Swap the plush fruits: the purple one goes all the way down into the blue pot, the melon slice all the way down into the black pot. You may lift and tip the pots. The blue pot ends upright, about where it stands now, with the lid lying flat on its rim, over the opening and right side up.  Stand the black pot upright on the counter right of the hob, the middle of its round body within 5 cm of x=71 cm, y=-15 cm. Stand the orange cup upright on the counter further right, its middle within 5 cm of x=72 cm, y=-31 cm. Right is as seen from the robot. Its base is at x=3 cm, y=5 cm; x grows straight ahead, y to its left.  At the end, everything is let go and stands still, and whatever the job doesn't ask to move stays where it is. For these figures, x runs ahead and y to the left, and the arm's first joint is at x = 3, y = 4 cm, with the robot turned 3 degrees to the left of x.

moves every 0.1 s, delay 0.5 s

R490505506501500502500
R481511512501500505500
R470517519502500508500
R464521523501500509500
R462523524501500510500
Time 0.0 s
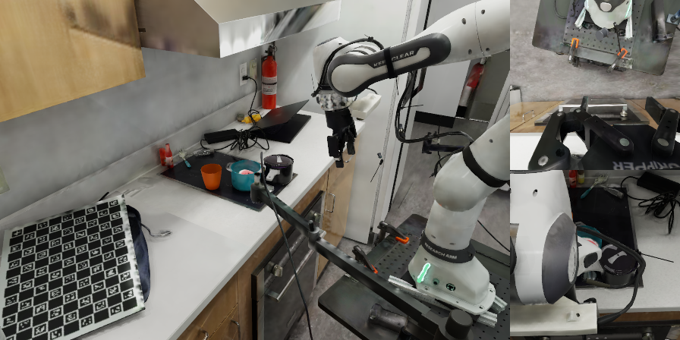C531 R569636480524596488445503416088e648542421

R460523525500500510500
R459521525500499510500
R458520525499499511500
R458519525499499511500
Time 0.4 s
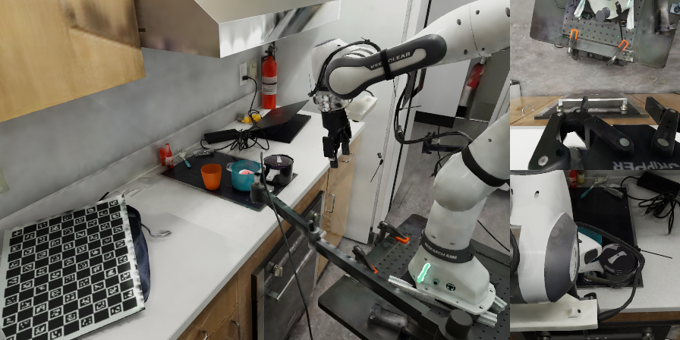C531 R562640485518598492446503416088e645541424

R457518526499500510500
R457517527500500510500
R456516527500499510500
R456515528500499509495
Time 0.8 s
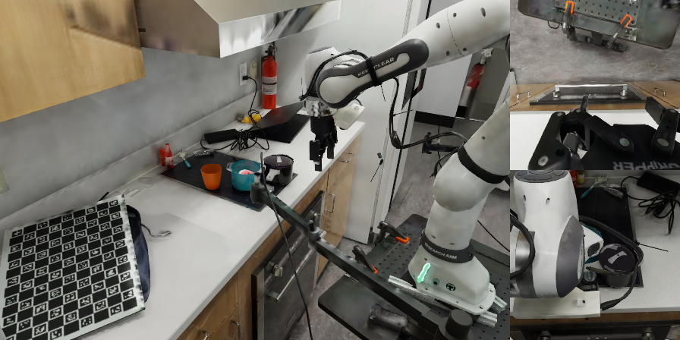C531 R553646491510599494446500416088e639540430

R456515528499499509495
R455513529499499508493
R455513529499499508500
R454511530499500507494
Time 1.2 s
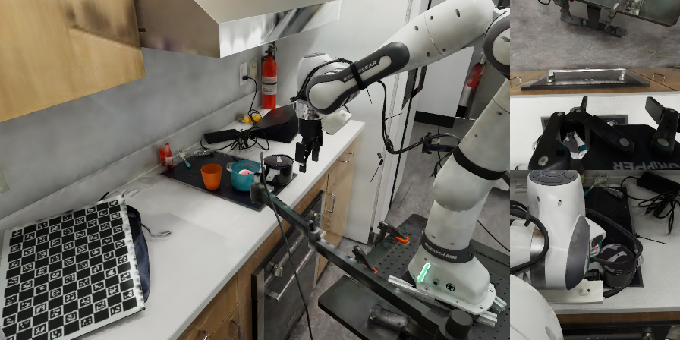C531 R540651499500600496447496416087e630539437

R454511530500500507500
R454510530500499507494
R454509530500499507500
R453508530499499506492
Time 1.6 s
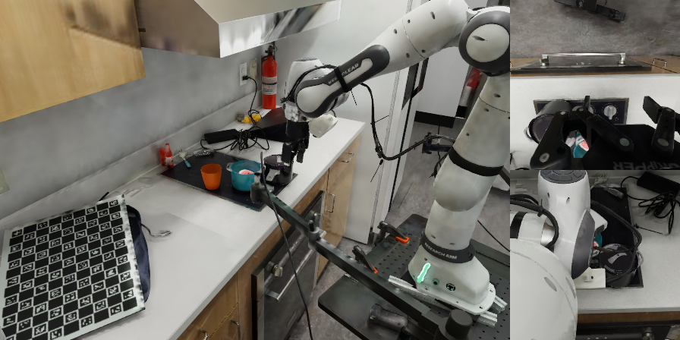C531 R528655506492600497447493415080e622540444

R453507530499499506500
R453507531499499506492
R453507531500499506495
R453507532500500505492
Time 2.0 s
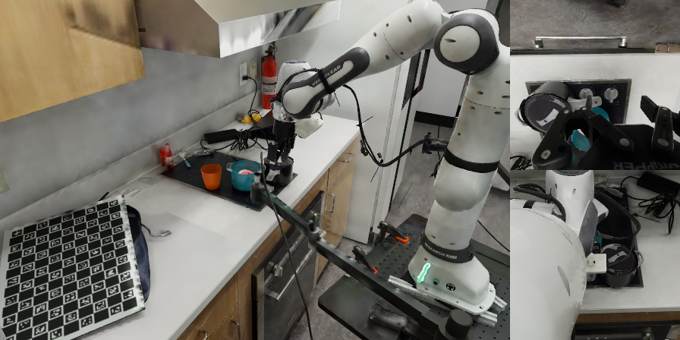C531 R518657513487599498448492415073e614542451

R453507531500500505500
R452506531500499505492
R451507531499499505495
R451507531499499506492
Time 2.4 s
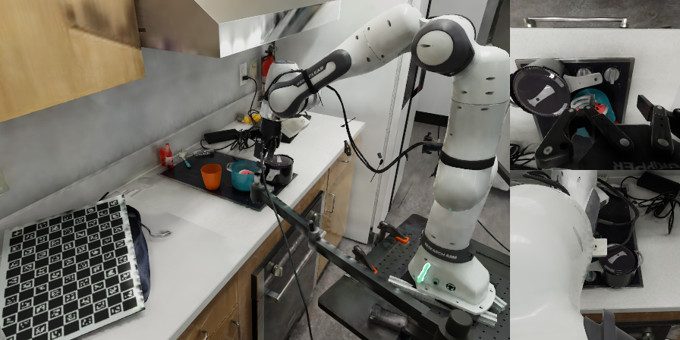C531 R506658520483599499449490415064e606546458

R452507529499499505500
R464506521499499504500
R467506518499499503495
R470505515499499503495
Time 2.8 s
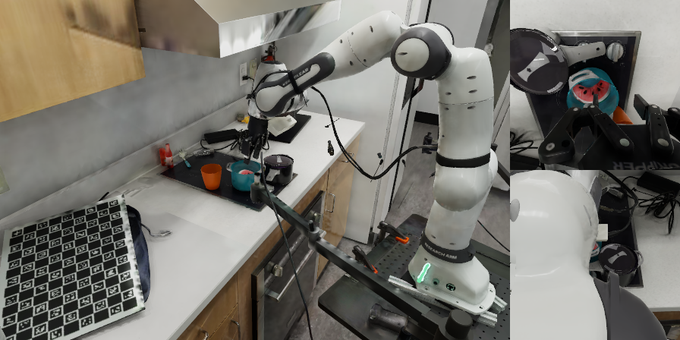C531 R492659529478598500449489415054e597552465

R472504514498499503500
R477503511498499502500
R481504509498499502500
R483503507498499501500
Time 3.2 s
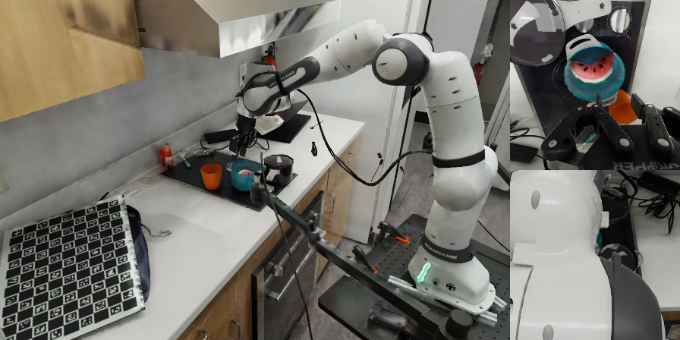C531 R483660536475597501449488415049e591558470

R485503506498499501500
R486503505498499501500
R488503504
R489504504497499501500
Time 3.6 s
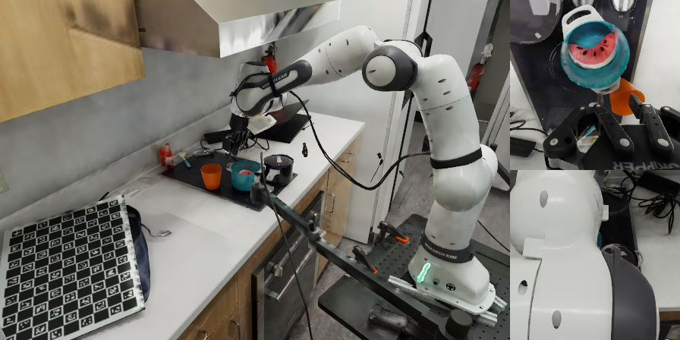C531 R477661540473596502449488415045e587562472

R489504504497499501500
R491503502
R493503501
R496502499
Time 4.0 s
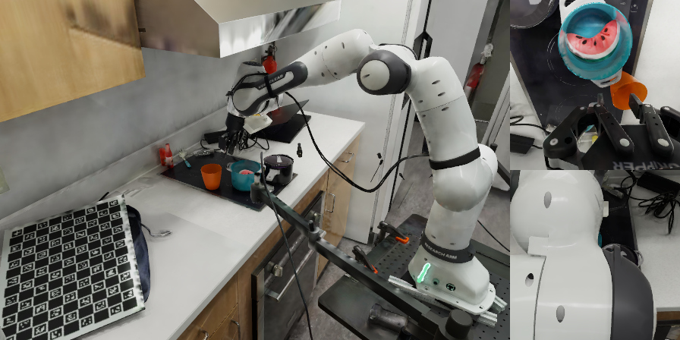C531 R473661542471596503450487415045e585565474

R497502498
R498502497
R499502497
R499503497
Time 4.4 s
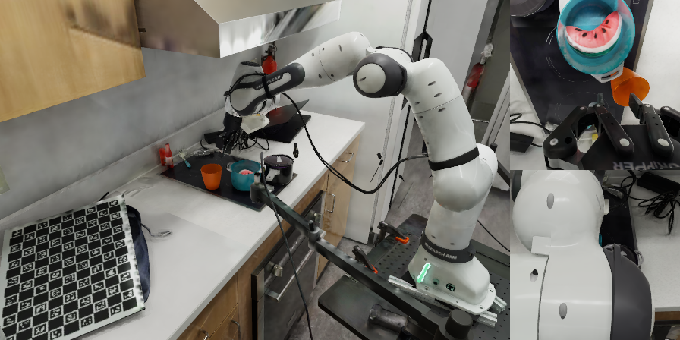C531 R471661544471596503450487415045e584567475

R499503497
R499503497
R499502497
R499502497
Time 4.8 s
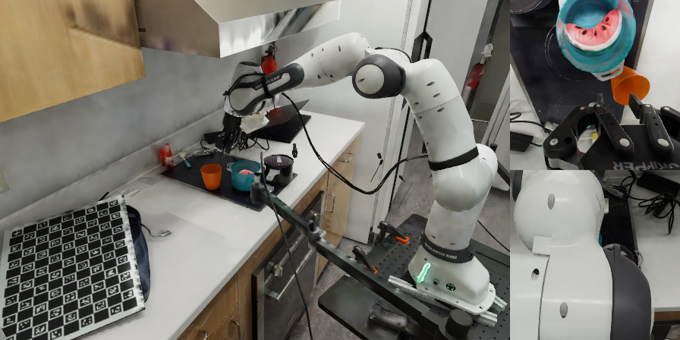C531 R471661544471596502450487415045e584567475

R499502498
R499502499
R499502499
hold
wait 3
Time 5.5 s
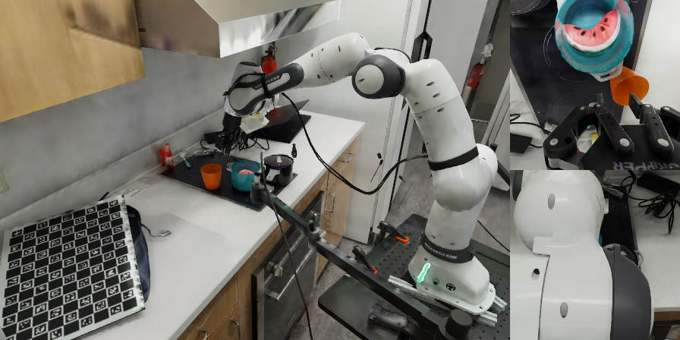C531 R471661543471596501450486415045e583567476

hold
hold
hold
hold
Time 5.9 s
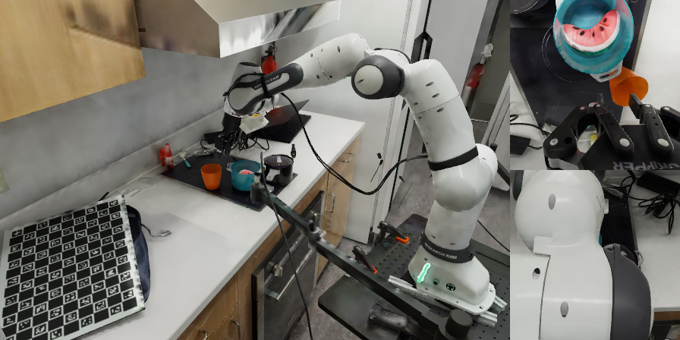C531 R470662543471596500450485414045e583568476

hold
hold
R493509500501500500500
R487518501501500501500
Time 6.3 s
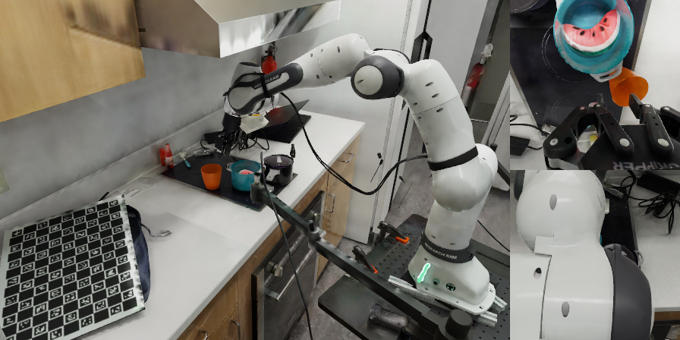C531 R470662543471596500451485414045e583568476

R487518501
R485522503
R485521504503500502500
R485520505503500502500
R487516504503500502500
R489513504503500502500
R490511504503500502500
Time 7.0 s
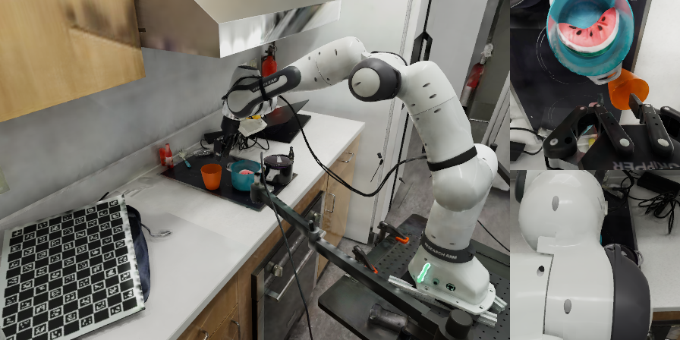C531 R469666542471596498451484414045e581571477

R491509504503501501500
R491509503503501501500
R491509503503501501500
R492510503503501501500
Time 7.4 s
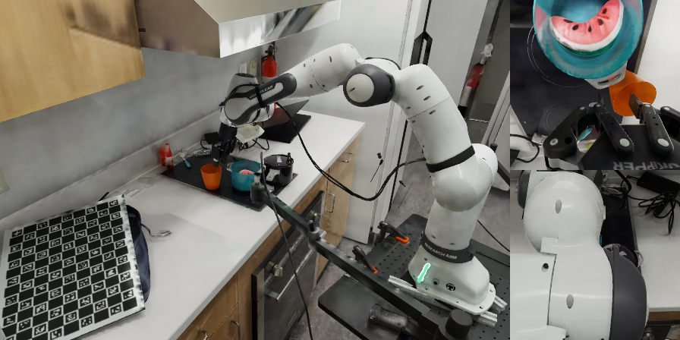C531 R466672542470595498451483414045e579574479

R493508503503501501500
R494506504503501501500
R494503504503501501500
R495501503503501501500
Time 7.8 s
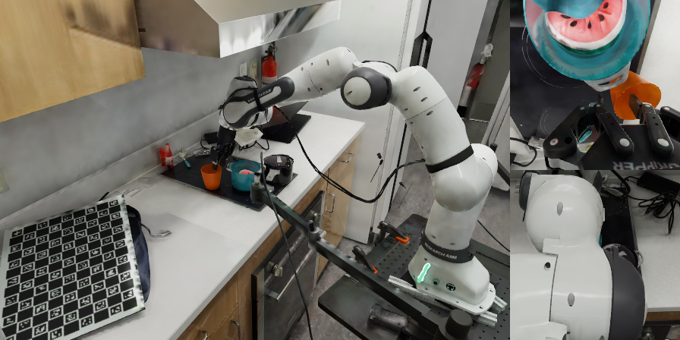C531 R465675542470595498452483414045e578576479

R495500503503501501500
R496500503503501501500
R496500502503501501500
R496500502503501501500
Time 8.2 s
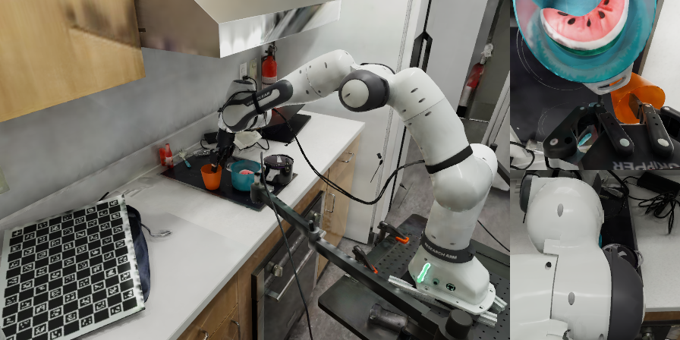C531 R464677543470595498451483414045e577577480

R496500502503501501500
R496500502503501501500
R496500502503501501500
R498501502
R500502502
R502502502
R503502503
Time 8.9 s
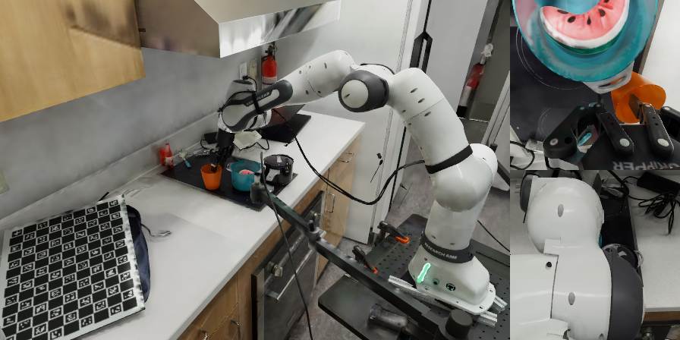C531 R464676543470595498452483414045e577578480

R503501502
R503501502
R503501502501501499460
R503501502501501499460
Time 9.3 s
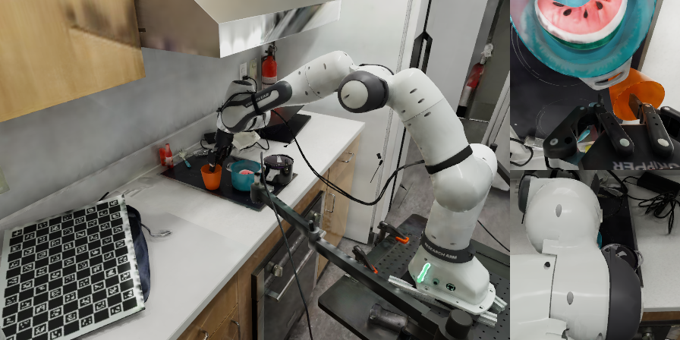C531 R462677543468595499452483414045e577578480

R503501503501501499460
R503501503501501499467
R503501503501501499477
R503502503501501499486
R500487505501501499495
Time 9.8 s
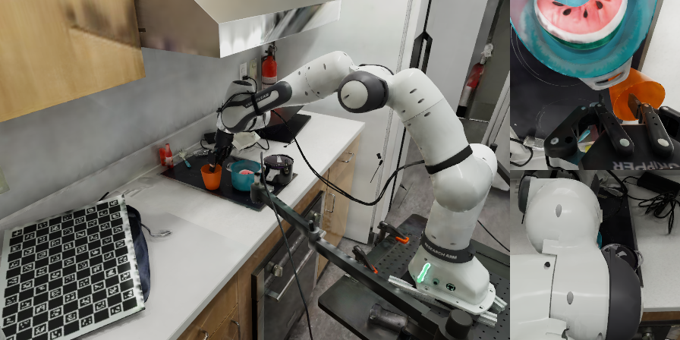C531 R462677543468595500452483414033e577578480

R496472507501501499495
R499464518501503499495
R504462527501504498495
R515470535500506497495
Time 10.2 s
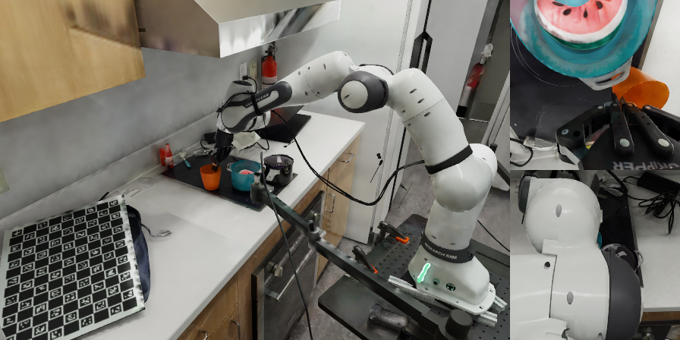C531 R462677543468595500452484414005e577578480

R522479540500507497495
R530489540499508497495
R535495538498508497495
R539498532498508497495
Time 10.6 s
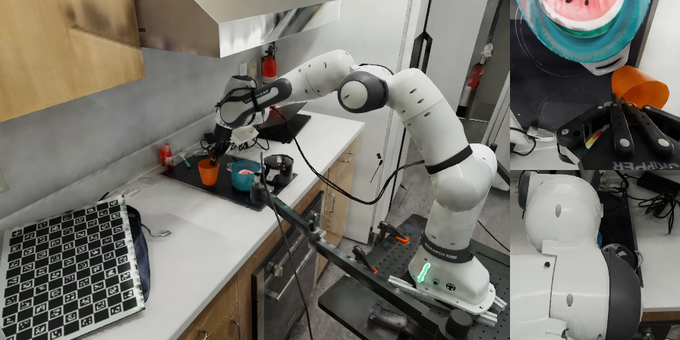C531 R460669547467594501451484414005e577578480

R542499528498508498495
R544499522498508498495
R548499518498508499495
R550497515498508499495
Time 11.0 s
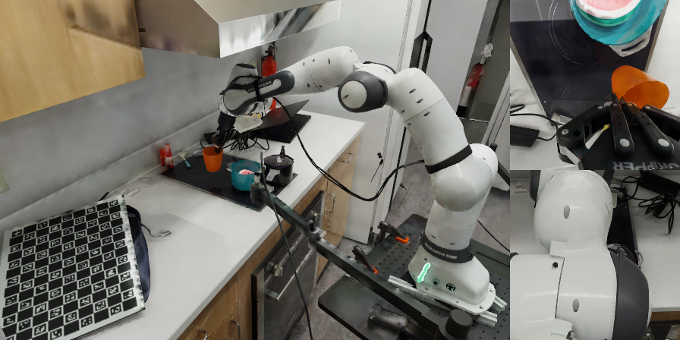C531 R466664559468594505445485418005e579578482

R552496513498508500495
R552495512498508500495
R553496511498508500495
R553496511498507500495
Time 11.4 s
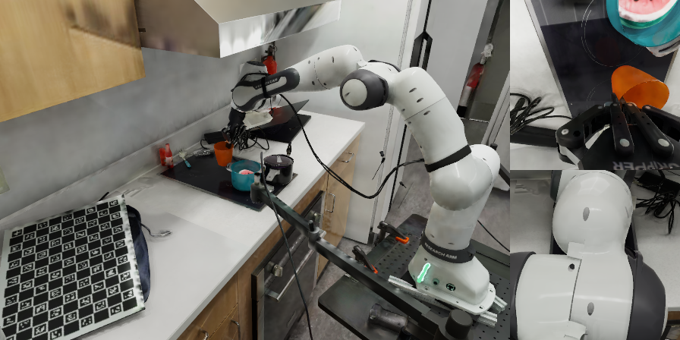C531 R478665571469595507438486422005e583577486

R552497511499507500495
R552497511499506500495
R551497511499506500495
R551497511499506501495
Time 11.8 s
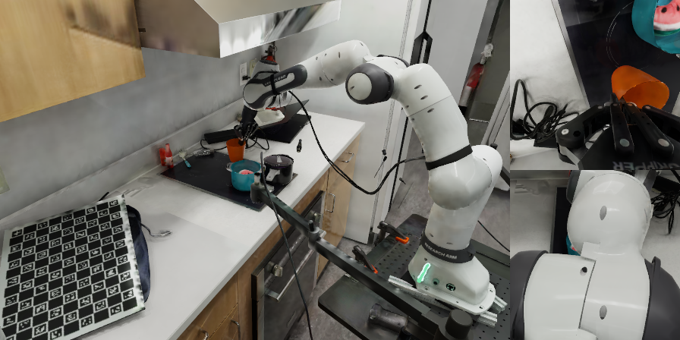C531 R491666579470595509432486428005e588573487

R550497511499506501495
R550497511499506501495
R549497511499506501495
R549496511499506501495
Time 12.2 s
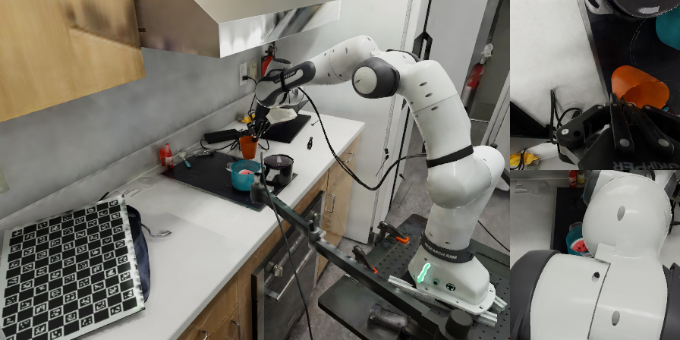C531 R503666585472595511427486433005e592570488

R548496511499506501495
R548496511499506501495
R547497511499505501495
R547497511500505501495
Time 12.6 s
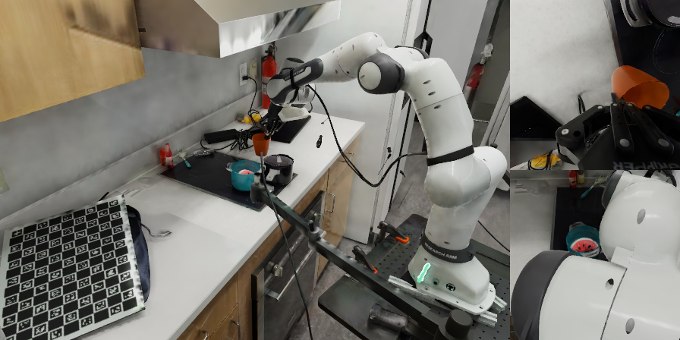C531 R516667592472595513422486439005e596568489

R546497512500506501495
R546497512500506501495
R546497512499506501495
R545497512499506501495
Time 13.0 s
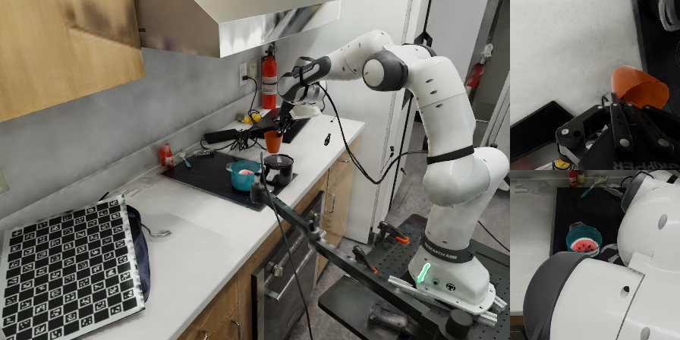C531 R529667599473595515418486445005e600567490

R545497512499506501495
R544497512499506501495
R544498512499505501495
R543499513499505501495
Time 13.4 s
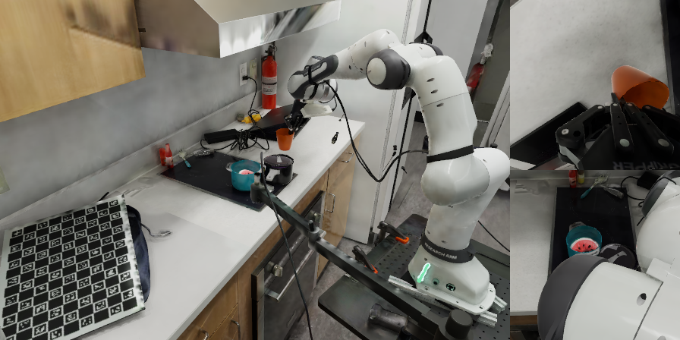C531 R542668606475595517414486451005e604567492

R543499514499505501495
R542500516499506501495
R541500517499506501495
R540501519499506501495
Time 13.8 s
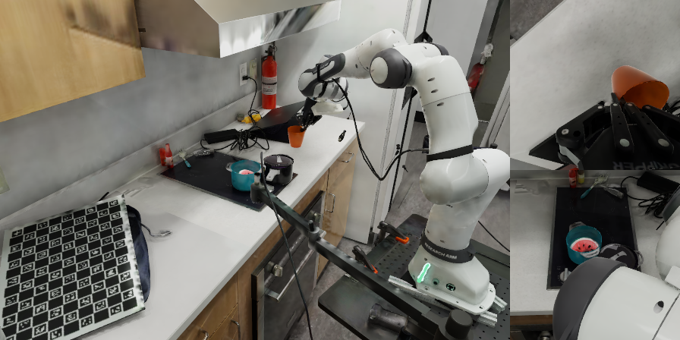C531 R557667613476595520410486458005e608567494

R539501521499505501495
R539502522498505502495
R539502522498505502495
R527502516498503502495
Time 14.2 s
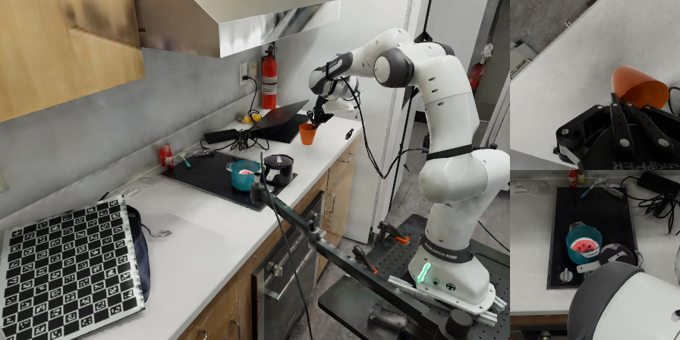C531 R571667619478595522407487465005e611567496

R523506514498502501495
R518509511498502501495
R516510510498502501495
R511514507
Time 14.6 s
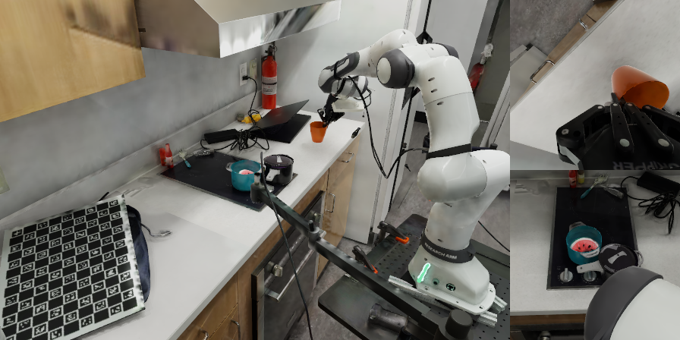C531 R582668625479595524405487471005e614569498

R507515505
R503514503
R500510502
R499508502
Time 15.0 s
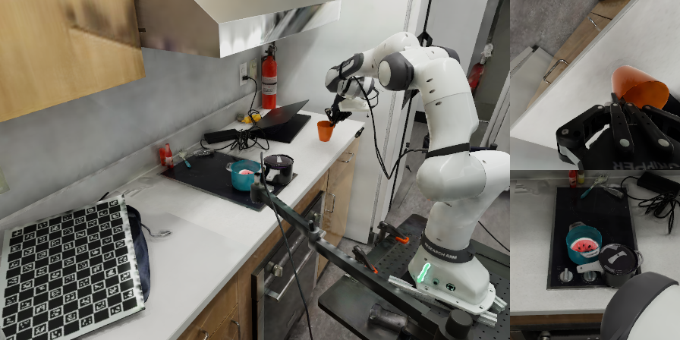C531 R589670629481595524404487475005e616572501

R499507502
R499507502
R499508502
R499508502
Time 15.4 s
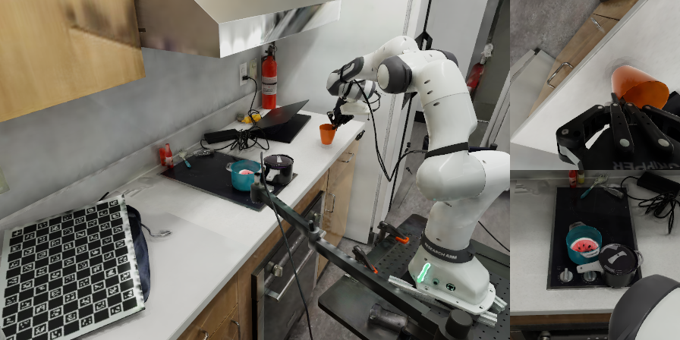C531 R591675630481595523404487476005e616574503

R499505502
R499503502
R499501502
R499501502
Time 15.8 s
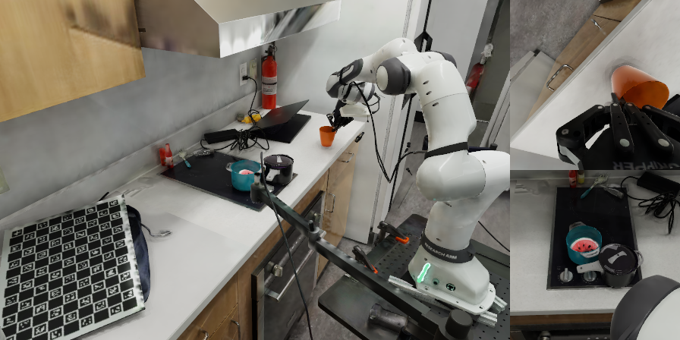C531 R591677629481596523404487476005e616575503

R499501502500499502527
R499500502500499502527
R499500502500499502525
R499500501500499502516
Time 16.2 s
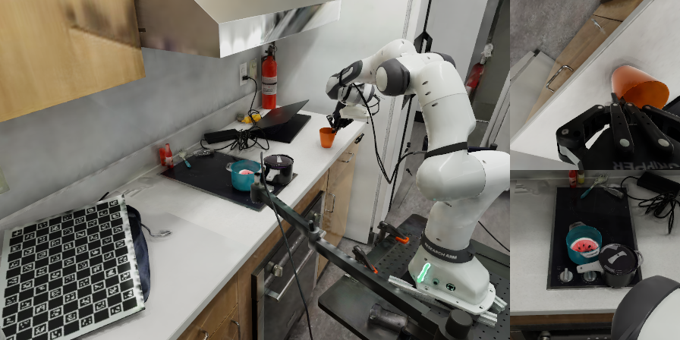C531 R591678630481596523404487476005e616576504

R499500501500499502507
hold
hold
hold
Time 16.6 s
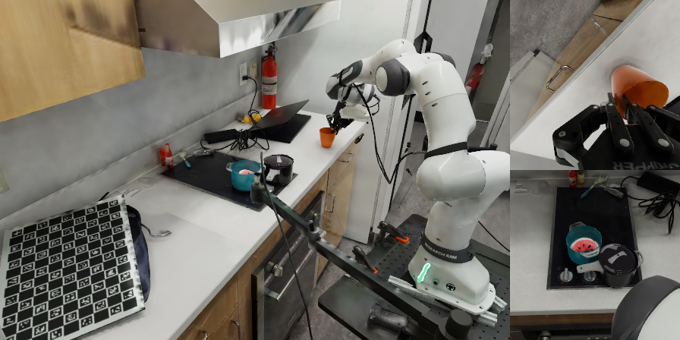C531 R591678630481595523404487476028e616576504

hold
hold
hold
hold
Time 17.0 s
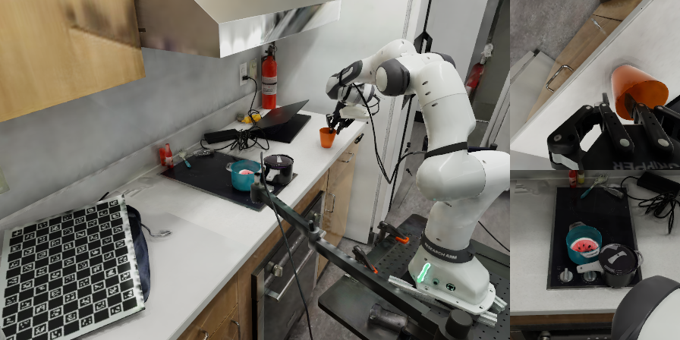C531 R591678630481595523404486476032e616576504

hold
hold
hold
hold
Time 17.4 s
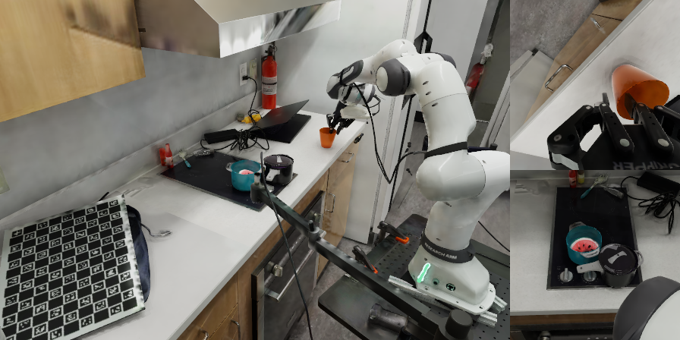C531 R591678630479595523404485476032e616576504

hold
R504486496
R507472493
R507456485
R507444476
R498451464497500498500
R490463454496501496500
R482480447495502495500
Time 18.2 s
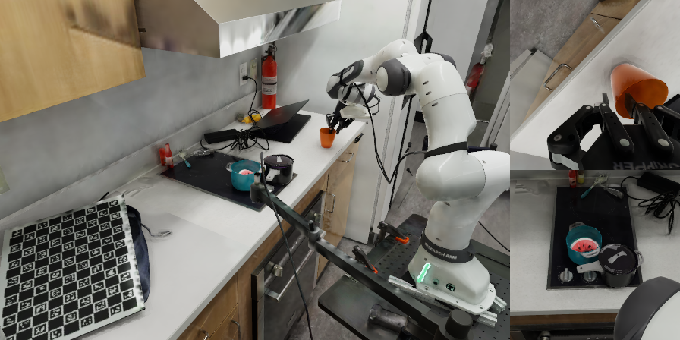C531 R591676631479595524404485475032e617574503

R478492445494503494500
R477497445494504493500
R479498447495504493500
R481496449495504493500
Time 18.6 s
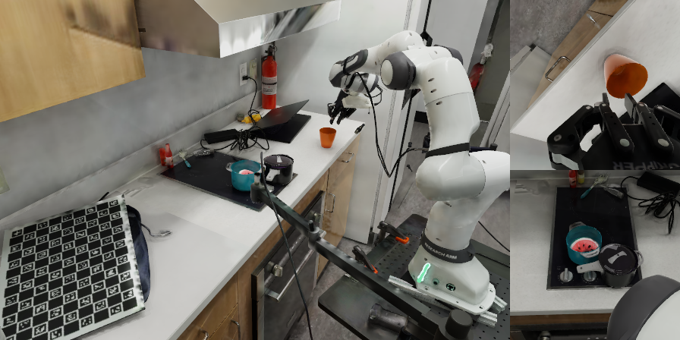C531 R588662627477594524405483474032e617568498

R482495450496505494500
R483494451496505494500
R484493451497505494500
R483493452497504493505
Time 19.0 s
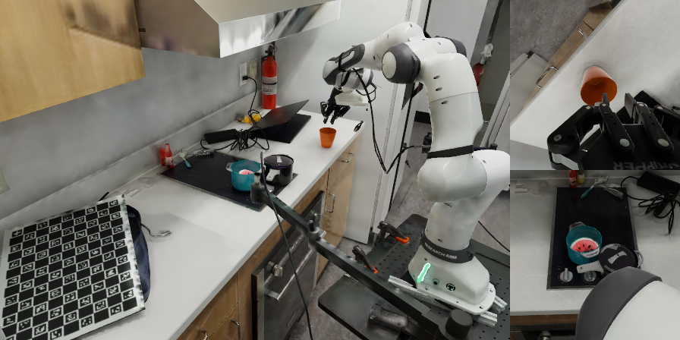C531 R579661617479596520404484475032e614563492

R483493452497504493505
R483493452497504494505
R483494452496504494500
R484494452496505494500
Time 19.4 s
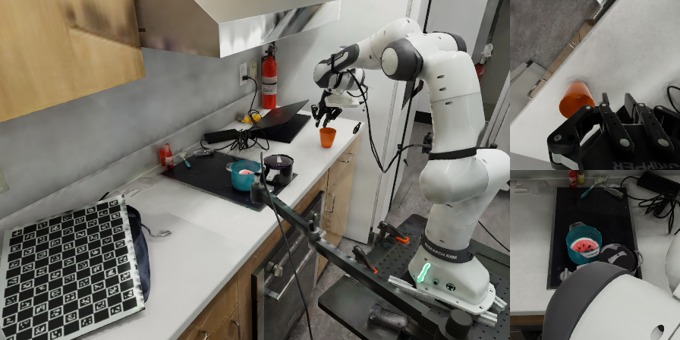C531 R568660605482597516404486478032e611558486

R485493453497505494500
R484493454497504494500
R484493454497504494500
R484493454497504494500
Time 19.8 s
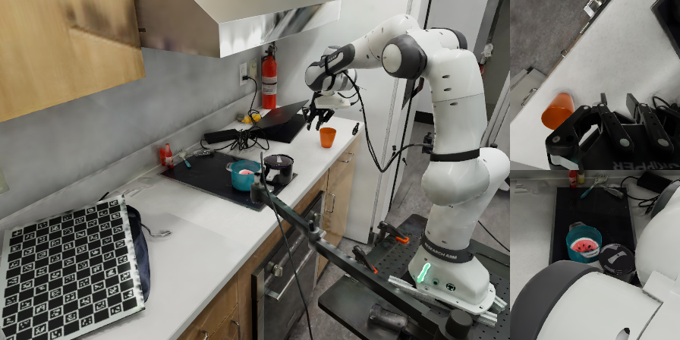C531 R558659594485598513403488479037e609555481

R484493455497504494500
R483493455497504494500
R483493455497504494500
R482494456498504494500
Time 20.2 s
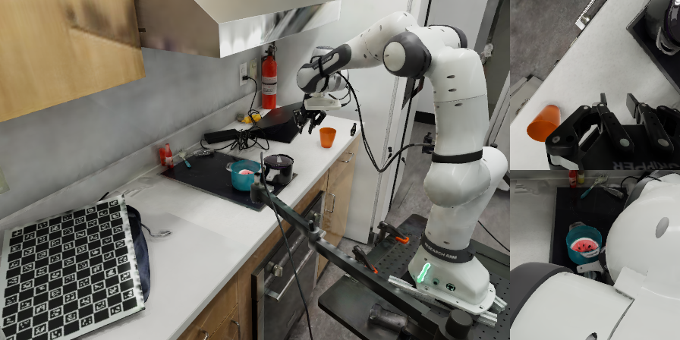C531 R548658583488599510402490481037e607553476

R483494457498505494500
R483494457498505494505
R485494459498504494505
R493494469499504494500
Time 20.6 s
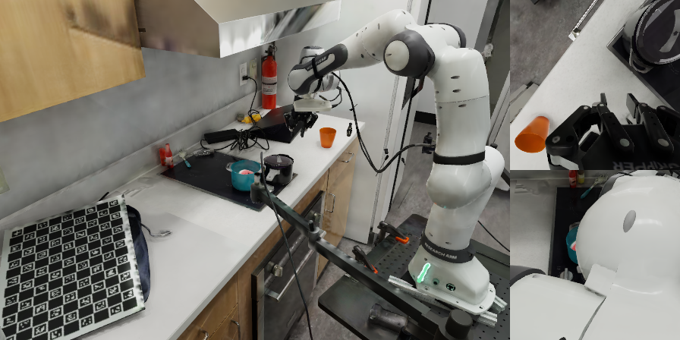C531 R540657574491599507402492483037e605552473

R496494474499504494500
R498494477500504495500
R498494479500503495500
R498493481500503495500
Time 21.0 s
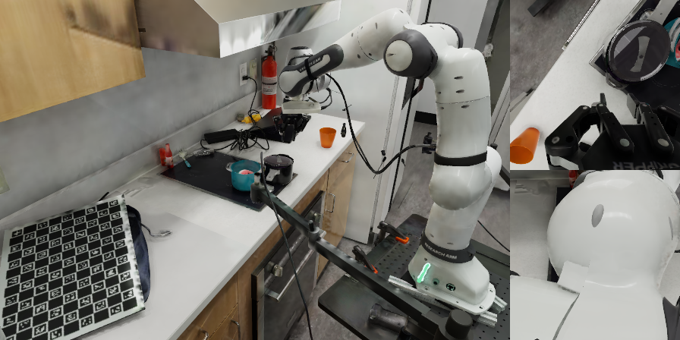C531 R530657563493600504401494485043e604551470

R500493484500503495500
R501493487501503495500
R503493490501503496500
R503494491501503496500
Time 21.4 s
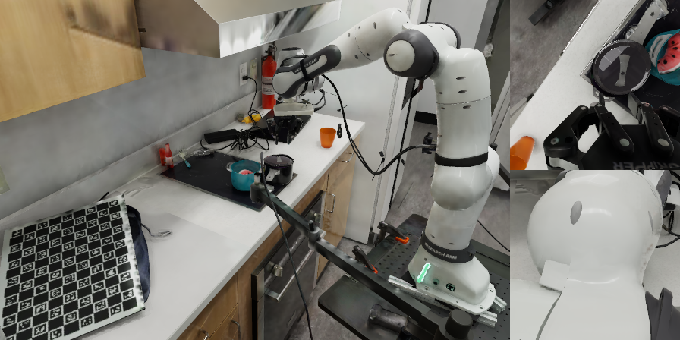C531 R525656555495600501401495486043e602551469

R503494491501503496500
R503494490501503496500
R504494492501503496500
R506494494501503496500
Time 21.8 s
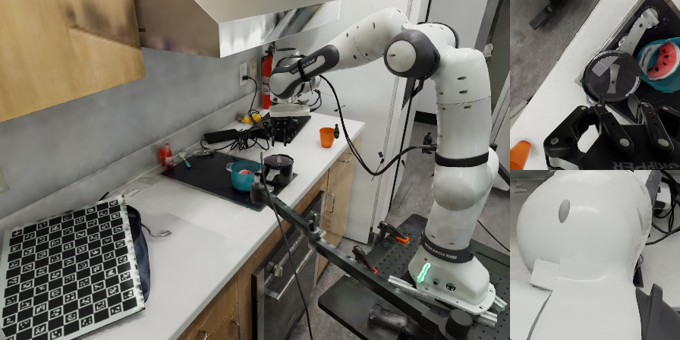C531 R522656552496600500401496486043e602551468

R508494496502503496500
R509495498502503496500
R509495498502503496500
R509495498502502496500
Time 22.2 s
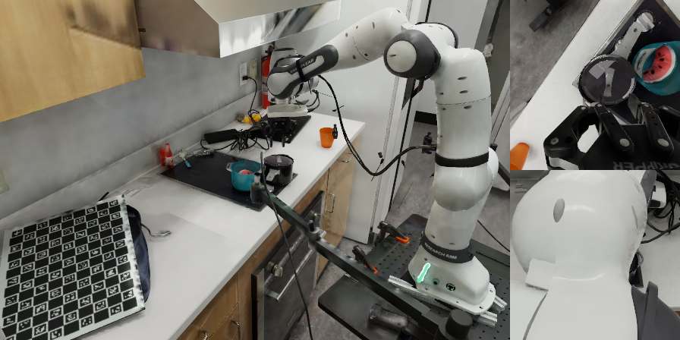C531 R521656550496600500401496486043e601551467

R509495498502502496500
R509495498502502496500
R509495498502502496500
R509495498502502496500
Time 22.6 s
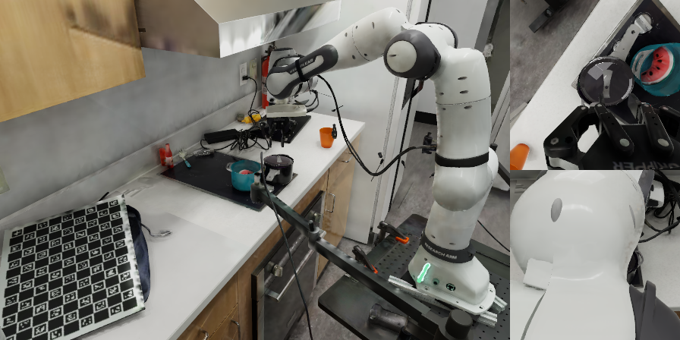C531 R520656550496600500401496487043e601551467

R508495497501502497500
R506496497
R504498498
R504500499
R503501499
R503501499
R503501500
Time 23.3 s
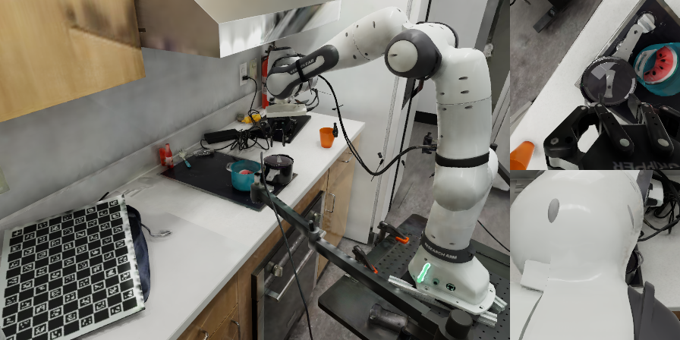C531 R522654549499600501401499488043e601551467

R503501500
R503501500
R503501500
R503501500
R503501500
R503501499
R504509500494501503500
R504516501488502507500
R502523501488502508495
R499526502490500507495
R496526501493499506500
R491521499495499505500
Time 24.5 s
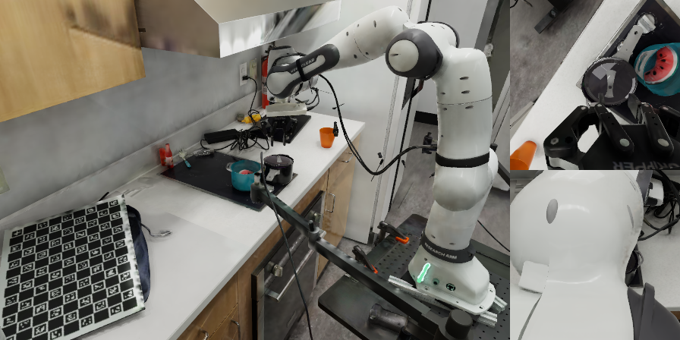C531 R523654549500600500401500489043e602551467

R489517499497499505500
R489514500499499505500
R489513501499498505500
R489514501499498505500
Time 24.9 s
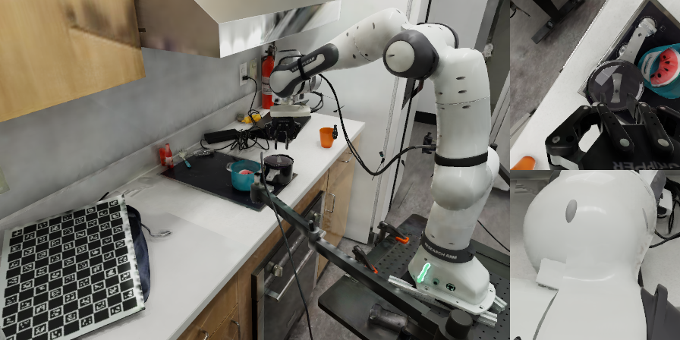C531 R526660549496600491400496492037e601552469

R489515501499499505500
R489514501500499505500
R490512501500499505500
R491509501500499505500
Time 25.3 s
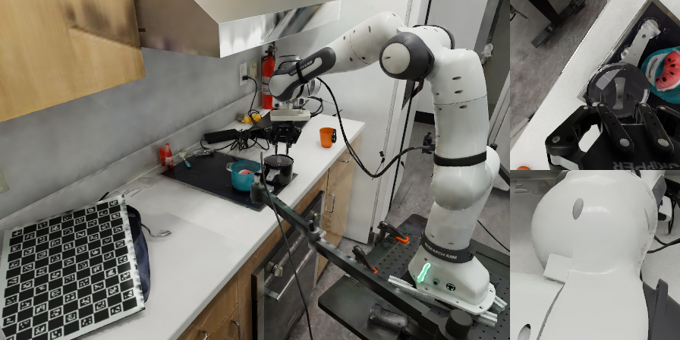C531 R525663549497599489400496492037e600553471

R491507501499499505500
R491506501499499505500
R491506501499499505500
R491506501499499505500
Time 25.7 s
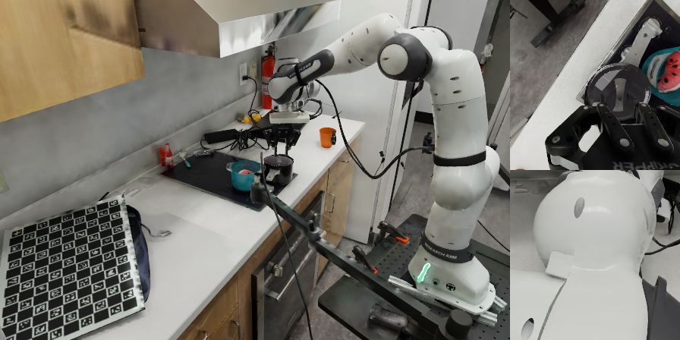C531 R525665548497599489400496492037e599554471

R491506501499499505500
R493506501500499504500
R496504501
R499502501
hold
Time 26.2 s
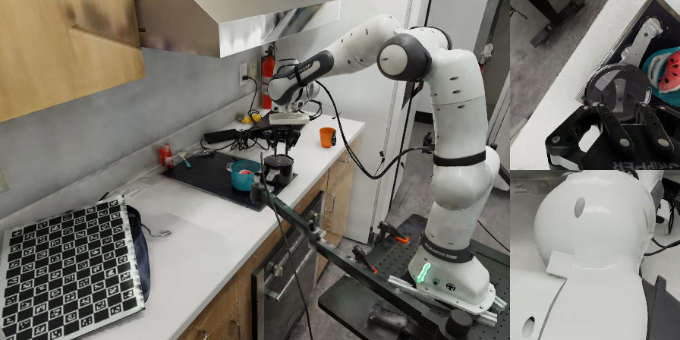C531 R524666548495599489401494491037e599554472

hold
hold
R500500499500500501462
R500500499500500501462
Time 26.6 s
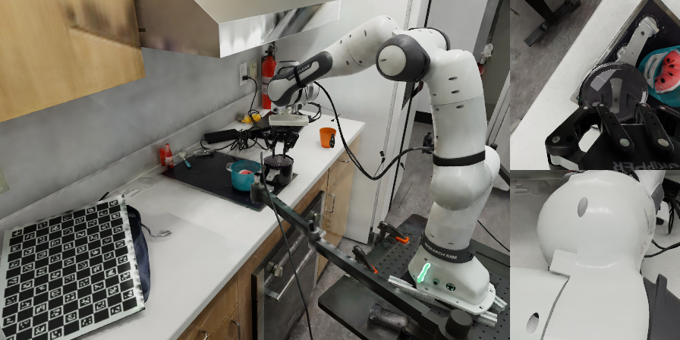C531 R523667549493599489401492491037e599554472

R500500499500500501465
R500500499500500500475
R500500499500500500484
R500500499500500500488
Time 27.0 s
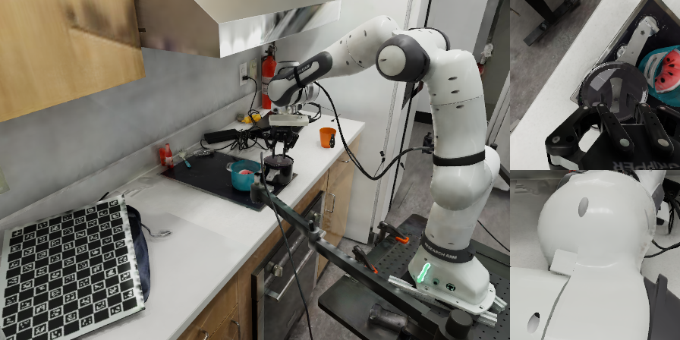C531 R523667549493599489401492491035e599555472

R500487499500500500488
R500475499500500500488
R497470507501494500490
R495467515501487500490
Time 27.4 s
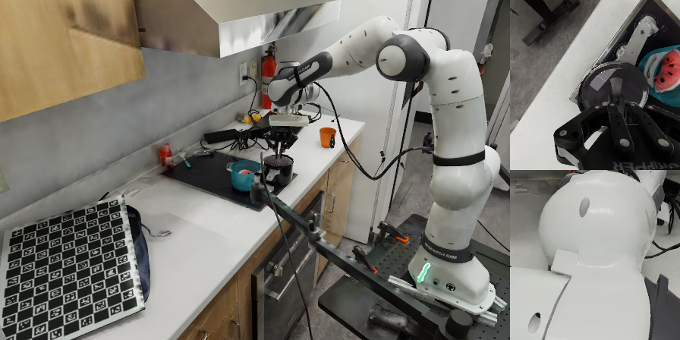C531 R522667549492599489401491491012e599554472

R493474523501480500490
R492484530502477499490
R490493535502475498490
R489500538503474497490
R487503540503473497490
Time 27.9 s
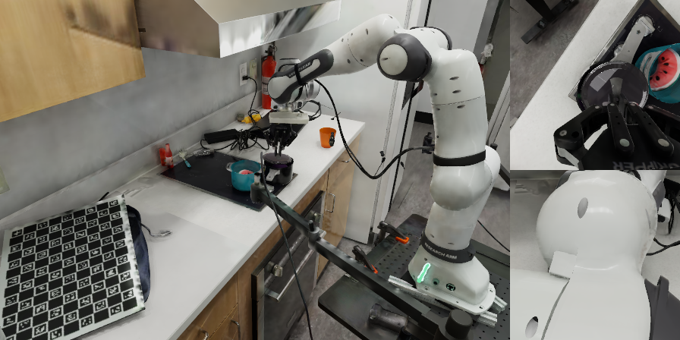C531 R521662550491599490401489486012e599554472

R487503541504473497490
R487502541504473497490
R487501542504473497490
R487504541504473497490
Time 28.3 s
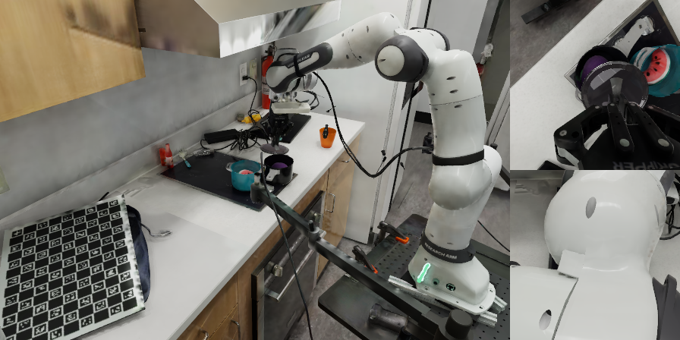C531 R518658558490599490408487464012e598557476

R487506542504473497490
R488516540504474497490
R489523539504476497490
R492533531503482496490
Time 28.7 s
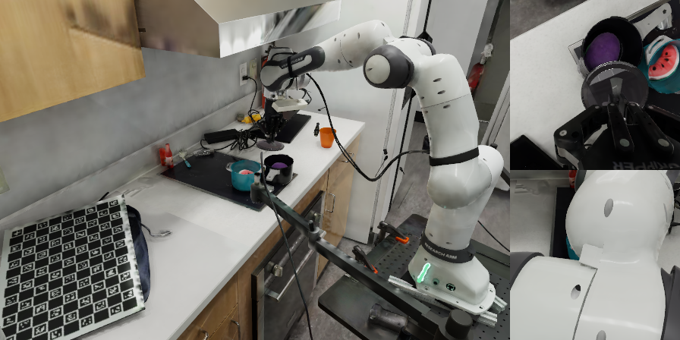C531 R514659568491599492421488440012e594564482

R495540523502487496490
R497544515501492496490
R499542511502495496490
R499530510503498497490
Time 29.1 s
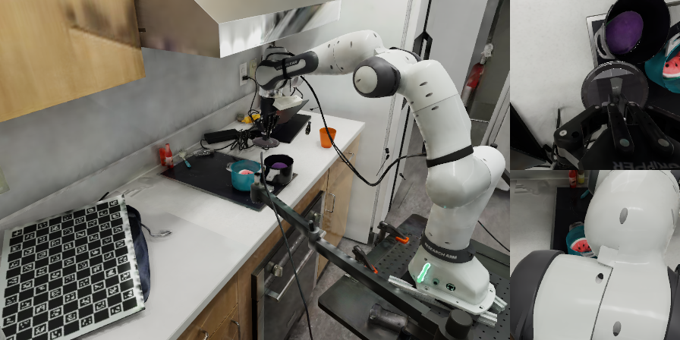C531 R510662577491599493439490421012e591573489

R499524509503499497490
R500519507503499497490
R500517507503499497490
R501512507503499497490
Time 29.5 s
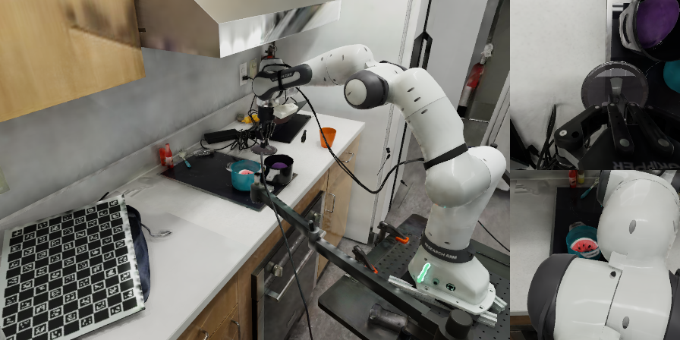C531 R509676581493599492448490415012e588583494

R501512506503499497490
R501511506503498497490
R501511506503498497490
R501511506503499497490
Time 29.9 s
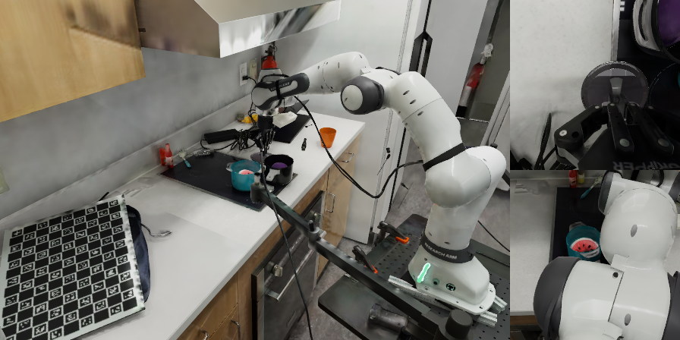C531 R509682582493599492448490415012e587586496

R501509506503499497490
R503506503502499497490
R505503501502499497490
R505501501503499497490
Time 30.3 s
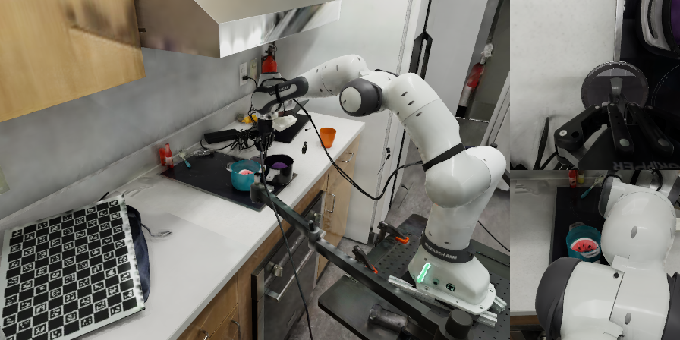C531 R509685582493599492448490415012e586588496

R505500501503499497524
R506500500502499497524
R506499500502499497524
R506499500502499497515
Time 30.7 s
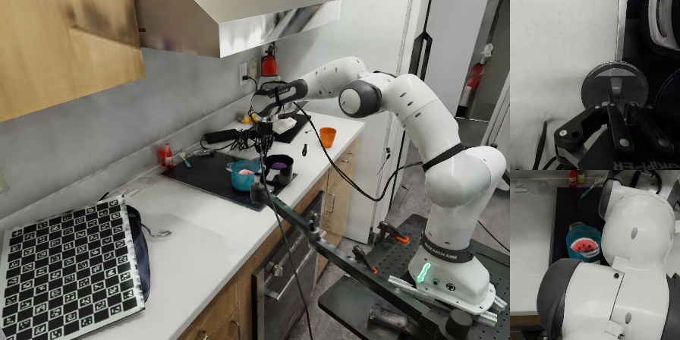C531 R509687582493599492448490415012e586589497

R506499500502499497506
R506499499502499497500
R506499499502499497500
R505499499502499497500
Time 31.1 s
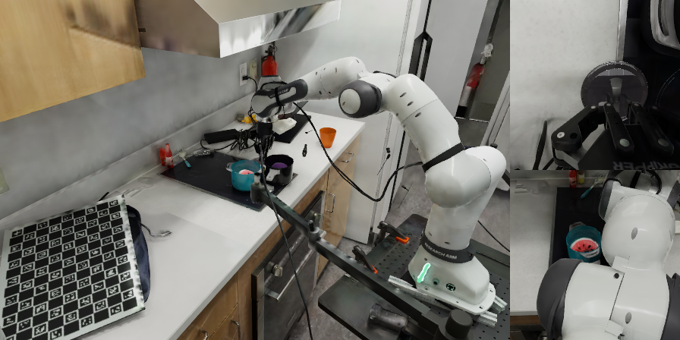C531 R509687582493599493448490415029e586589497

R505498499
R505498499
R505498499
R504498498
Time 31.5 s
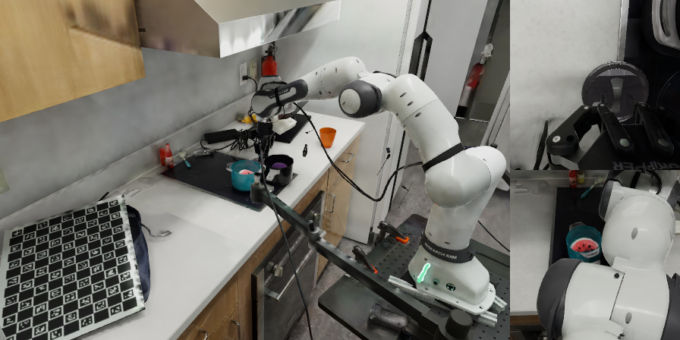C531 R509688582493600493448491415036e586589497

R504497498
R502497498
R502497498
R502498498
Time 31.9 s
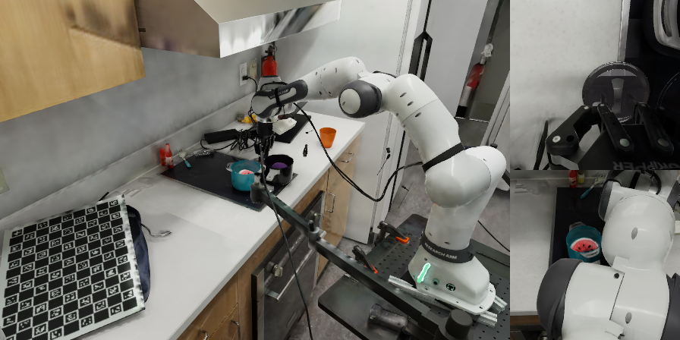C531 R509688583494600494449492415036e586588497

R502499498
R502499498
R501499499
R501498499
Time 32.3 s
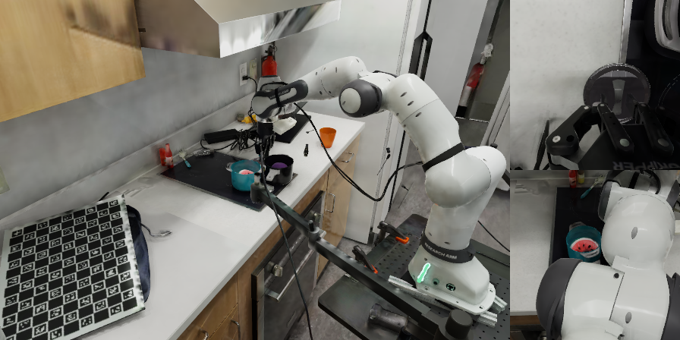C531 R510687583495600495449493414036e586588496

R501498499
R501498499
R501498499
R501498499
R501499499
R501499498
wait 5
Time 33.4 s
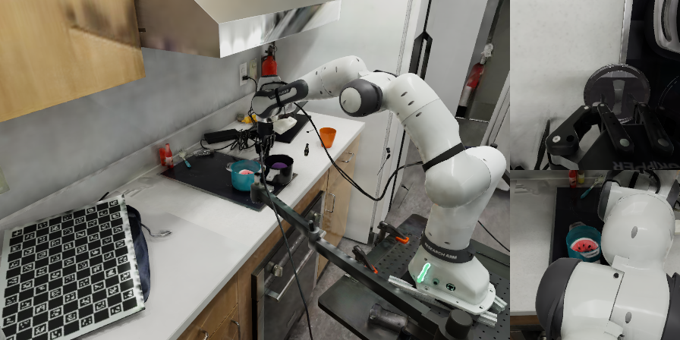C531 R510687582495600495449493414036e586588496

hold
hold
hold
hold
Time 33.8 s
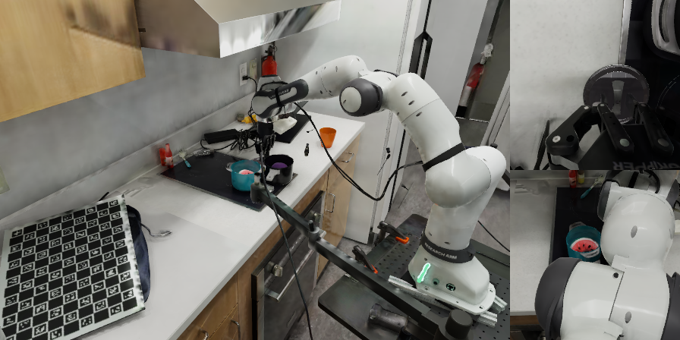C531 R510687582495600495449493414036e586587496

R501485501
R501470501
R503451497500504500500
R506437491499508499500
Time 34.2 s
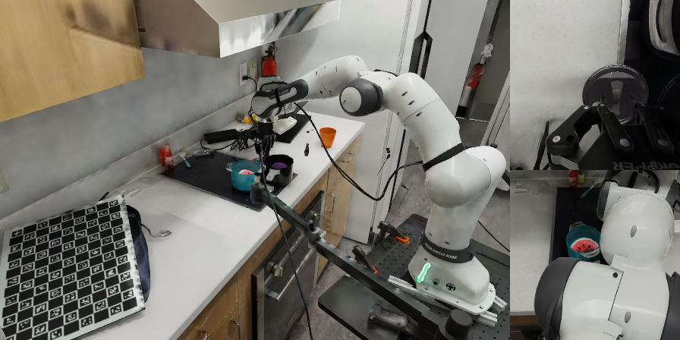C531 R510687582496600495448493415036e586586496

R512443482498515498500
R516455475498520498500
R520473469497524497500
R521485466497526497500
R520492467498526498500
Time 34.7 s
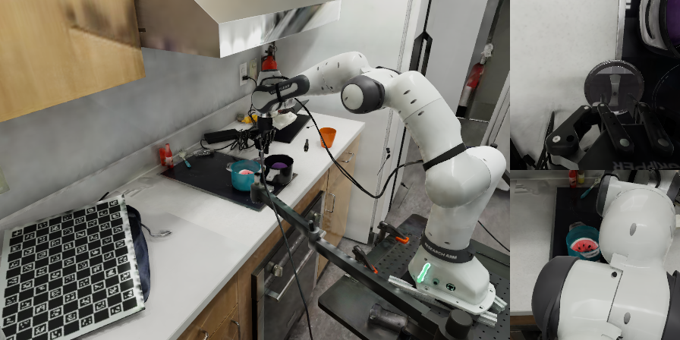C531 R509674583494600497444494417036e588581493

R518494468498527499500
R517495469499527500500
R516494469499528501500
R515493469499528501500
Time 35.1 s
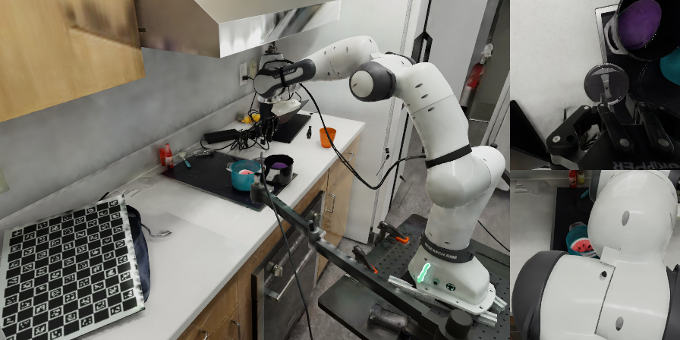C531 R513665577496600498429496430036e591572488

R514492469499528501500
R513492469499527501500
R512492470499527502500
R512492471499527502500
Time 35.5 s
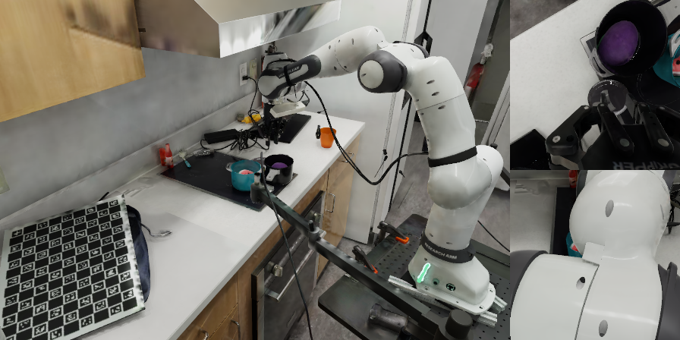C531 R518664569499600499412498452036e593564481

R512492471499527502500
R508493479499520502500
R506493481500518502500
R505493484500517501500
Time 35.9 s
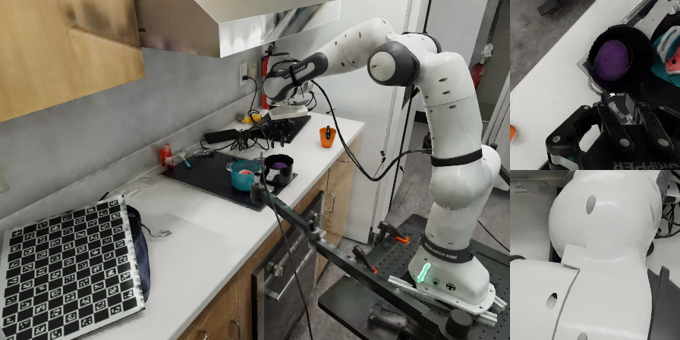C531 R523662561500600500403500478036e597557475

R504494485500516501500
R502494490500512501500
R501494493500510501500
R501494495500509501500
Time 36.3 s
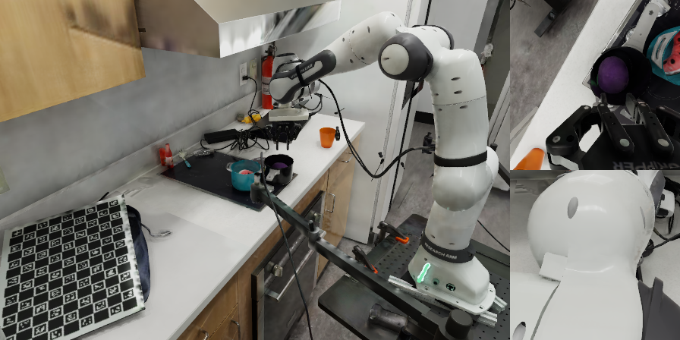C531 R527661554500600500400500501036e600552469

R501494495500509501500
R500494495501509501500
R500494494501509500500
R499494495501508500500
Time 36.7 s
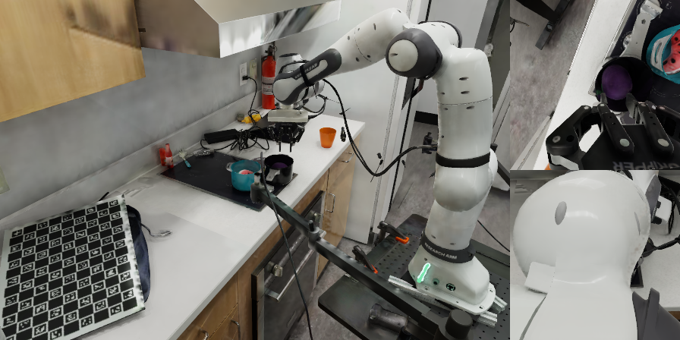C531 R530660549500600499401500516036e603550466

R498494498501505500500
R497494502
R497495504
R497495505
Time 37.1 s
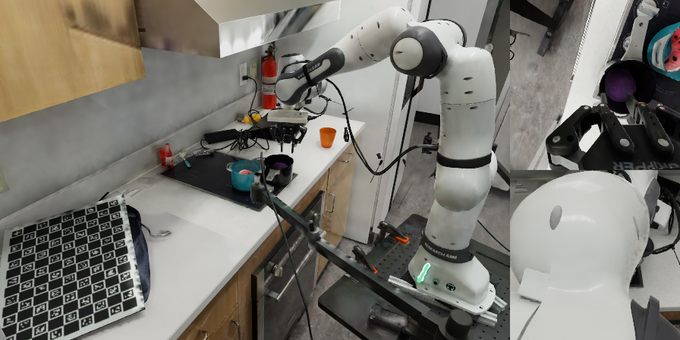C531 R531660547500600499403501524036e604549464

R496495505
R495495505
R495495505
R495495505
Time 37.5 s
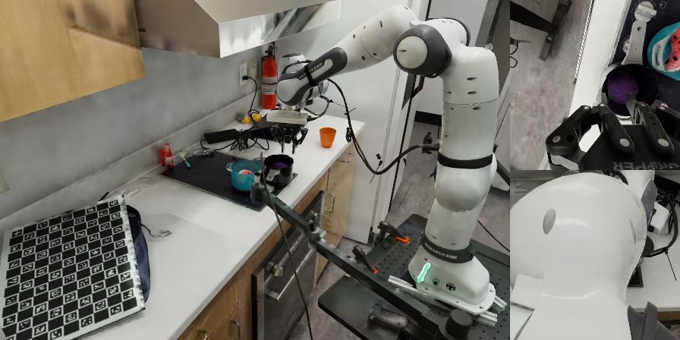C531 R532659545501600499404501528036e605548463

R495495505
R495495505
R495495505
R496496505
R496496505
R497497505
R497498504
R497499504
R497499504
R497499504
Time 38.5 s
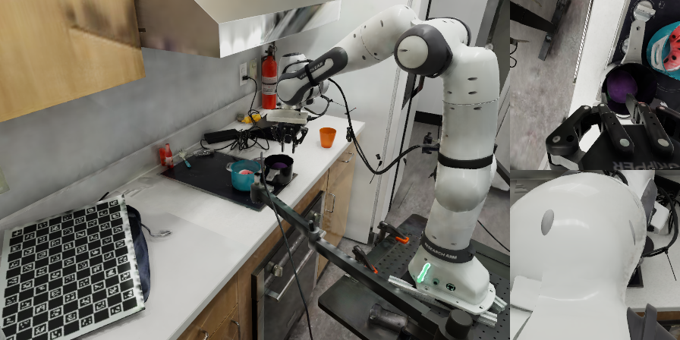C531 R531659545500600500404500528036e605548463

R497499504
R497499504
R497499504
R497500503
R498501502
R499502501
R499503501
R500502501
hold
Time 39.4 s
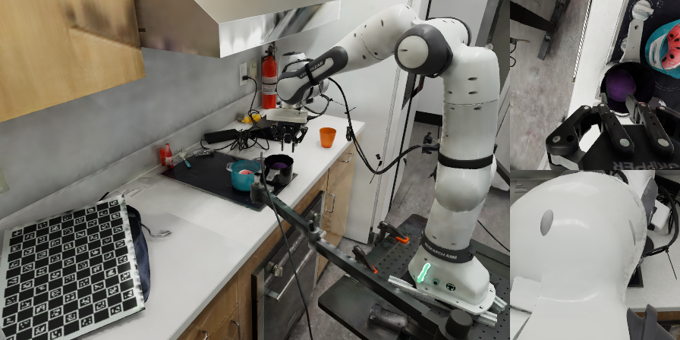C531 R531658546500600501404499528036e605548463

hold
hold
hold
hold
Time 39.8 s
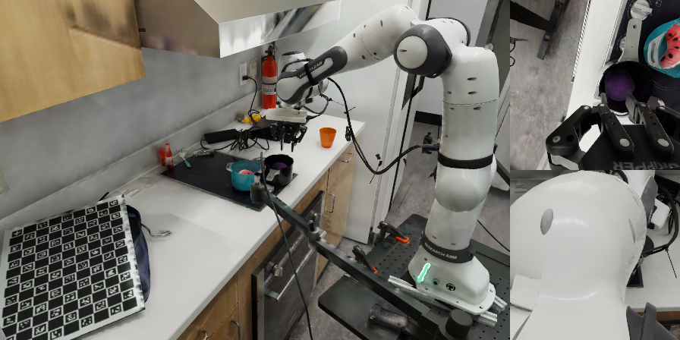C531 R530658547500600501404500528036e605548463

hold
hold
hold
hold
hold
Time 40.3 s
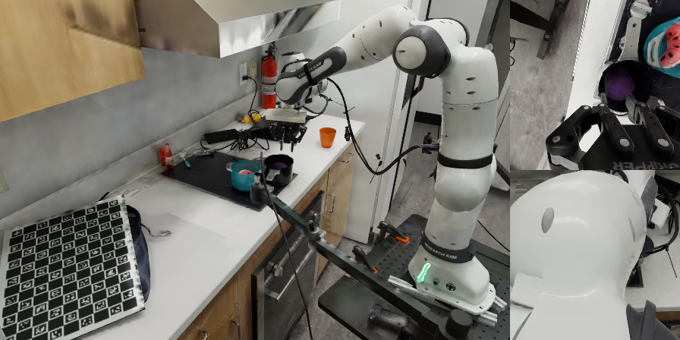C531 R530658547500600501404500528036e605548463

R509510498500502500500
R517519497500503500500
R517519497500503501500
R512525497
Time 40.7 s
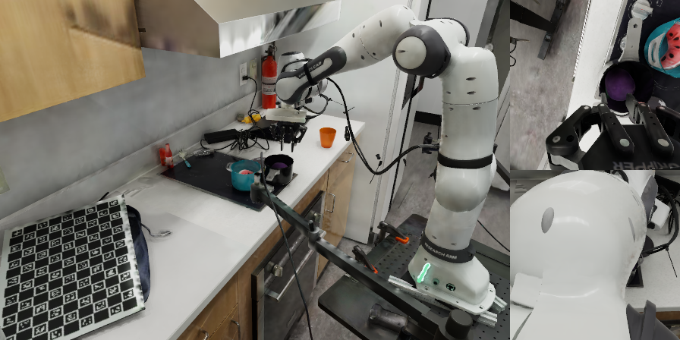C531 R531659547501600500404501529036e605548464

R506526497
R503526497
R501525497
R500522498
R500518498501501503500
R499515498501501503500
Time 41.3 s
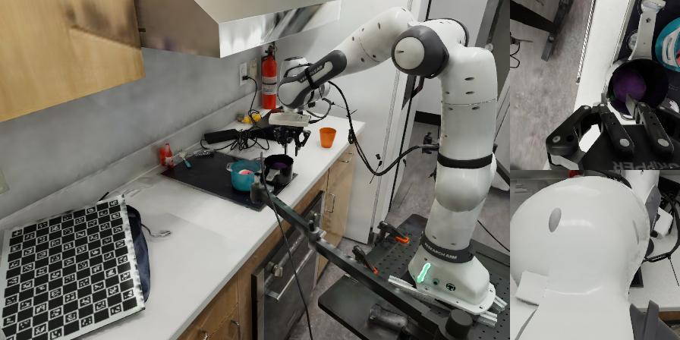C531 R535664546502600499405502530036e604549464

R499513497500501503500
R499512497500501503500
R499510497501501504500
R499507496501501504500
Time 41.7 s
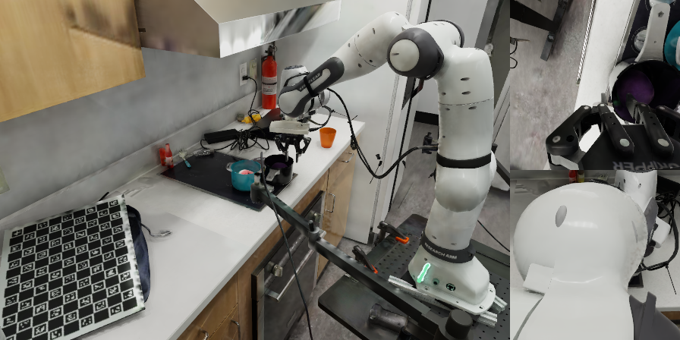C531 R536671546503600499405503530036e602550466

R501504494501501504500
R501503493500501504500
R501502494500501504500
R500501494500501504500
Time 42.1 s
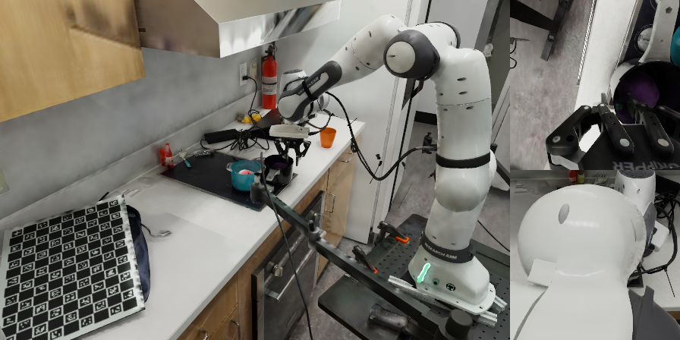C531 R536674547504600499405504530036e601551467

R500500495501501504500
R500500495501501504500
R500500495500501504500
R500500494500501504500
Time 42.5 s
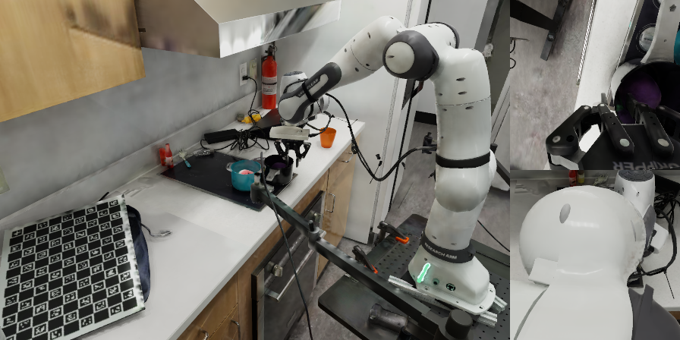C531 R536675546504600499405504530036e601551467

R500500494500501504500
R500500494500501504500
R500500494500501504500
R500500494500501504500
R500500494500501504500
R500498495500501503500
R500497496
R499497497
R499498497
R499498498
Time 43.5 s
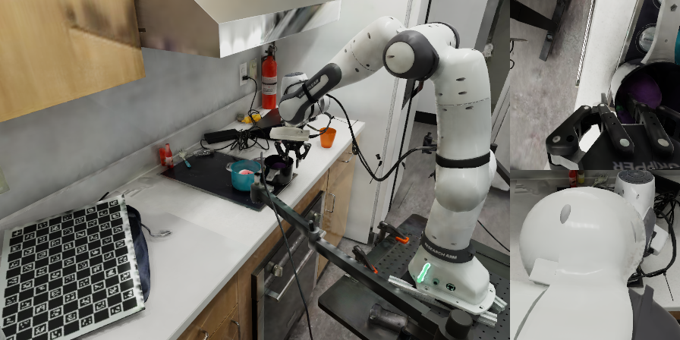C531 R536675546502600500405502531036e601551467

R499498498
R499499499
hold
hold
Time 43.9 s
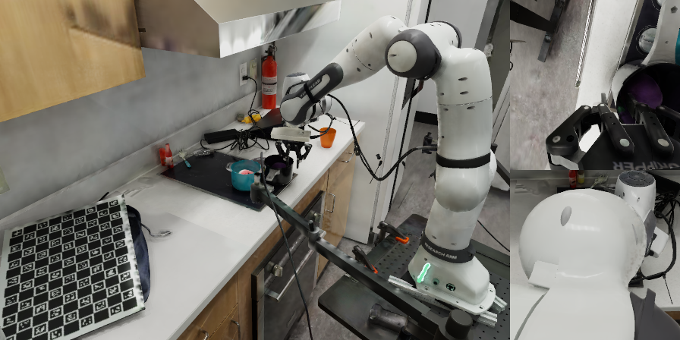C531 R536675545501600500405501532036e602550466

hold
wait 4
R501499499500499500464
R501500500500499500464
R500500500500499500467
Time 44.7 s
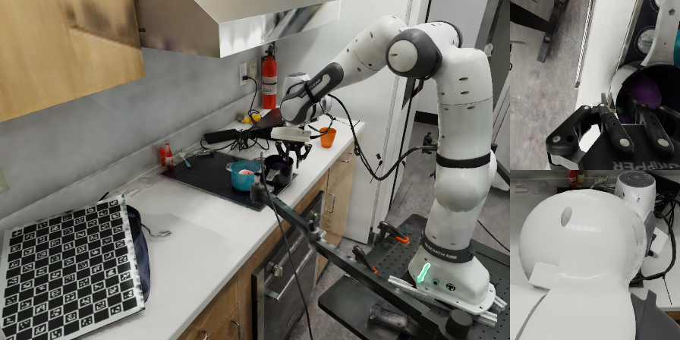C531 R536675545500600500405500532036e602550466

R500500500500499500477
R500501500500499500486
R501501500500499500495
R502489499499499499495
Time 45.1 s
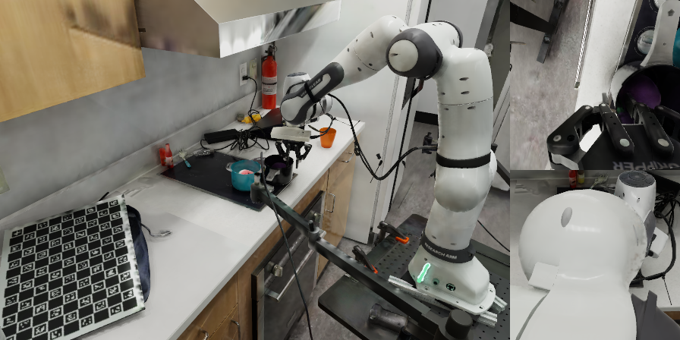C531 R536675545500600500405500532023e602550466

R502475500499498499495
R509470512499492499495
R515469523499486499495
R521477536499481499495
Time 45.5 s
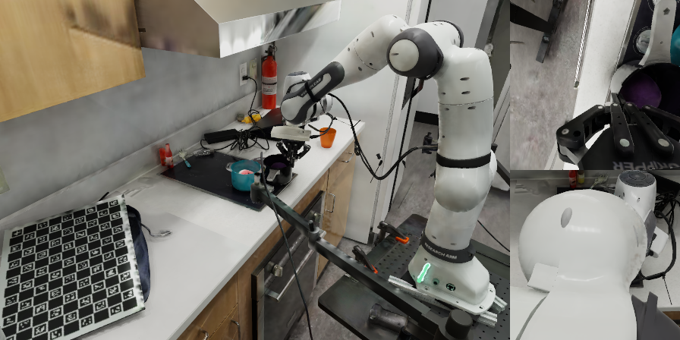C531 R536674545500600500405499532005e603549465

R524487543499478498496
R523495546499477497496
R520501547499476497495
R516504548499476497496
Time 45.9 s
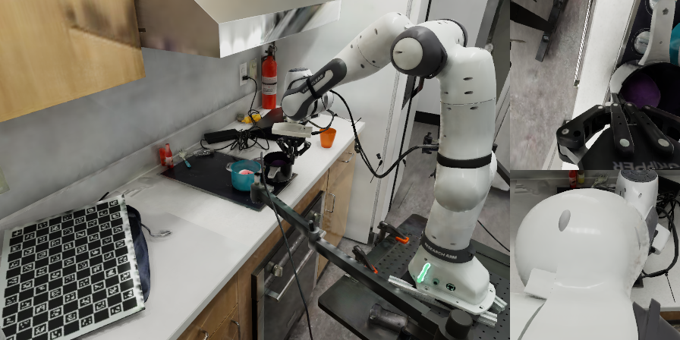C531 R538668548498600501403498524004e605549465

R514506550498475497496
R513506551498475497496
R512505552498475498496
R511505552498474498496
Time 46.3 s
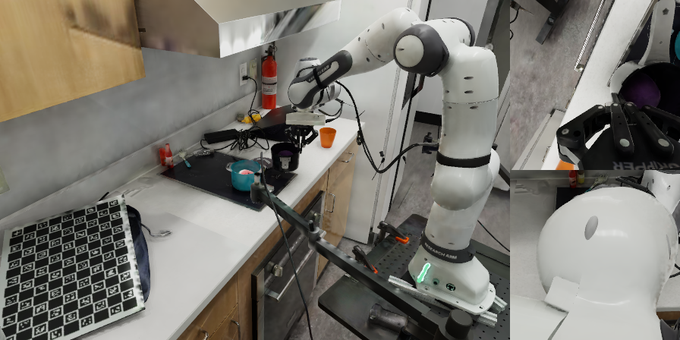C531 R546664560498600502400498502004e607549468

R511505552498474498496
R510505552498474498496
R509506552498474498496
R509506552498473498496
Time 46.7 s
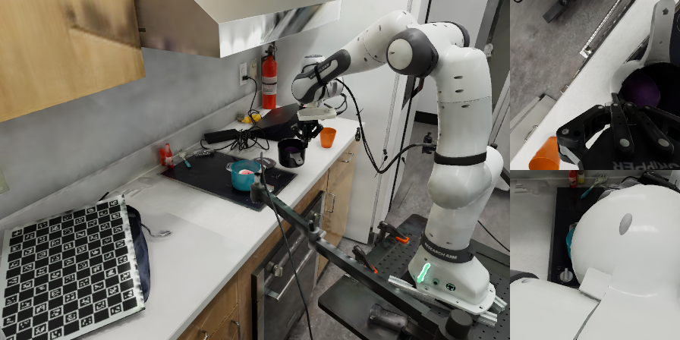C531 R552665571499600502402499481004e607552474

R508506553498473498496
R508507553498472498496
R508507554498472498496
R507510552498473498496
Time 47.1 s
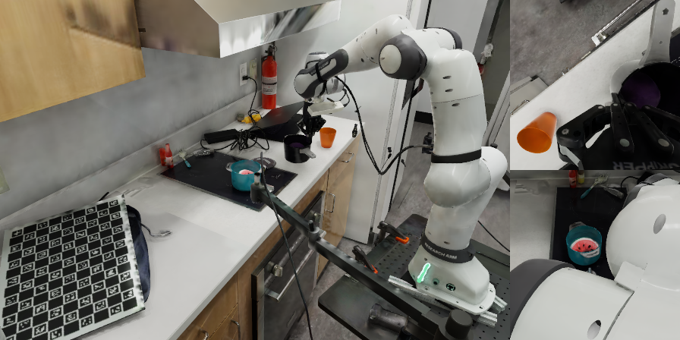C531 R558665586498600502411500454004e606558483

R506512548498476497496
R504514541498480497496
R501518531498485497496
R500521522499490497496
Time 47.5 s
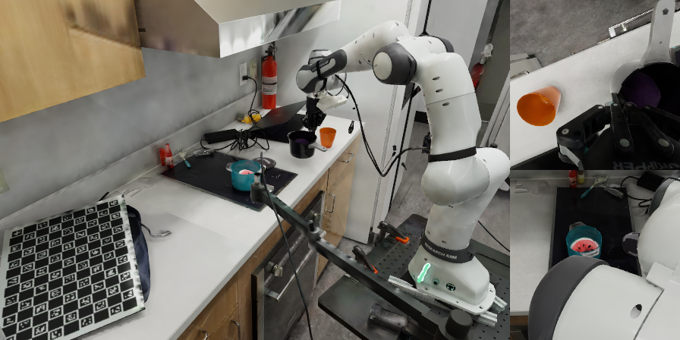C531 R561665598498600502425500434004e606564490

R499521515499493497496
R499517511499495497496
R499515508499496497496
R499513507499497497496
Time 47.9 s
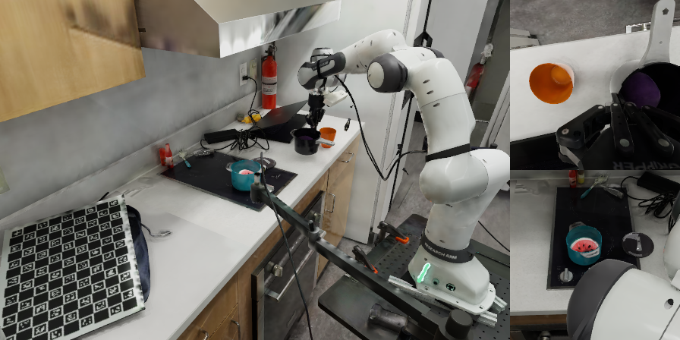C531 R564667609497600501440499420004e606572498

R500514506499498497496
R500515506499498497496
R500515505500498497496
R500512506500498497496
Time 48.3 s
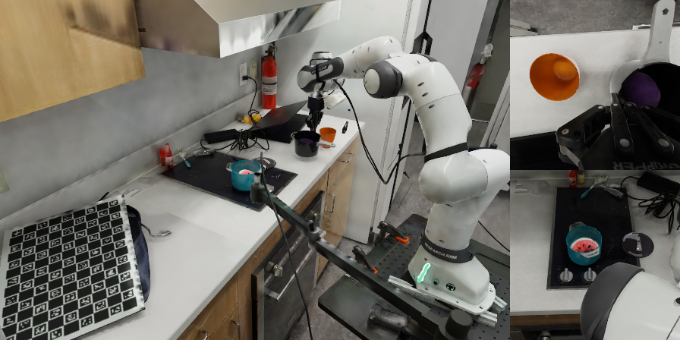C531 R564672611497600500444499417004e606577501

R500509506500498497496
R500507507500499497530
R500506507501499497530
R500506506500499497528
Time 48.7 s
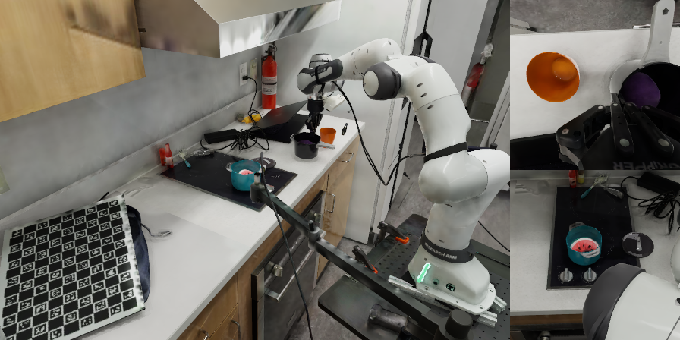C531 R564674611498600500444498417004e606578502

R500507506500499497519
R501507505500499497510
R501508505500499497500
R501508505500499497500
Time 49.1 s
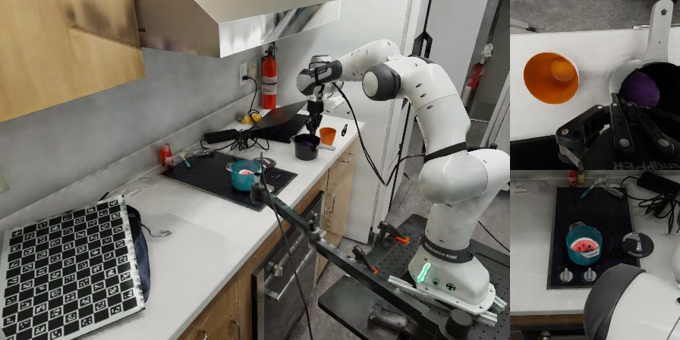C531 R564674612498600500444498417019e605579502

R501508505500499497500
R501508504500499497500
R500508504500499497500
R501508504500499497500
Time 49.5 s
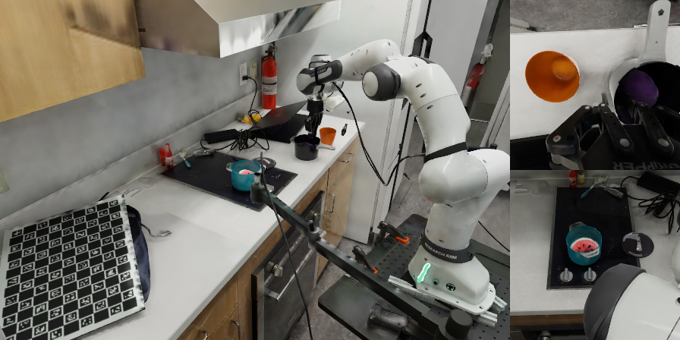C531 R564674612498600500444498417034e605579502

R501506504500499497500
R501506504500499497500
R501505504500499497500
R501505504500499497500
R501505503500499497500
R501506503500499497500
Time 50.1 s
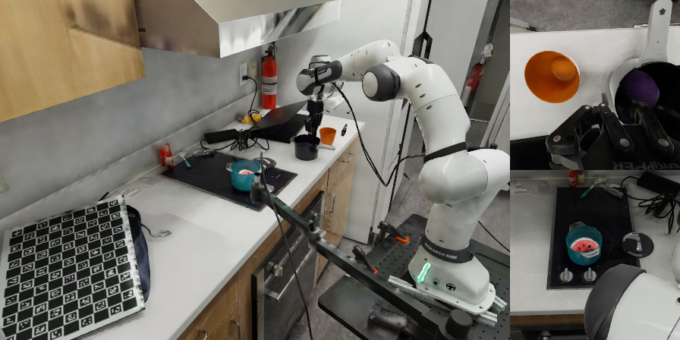C531 R564675612498600500444498417034e605580503

R501506503500499497500
R501506503500499497500
R501506503500499497500
R501505503500499497500
R501505503500499497500
R501503501
R501502500
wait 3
R501486500
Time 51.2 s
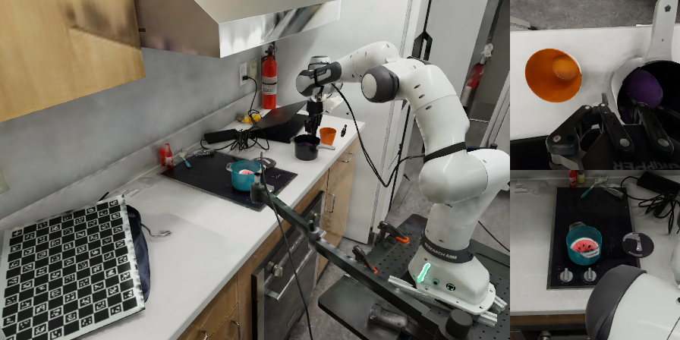C531 R564676613498600500445499417034e605580503

R501471499
R498456495498501501500
R497446490497503503500
R491456477494506508500
R485471465490510514500
R480488456487513518500
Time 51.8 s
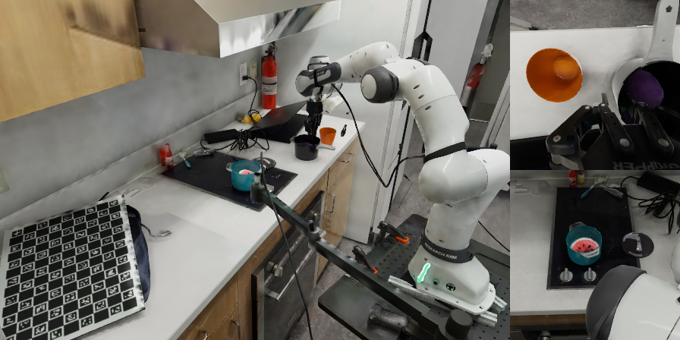C531 R564674613499600500445500416034e605580503

R480501450486514520500
R481506446485515521500
R481506445486515521500
R481505446487516520500
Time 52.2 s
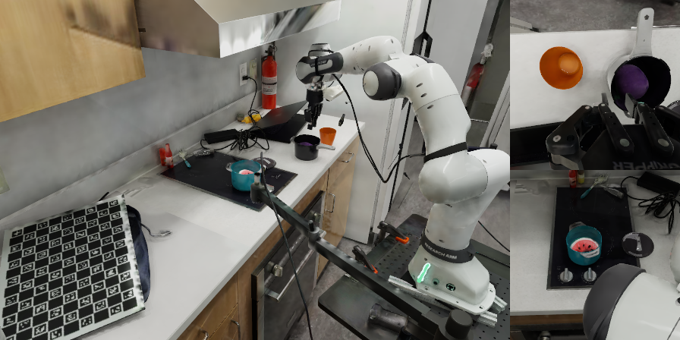C531 R561661611495600497444495418034e607577501

R481503446487516520500
R481503445487516520500
R482503446487516520500
R484503447488516520505
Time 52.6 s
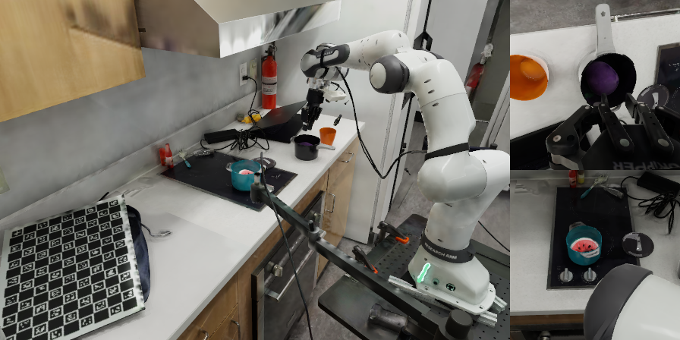C531 R553663598472595483438469428034e611571499

R485503448489516519505
R486503448489516519505
R487503448489516518500
R487503449489516518500
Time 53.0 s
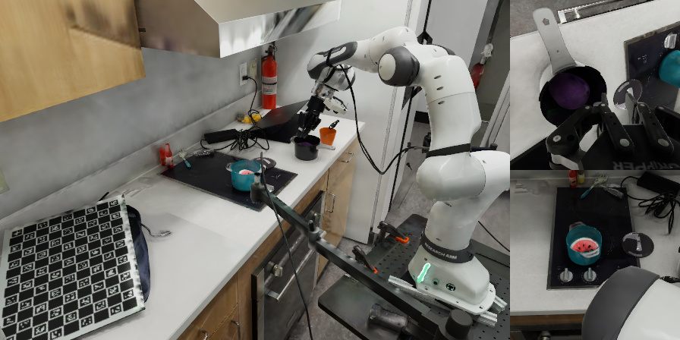C531 R547665587454585476437449441034e614567496

R488504450489516518500
R489504451489516518500
R489505452489516517500
R490505453489516516500
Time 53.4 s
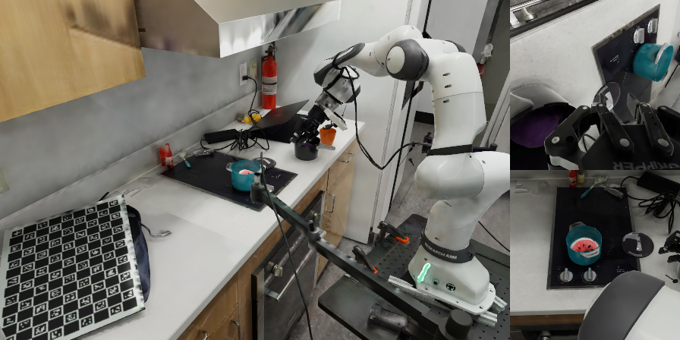C531 R539667574435570472443430458040e618563493

R490504455489516515500
R496502465493513511500
R498500469493512510500
R499497473494511509500
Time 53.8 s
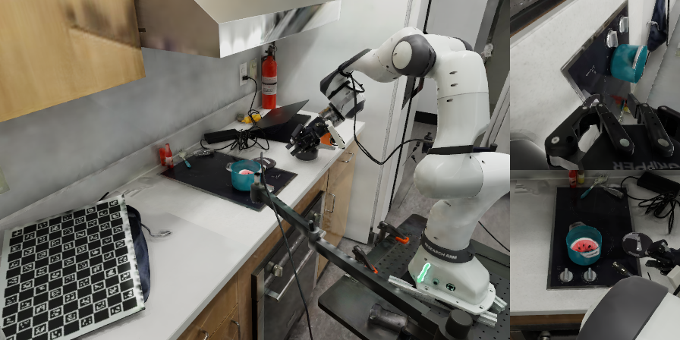C531 R532669559417549473456413477040e620561492

R499496474494510509500
R500496477494509507500
R502497480495508506500
R503497483496507505500
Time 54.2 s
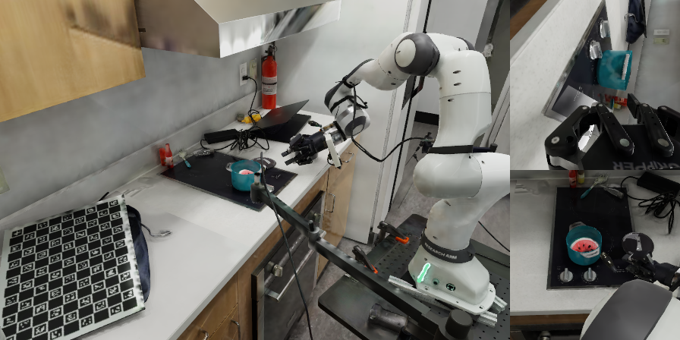C531 R527672550409535478466406490040e621560491

R503497486496507505500
R503497487497507505500
R503498488497506504500
R503499488497506504500
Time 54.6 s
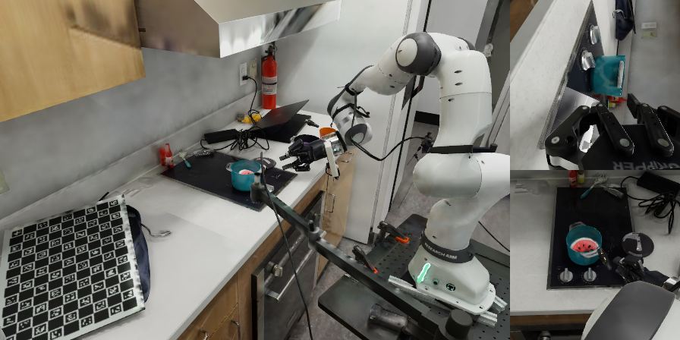C531 R525672544406528481473404496040e622560491

R503499490497506503500
R504499493497505503500
R505499495498505502500
R506500497499504501500
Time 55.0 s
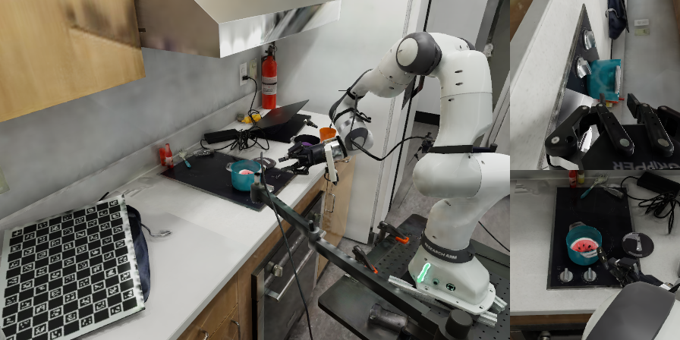C531 R524672541404522484477403500040e622560491

R506500498499504500500
R506500498499504500500
R506500498499504500500
R506500498499504500500
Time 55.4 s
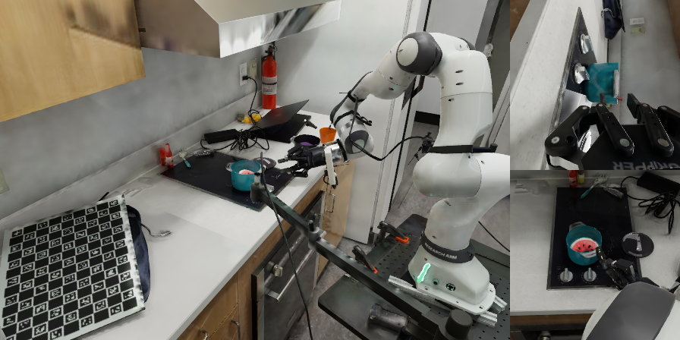C531 R523672539403520485480402502040e622560491

R506500498499504500500
R506500498499504500500
R506499498499503500500
R505498498
R503497499
R501496499
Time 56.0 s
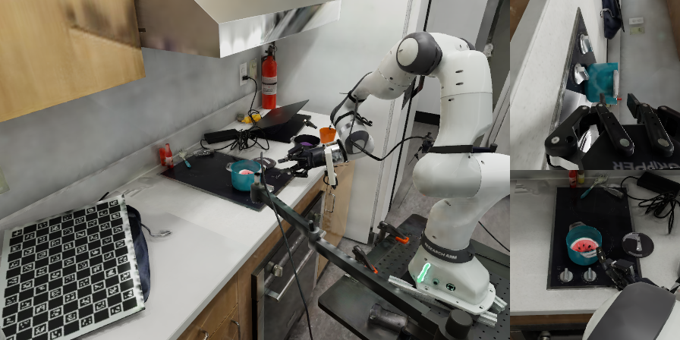C531 R523672539403519486480402503040e622560491

R500495499
R500496499
R501496499
R501496499
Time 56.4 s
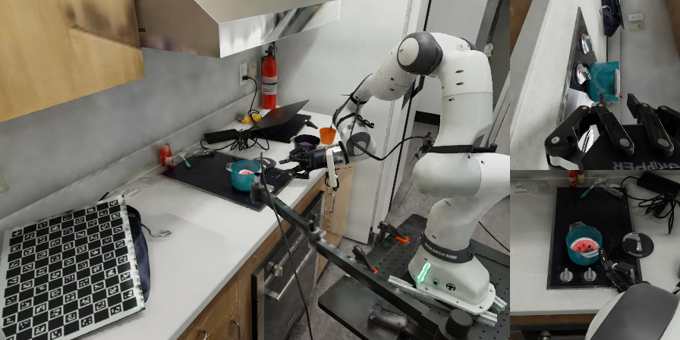C531 R524673539403519488481402504040e623560491

R501496499
R501496499
R501496499
R501496499
R501497499
R501498499
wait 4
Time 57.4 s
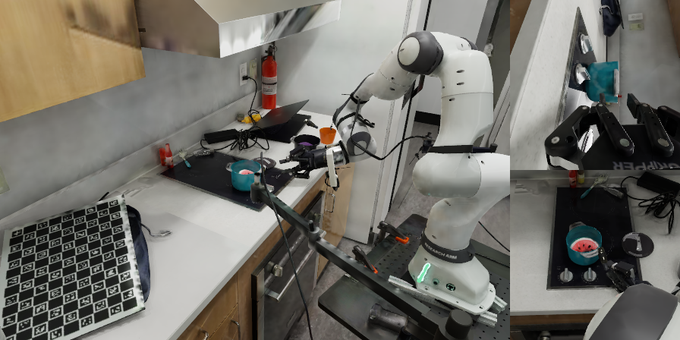C531 R524672539403519488481402504040e623559491

hold
hold
hold
hold
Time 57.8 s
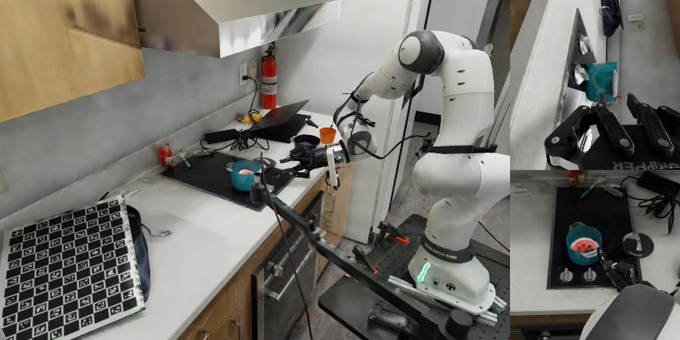C531 R525671538403519488480402503040e622559490

hold
R489502502
R478503503501500500500
R470503502
R466505502
R472507503
R475508504
R479508505
R480508506
R484508506
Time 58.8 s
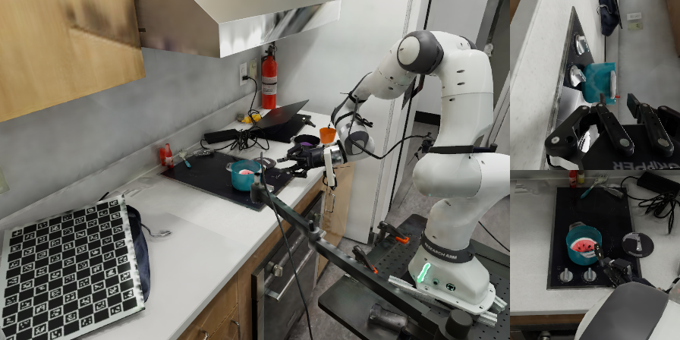C531 R519670537402518488481402503040e621559490

R485508505
R485508505
R484508505
R483507505
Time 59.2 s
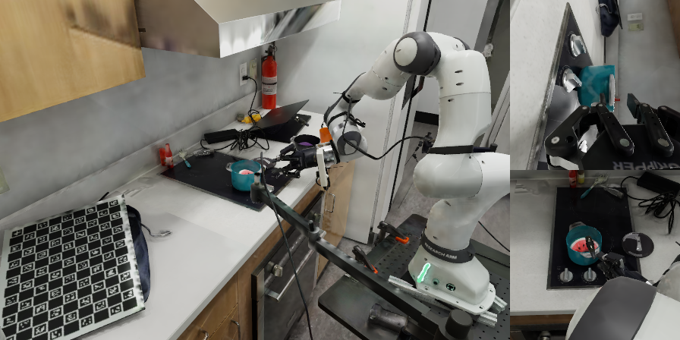C531 R514670537402518488481402503040e619560490

R483507505
R486507505
R489508505
R491508506
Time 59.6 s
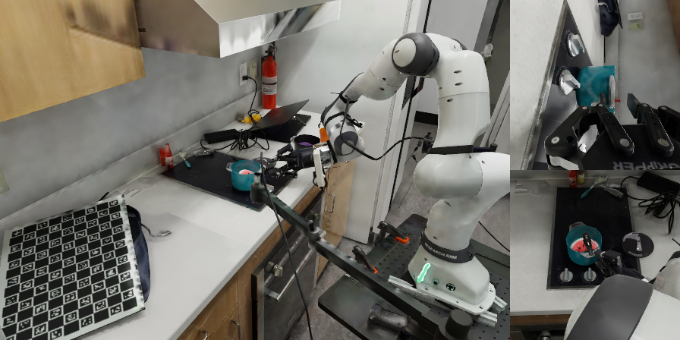C531 R512670537402518488481402503040e618560491

R493508506
R493507506
R493507506
R493507506
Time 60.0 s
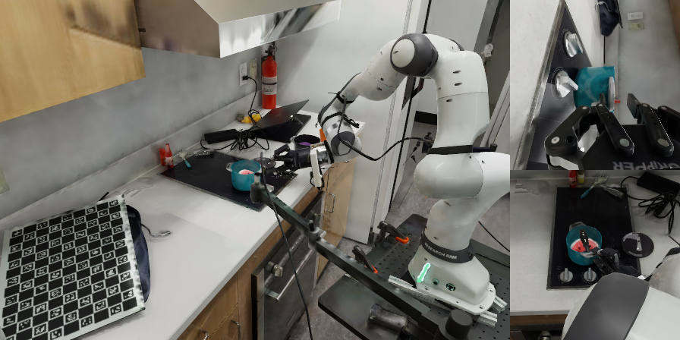C531 R509670536402518488481402503040e617561491

R493507505
R493507505
R493507505
R493507505
R493507505
R494506504
R495505503
R498503502
R499502502
hold
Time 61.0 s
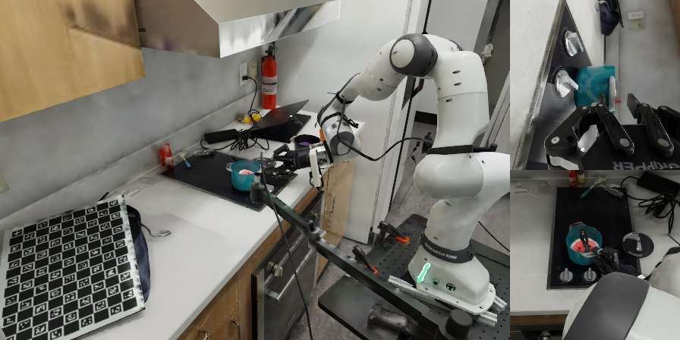C531 R509671537403519488481402503040e616561491

hold
hold
hold
hold
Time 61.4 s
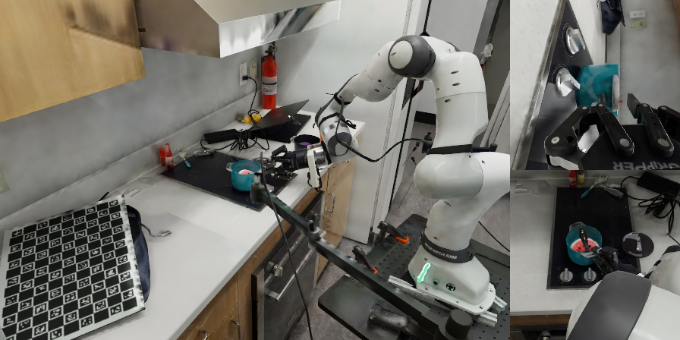C531 R507672537403519488481402503040e616562492

R500500500501500500460
R500500499501500500460
R500500499500500500463
R500500499500500500473
R500500500500500500482
R500500500500500500492
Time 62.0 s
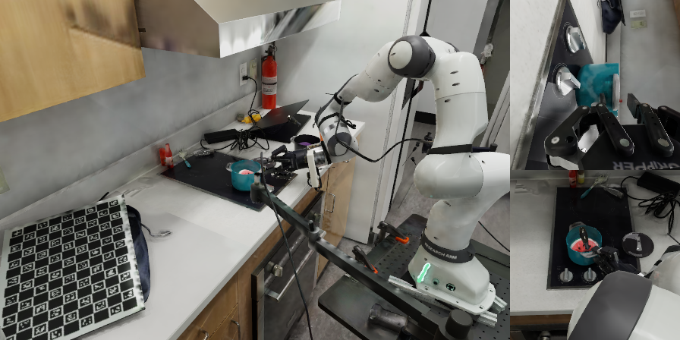C531 R507672538403519488480402503032e616563493

R500487500500500500492
R500474500500500500492
R495464492496497499492
R492456483492495498492
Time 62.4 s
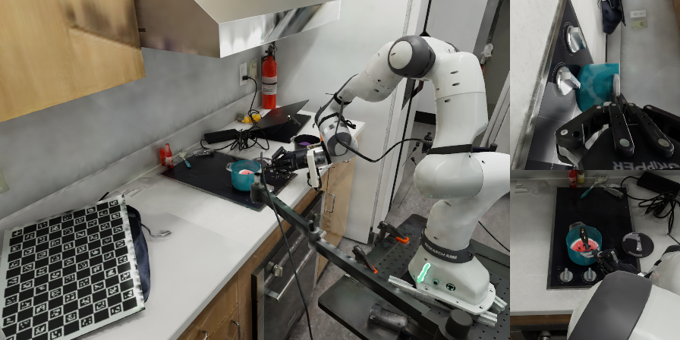C531 R507672538403519488480402502008e616562492

R487460470487491496492
R485470459484487494492
R484479452481484492492
R484485450479484492492
R483488452477484491492
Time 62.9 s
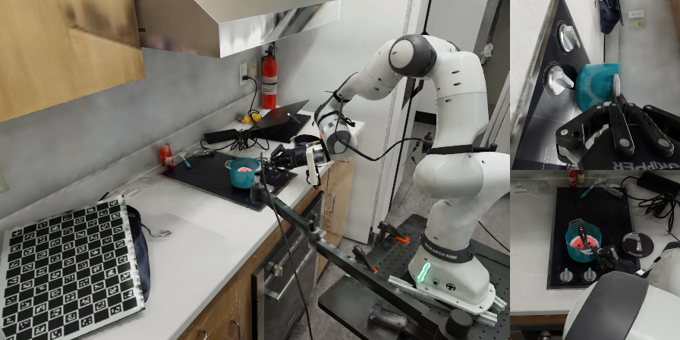C531 R505667538402518487481402504008e616561490

R483489454476485491492
R484490457476485490492
R484493459476486489492
R484496461475487487492
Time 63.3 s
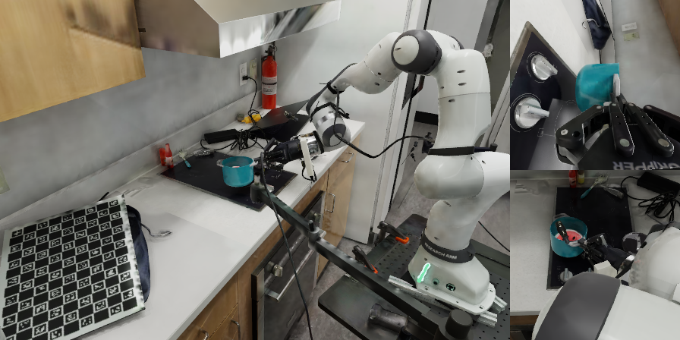C531 R499661527406521473474405517008e614558486

R484498462475487486492
R485499464475488485492
R485500465475488485492
R486501467475488484492
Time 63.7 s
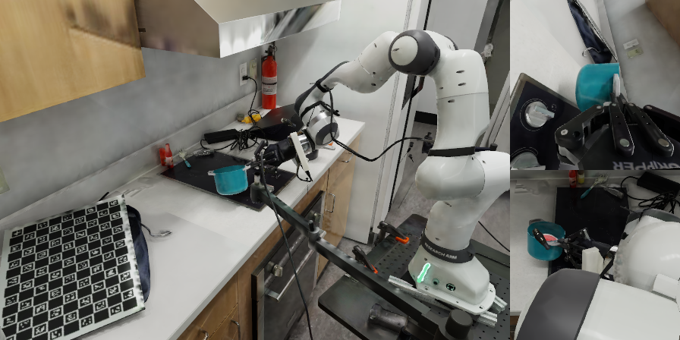C531 R491658512413523455460415534008e610558485

R487501467475488484492
R490503473475491483492
R493505478476493482492
R498506485476496481492
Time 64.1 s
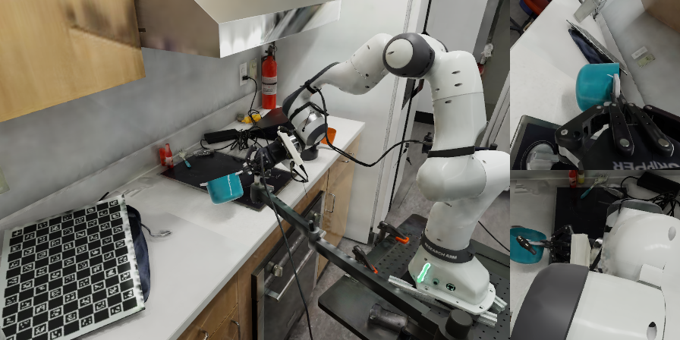C531 R486659503420523444447428545008e606561486

R502507489476497480492
R505508494477499480492
R507508496477500479492
R508509498478501479492
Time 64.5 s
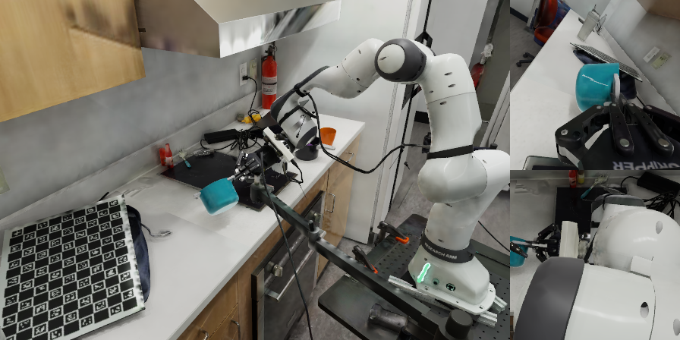C531 R480660494428521434433451556008e601565489

R509508498478501479492
R510506497478501478492
R511503496478501478492
R512500495478501478492
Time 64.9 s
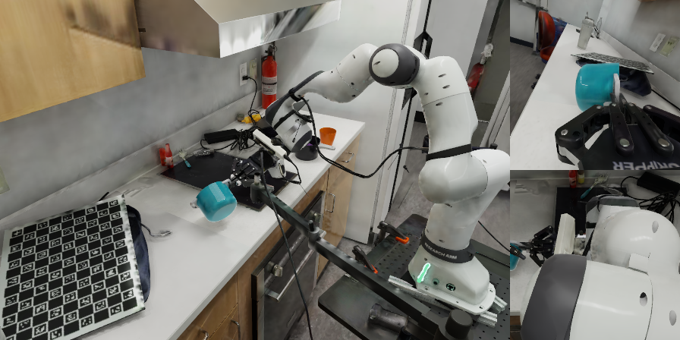C531 R479663492430519431429473565008e599568490

R513498494478501479492
R515497493478501479492
R516497492478502478492
R517496492478502478492
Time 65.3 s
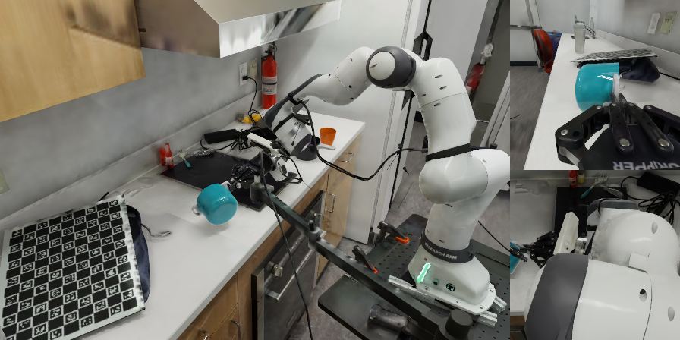C531 R479666492430520431431504572008e598569491

R518495491478502478492
R520494490478502478492
R520494489478502478492
R519493490484501483492
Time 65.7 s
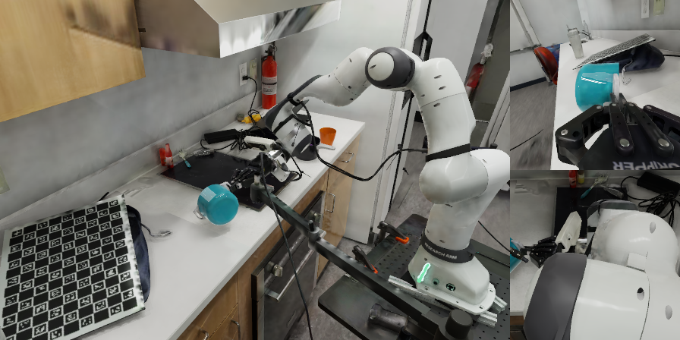C531 R480666492430519431436527572008e598569491

R518492491489500489492
R516491492494499493492
R516491492496498495492
R515491493496498496492
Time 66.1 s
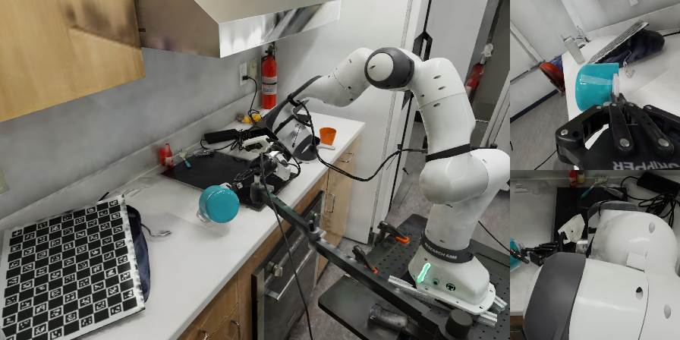C531 R481667491431519430447553567008e598569491

R515492493497498496492
R515492493497498497492
R515492493497498497492
R515492493497498497492
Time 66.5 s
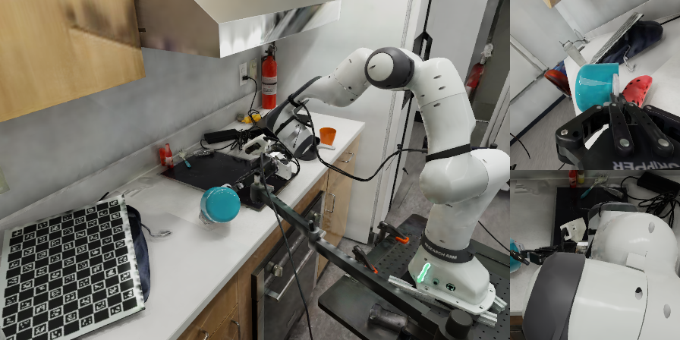C531 R482667491431519430452560564008e598569491

R515492493497498497492
R515492493497498497492
R515492493497498497492
R513493494498498497492
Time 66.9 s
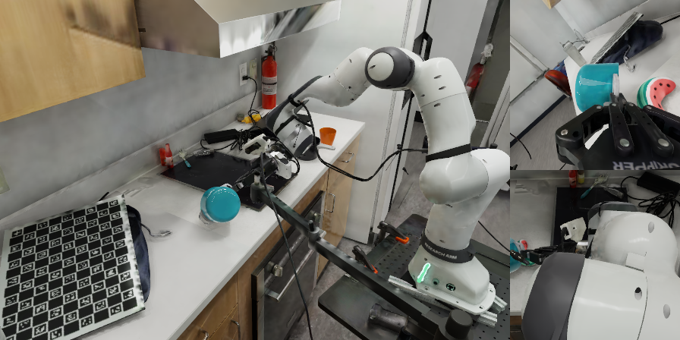C531 R482667491431519430452560564008e598569491

R509495496
R505498497
R503500497
R502502497
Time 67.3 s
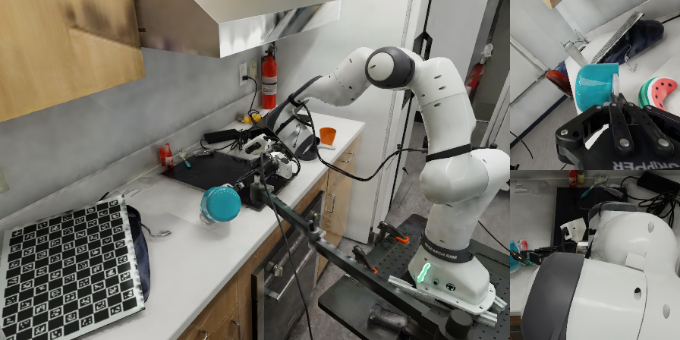C531 R483666490432518429452562562008e598568490

R501502498
R501502499
hold
hold
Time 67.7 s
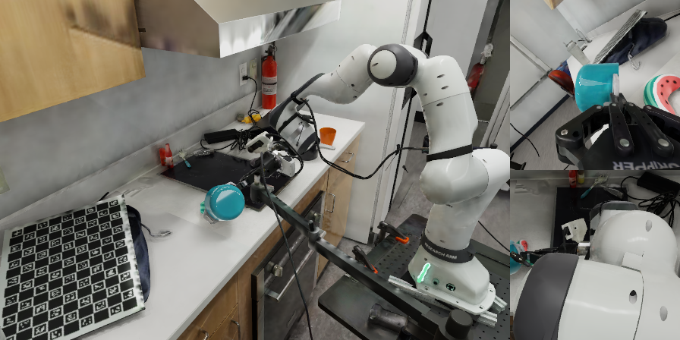C531 R485664489433519429453563562008e599566489

hold
hold
hold
hold
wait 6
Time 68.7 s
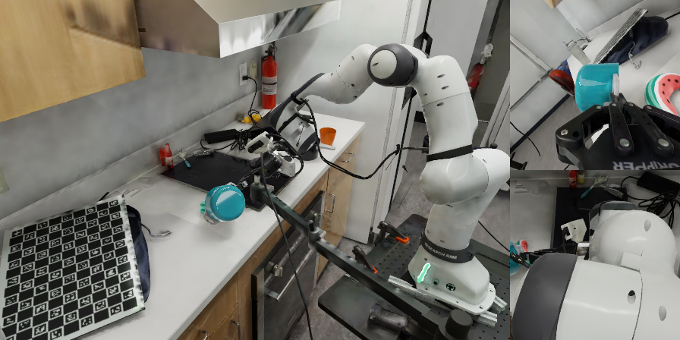C531 R485665489433519428453563561008e599566488

R499493501506499506492
R499486501512497511492
R499479501517495516492
R500473500521494519492
R500472500522494520492
R501472500523494520492
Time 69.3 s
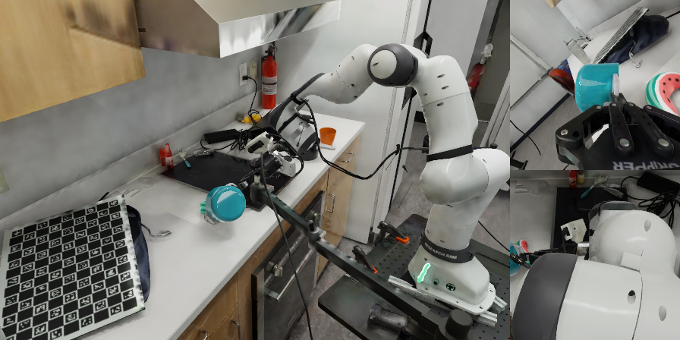C531 R486664489433519428451561562008e599566488

R502475501523495520492
R504478502524496520492
R507482505524497519492
R508485508524498519492
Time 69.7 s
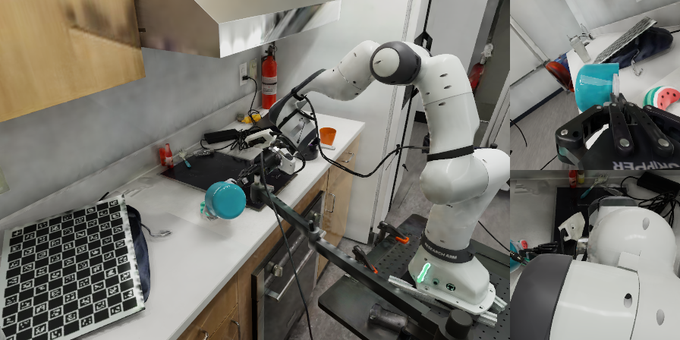C531 R485658490434521428439540568008e600563486

R509489513525500518492
R509492517525501518492
R509494521525503518492
R509495523525504519492
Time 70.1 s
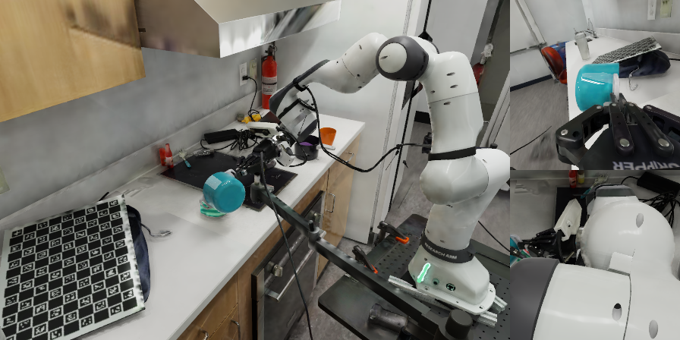C531 R485652491434523429431516570008e602559482

R508496525525505519492
R508496526525506519492
R508497526525506519492
R509497527525506518492
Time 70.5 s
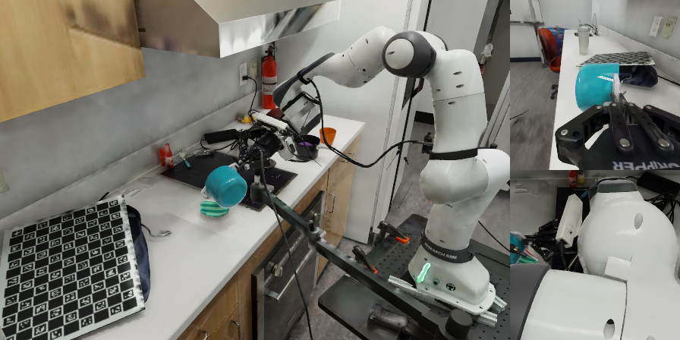C531 R487648496431527433428484568008e605556479

R510499528525507518492
R511500529525507518492
R512503531526508517492
R513506532526508516492
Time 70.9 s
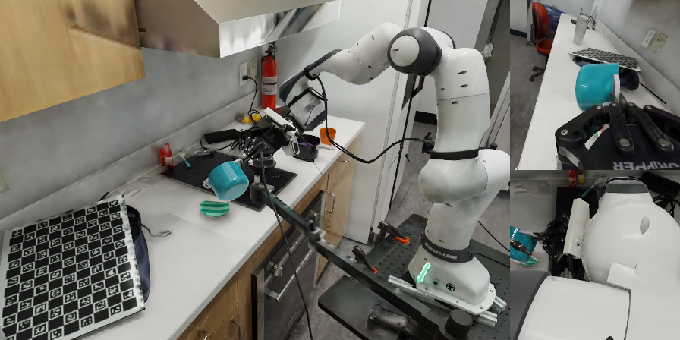C531 R489647503425528440434460563008e607554478

R514510534526510515492
R516513536526510515492
R518518537526512513492
R519523539525513512492
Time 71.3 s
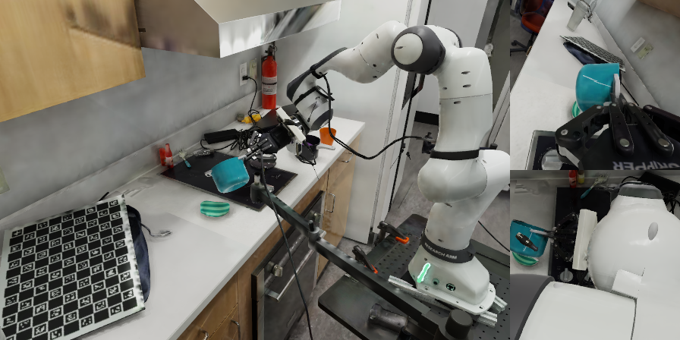C531 R492647511418527449445435553008e610553477

R519528539524513511492
R519531539523513510492
R517534537521513508492
R514534533519512507492
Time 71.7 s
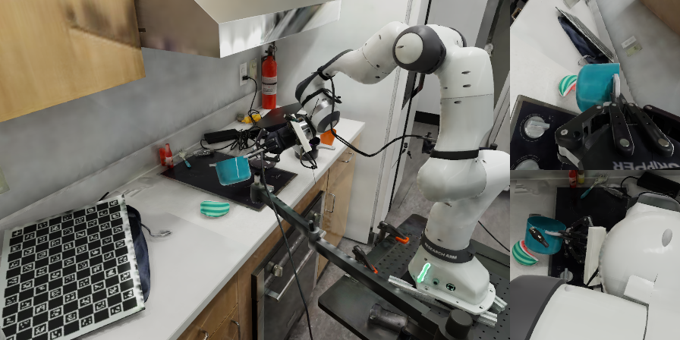C531 R497650520411525461460417539008e611553478

R511530527516510505492
R506528520514507504492
R503525514512505503492
R500522511510504502492
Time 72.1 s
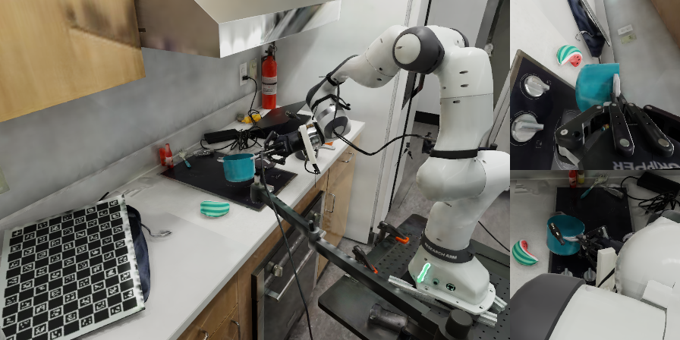C531 R503656531405522476473407523008e613555481

R499518510508504502492
R498516510507503502492
R497515510506503501492
R497514510506503501492
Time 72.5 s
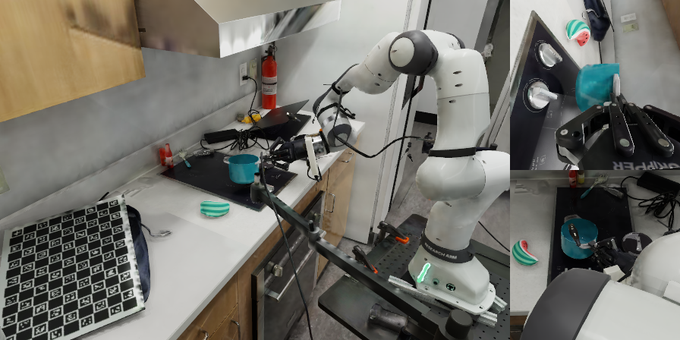C531 R506664536403520484478403511008e613558486

R496514509506503501492
R496514509505503501492
R496512509504503501492
R496509509504503501492
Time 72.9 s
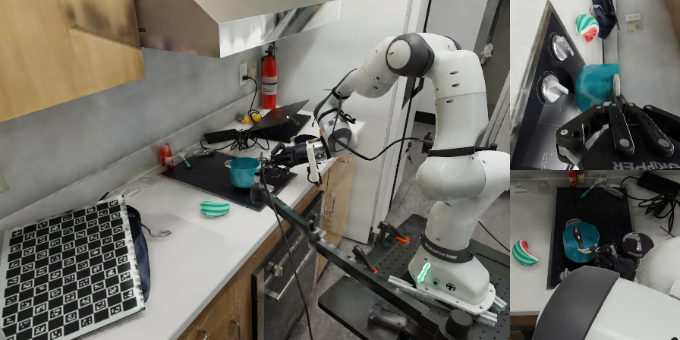C531 R507668536403520485479402507008e612560488

R496507509503503501492
R496505509503503501492
R496505509503503501536
R497505508503503501536
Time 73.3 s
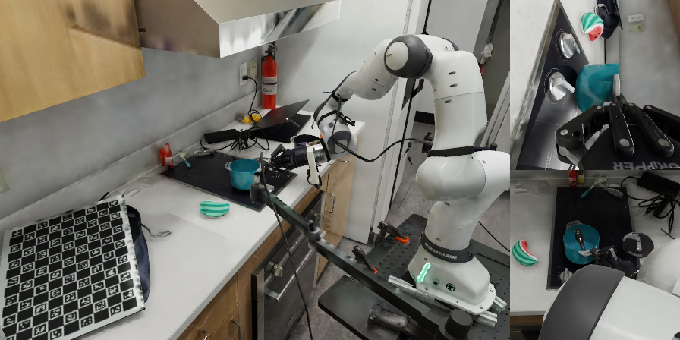C531 R507670536403520485480402505008e612561489

R497505508502503501535
R498506508502503501526
R498506507502503501516
R498506507502503501507
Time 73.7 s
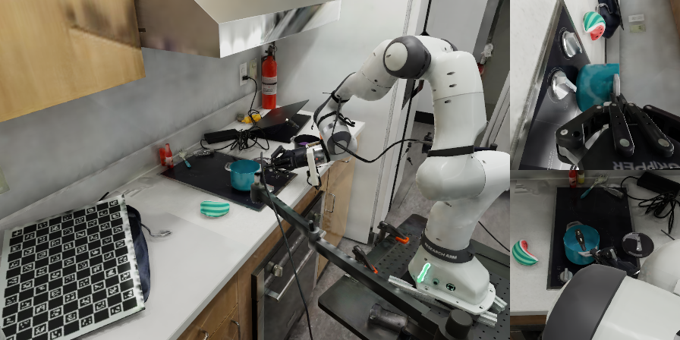C531 R507670537403519485480402504009e612561490

R497506507502503501500
R497506507502503501500
R497506507502503501500
R497506507502503501500
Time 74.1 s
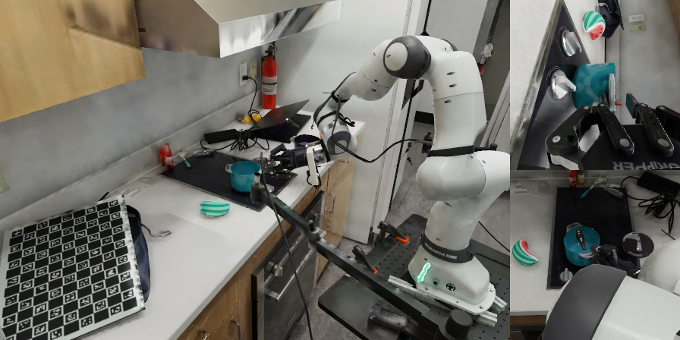C531 R507670537403519485480402504044e612561490

R497506507502503501500
R498506506502503500500
R498505504
R499503503
R499502502
R499501502
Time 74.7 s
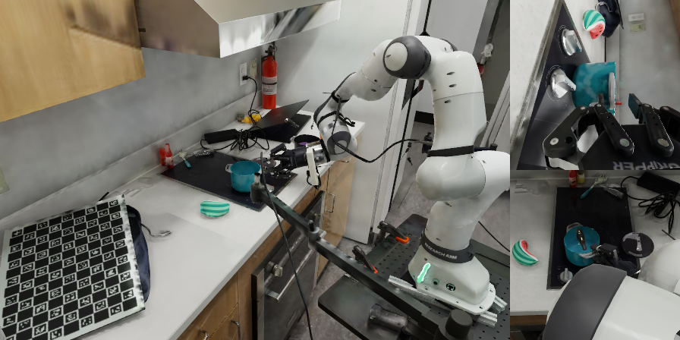C531 R506671537403519486481402503044e612562490

hold
hold
hold
hold
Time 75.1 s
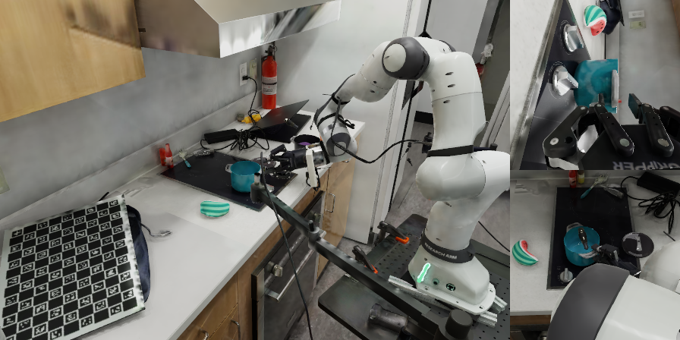C531 R506671538402518488481402503044e612562491

hold
hold
hold
hold
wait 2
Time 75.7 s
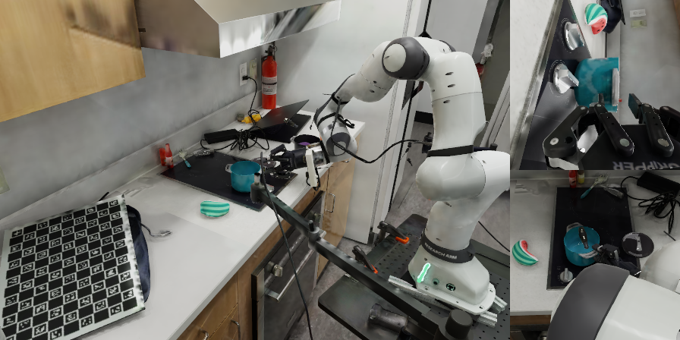C531 R506672539403519488480402503044e612562491

hold
R513498501
R525497503
R538496504
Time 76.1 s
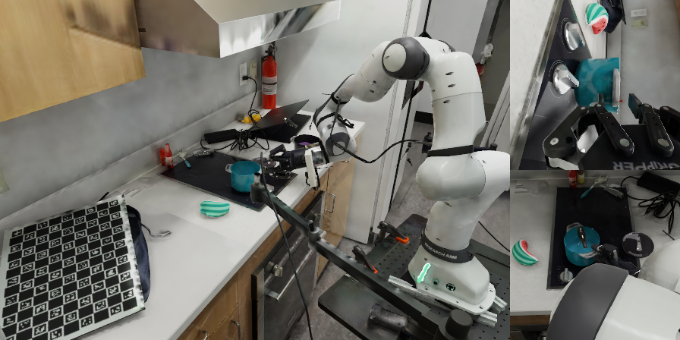C531 R506672539403520488480402502044e612562491

R548495502500500501500
R553494501500502502500
R554493500500504502500
R552493500501505502500
R550492500501507502500
R549491501501508503500
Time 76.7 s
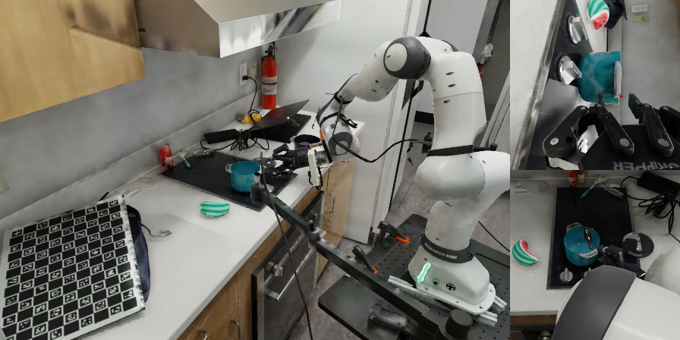C531 R512673543402520492480402503044e614562491

R548490503501510503500
R547490504501511504500
R547490505501511504500
R547490506501511504500
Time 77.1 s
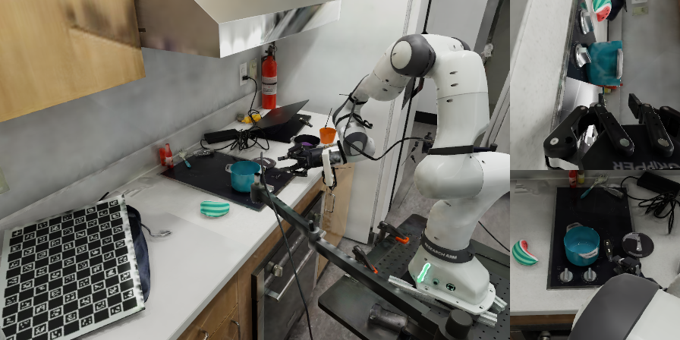C531 R526674547402519499481402503044e619560491

R547490507501511504500
R546489507501511504500
R546489507502511504500
R545489507502511504500
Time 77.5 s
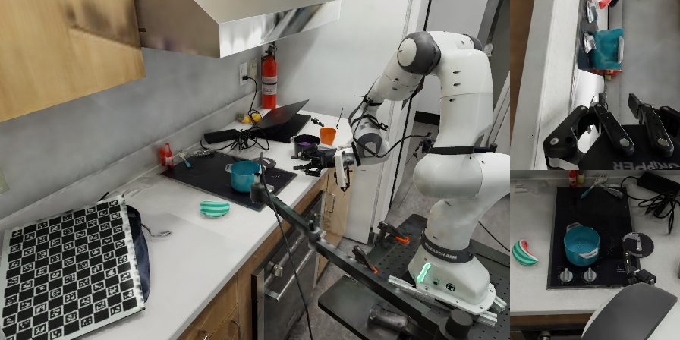C531 R540674551402518510483402504044e624558489

R545489507502512504500
R544490509502512504500
R543490510502512504500
R542491513502511504500
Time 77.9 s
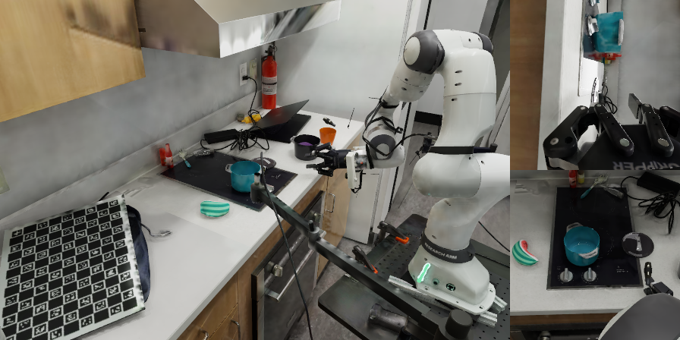C531 R555674557404516523485401505044e629557489

R541491515502511504500
R538493519502511505500
R535495522502511505500
R524496515501508504500
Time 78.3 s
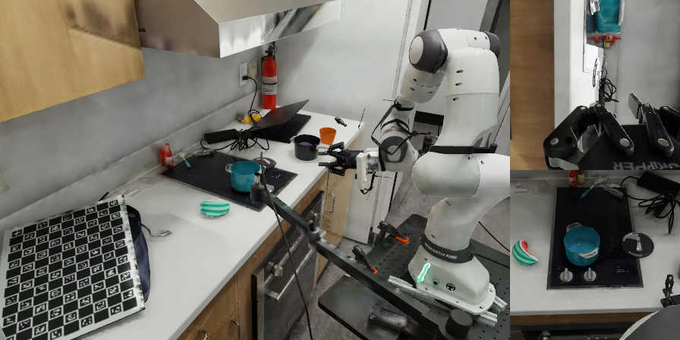C531 R567675562408514535487401505044e632557488

R519499516501506504500
R516499517502505504500
R515500519502505504500
R513500516502504503500
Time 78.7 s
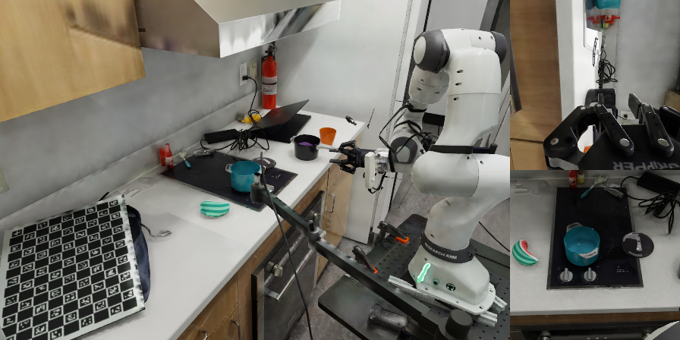C531 R579674569412512546490401506044e635557489

R512501514502503503500
R510500512502503503500
R509499511501502503500
R508499510501502503500
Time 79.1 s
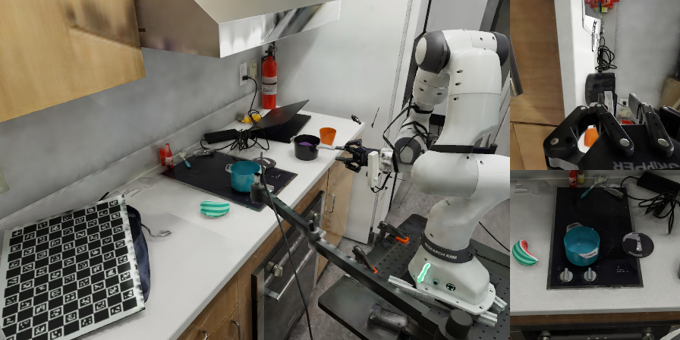C531 R584674574415511552491401506044e637558490

R508499509501502503500
R508499509501502503500
R508499509501502503500
R507499507501501503500
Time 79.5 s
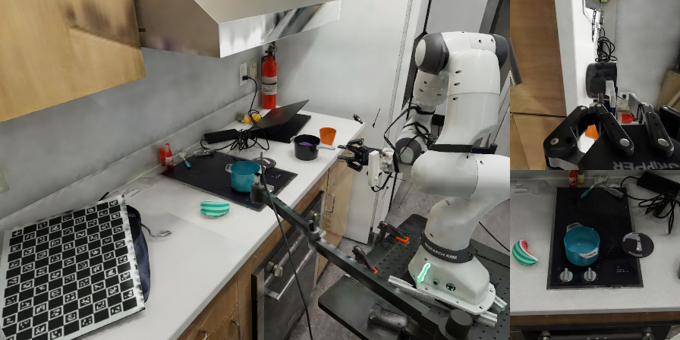C531 R586675578417510555492401505044e637559491

R505498505501500503500
R504498503
R503497501
R502497500
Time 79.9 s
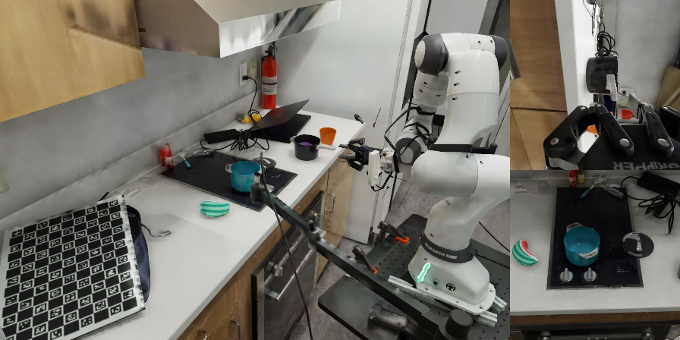C531 R588675580418510557492400505044e638560492

R502497500
R502497500
R502497500
R502497500
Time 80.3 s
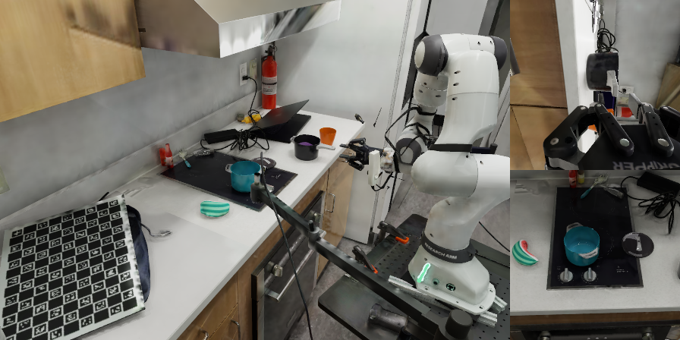C531 R589676581419509557492400505044e638561493

R502497500
R501498500
R500500499
hold
R498500499
R498499499
R498499499
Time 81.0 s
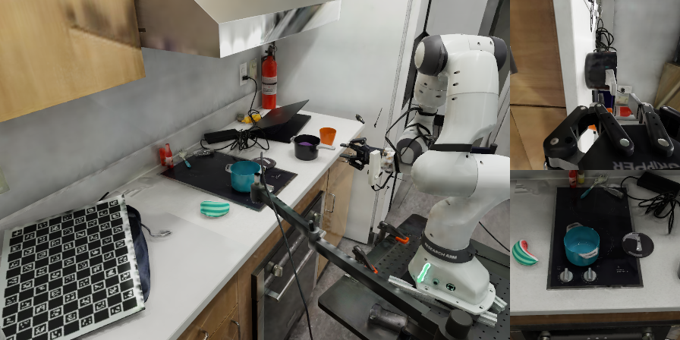C531 R589675581419507558494400504044e638561493

R498499499
R489500504
R481501509
R481502509
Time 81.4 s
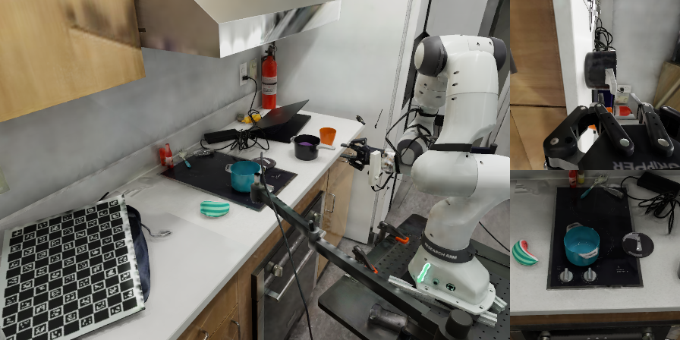C531 R589675581419507558495400504044e638562494

R478502511
R479503511
R481503511
R486504509
R488504508498501498500
R489504508497501498500
R489504508497501498500
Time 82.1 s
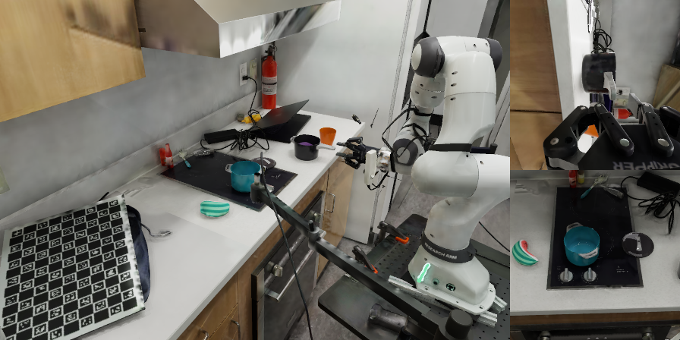C531 R584674584418505556496400502044e636562495

R488504508497501499500
R487504508497501499500
R489505507497501499500
R491505505497501499500
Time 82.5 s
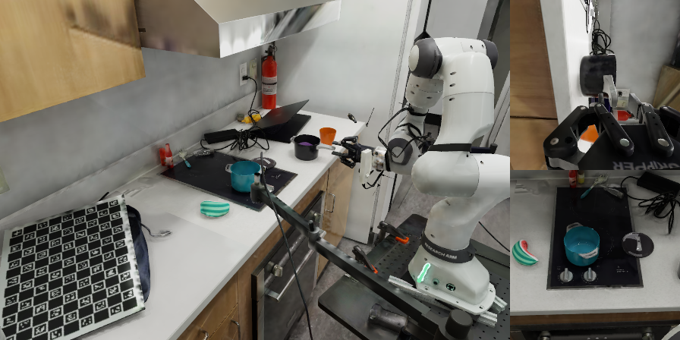C531 R581674586418505556495400502044e635563496

R494504504498501499500
R496504503498501499500
R497504503498501499500
R497503502498501499500
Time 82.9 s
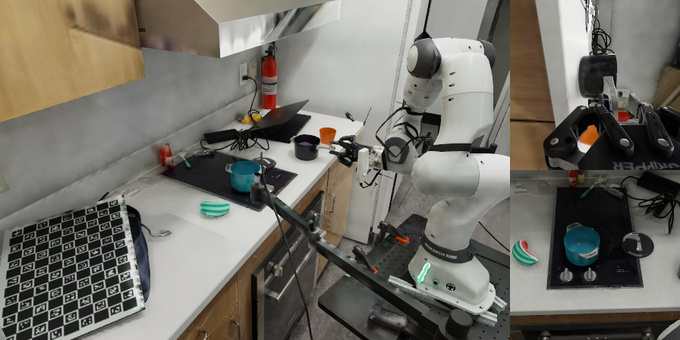C531 R578674587418505556496400502044e634564496

R497503502498501499500
R497503502498501499500
R497503502498501499500
R497503502498501499500
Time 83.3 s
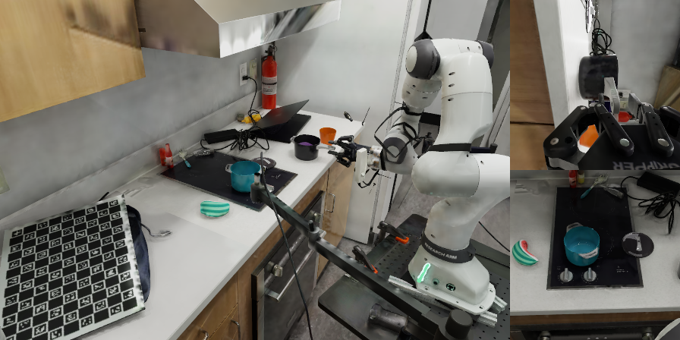C531 R578675588418505557496400502043e633564496

R497502502
R497501501
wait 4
R500500500499500499460
R500499500499500499460
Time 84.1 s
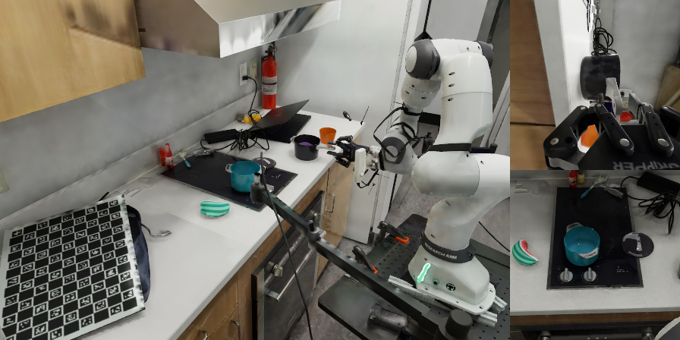C531 R577675588418506557495400503043e633564497

R499499500500500500460
R499498500500500500469
R499498500500500500479
R499499499500500500487
R500486498499500500488
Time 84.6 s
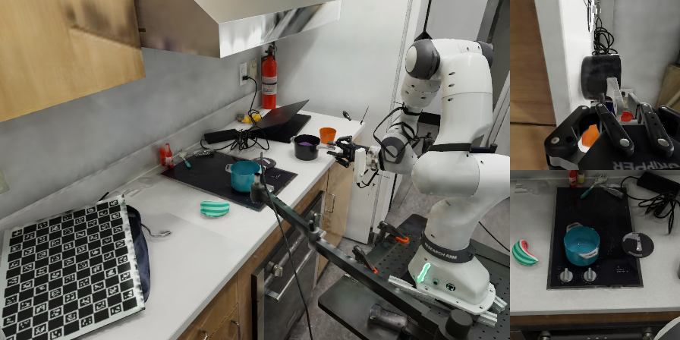C531 R577676588418507557495400504031e633564497

R500472497499500500488
R495465487492498503490
R489461475487496507490
R484467462481494509490
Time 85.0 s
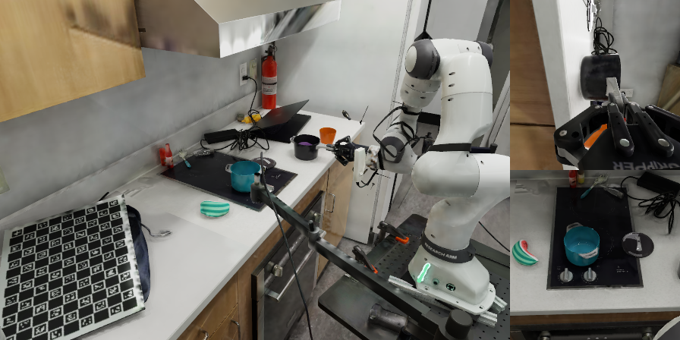C531 R576675589418507557495400504012e633564496

R482476452479492510490
R482483449477491511490
R483487449477491512490
R483488450476491512490
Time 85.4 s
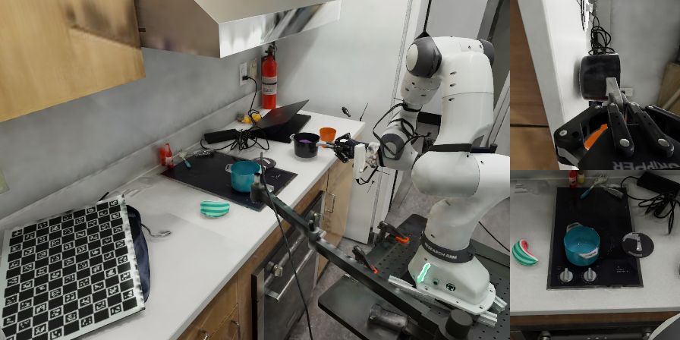C531 R575670589418507557498401510012e632561493

R483487450476491513490
R484487452476492513490
R485486454477492513490
R486487457476492513490
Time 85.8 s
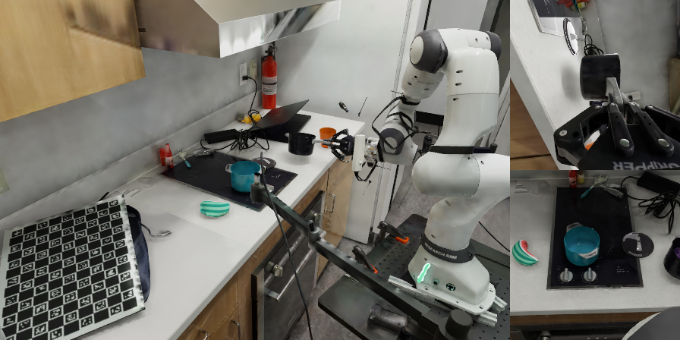C531 R569666579414509550508406532012e631556487

R487488459476492513490
R488490463475492513490
R489491465475493512490
R491493468475493512490
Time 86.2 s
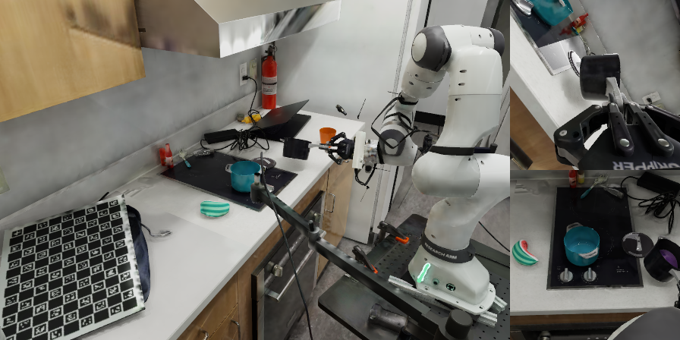C531 R564666569410511543516418555012e631554484

R492494469475493511490
R493495471474493511490
R493497473474493511490
R493499475474493511490
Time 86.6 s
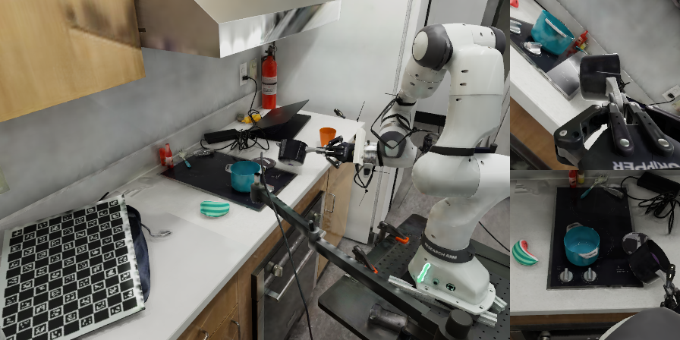C531 R560667561407511535522440577012e630553483

R493501476474493511490
R493503477473494511490
R493503478473494511490
R494501481473495511490
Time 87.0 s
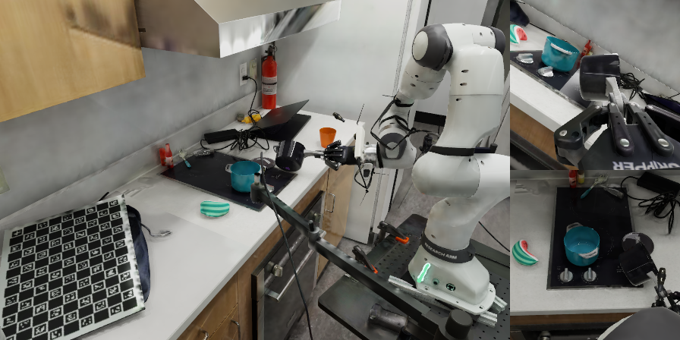C531 R558668556405512529523461589012e630553484

R495499483473495511490
R496496485473497511490
R497493486473498510490
R498491486472498510490
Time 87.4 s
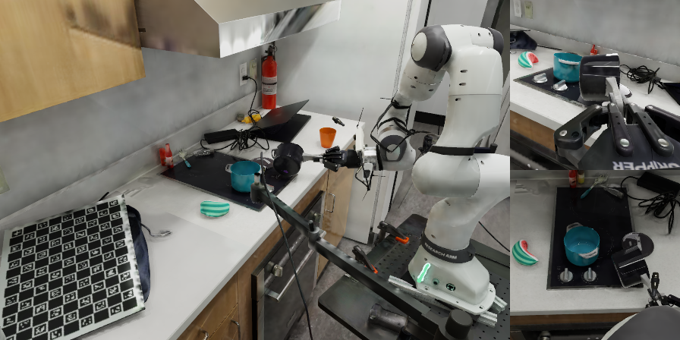C531 R556671551403511523522491597012e630554485

R498490486472498510490
R499489485472499509490
R500490483473499509490
R501490482473499509490
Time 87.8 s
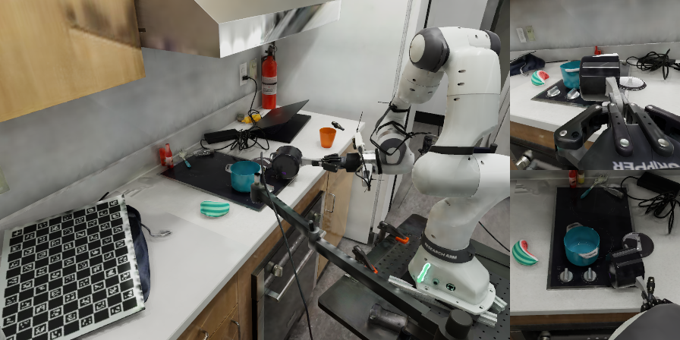C531 R555672548403510521522520595012e630556487

R501489481473500509490
R502488483480499508490
R502488486488499506490
R503487488495498505490
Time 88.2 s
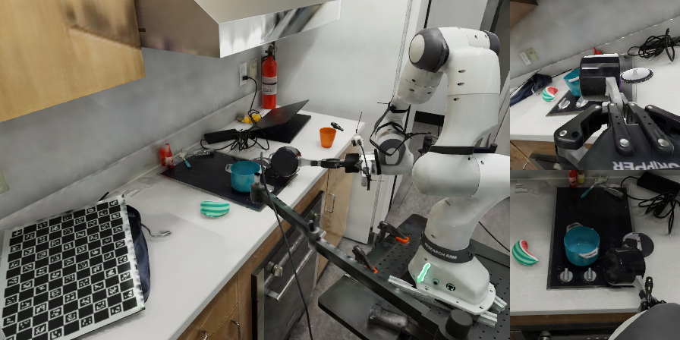C531 R554672547403510520522546586012e630556487

R503487489498498504490
R503487489499498504490
R503487489499498504490
R503487489499498504490
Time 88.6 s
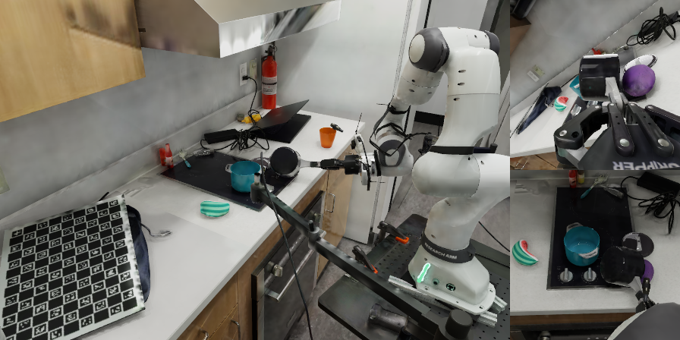C531 R554673546402510519521563575012e630556487

R503487489499498504490
R503487489500498504490
R503487489500498504490
R503487489500498504490
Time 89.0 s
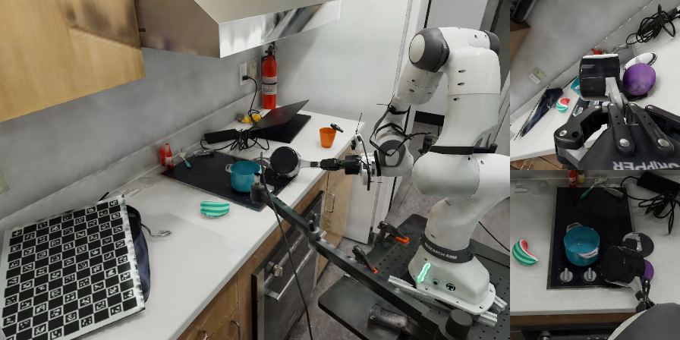C531 R554673546402510519521563574012e630556487

R503487489500498504490
R503487489500498504490
R503479489508497502490
R503473489516496499490
R503468492523497497490
R502466493527497495490
R502468495529497494490
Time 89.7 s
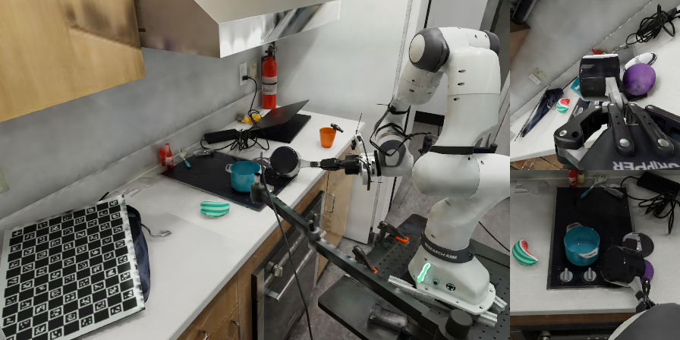C531 R554672545402509519521564574012e630555486

R503471497530498494490
R504476500530498493490
R505481503529499492490
R507487507529500491490
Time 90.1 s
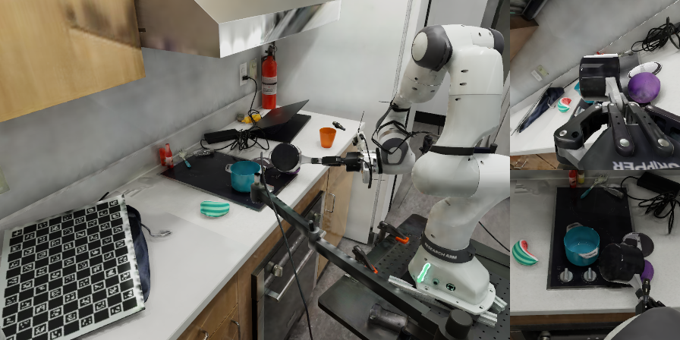C531 R554665545402507518519548586012e631552482

R509491510529501491490
R511494513529501491490
R512495516529502491490
R512496519529503491490
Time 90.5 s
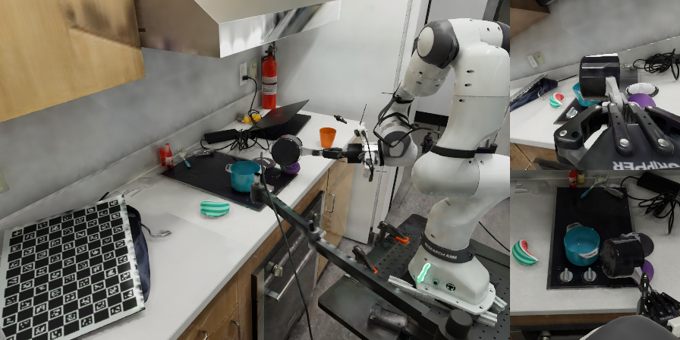C531 R554658546402506519520524595012e630549477

R511495522529503491490
R510495525529503491490
R510495526529504491490
R510496527529504491490
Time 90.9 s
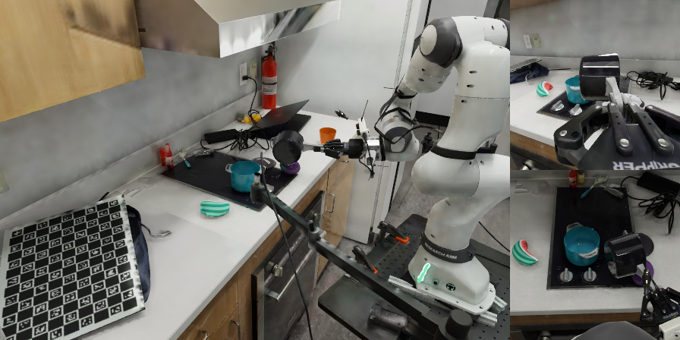C531 R557656549403508521520493598012e631547474

R510496528529504491490
R511498529529505490490
R511499530529505490490
R511502531529505490490
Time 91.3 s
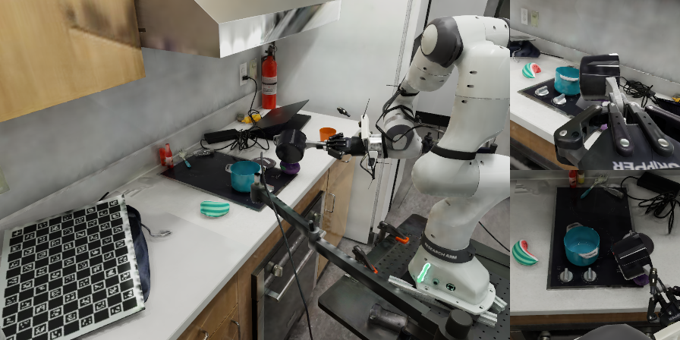C531 R560654553403509525520465591012e631547473

R512504533528506490490
R512507536528506490490
R513511538527507489490
R514516542527508488490
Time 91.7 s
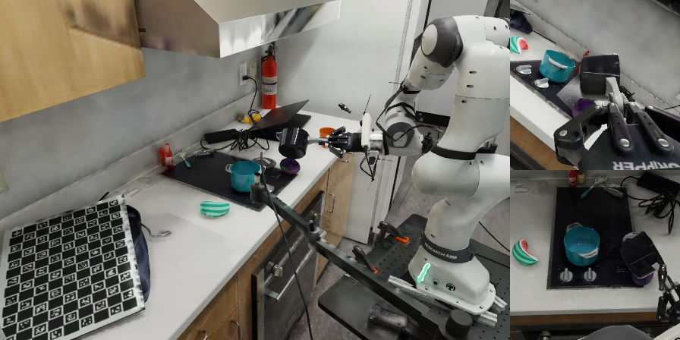C531 R563653559405509530519439577012e631547474

R515520545526509488490
R516524548524510488490
R517527549523511488490
R516532548522511487490
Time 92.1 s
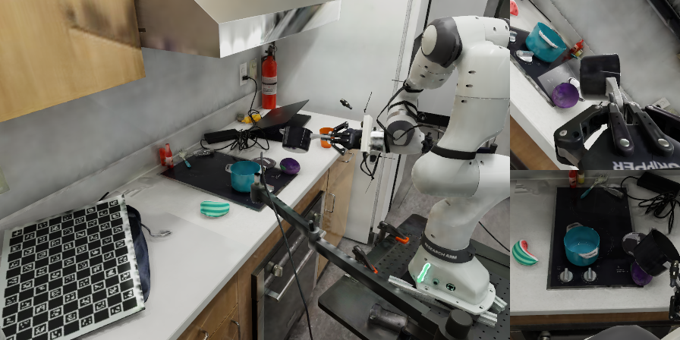C531 R567653567407508537516420557012e632548476

R514533545521511487490
R510530536516508489490
R505531527514505490490
R503530520513503490490
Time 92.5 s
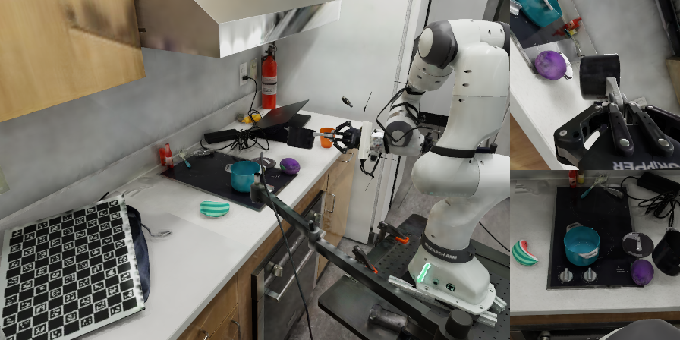C531 R571656577412507546512408538012e632551480

R501528517512503491490
R501523514510502493490
R500520512508501494490
R499517510508501495490
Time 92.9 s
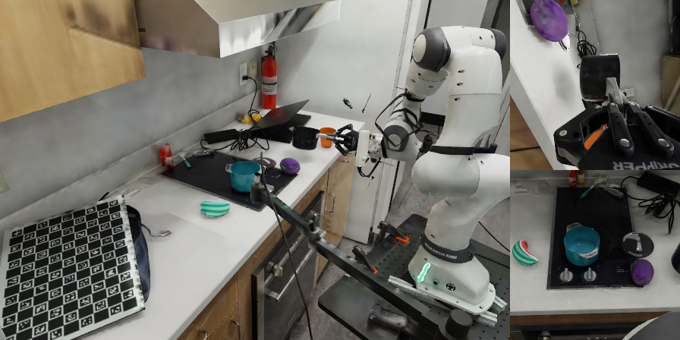C531 R575663585416506555507403522012e632556487

R499515509508501495490
R499515508507501496490
R499516507507501496490
R499515507507501496490
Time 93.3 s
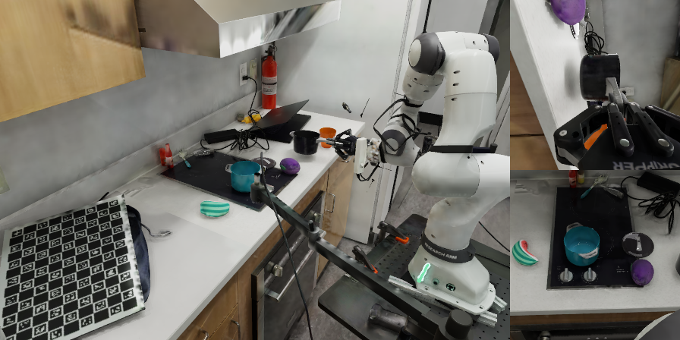C531 R576669588418508556500401513012e632560492

R499512507506501497490
R499509507504501498490
R500507507504501498528
R500505507503501498528
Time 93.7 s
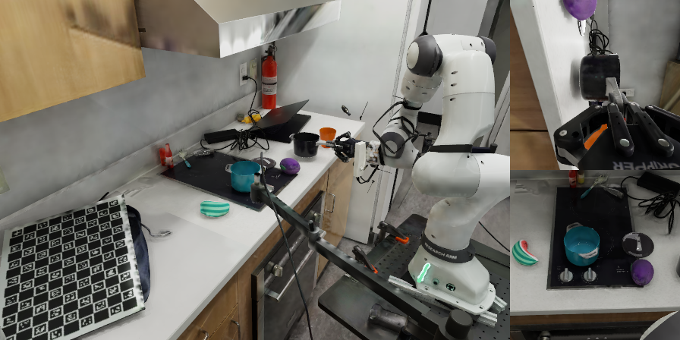C531 R576672588418508556497400509012e632561494

R500505506503501498528
R500505506503501498526
R500506505503501498516
R500506505503501498507
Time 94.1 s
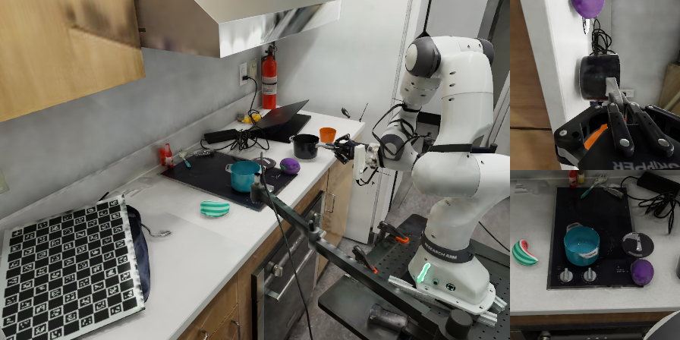C531 R576673588418508556496400507013e632562495

R500506505503501498500
R500506504503501498500
R500507504503501498500
R499507504
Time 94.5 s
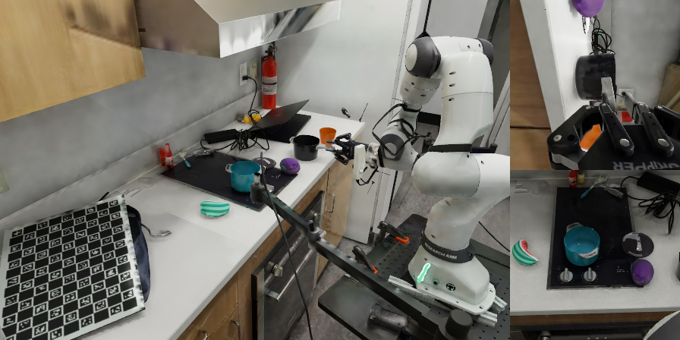C531 R576673588418507557496400507040e632562495

R499507504
R500506504
R500506504
R500506503
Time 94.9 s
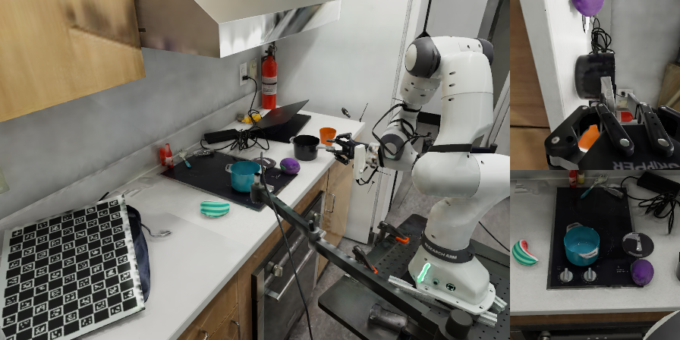C531 R576673589418507557495400506040e632562495

R500506503
R500506503
R500506503
R497507490501500499512
R494508477501500499512
R491502466502497495518
R489495458502493491508
R489483462503489486508
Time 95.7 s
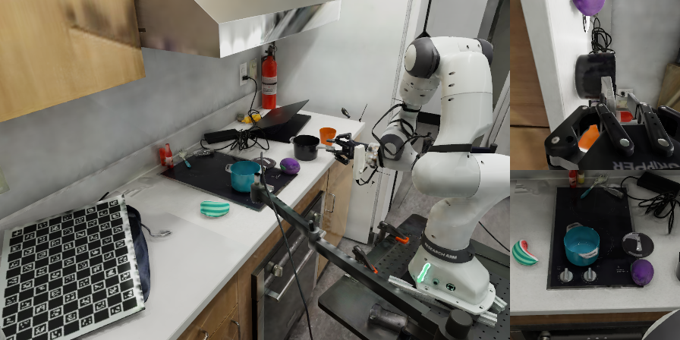C531 R576673589418507557495400505040e631563495

R489474466504485481500
R490470472505483477500
R491469475505482475500
R490473476504482475500
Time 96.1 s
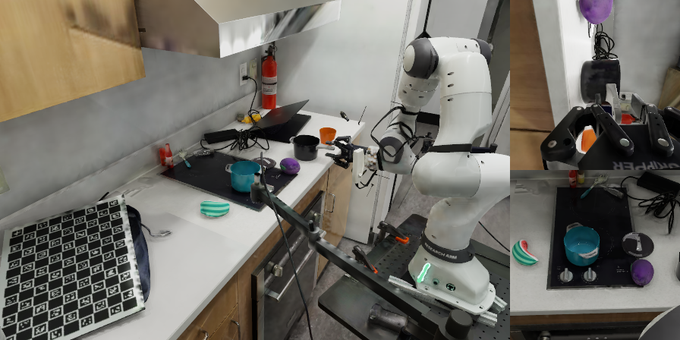C531 R573676583417508555492400503060e630561494

R490478477503482476500
R490484480503483476500
R490489484503483476500
R489493489504483475505
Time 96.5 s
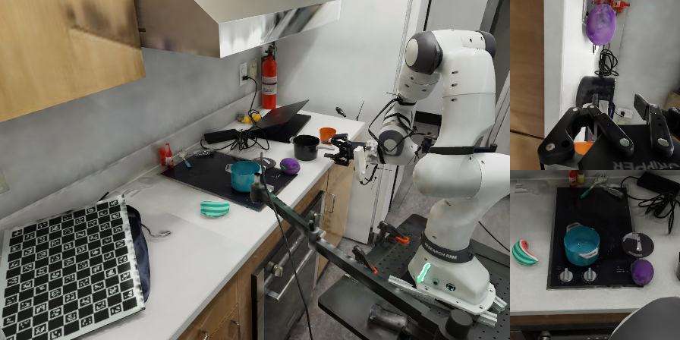C531 R569670577412520543475403495060e628555486

R488495492504483475505
R487497494504483475507
R487498496505484476500
R486499497505484476505
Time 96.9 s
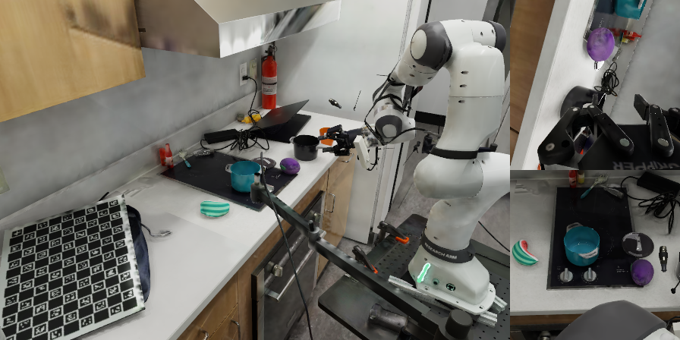C531 R564664572412538528457411483060e626549477

R486499498505484476500
R486499499506484476500
R486498500506484476500
R486498501507485477505
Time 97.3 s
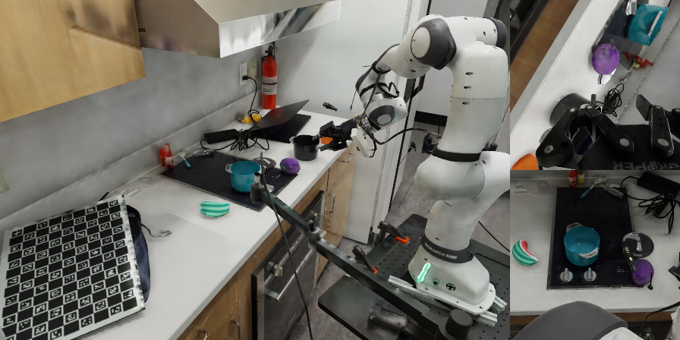C531 R559664569418556514442424470068e624548473

R486498501507485477505
R486499502507485477506
R485500503507484477500
R485500505507484477505
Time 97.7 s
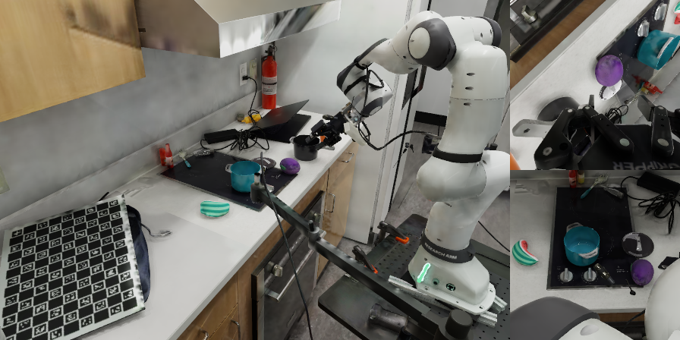C531 R554664567431573503434440455070e620547472

R485501507507484477500
R485502507507484478506
R485502506506484478500
R487502506505485479500
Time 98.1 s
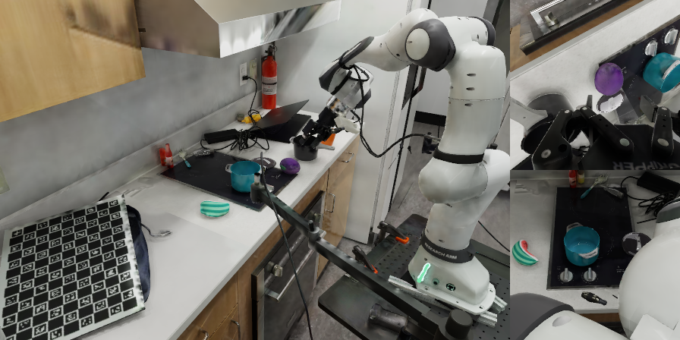C531 R549663564449586496433457440077e617548471

R489501507505487481500
R492500508504489483500
R497500509503493488500
R498500510503494489505
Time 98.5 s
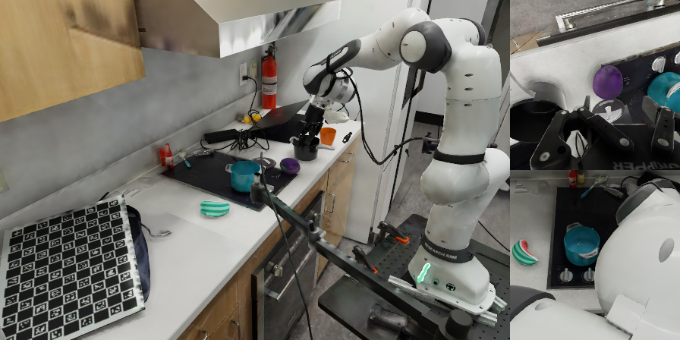C531 R543663563469595496437476426083e613549471

R499499510504494489505
R497499509504493488500
R494499507504492488500
R496499507503495490500
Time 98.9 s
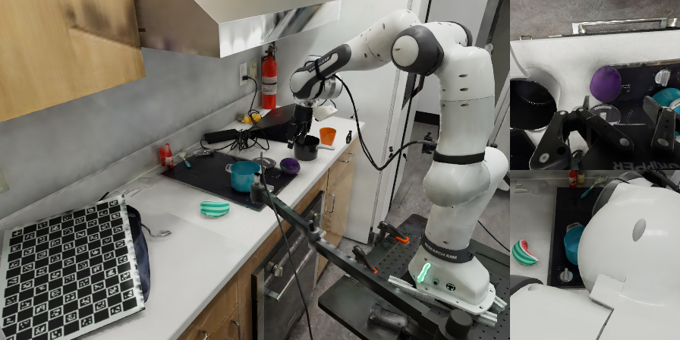C531 R539663562485599496445488417083e608551473

R499499508503497493500
R502499509502499496500
R505498509502500497500
R505498509502501497500
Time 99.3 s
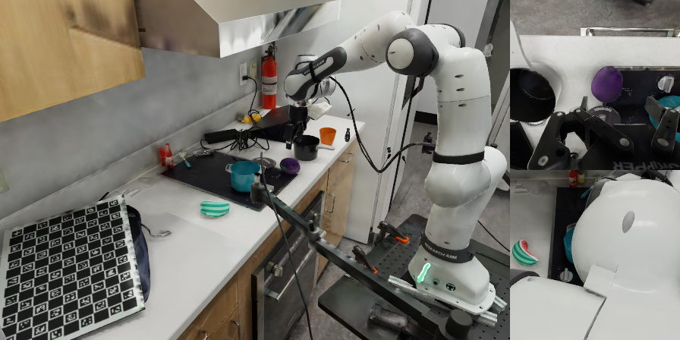C531 R537664562495600498452496413088e605553474

R505498508502500497500
R504498507502500497500
R504498507502500497500
R503498507502500497500
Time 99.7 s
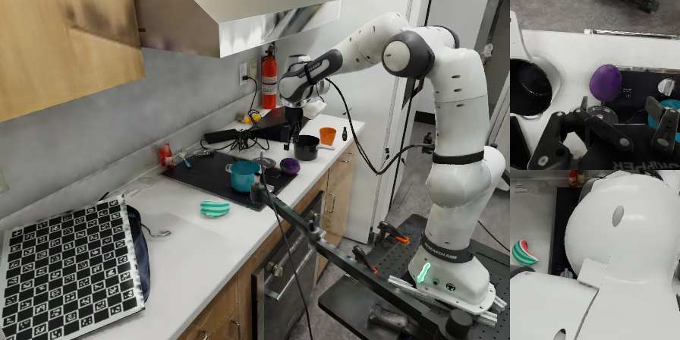C531 R536664563498600498453497412088e604553474

R503498506502500497500
R503498506501500497500
R503498506501500497500
R503498507502500497500
R503498507502500498500
R503498507502500498500
R503498507502500498500
R500510507502502498500
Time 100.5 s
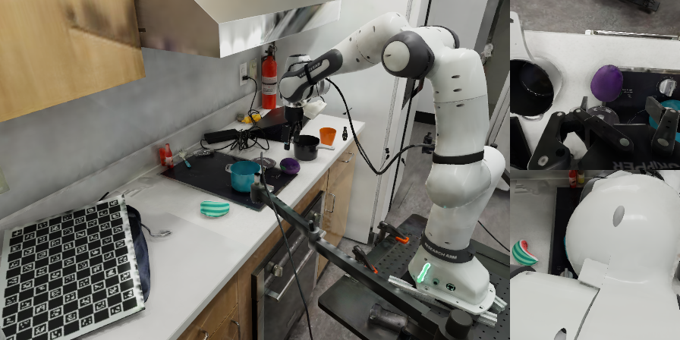C531 R536664563498600498453497412088e604554474

R497521508502504498500
R495532508502505498500
R493539509503505498500
R494531510503504499500
R496528510503502499500
R498524510503501499500
R498520510504501499500
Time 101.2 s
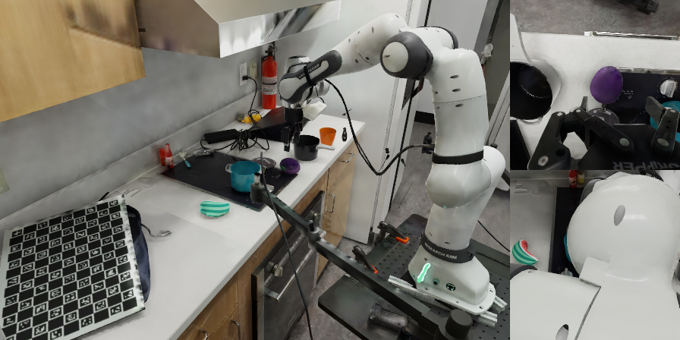C531 R536667562499600497451497413088e603555476

R498518510504501500500
R499516510504501500500
R500514509503501500500
R500512508503501500500
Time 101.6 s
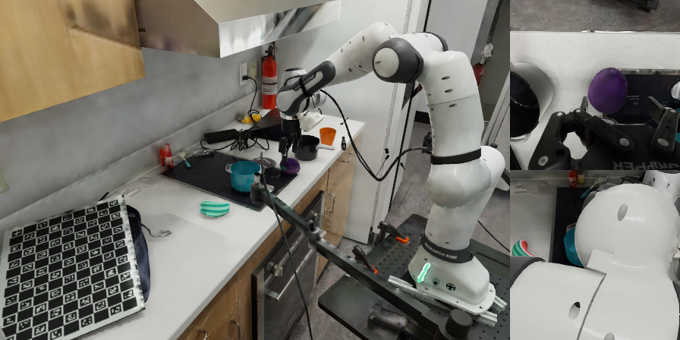C531 R535678562500600496449497414088e599559479

R500510507503501500500
R500509507503501500500
R501506505503501500500
R502503504503501500500
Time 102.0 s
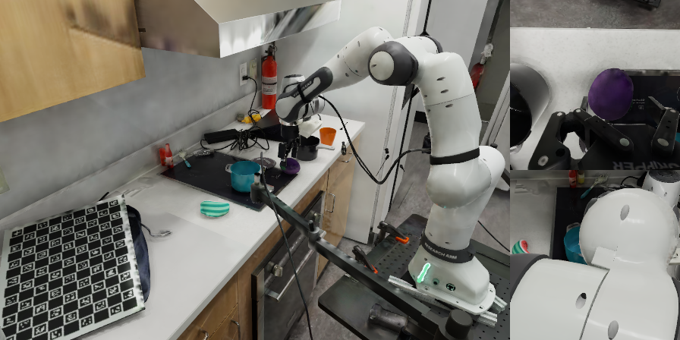C531 R535683563500600497449497414088e598561481

R502501504503501500500
R502500504503500500500
R502500504503500500500
R502500504503500500500
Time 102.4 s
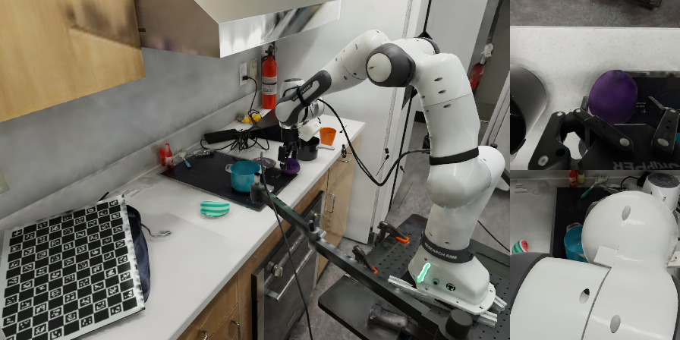C531 R535686563500600497449497414088e597561482

R502500504503500500500
R502500504503500500500
R503500503
R504500501
R503500500
R502499500
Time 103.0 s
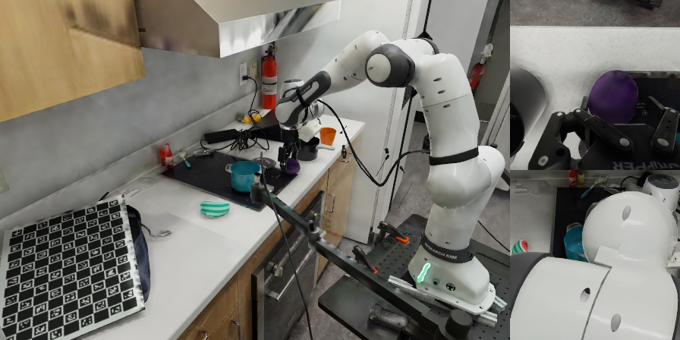C531 R534686563500600498448498414088e597562482

R502498500
R502497500
R502497500
R502498500
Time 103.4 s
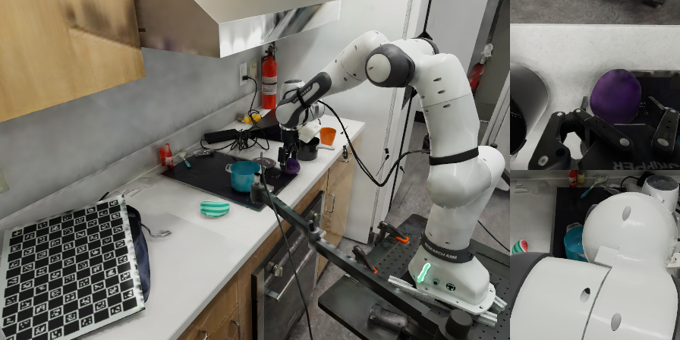C531 R535687564500600499449499414088e597562482

R502498499
R501498499
R501498499500501500460
R501498500500501500460
R501498500500500500460
R501498500500500500460
R501498500500500500460
R501498499500500500460
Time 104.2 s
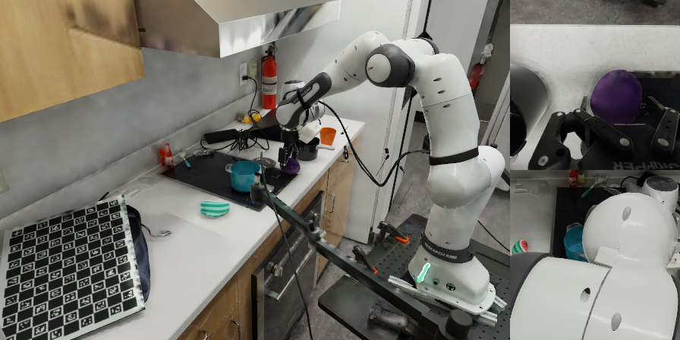C531 R535687564500600499448499414080e597562482

R501483499500500500460
R501467499500500500460
R501444499
R501425497
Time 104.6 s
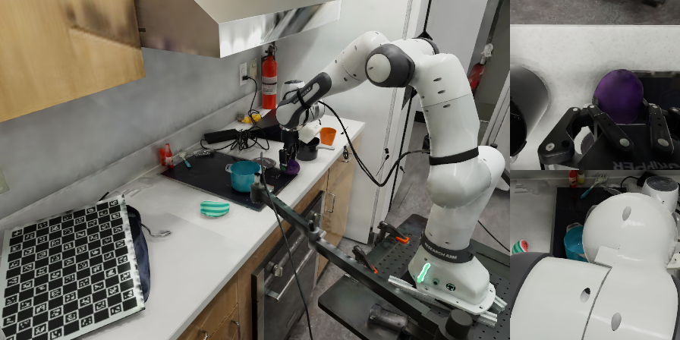C531 R535687564500600499448499414059e597562482

R493422490
R484426484
R473447478499499498490
R465467474
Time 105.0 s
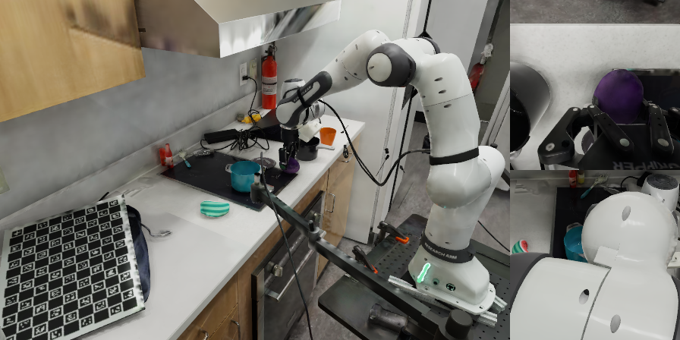C531 R534680565499600500448500414059e599559479

R460483473498498498490
R459492473498498498490
R459494476498498498490
R459495478498499498490
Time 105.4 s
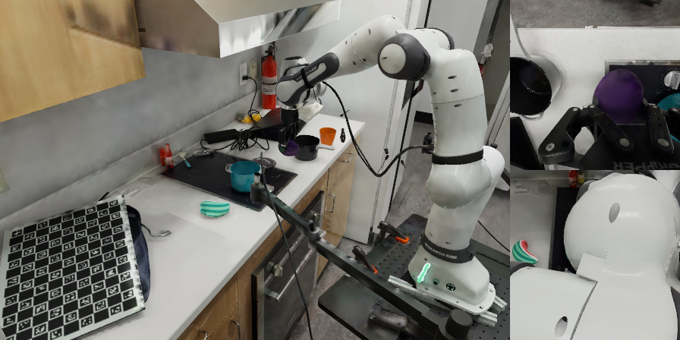C531 R530660561498600501448500414059e601554474

R458495479498499498490
R457495479498499498490
R457494479498499498490
R457494480498499498490
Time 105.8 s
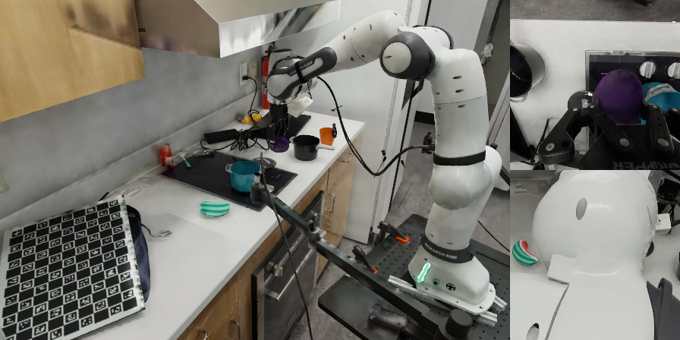C531 R519657554498600501450500413059e600554471

R468495487
R471498489
R475500490498499498490
R476500490
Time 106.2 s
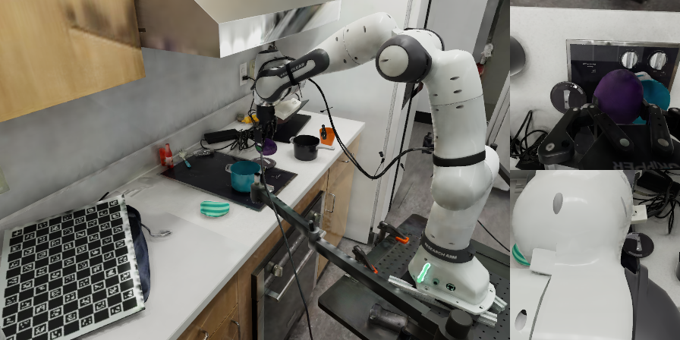C531 R506656545498600501451500413059e595556470

R480500492
R485504495
R490507497
R494509499
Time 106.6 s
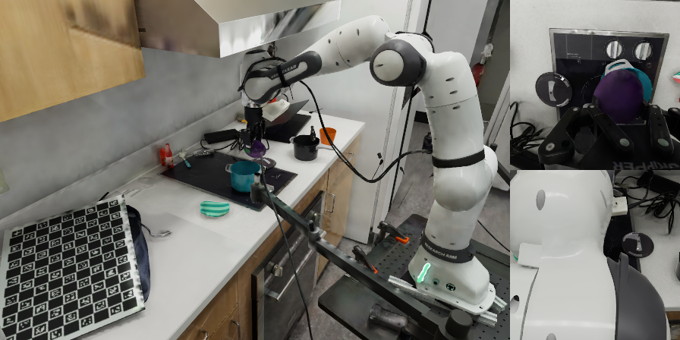C531 R498656541498600501452500412059e592558470

R495509499
R494508500
R493507500
R492507500
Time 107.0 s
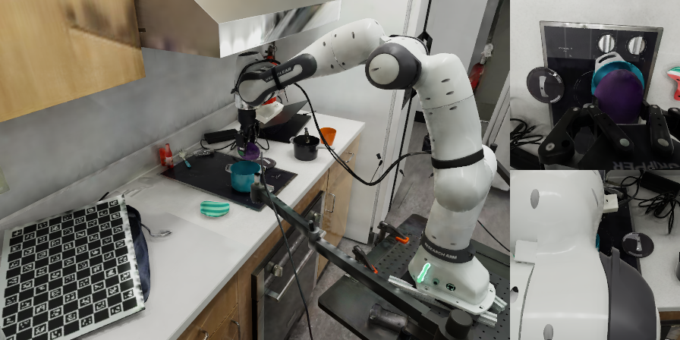C531 R494658539499600501452500412059e589560471

R491506500
R491503501
R492501501
R492499501
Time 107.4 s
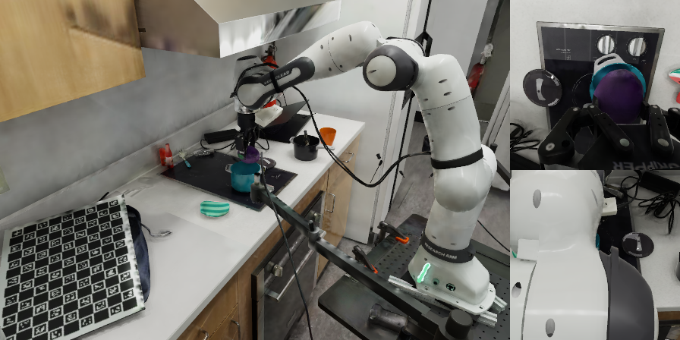C531 R494660538500600500452500412059e588561471

R493499501
R493499501
R493499501
R493499501
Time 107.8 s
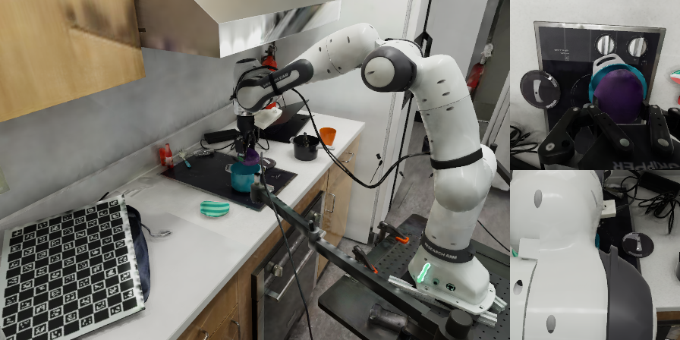C531 R494662538500600500452500412059e588561472

R493499501
R494499501
R496500501
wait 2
R503499500
R503499500
R503498499
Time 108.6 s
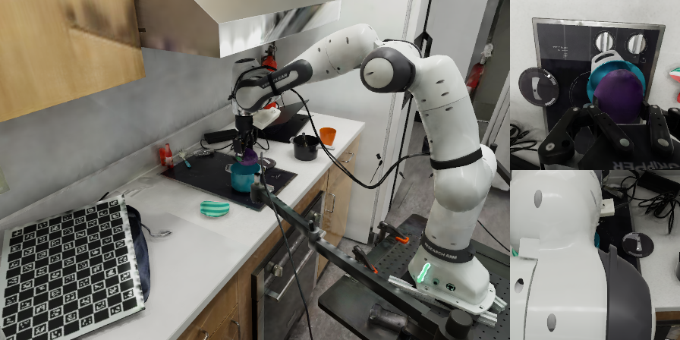C531 R492662538500600500452500412059e587562472

R503499499
R502499498
R503499498
R503499498
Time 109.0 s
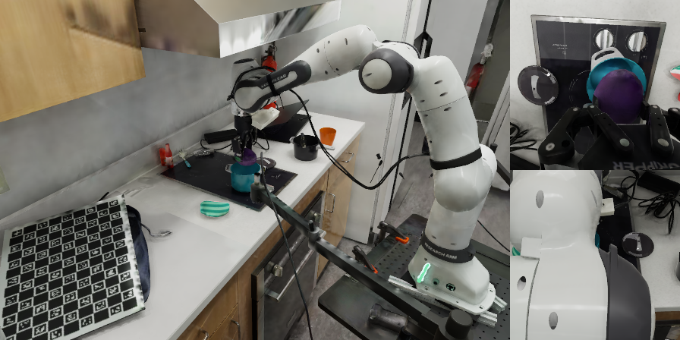C531 R492662539500600500452500412059e586563472

R502508494
R501516490
R501525491
R502532493
R502525496
R503524497
R503520497
R503518497
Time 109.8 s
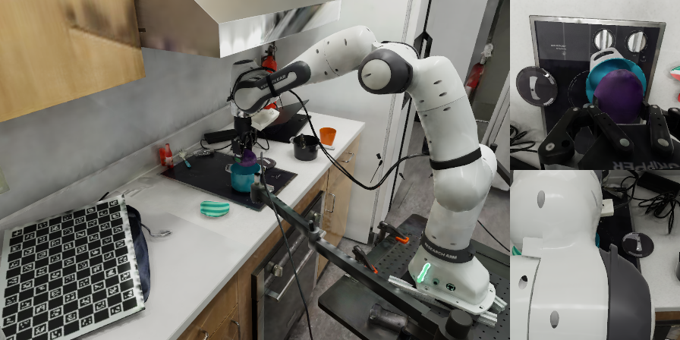C531 R491665538501600499452499412059e586564473

R504514497
R504513497
R504511497
R504511497
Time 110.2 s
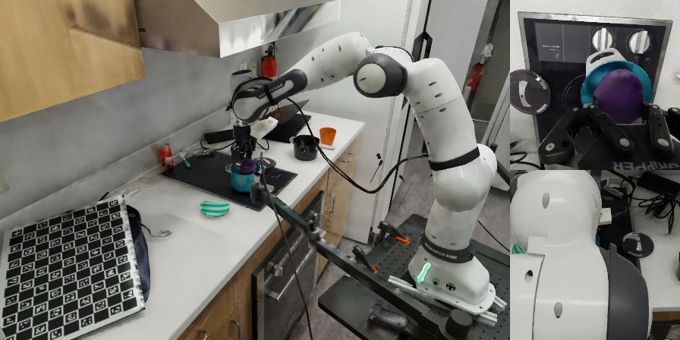C531 R491673537501600498452499412059e584566474

R504511497
R504511498
R504510498
R504507498
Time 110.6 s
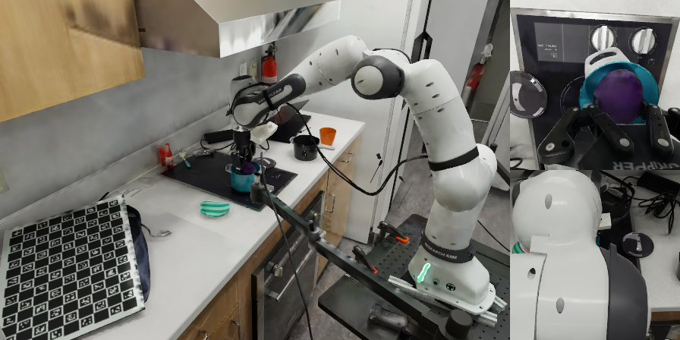C531 R491676537501600498452499412059e583567475

R504505498
R504502498502500501514
R504501498502500501511
R505500497502500501511
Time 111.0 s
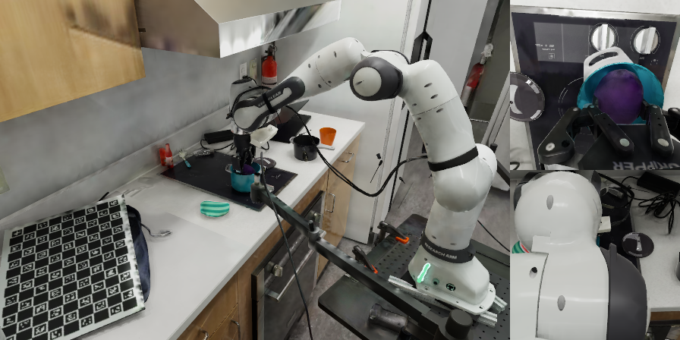C531 R491679537501600498452499412059e582568476

R505500497501500501506
R505500496
R505500496
R505500496
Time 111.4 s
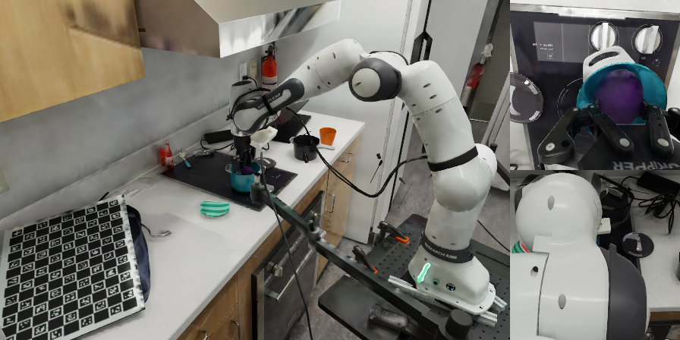C531 R491680537501600499452499412064e582569476

R505500496
R505500496
R505500496
R505498497
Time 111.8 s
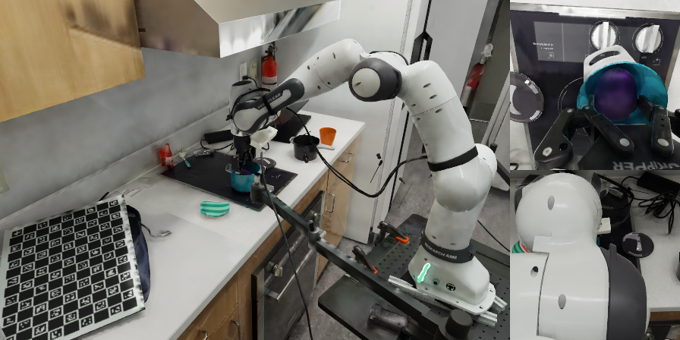C531 R491680537501600499452499412070e582569476

R505496497
R503496498
R502496499
R502498500
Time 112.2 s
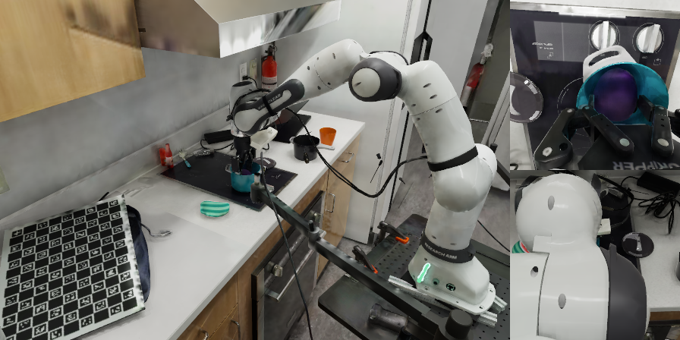C531 R491681537500600499452499412070e582568476

R501498500
hold
hold
hold
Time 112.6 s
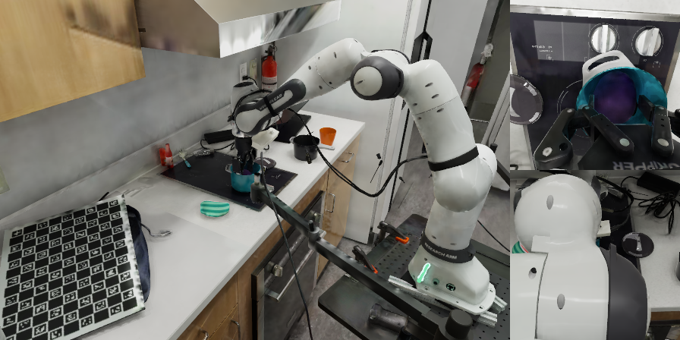C531 R492681536500600499452499412070e583568475

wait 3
R501487500
R501474500
R501456501500500500491
R503442501499500499491
R508448513498500499489
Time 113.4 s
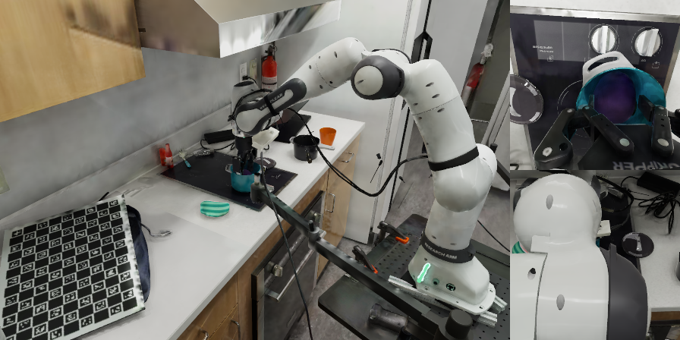C531 R492680536500600499452499412070e583567475

R512460525
R514481536497501500494
R515497542496500501500
R514506544495500501500
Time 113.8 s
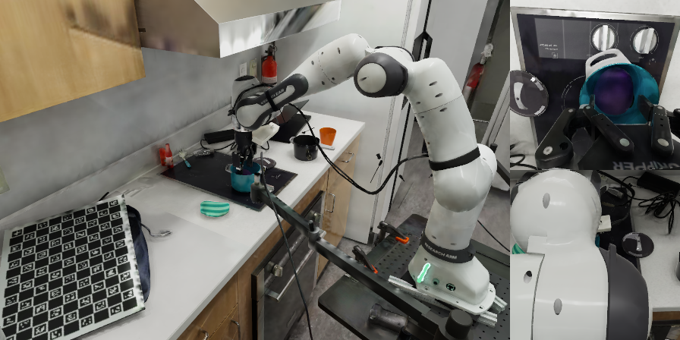C531 R492671537499600501452500412061e585564474

R511509545494499501500
R508510545494499502495
R506509546494499502495
R505509546495499502494
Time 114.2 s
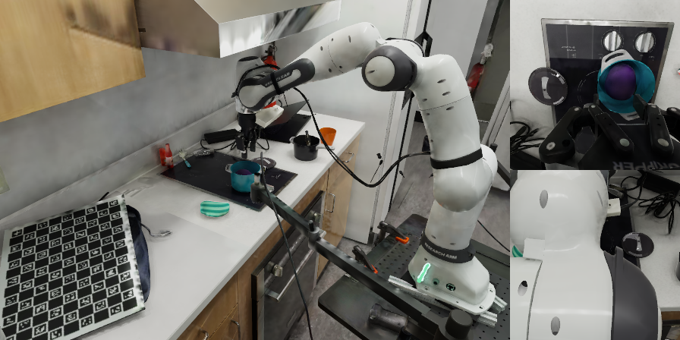C531 R498660547499600502450501414055e589562474

R505508546495499502500
R505509546495499503500
R505510545494498503500
R501510533495498502500
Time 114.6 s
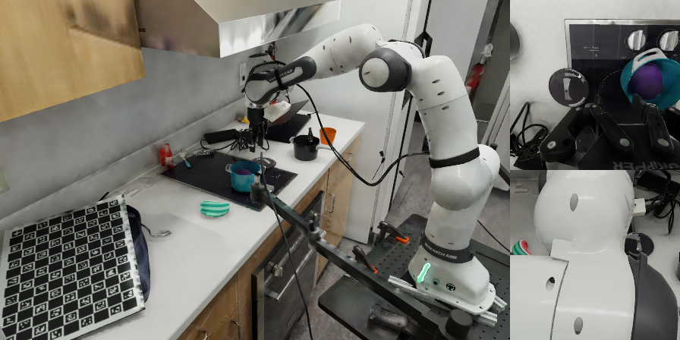C531 R503662558498600501448500414050e590564479

R499514529495498502495
R497517525495498502495
R497518523495498502500
R497516519496498502500
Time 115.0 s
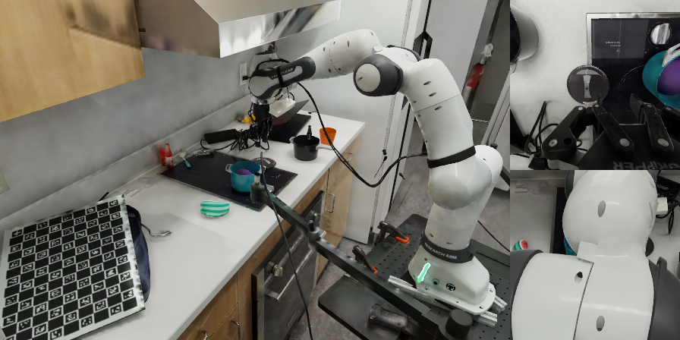C531 R508663571497600499447498415048e589570485

R496517513496498502500
R495517507496498502500
R494516504496497502500
R494515503497497502500
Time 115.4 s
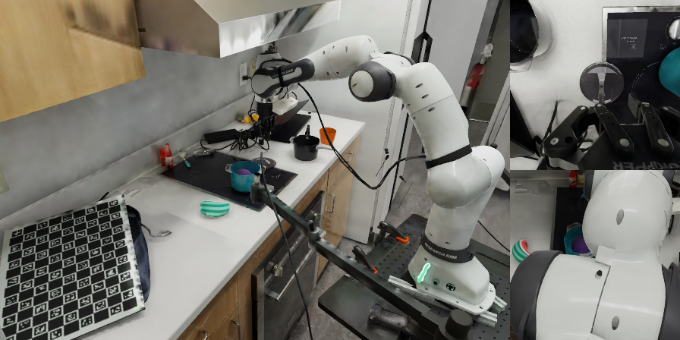C531 R510665579496600498447496416043e589575490

R494515504497498502500
R494515505497498503500
R493515505498498503500
R493514506498498503500
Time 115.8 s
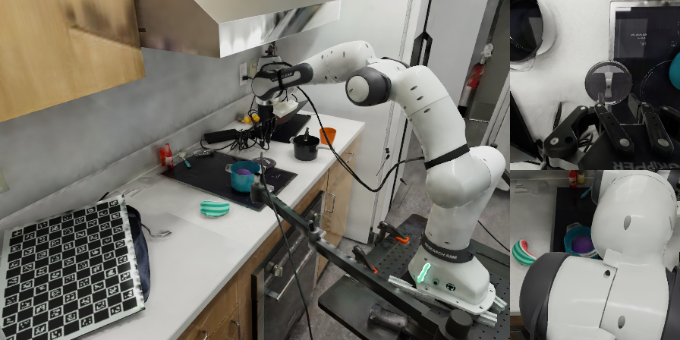C531 R511670581496600497446496416043e588579492

R493511506498498503500
R494509505498498503500
R493507506498498503500
R493506506498498503500
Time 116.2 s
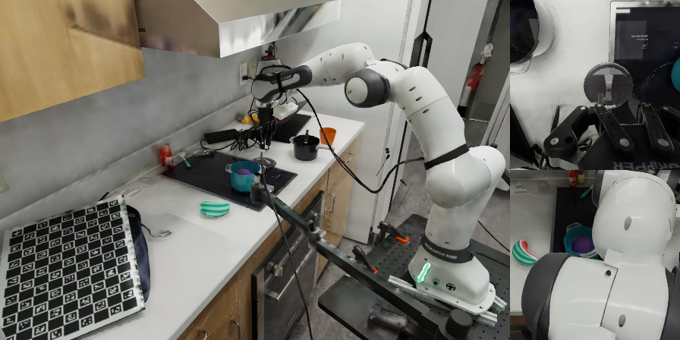C531 R511672581497600496447495416043e588580492

R493506506498498503500
R494506505498498503500
R494507505498498503500
R494507505498498503500
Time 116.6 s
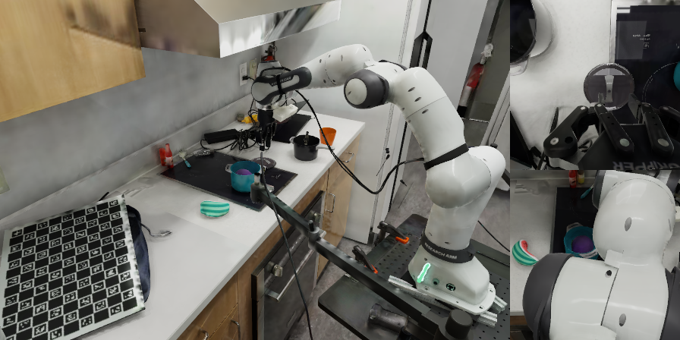C531 R510673581497600496447495416043e588581493

R494507505498498503500
R494507505498498503500
R494507505498498503500
R494506506499498502500
R496504505
R496502503
R497500500
R498498499
R498498499
R498498499
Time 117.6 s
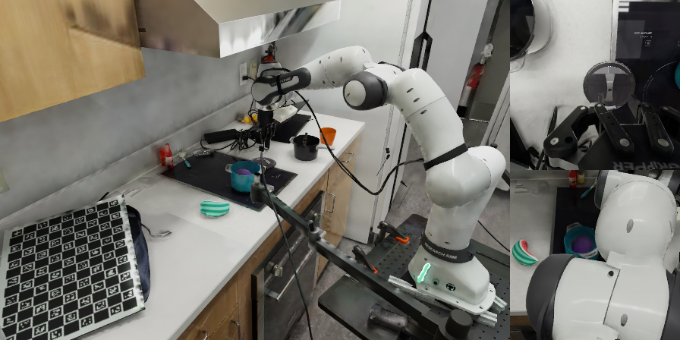C531 R510675582495600495448494415043e587582494

R498498498
R499499498
R499499498
R499499498
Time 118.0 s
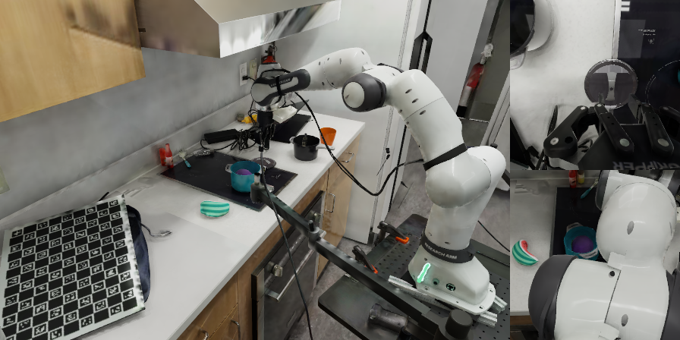C531 R509675583495600496448494415043e587584494

R499499498
R499499498
R499508498
R499517498
R499517499
R498519499500500501494
R498518500500500501494
R498516499
R498513499
R498511499
R498510498
R498509498
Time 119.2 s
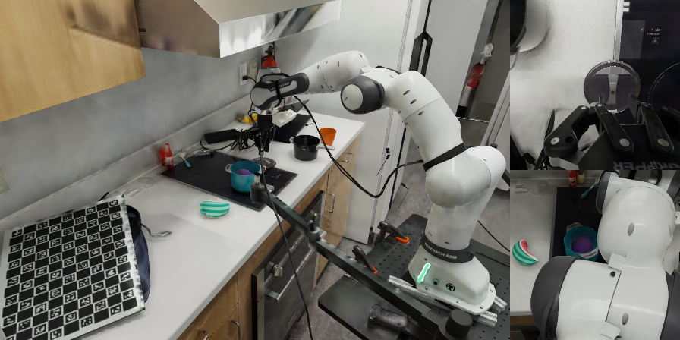C531 R509681582495600495448493415037e586585495

R498509498
R498509498
R498506498
R498504498
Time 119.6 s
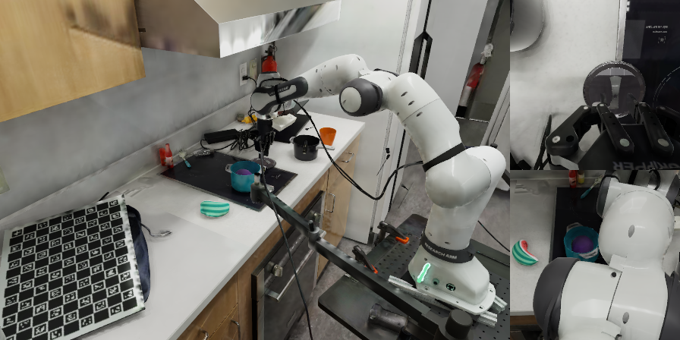C531 R509685582495600495448493415037e586587496

R498501498
R498500498
R498500497
R499500497
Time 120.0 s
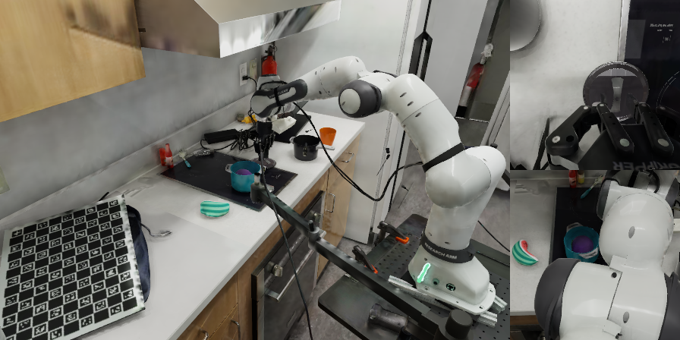C531 R509687583495600495448493415037e586588496

R501500498
R502500498
R502500498
R502500498
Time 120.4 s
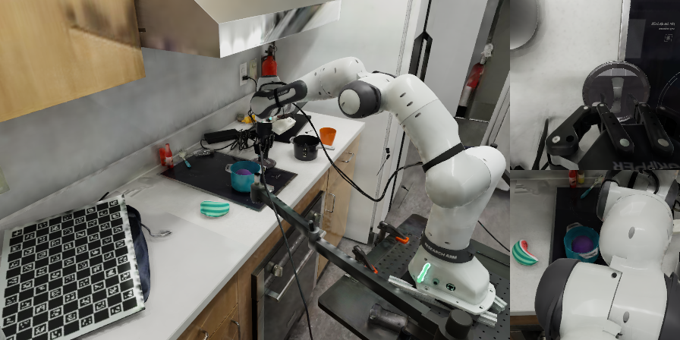C531 R508687583494600495448493415037e585589496

R502500498
R502500498
R502500498
R502501498500500500463
R502500498500500500463
R502500498500500500465
R502499498500500500475
R502498498499500500485
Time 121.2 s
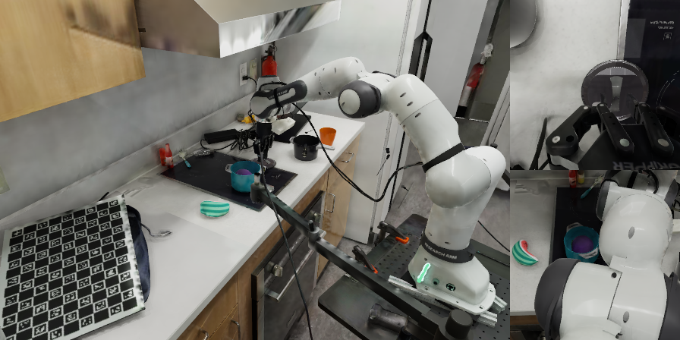C531 R508688582494600495448493415036e585589496

R502499498499500500488
R502485498499500500488
R502472498499500500488
R502454498
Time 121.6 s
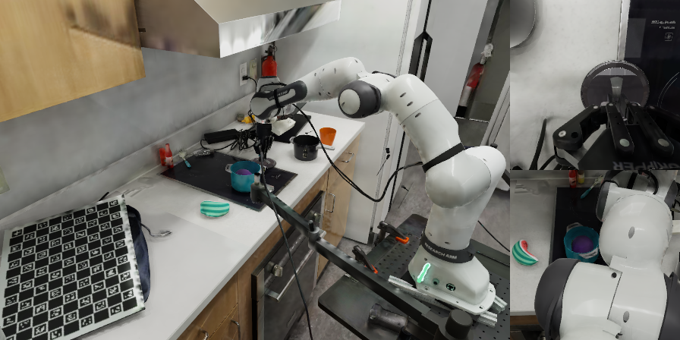C531 R508688582494600495448493415012e585588496

R503439497
R503431494
R502428493
R498441482499501498490
R494454473
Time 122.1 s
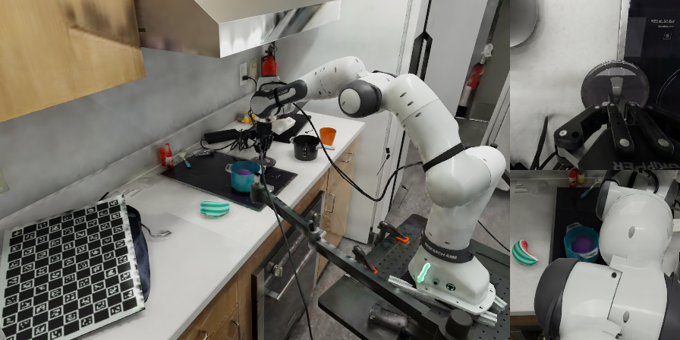C531 R508682583493600496448493415012e586586495

R490473462500502497490
R490486454500502496490
R491494451500502496490
R492495452502502496490
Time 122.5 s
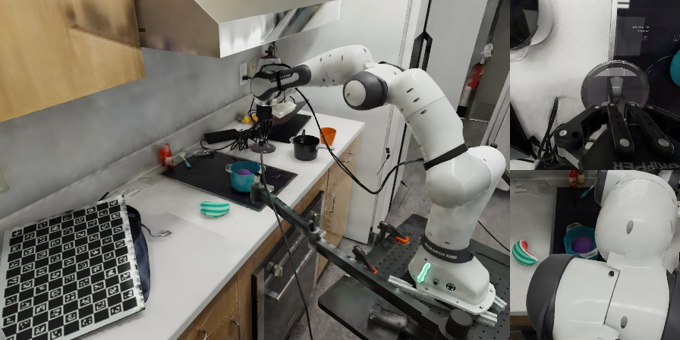C531 R507663582492600496450493414012e588580492

R493495454503503496490
R495494456503503496490
R496493457504503496490
R496492458504502496490
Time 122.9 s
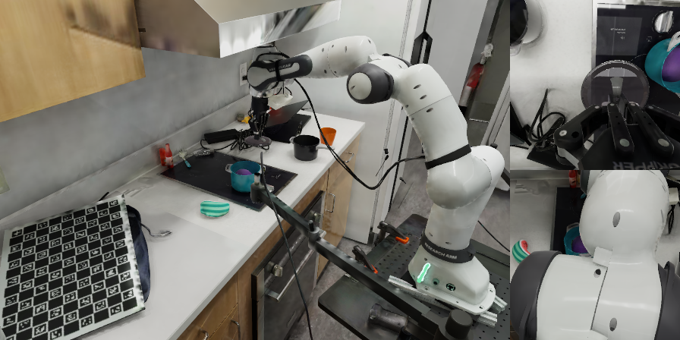C531 R501659571493600495450492414012e588574488

R496492458505502496490
R496492459505502496490
R500493472505502496490
R501495475505502496490
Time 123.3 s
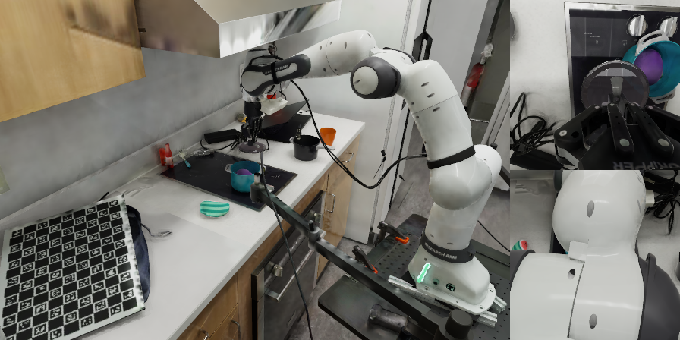C531 R496659558493600495450493414012e587569481

R501497480504503497490
R501498482504503497490
R502498486504503497490
R503501492504502497490
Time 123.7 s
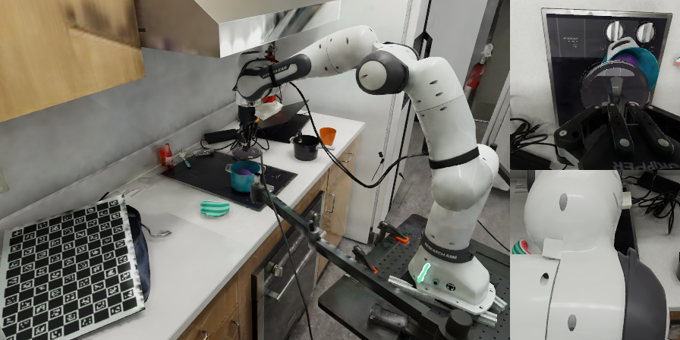C531 R491658544495600497450495414012e587564475

R505503497504502498490
R505505500504502498490
R506506502504502498490
R505505502504502498490
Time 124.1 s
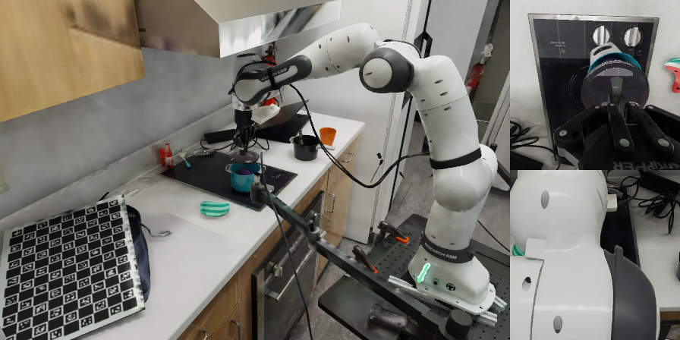C531 R490659538496600497449496414012e587562473

R504505502504502498490
R503505502504502498490
R503503502504502498490
R503501503504502498490
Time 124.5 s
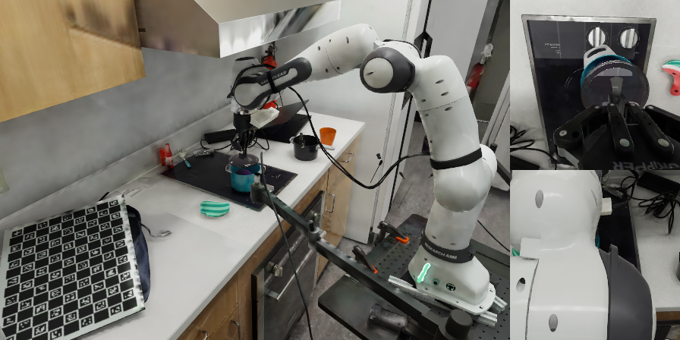C531 R490661537496600498450496414012e587562472

R502499503504502498490
R502497504503502498490
R502497504503502498490
R502497504503502498490
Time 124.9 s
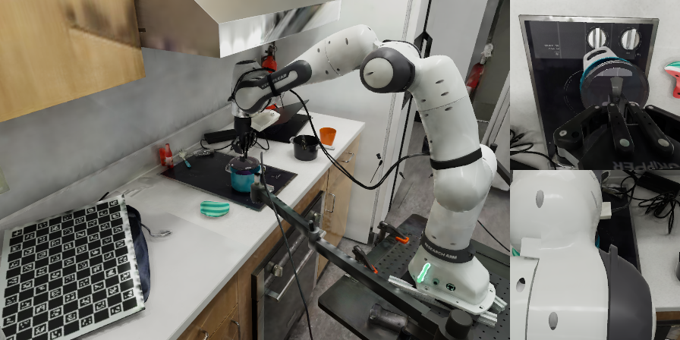C531 R490663536496600498449496414012e587562472

R502497504503502498490
R502497504503502498490
R502497504503502498490
R502497503503501498490
R501497502
R500497501
R500496501
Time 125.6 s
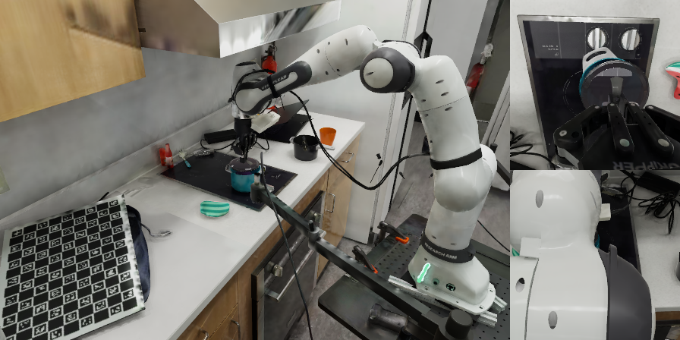C531 R490664536496600498449497414012e587562472

R500496501
R500497501
R500497501
R500497501
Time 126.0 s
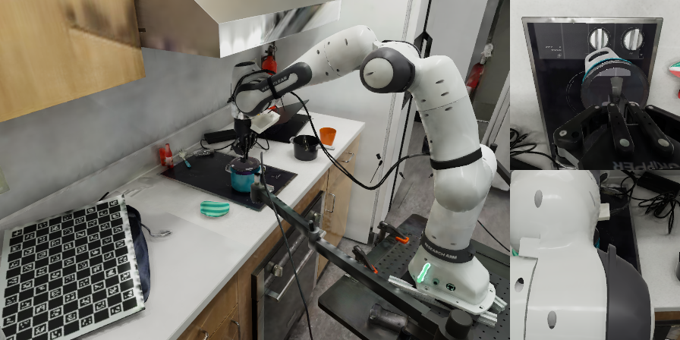C531 R491664537498600501448499414012e587562472

R500497501
R500497501
R500497501
R500497501
R500498501
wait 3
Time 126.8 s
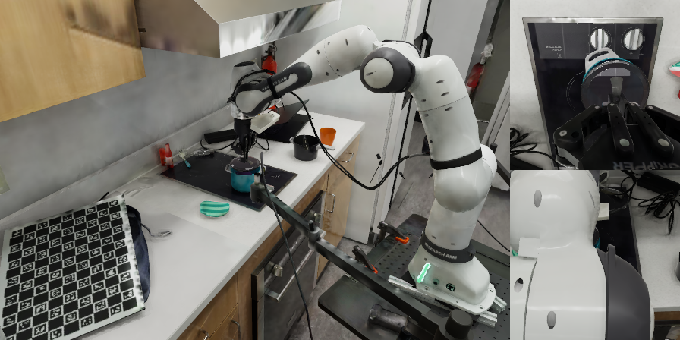C531 R491664537498600501448500414012e587562472

hold
R501503500
R502506500
R503509500
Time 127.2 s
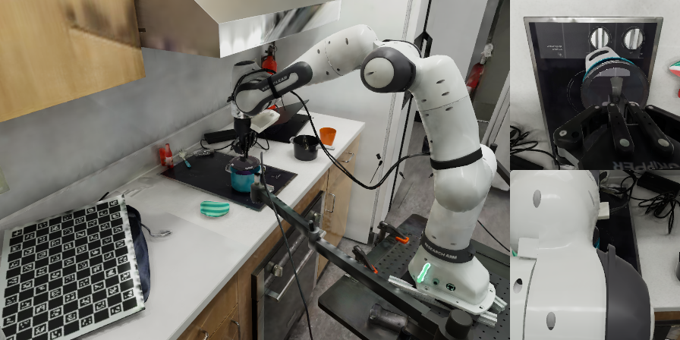C531 R491663537498600501448500414012e587562472

R503510500
R503512500
R503514500
R503512501
R502510501
R501508502
R501507502
R501507502
R501507502
R501507502
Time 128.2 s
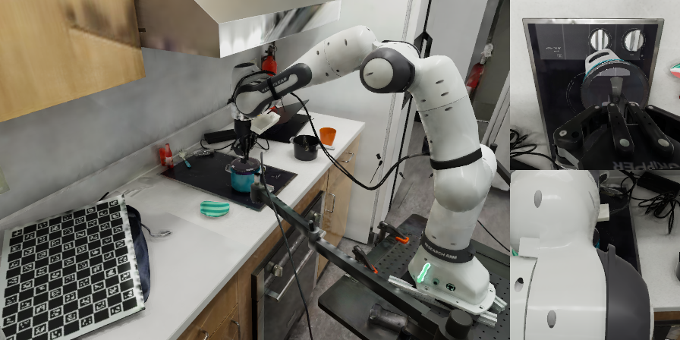C531 R491665537499600501448500414012e587562472

R501507502
R501506502
R501505502
R501502501
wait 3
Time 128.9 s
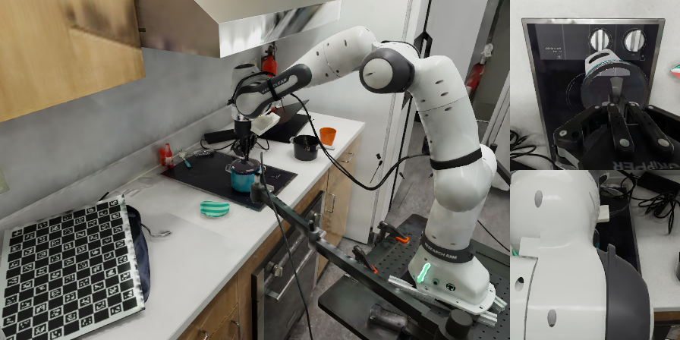C531 R491666537498600501448500414012e586562472

R500499501500500501524
R500499500500500500524
R500499500500500500524
R500499500500500500515
R500499500500500500506
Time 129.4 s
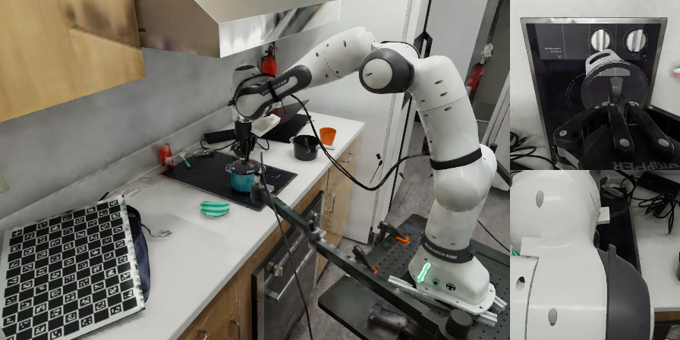C531 R491667537498600501448500414012e586562472

hold
hold
hold
R500485498
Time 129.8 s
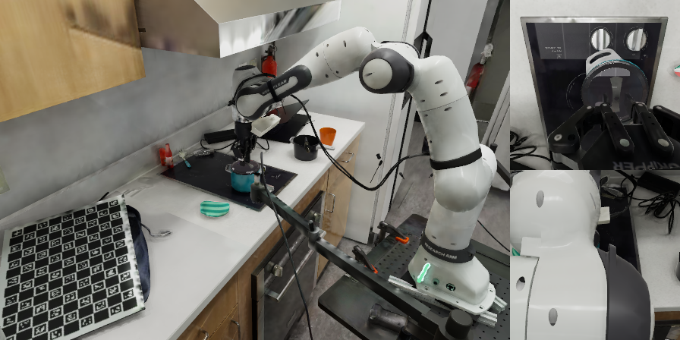C531 R491667537498600501448500415036e587562472

R499472497
R492471484500497500507
R486475471499495499507
R481486458498492498511
R479496452498491497506
R479502452499491497511
R480505454499491497507
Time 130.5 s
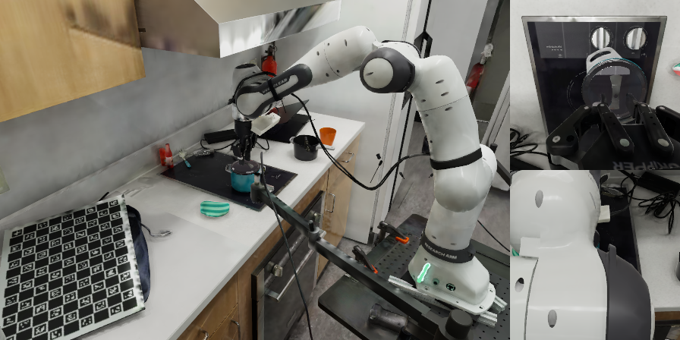C531 R490662537497600502449500414040e587561471

R481507455499491497511
R481509456498491497506
R481510456498491497511
R480510457499492497507
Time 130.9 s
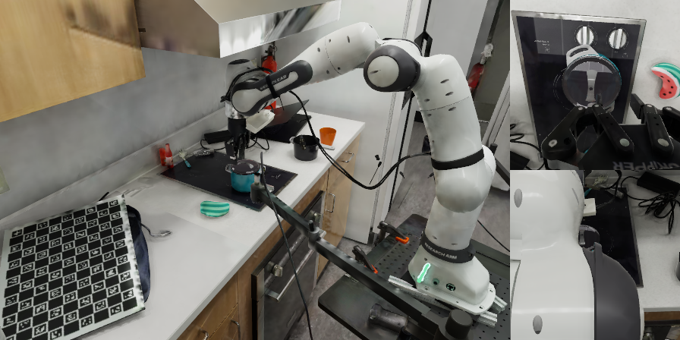C531 R484660525497600502455500410050e586560468

R486507470499494498505
R486505473499495498506
R487504477499495498506
R486504479499495498506
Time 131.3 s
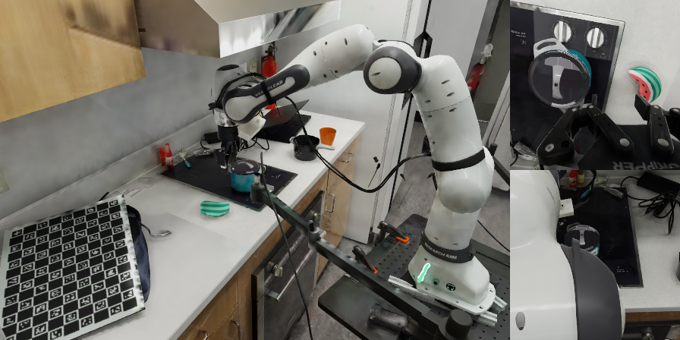C531 R477662512498600501464500407063e584561465

R487504482499496499500
R487503484499497499505
R488503487499497499505
R489502489499497499505
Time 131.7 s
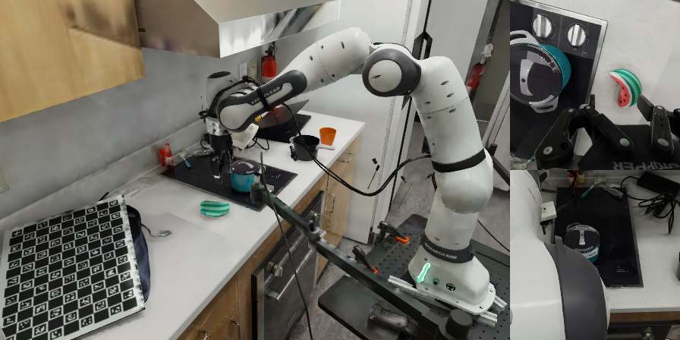C531 R473664503499600501470500405073e582561462

R489502490
R489502490
R490502490499498499500
R490502490
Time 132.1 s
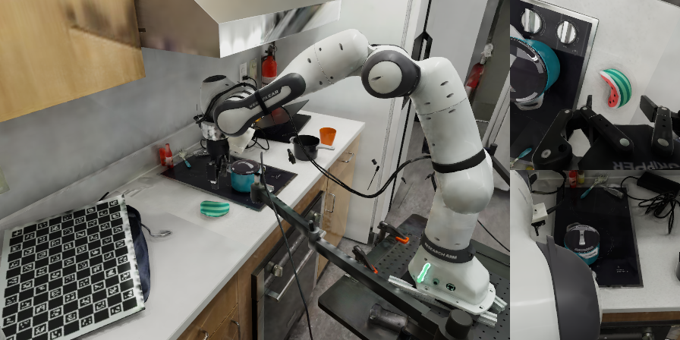C531 R471665497499600501474500404080e580562461

R491501492
R492500495
R494500497
R495500498
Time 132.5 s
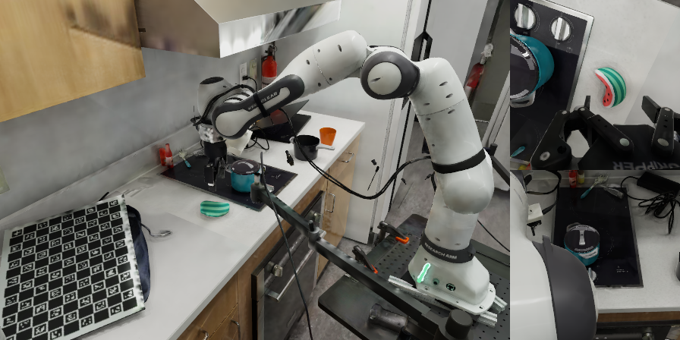C531 R469665495499600500476500403080e580563461

R495500498
R495500498
R495500498
R495500498
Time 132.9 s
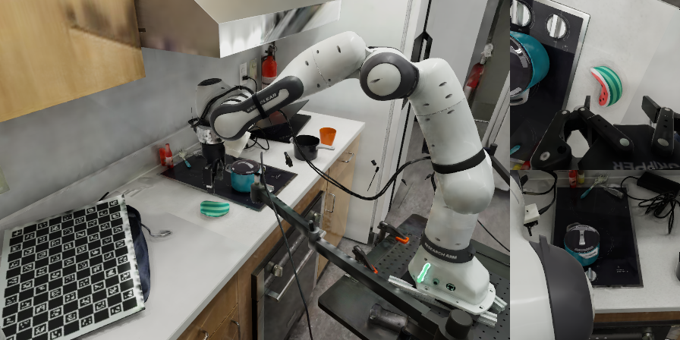C531 R468666493499600500477500403080e579563461

R495500498
R496501498
R498501499
hold
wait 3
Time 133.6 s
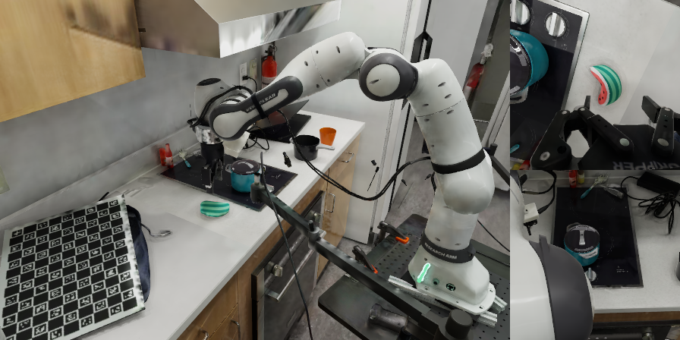C531 R467666493499600500477500403080e578564461

hold
hold
hold
hold
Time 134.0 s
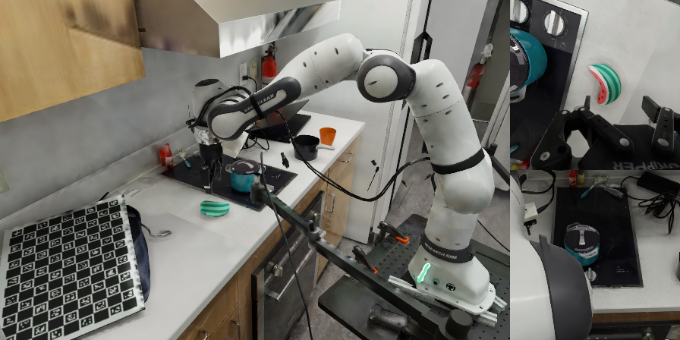C531 R467666493499600500476500403080e578564461

R498508502500492500500
R496516504500485500500
R494526505500479500505
R492533507499476500505
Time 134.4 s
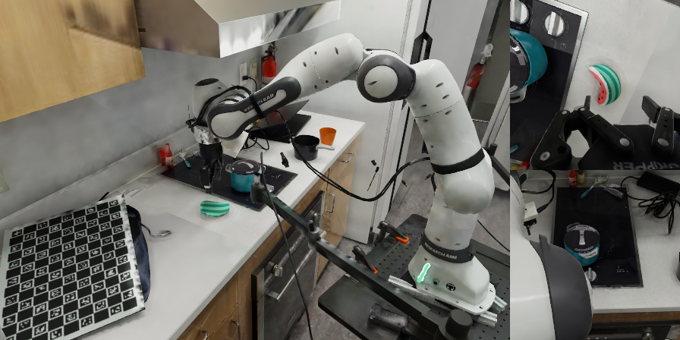C531 R467666493500600500477500403080e577565461

R491537507499481501500
R490538506499487502500
R491536505500492503500
R492532503500494503500
R493525502500496503500
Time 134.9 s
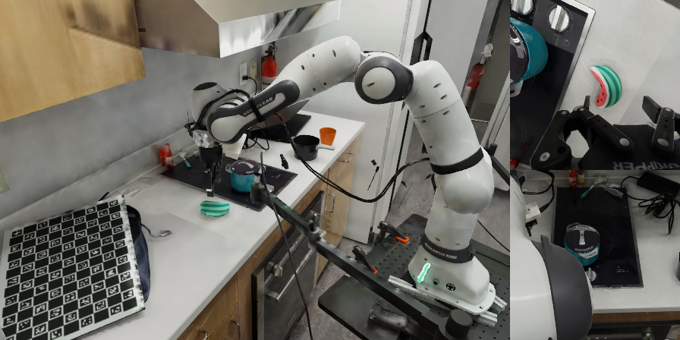C531 R467672493503600500493500400085e575568463

R494519502500496503500
R494515502500497503500
R495512503500497503500
R495511503500497503500
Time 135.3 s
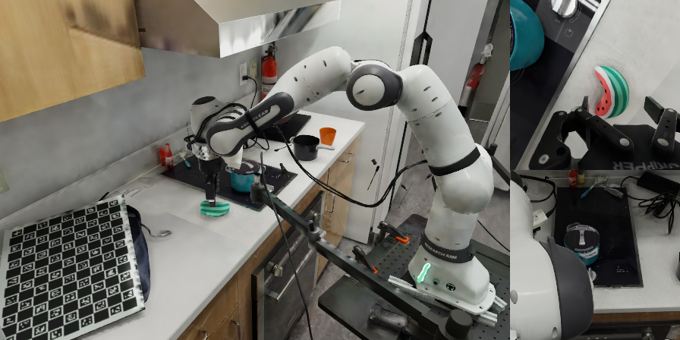C531 R467683494503600500500500400085e572572465

R495511503500497503500
R495510503500497503500
R498508503500497503500
R500505502501497503500
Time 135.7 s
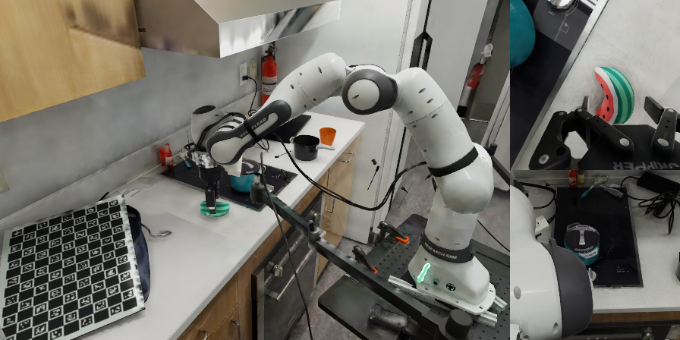C531 R466687494503600499500499400085e571574465

R500503502501497503500
R501502502501498503500
R501502501500498502500
R502502501500498502500
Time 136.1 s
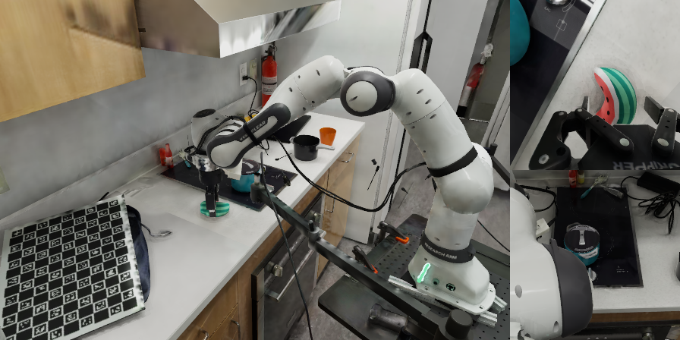C531 R466690494503600499501499400085e570575466

R502502501500498502500
R502502501500498502500
R502502501500498502500
R502502501500498502500
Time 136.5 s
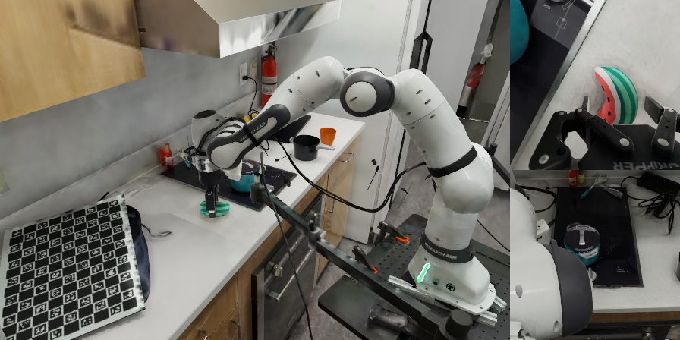C531 R466690494502600500501500400085e570575466

R502502501500498502500
R502501500
R502499500
R502498499
R502497499
R502498499
R502498499500499501460
R502498499500499501460
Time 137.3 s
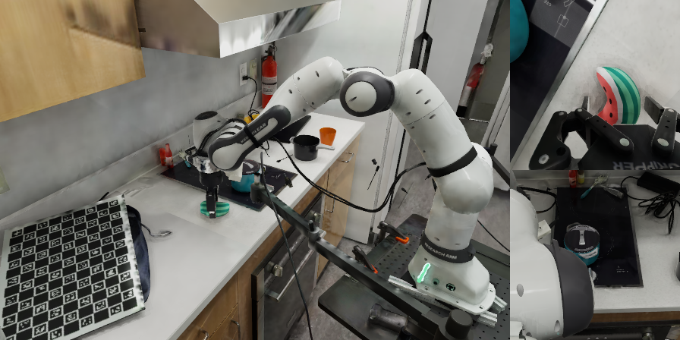C531 R466691494501600500502500400085e570575466

R502498499500500500460
R503497499500500500460
R502497499500500500460
R502497499500500500460
R504483501500501500460
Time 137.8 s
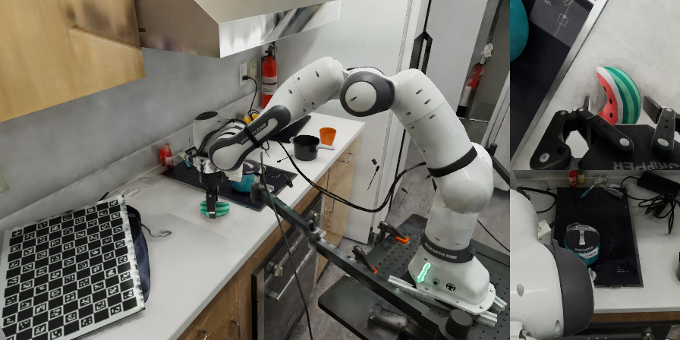C531 R466691494500600500503500400073e570575466

R505468503500501500460
R507449505500502500460
R510435505499503499490
R514426505499504499490
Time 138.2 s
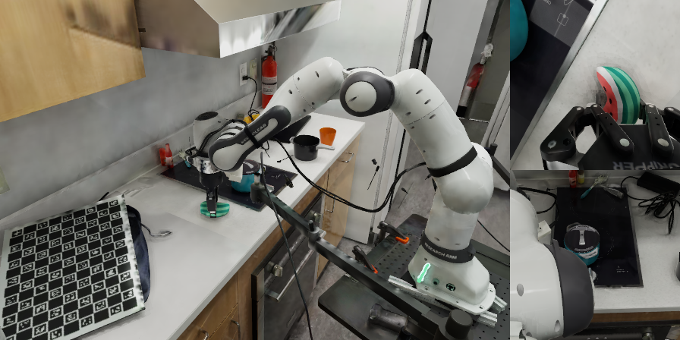C531 R466691494500600500503500400052e571575466

R516424504498505499490
R522433509497506499490
R527442515497507499490
R532460521496507499490
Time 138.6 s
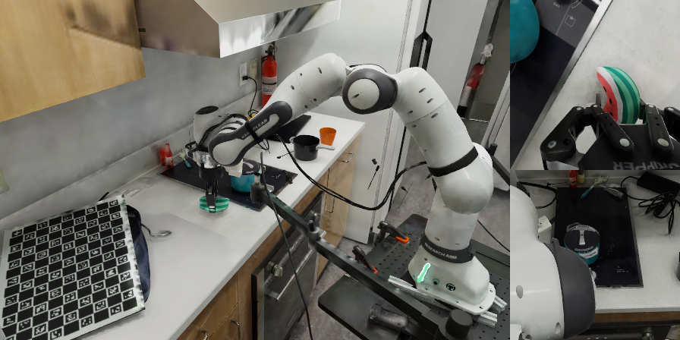C531 R465683497499600501502501400052e573572465

R535474525496507499490
R538487526496507499490
R539493526497506499490
R539496526497506499490
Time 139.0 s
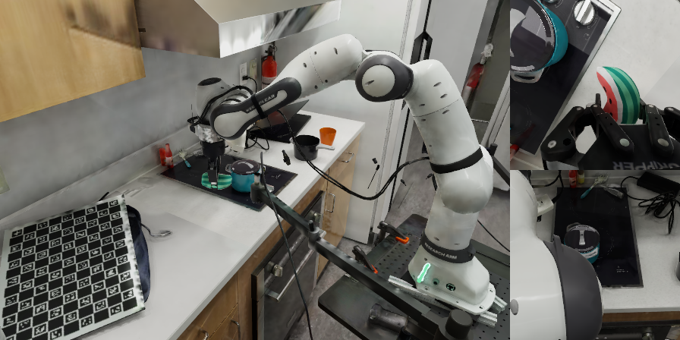C531 R469662502499600503497503400052e580564464

R538495526497506500490
R537494526497506500490
R536494527498506501490
R535494527498506501490
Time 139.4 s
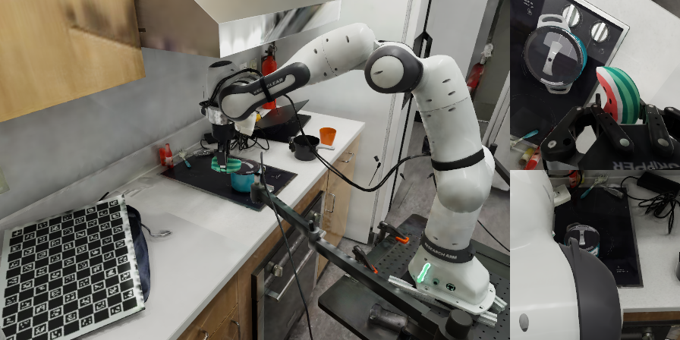C531 R478657513500600502490502400052e585560466

R534494527498506502490
R533494527498506502490
R532494528498506503490
R531494528498506503490
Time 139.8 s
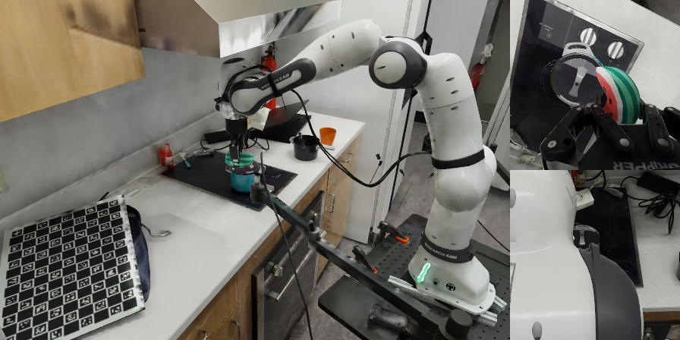C531 R489657524502600501484502401052e589558468

R531494528498506503490
R531494528498506502490
R530494528499506502490
R530494528499506503490
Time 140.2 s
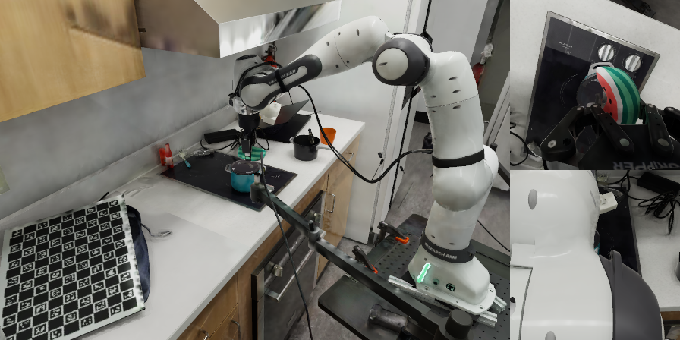C531 R500657536502600501478502403052e593556470

R529494528498506503490
R529494528498506503490
R529494529498506503490
R528494529499506503490
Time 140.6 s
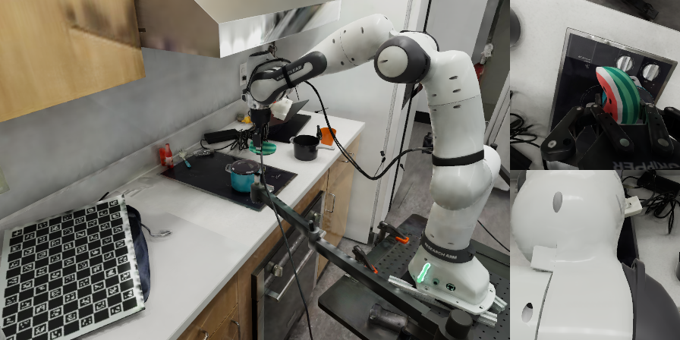C531 R509657546503600501472502404052e596556472

R526494530499506503490
R525494531499506503490
R524494532499506503490
R523494534499505503490
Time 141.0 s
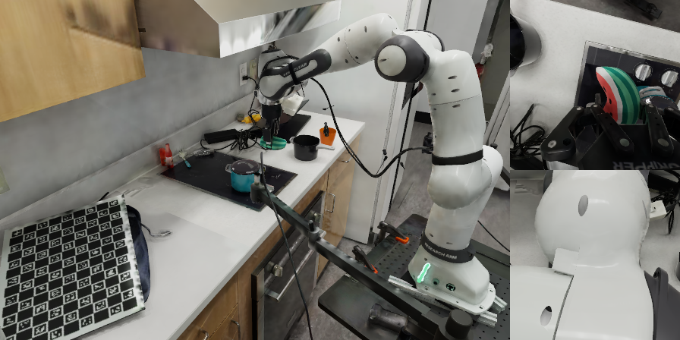C531 R520657558503600501466502406052e599556475

R522494536499505503490
R521496537498506503490
R520497538498506503490
R520498538498506502490
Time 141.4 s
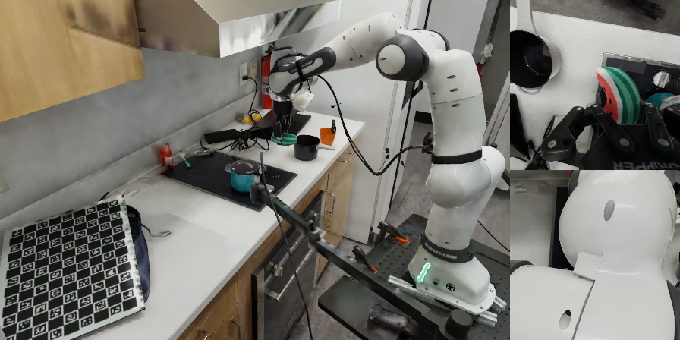C531 R531657567503600501460502408052e601556477

R520498537497505502490
R521498537497505502490
R520497536497505502490
R511497526497504502490
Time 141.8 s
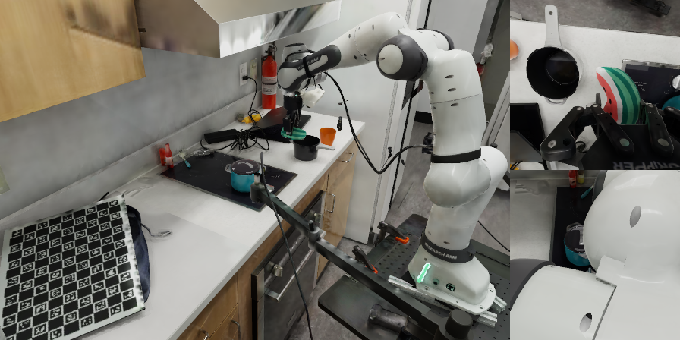C531 R540656577502600502455503411052e603557480

R509499523497504502490
R506500520497503502490
R506501520497503502490
R503500516497502502490
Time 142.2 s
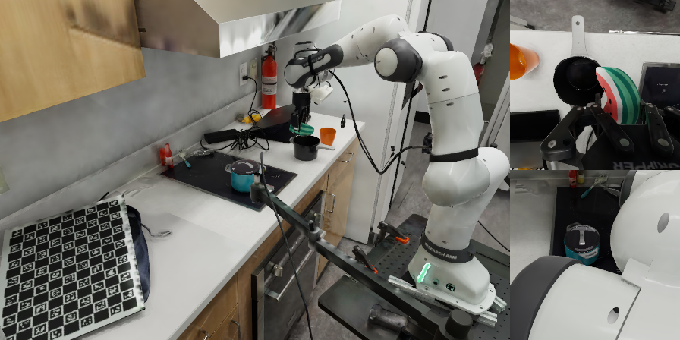C531 R550657589502600502449503414052e605560485

R499504511497501502490
R495507506
R493508503
R493508502
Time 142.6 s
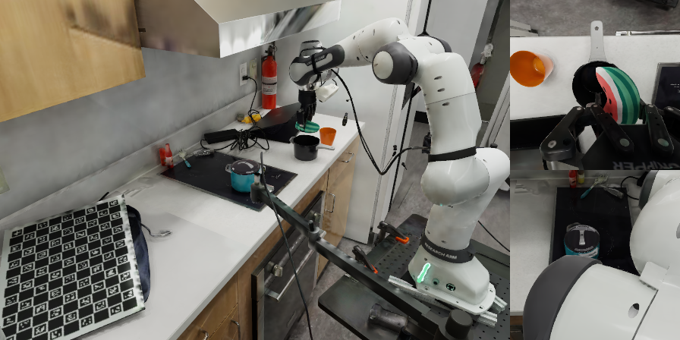C531 R555658595502600502446502416052e605563489

R493507503
R493507504
R493507505
R493505506
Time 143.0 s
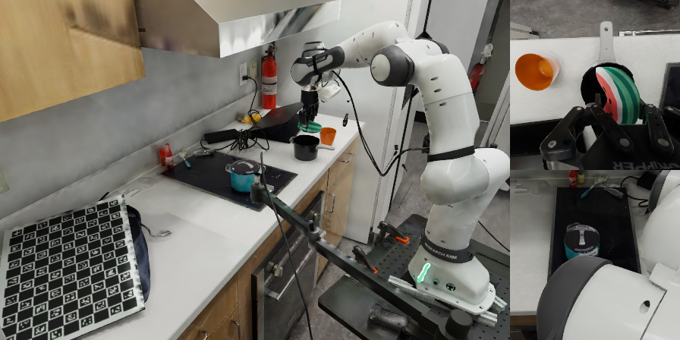C531 R556660597502600501445502416052e605565491

R492502506
R492500506
R491498505
R491497505
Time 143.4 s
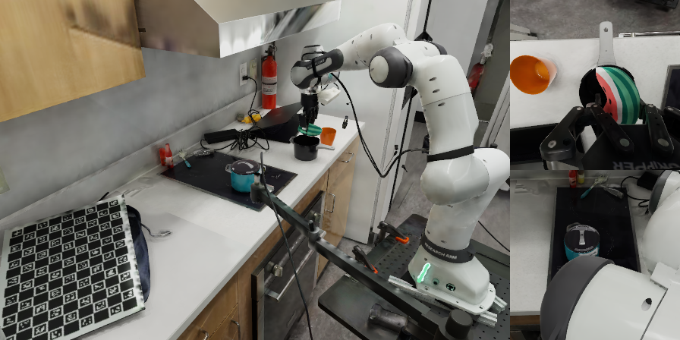C531 R557663597502600499446501416052e605566492

R493498505
R494499504
R495499503
R495499502
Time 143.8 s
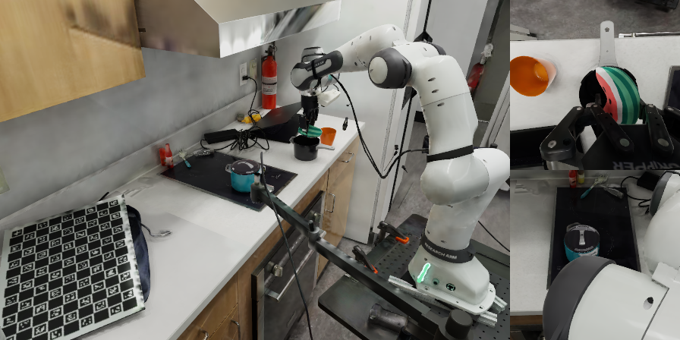C531 R556664597502600499446500416052e604567492

R495499502
R495499502
R495499502
R495499502
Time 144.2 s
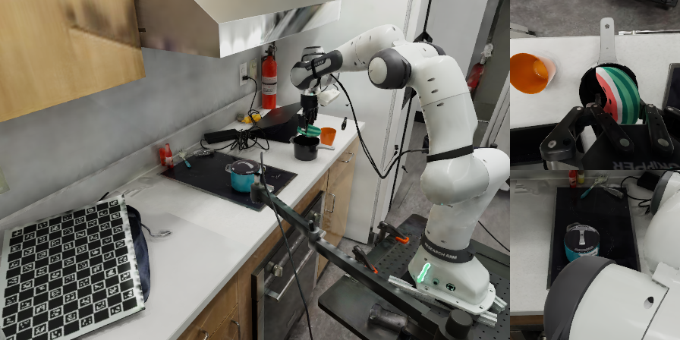C531 R556664597501600499446500416052e604567492

R496499502
R497500502
R498500501
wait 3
R500499498
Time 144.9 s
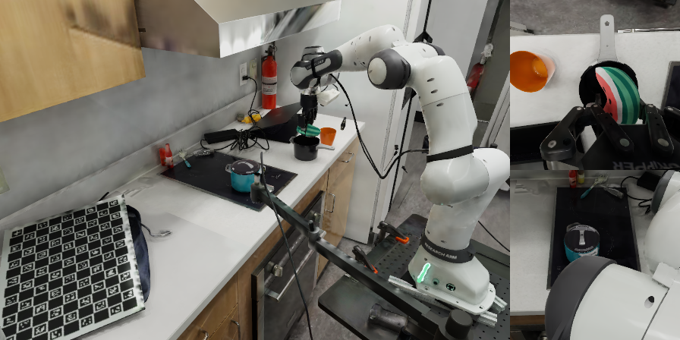C531 R555663598500600499446499416052e604567493

R500500498
R501500498
R501500498
R501500498
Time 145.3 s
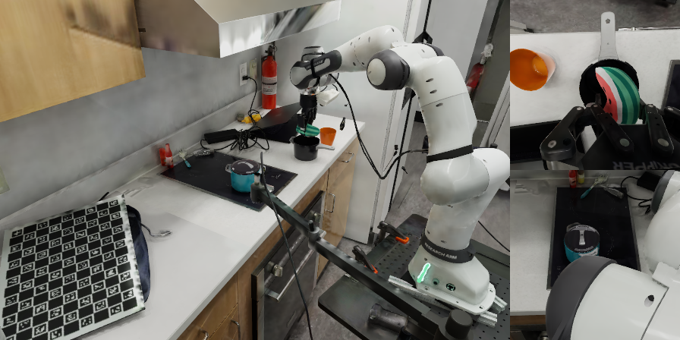C531 R555664598499600500446499416052e604568493

R501500498
R499510499
R498520499
R498526500
R498528501
R499526502
R499524502
R499521501
R500518500
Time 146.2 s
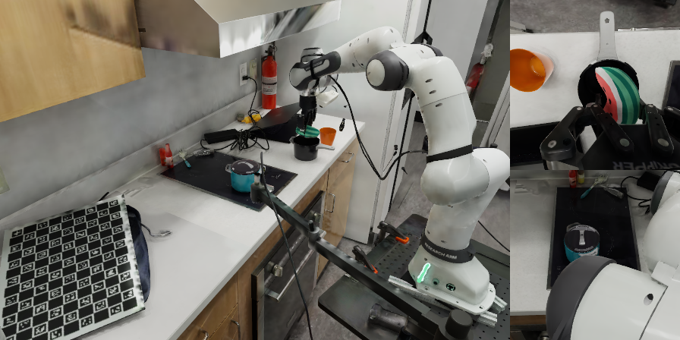C531 R554668598500600498446499416052e603569494

R500515500
R500513499
R500511499
R500511498
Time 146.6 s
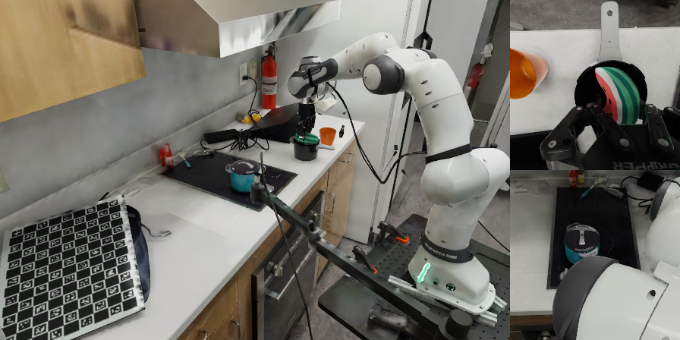C531 R554675598501600498446499416052e602572496

R500511498
R500509498
R500507497
R500504497
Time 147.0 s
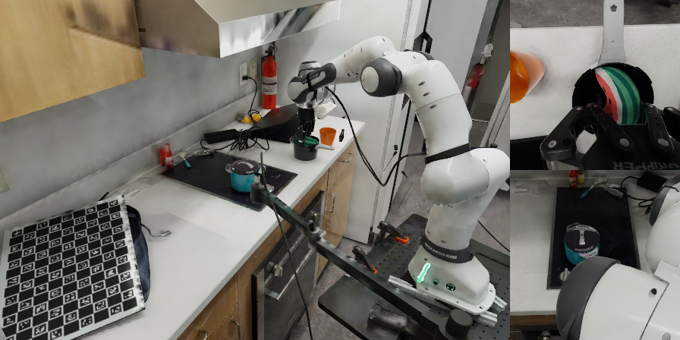C531 R554679599501600498446499416052e601574497

R500502497502501501514
R500501497502501501513
R501501497501501501513
R501500496501501500508
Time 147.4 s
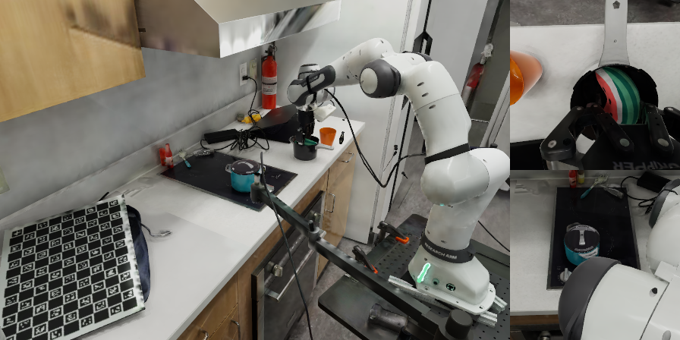C531 R554681599501600498446499416052e601575497

R501500496
R501500496
R501500496
R501500496
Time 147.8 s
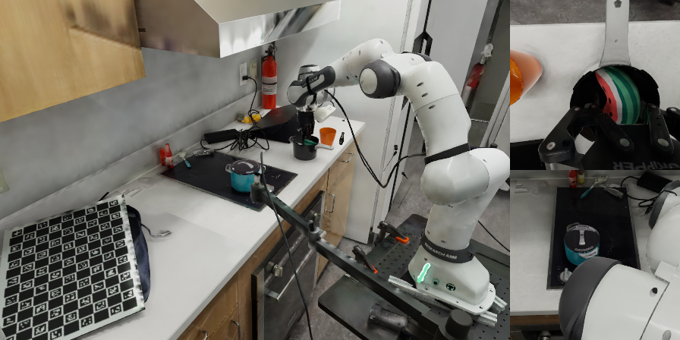C531 R554681599500600499446499416065e601575497

R502500496
R502499496
R502498496
R502497496
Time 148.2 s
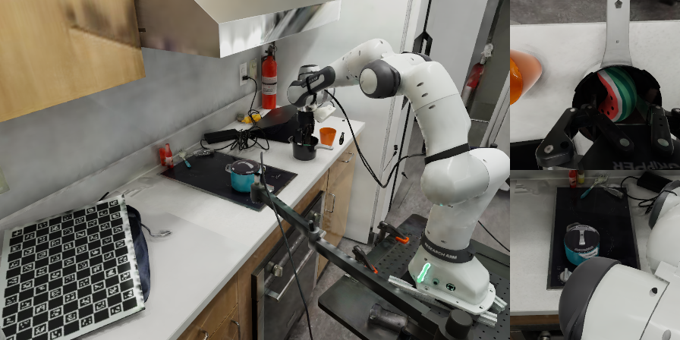C531 R554682599500600499446499416065e601575497

R502496496
R502496496
R502496496
R502496497
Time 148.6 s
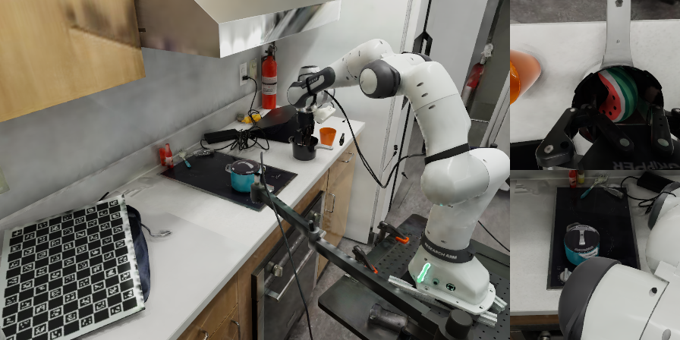C531 R554682599500600499446500416065e601575497

R502497497
R502497497
R502497497
R502498498
R501498498
R501498498
R501498498
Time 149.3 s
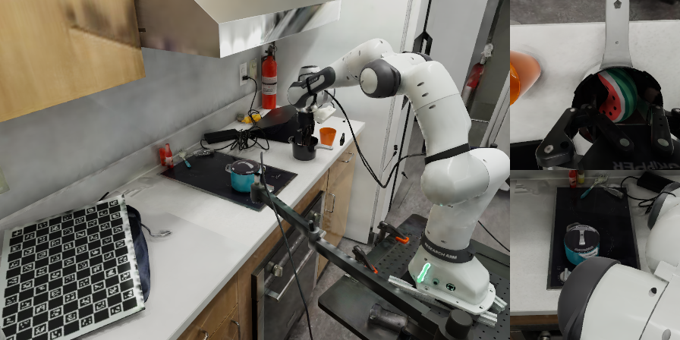C531 R554682599500600499446500416065e601574497

R501498498
R501498498
R501498498
R501498498
R501498499
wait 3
R501488501
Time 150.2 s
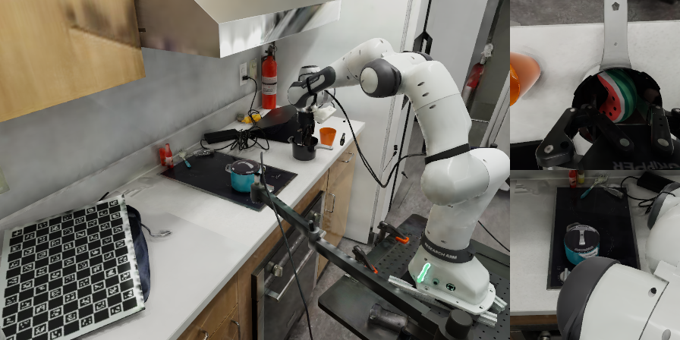C531 R554682598500600499445500417065e601574497

R501475501
R501461500
R502451499
R510447494498499499509
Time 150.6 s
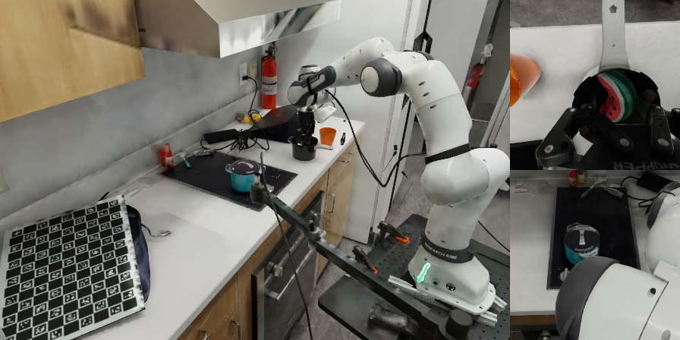C531 R554681598500600500445500417065e602573496

R517447490498499499509
R520461489498499498521
R520476488498499498514
R518489489498499498512
R516496490498498498500
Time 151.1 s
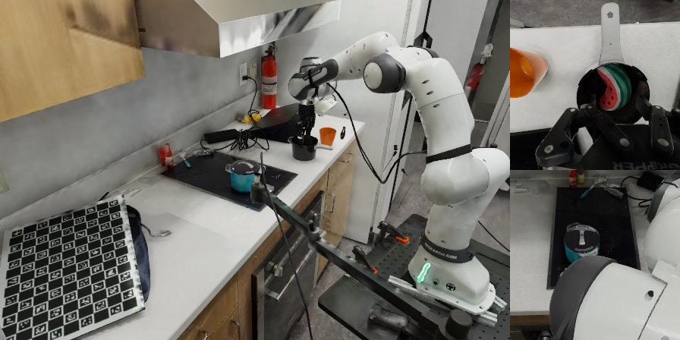C531 R554667598499600501445500417070e603568493

R515498492498498498500
R514497493499497499500
R514495494499497499500
R512495496499497499500
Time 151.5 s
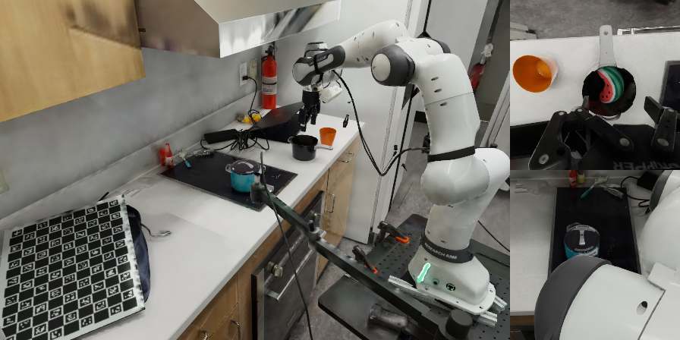C531 R557659596499600501444500417088e606563489

R509496498500497499500
R507497499500497499500
R506498500500497499500
R505499501500497499500
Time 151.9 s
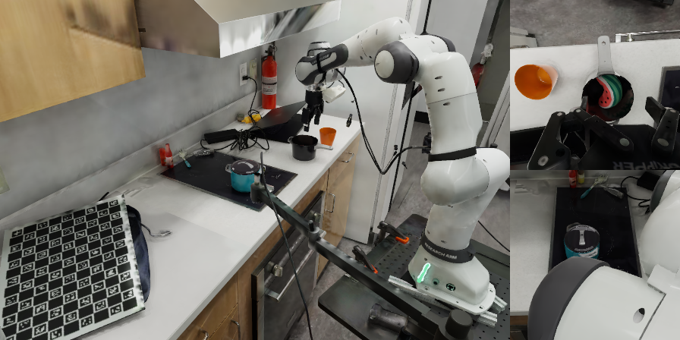C531 R560658594499600500443499418088e607561487

R504499502500497499500
R504499503500497499500
R503499503500497499500
R503499503
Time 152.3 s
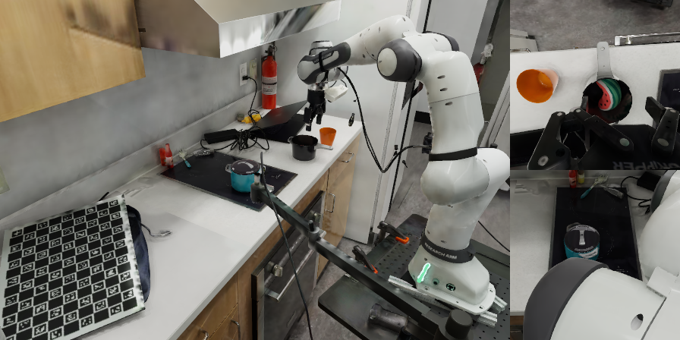C531 R561657593499600500443499418088e608560486

R503499503
R503499502
R502499502
R502499502
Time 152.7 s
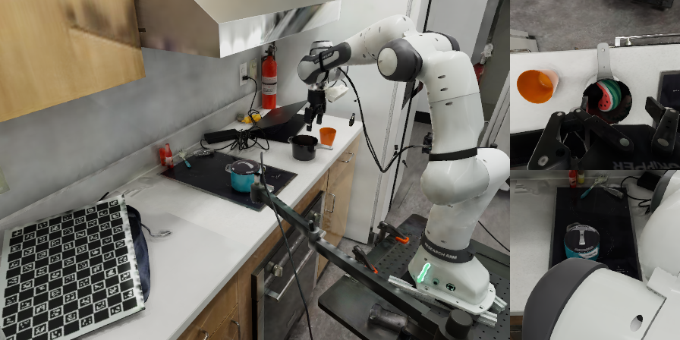C531 R562657593500600500444500417088e608560486

R501499502
R501499502
R501499502
R501499502
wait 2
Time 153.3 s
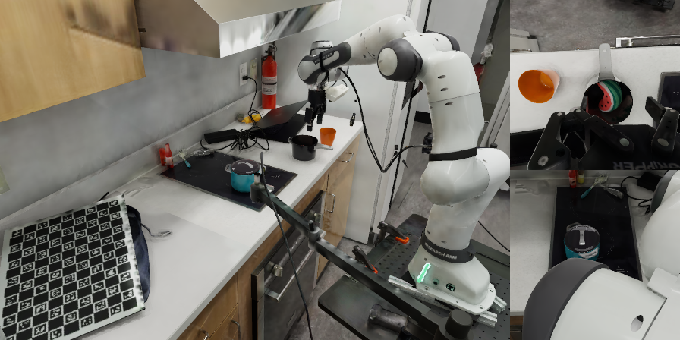C531 R563657593500600500445500417088e608560486

hold
hold
R498499500
R498499500
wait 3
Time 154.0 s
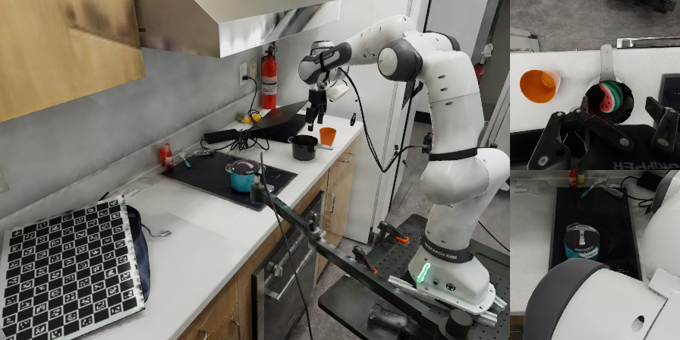C531 R563657593500600500445500416088e608560486

hold
hold
hold
hold
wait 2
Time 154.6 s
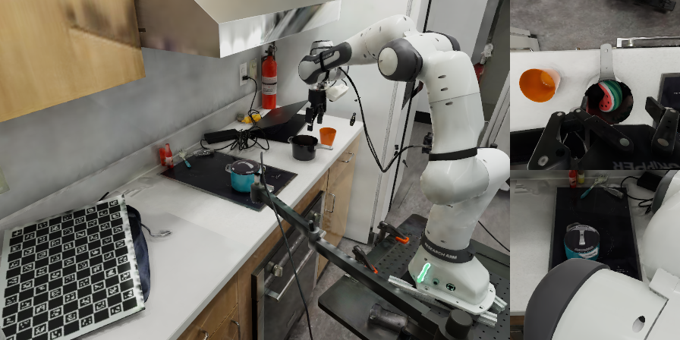C531 R563657593500600500445500416088e608560486

hold
hold
hold
hold
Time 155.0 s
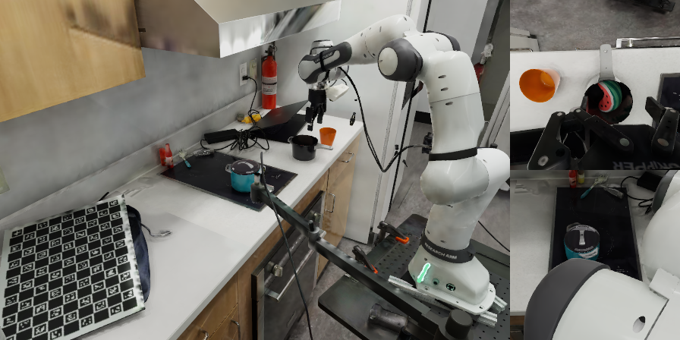C531 R563657593500600500445500416088e608560486

done
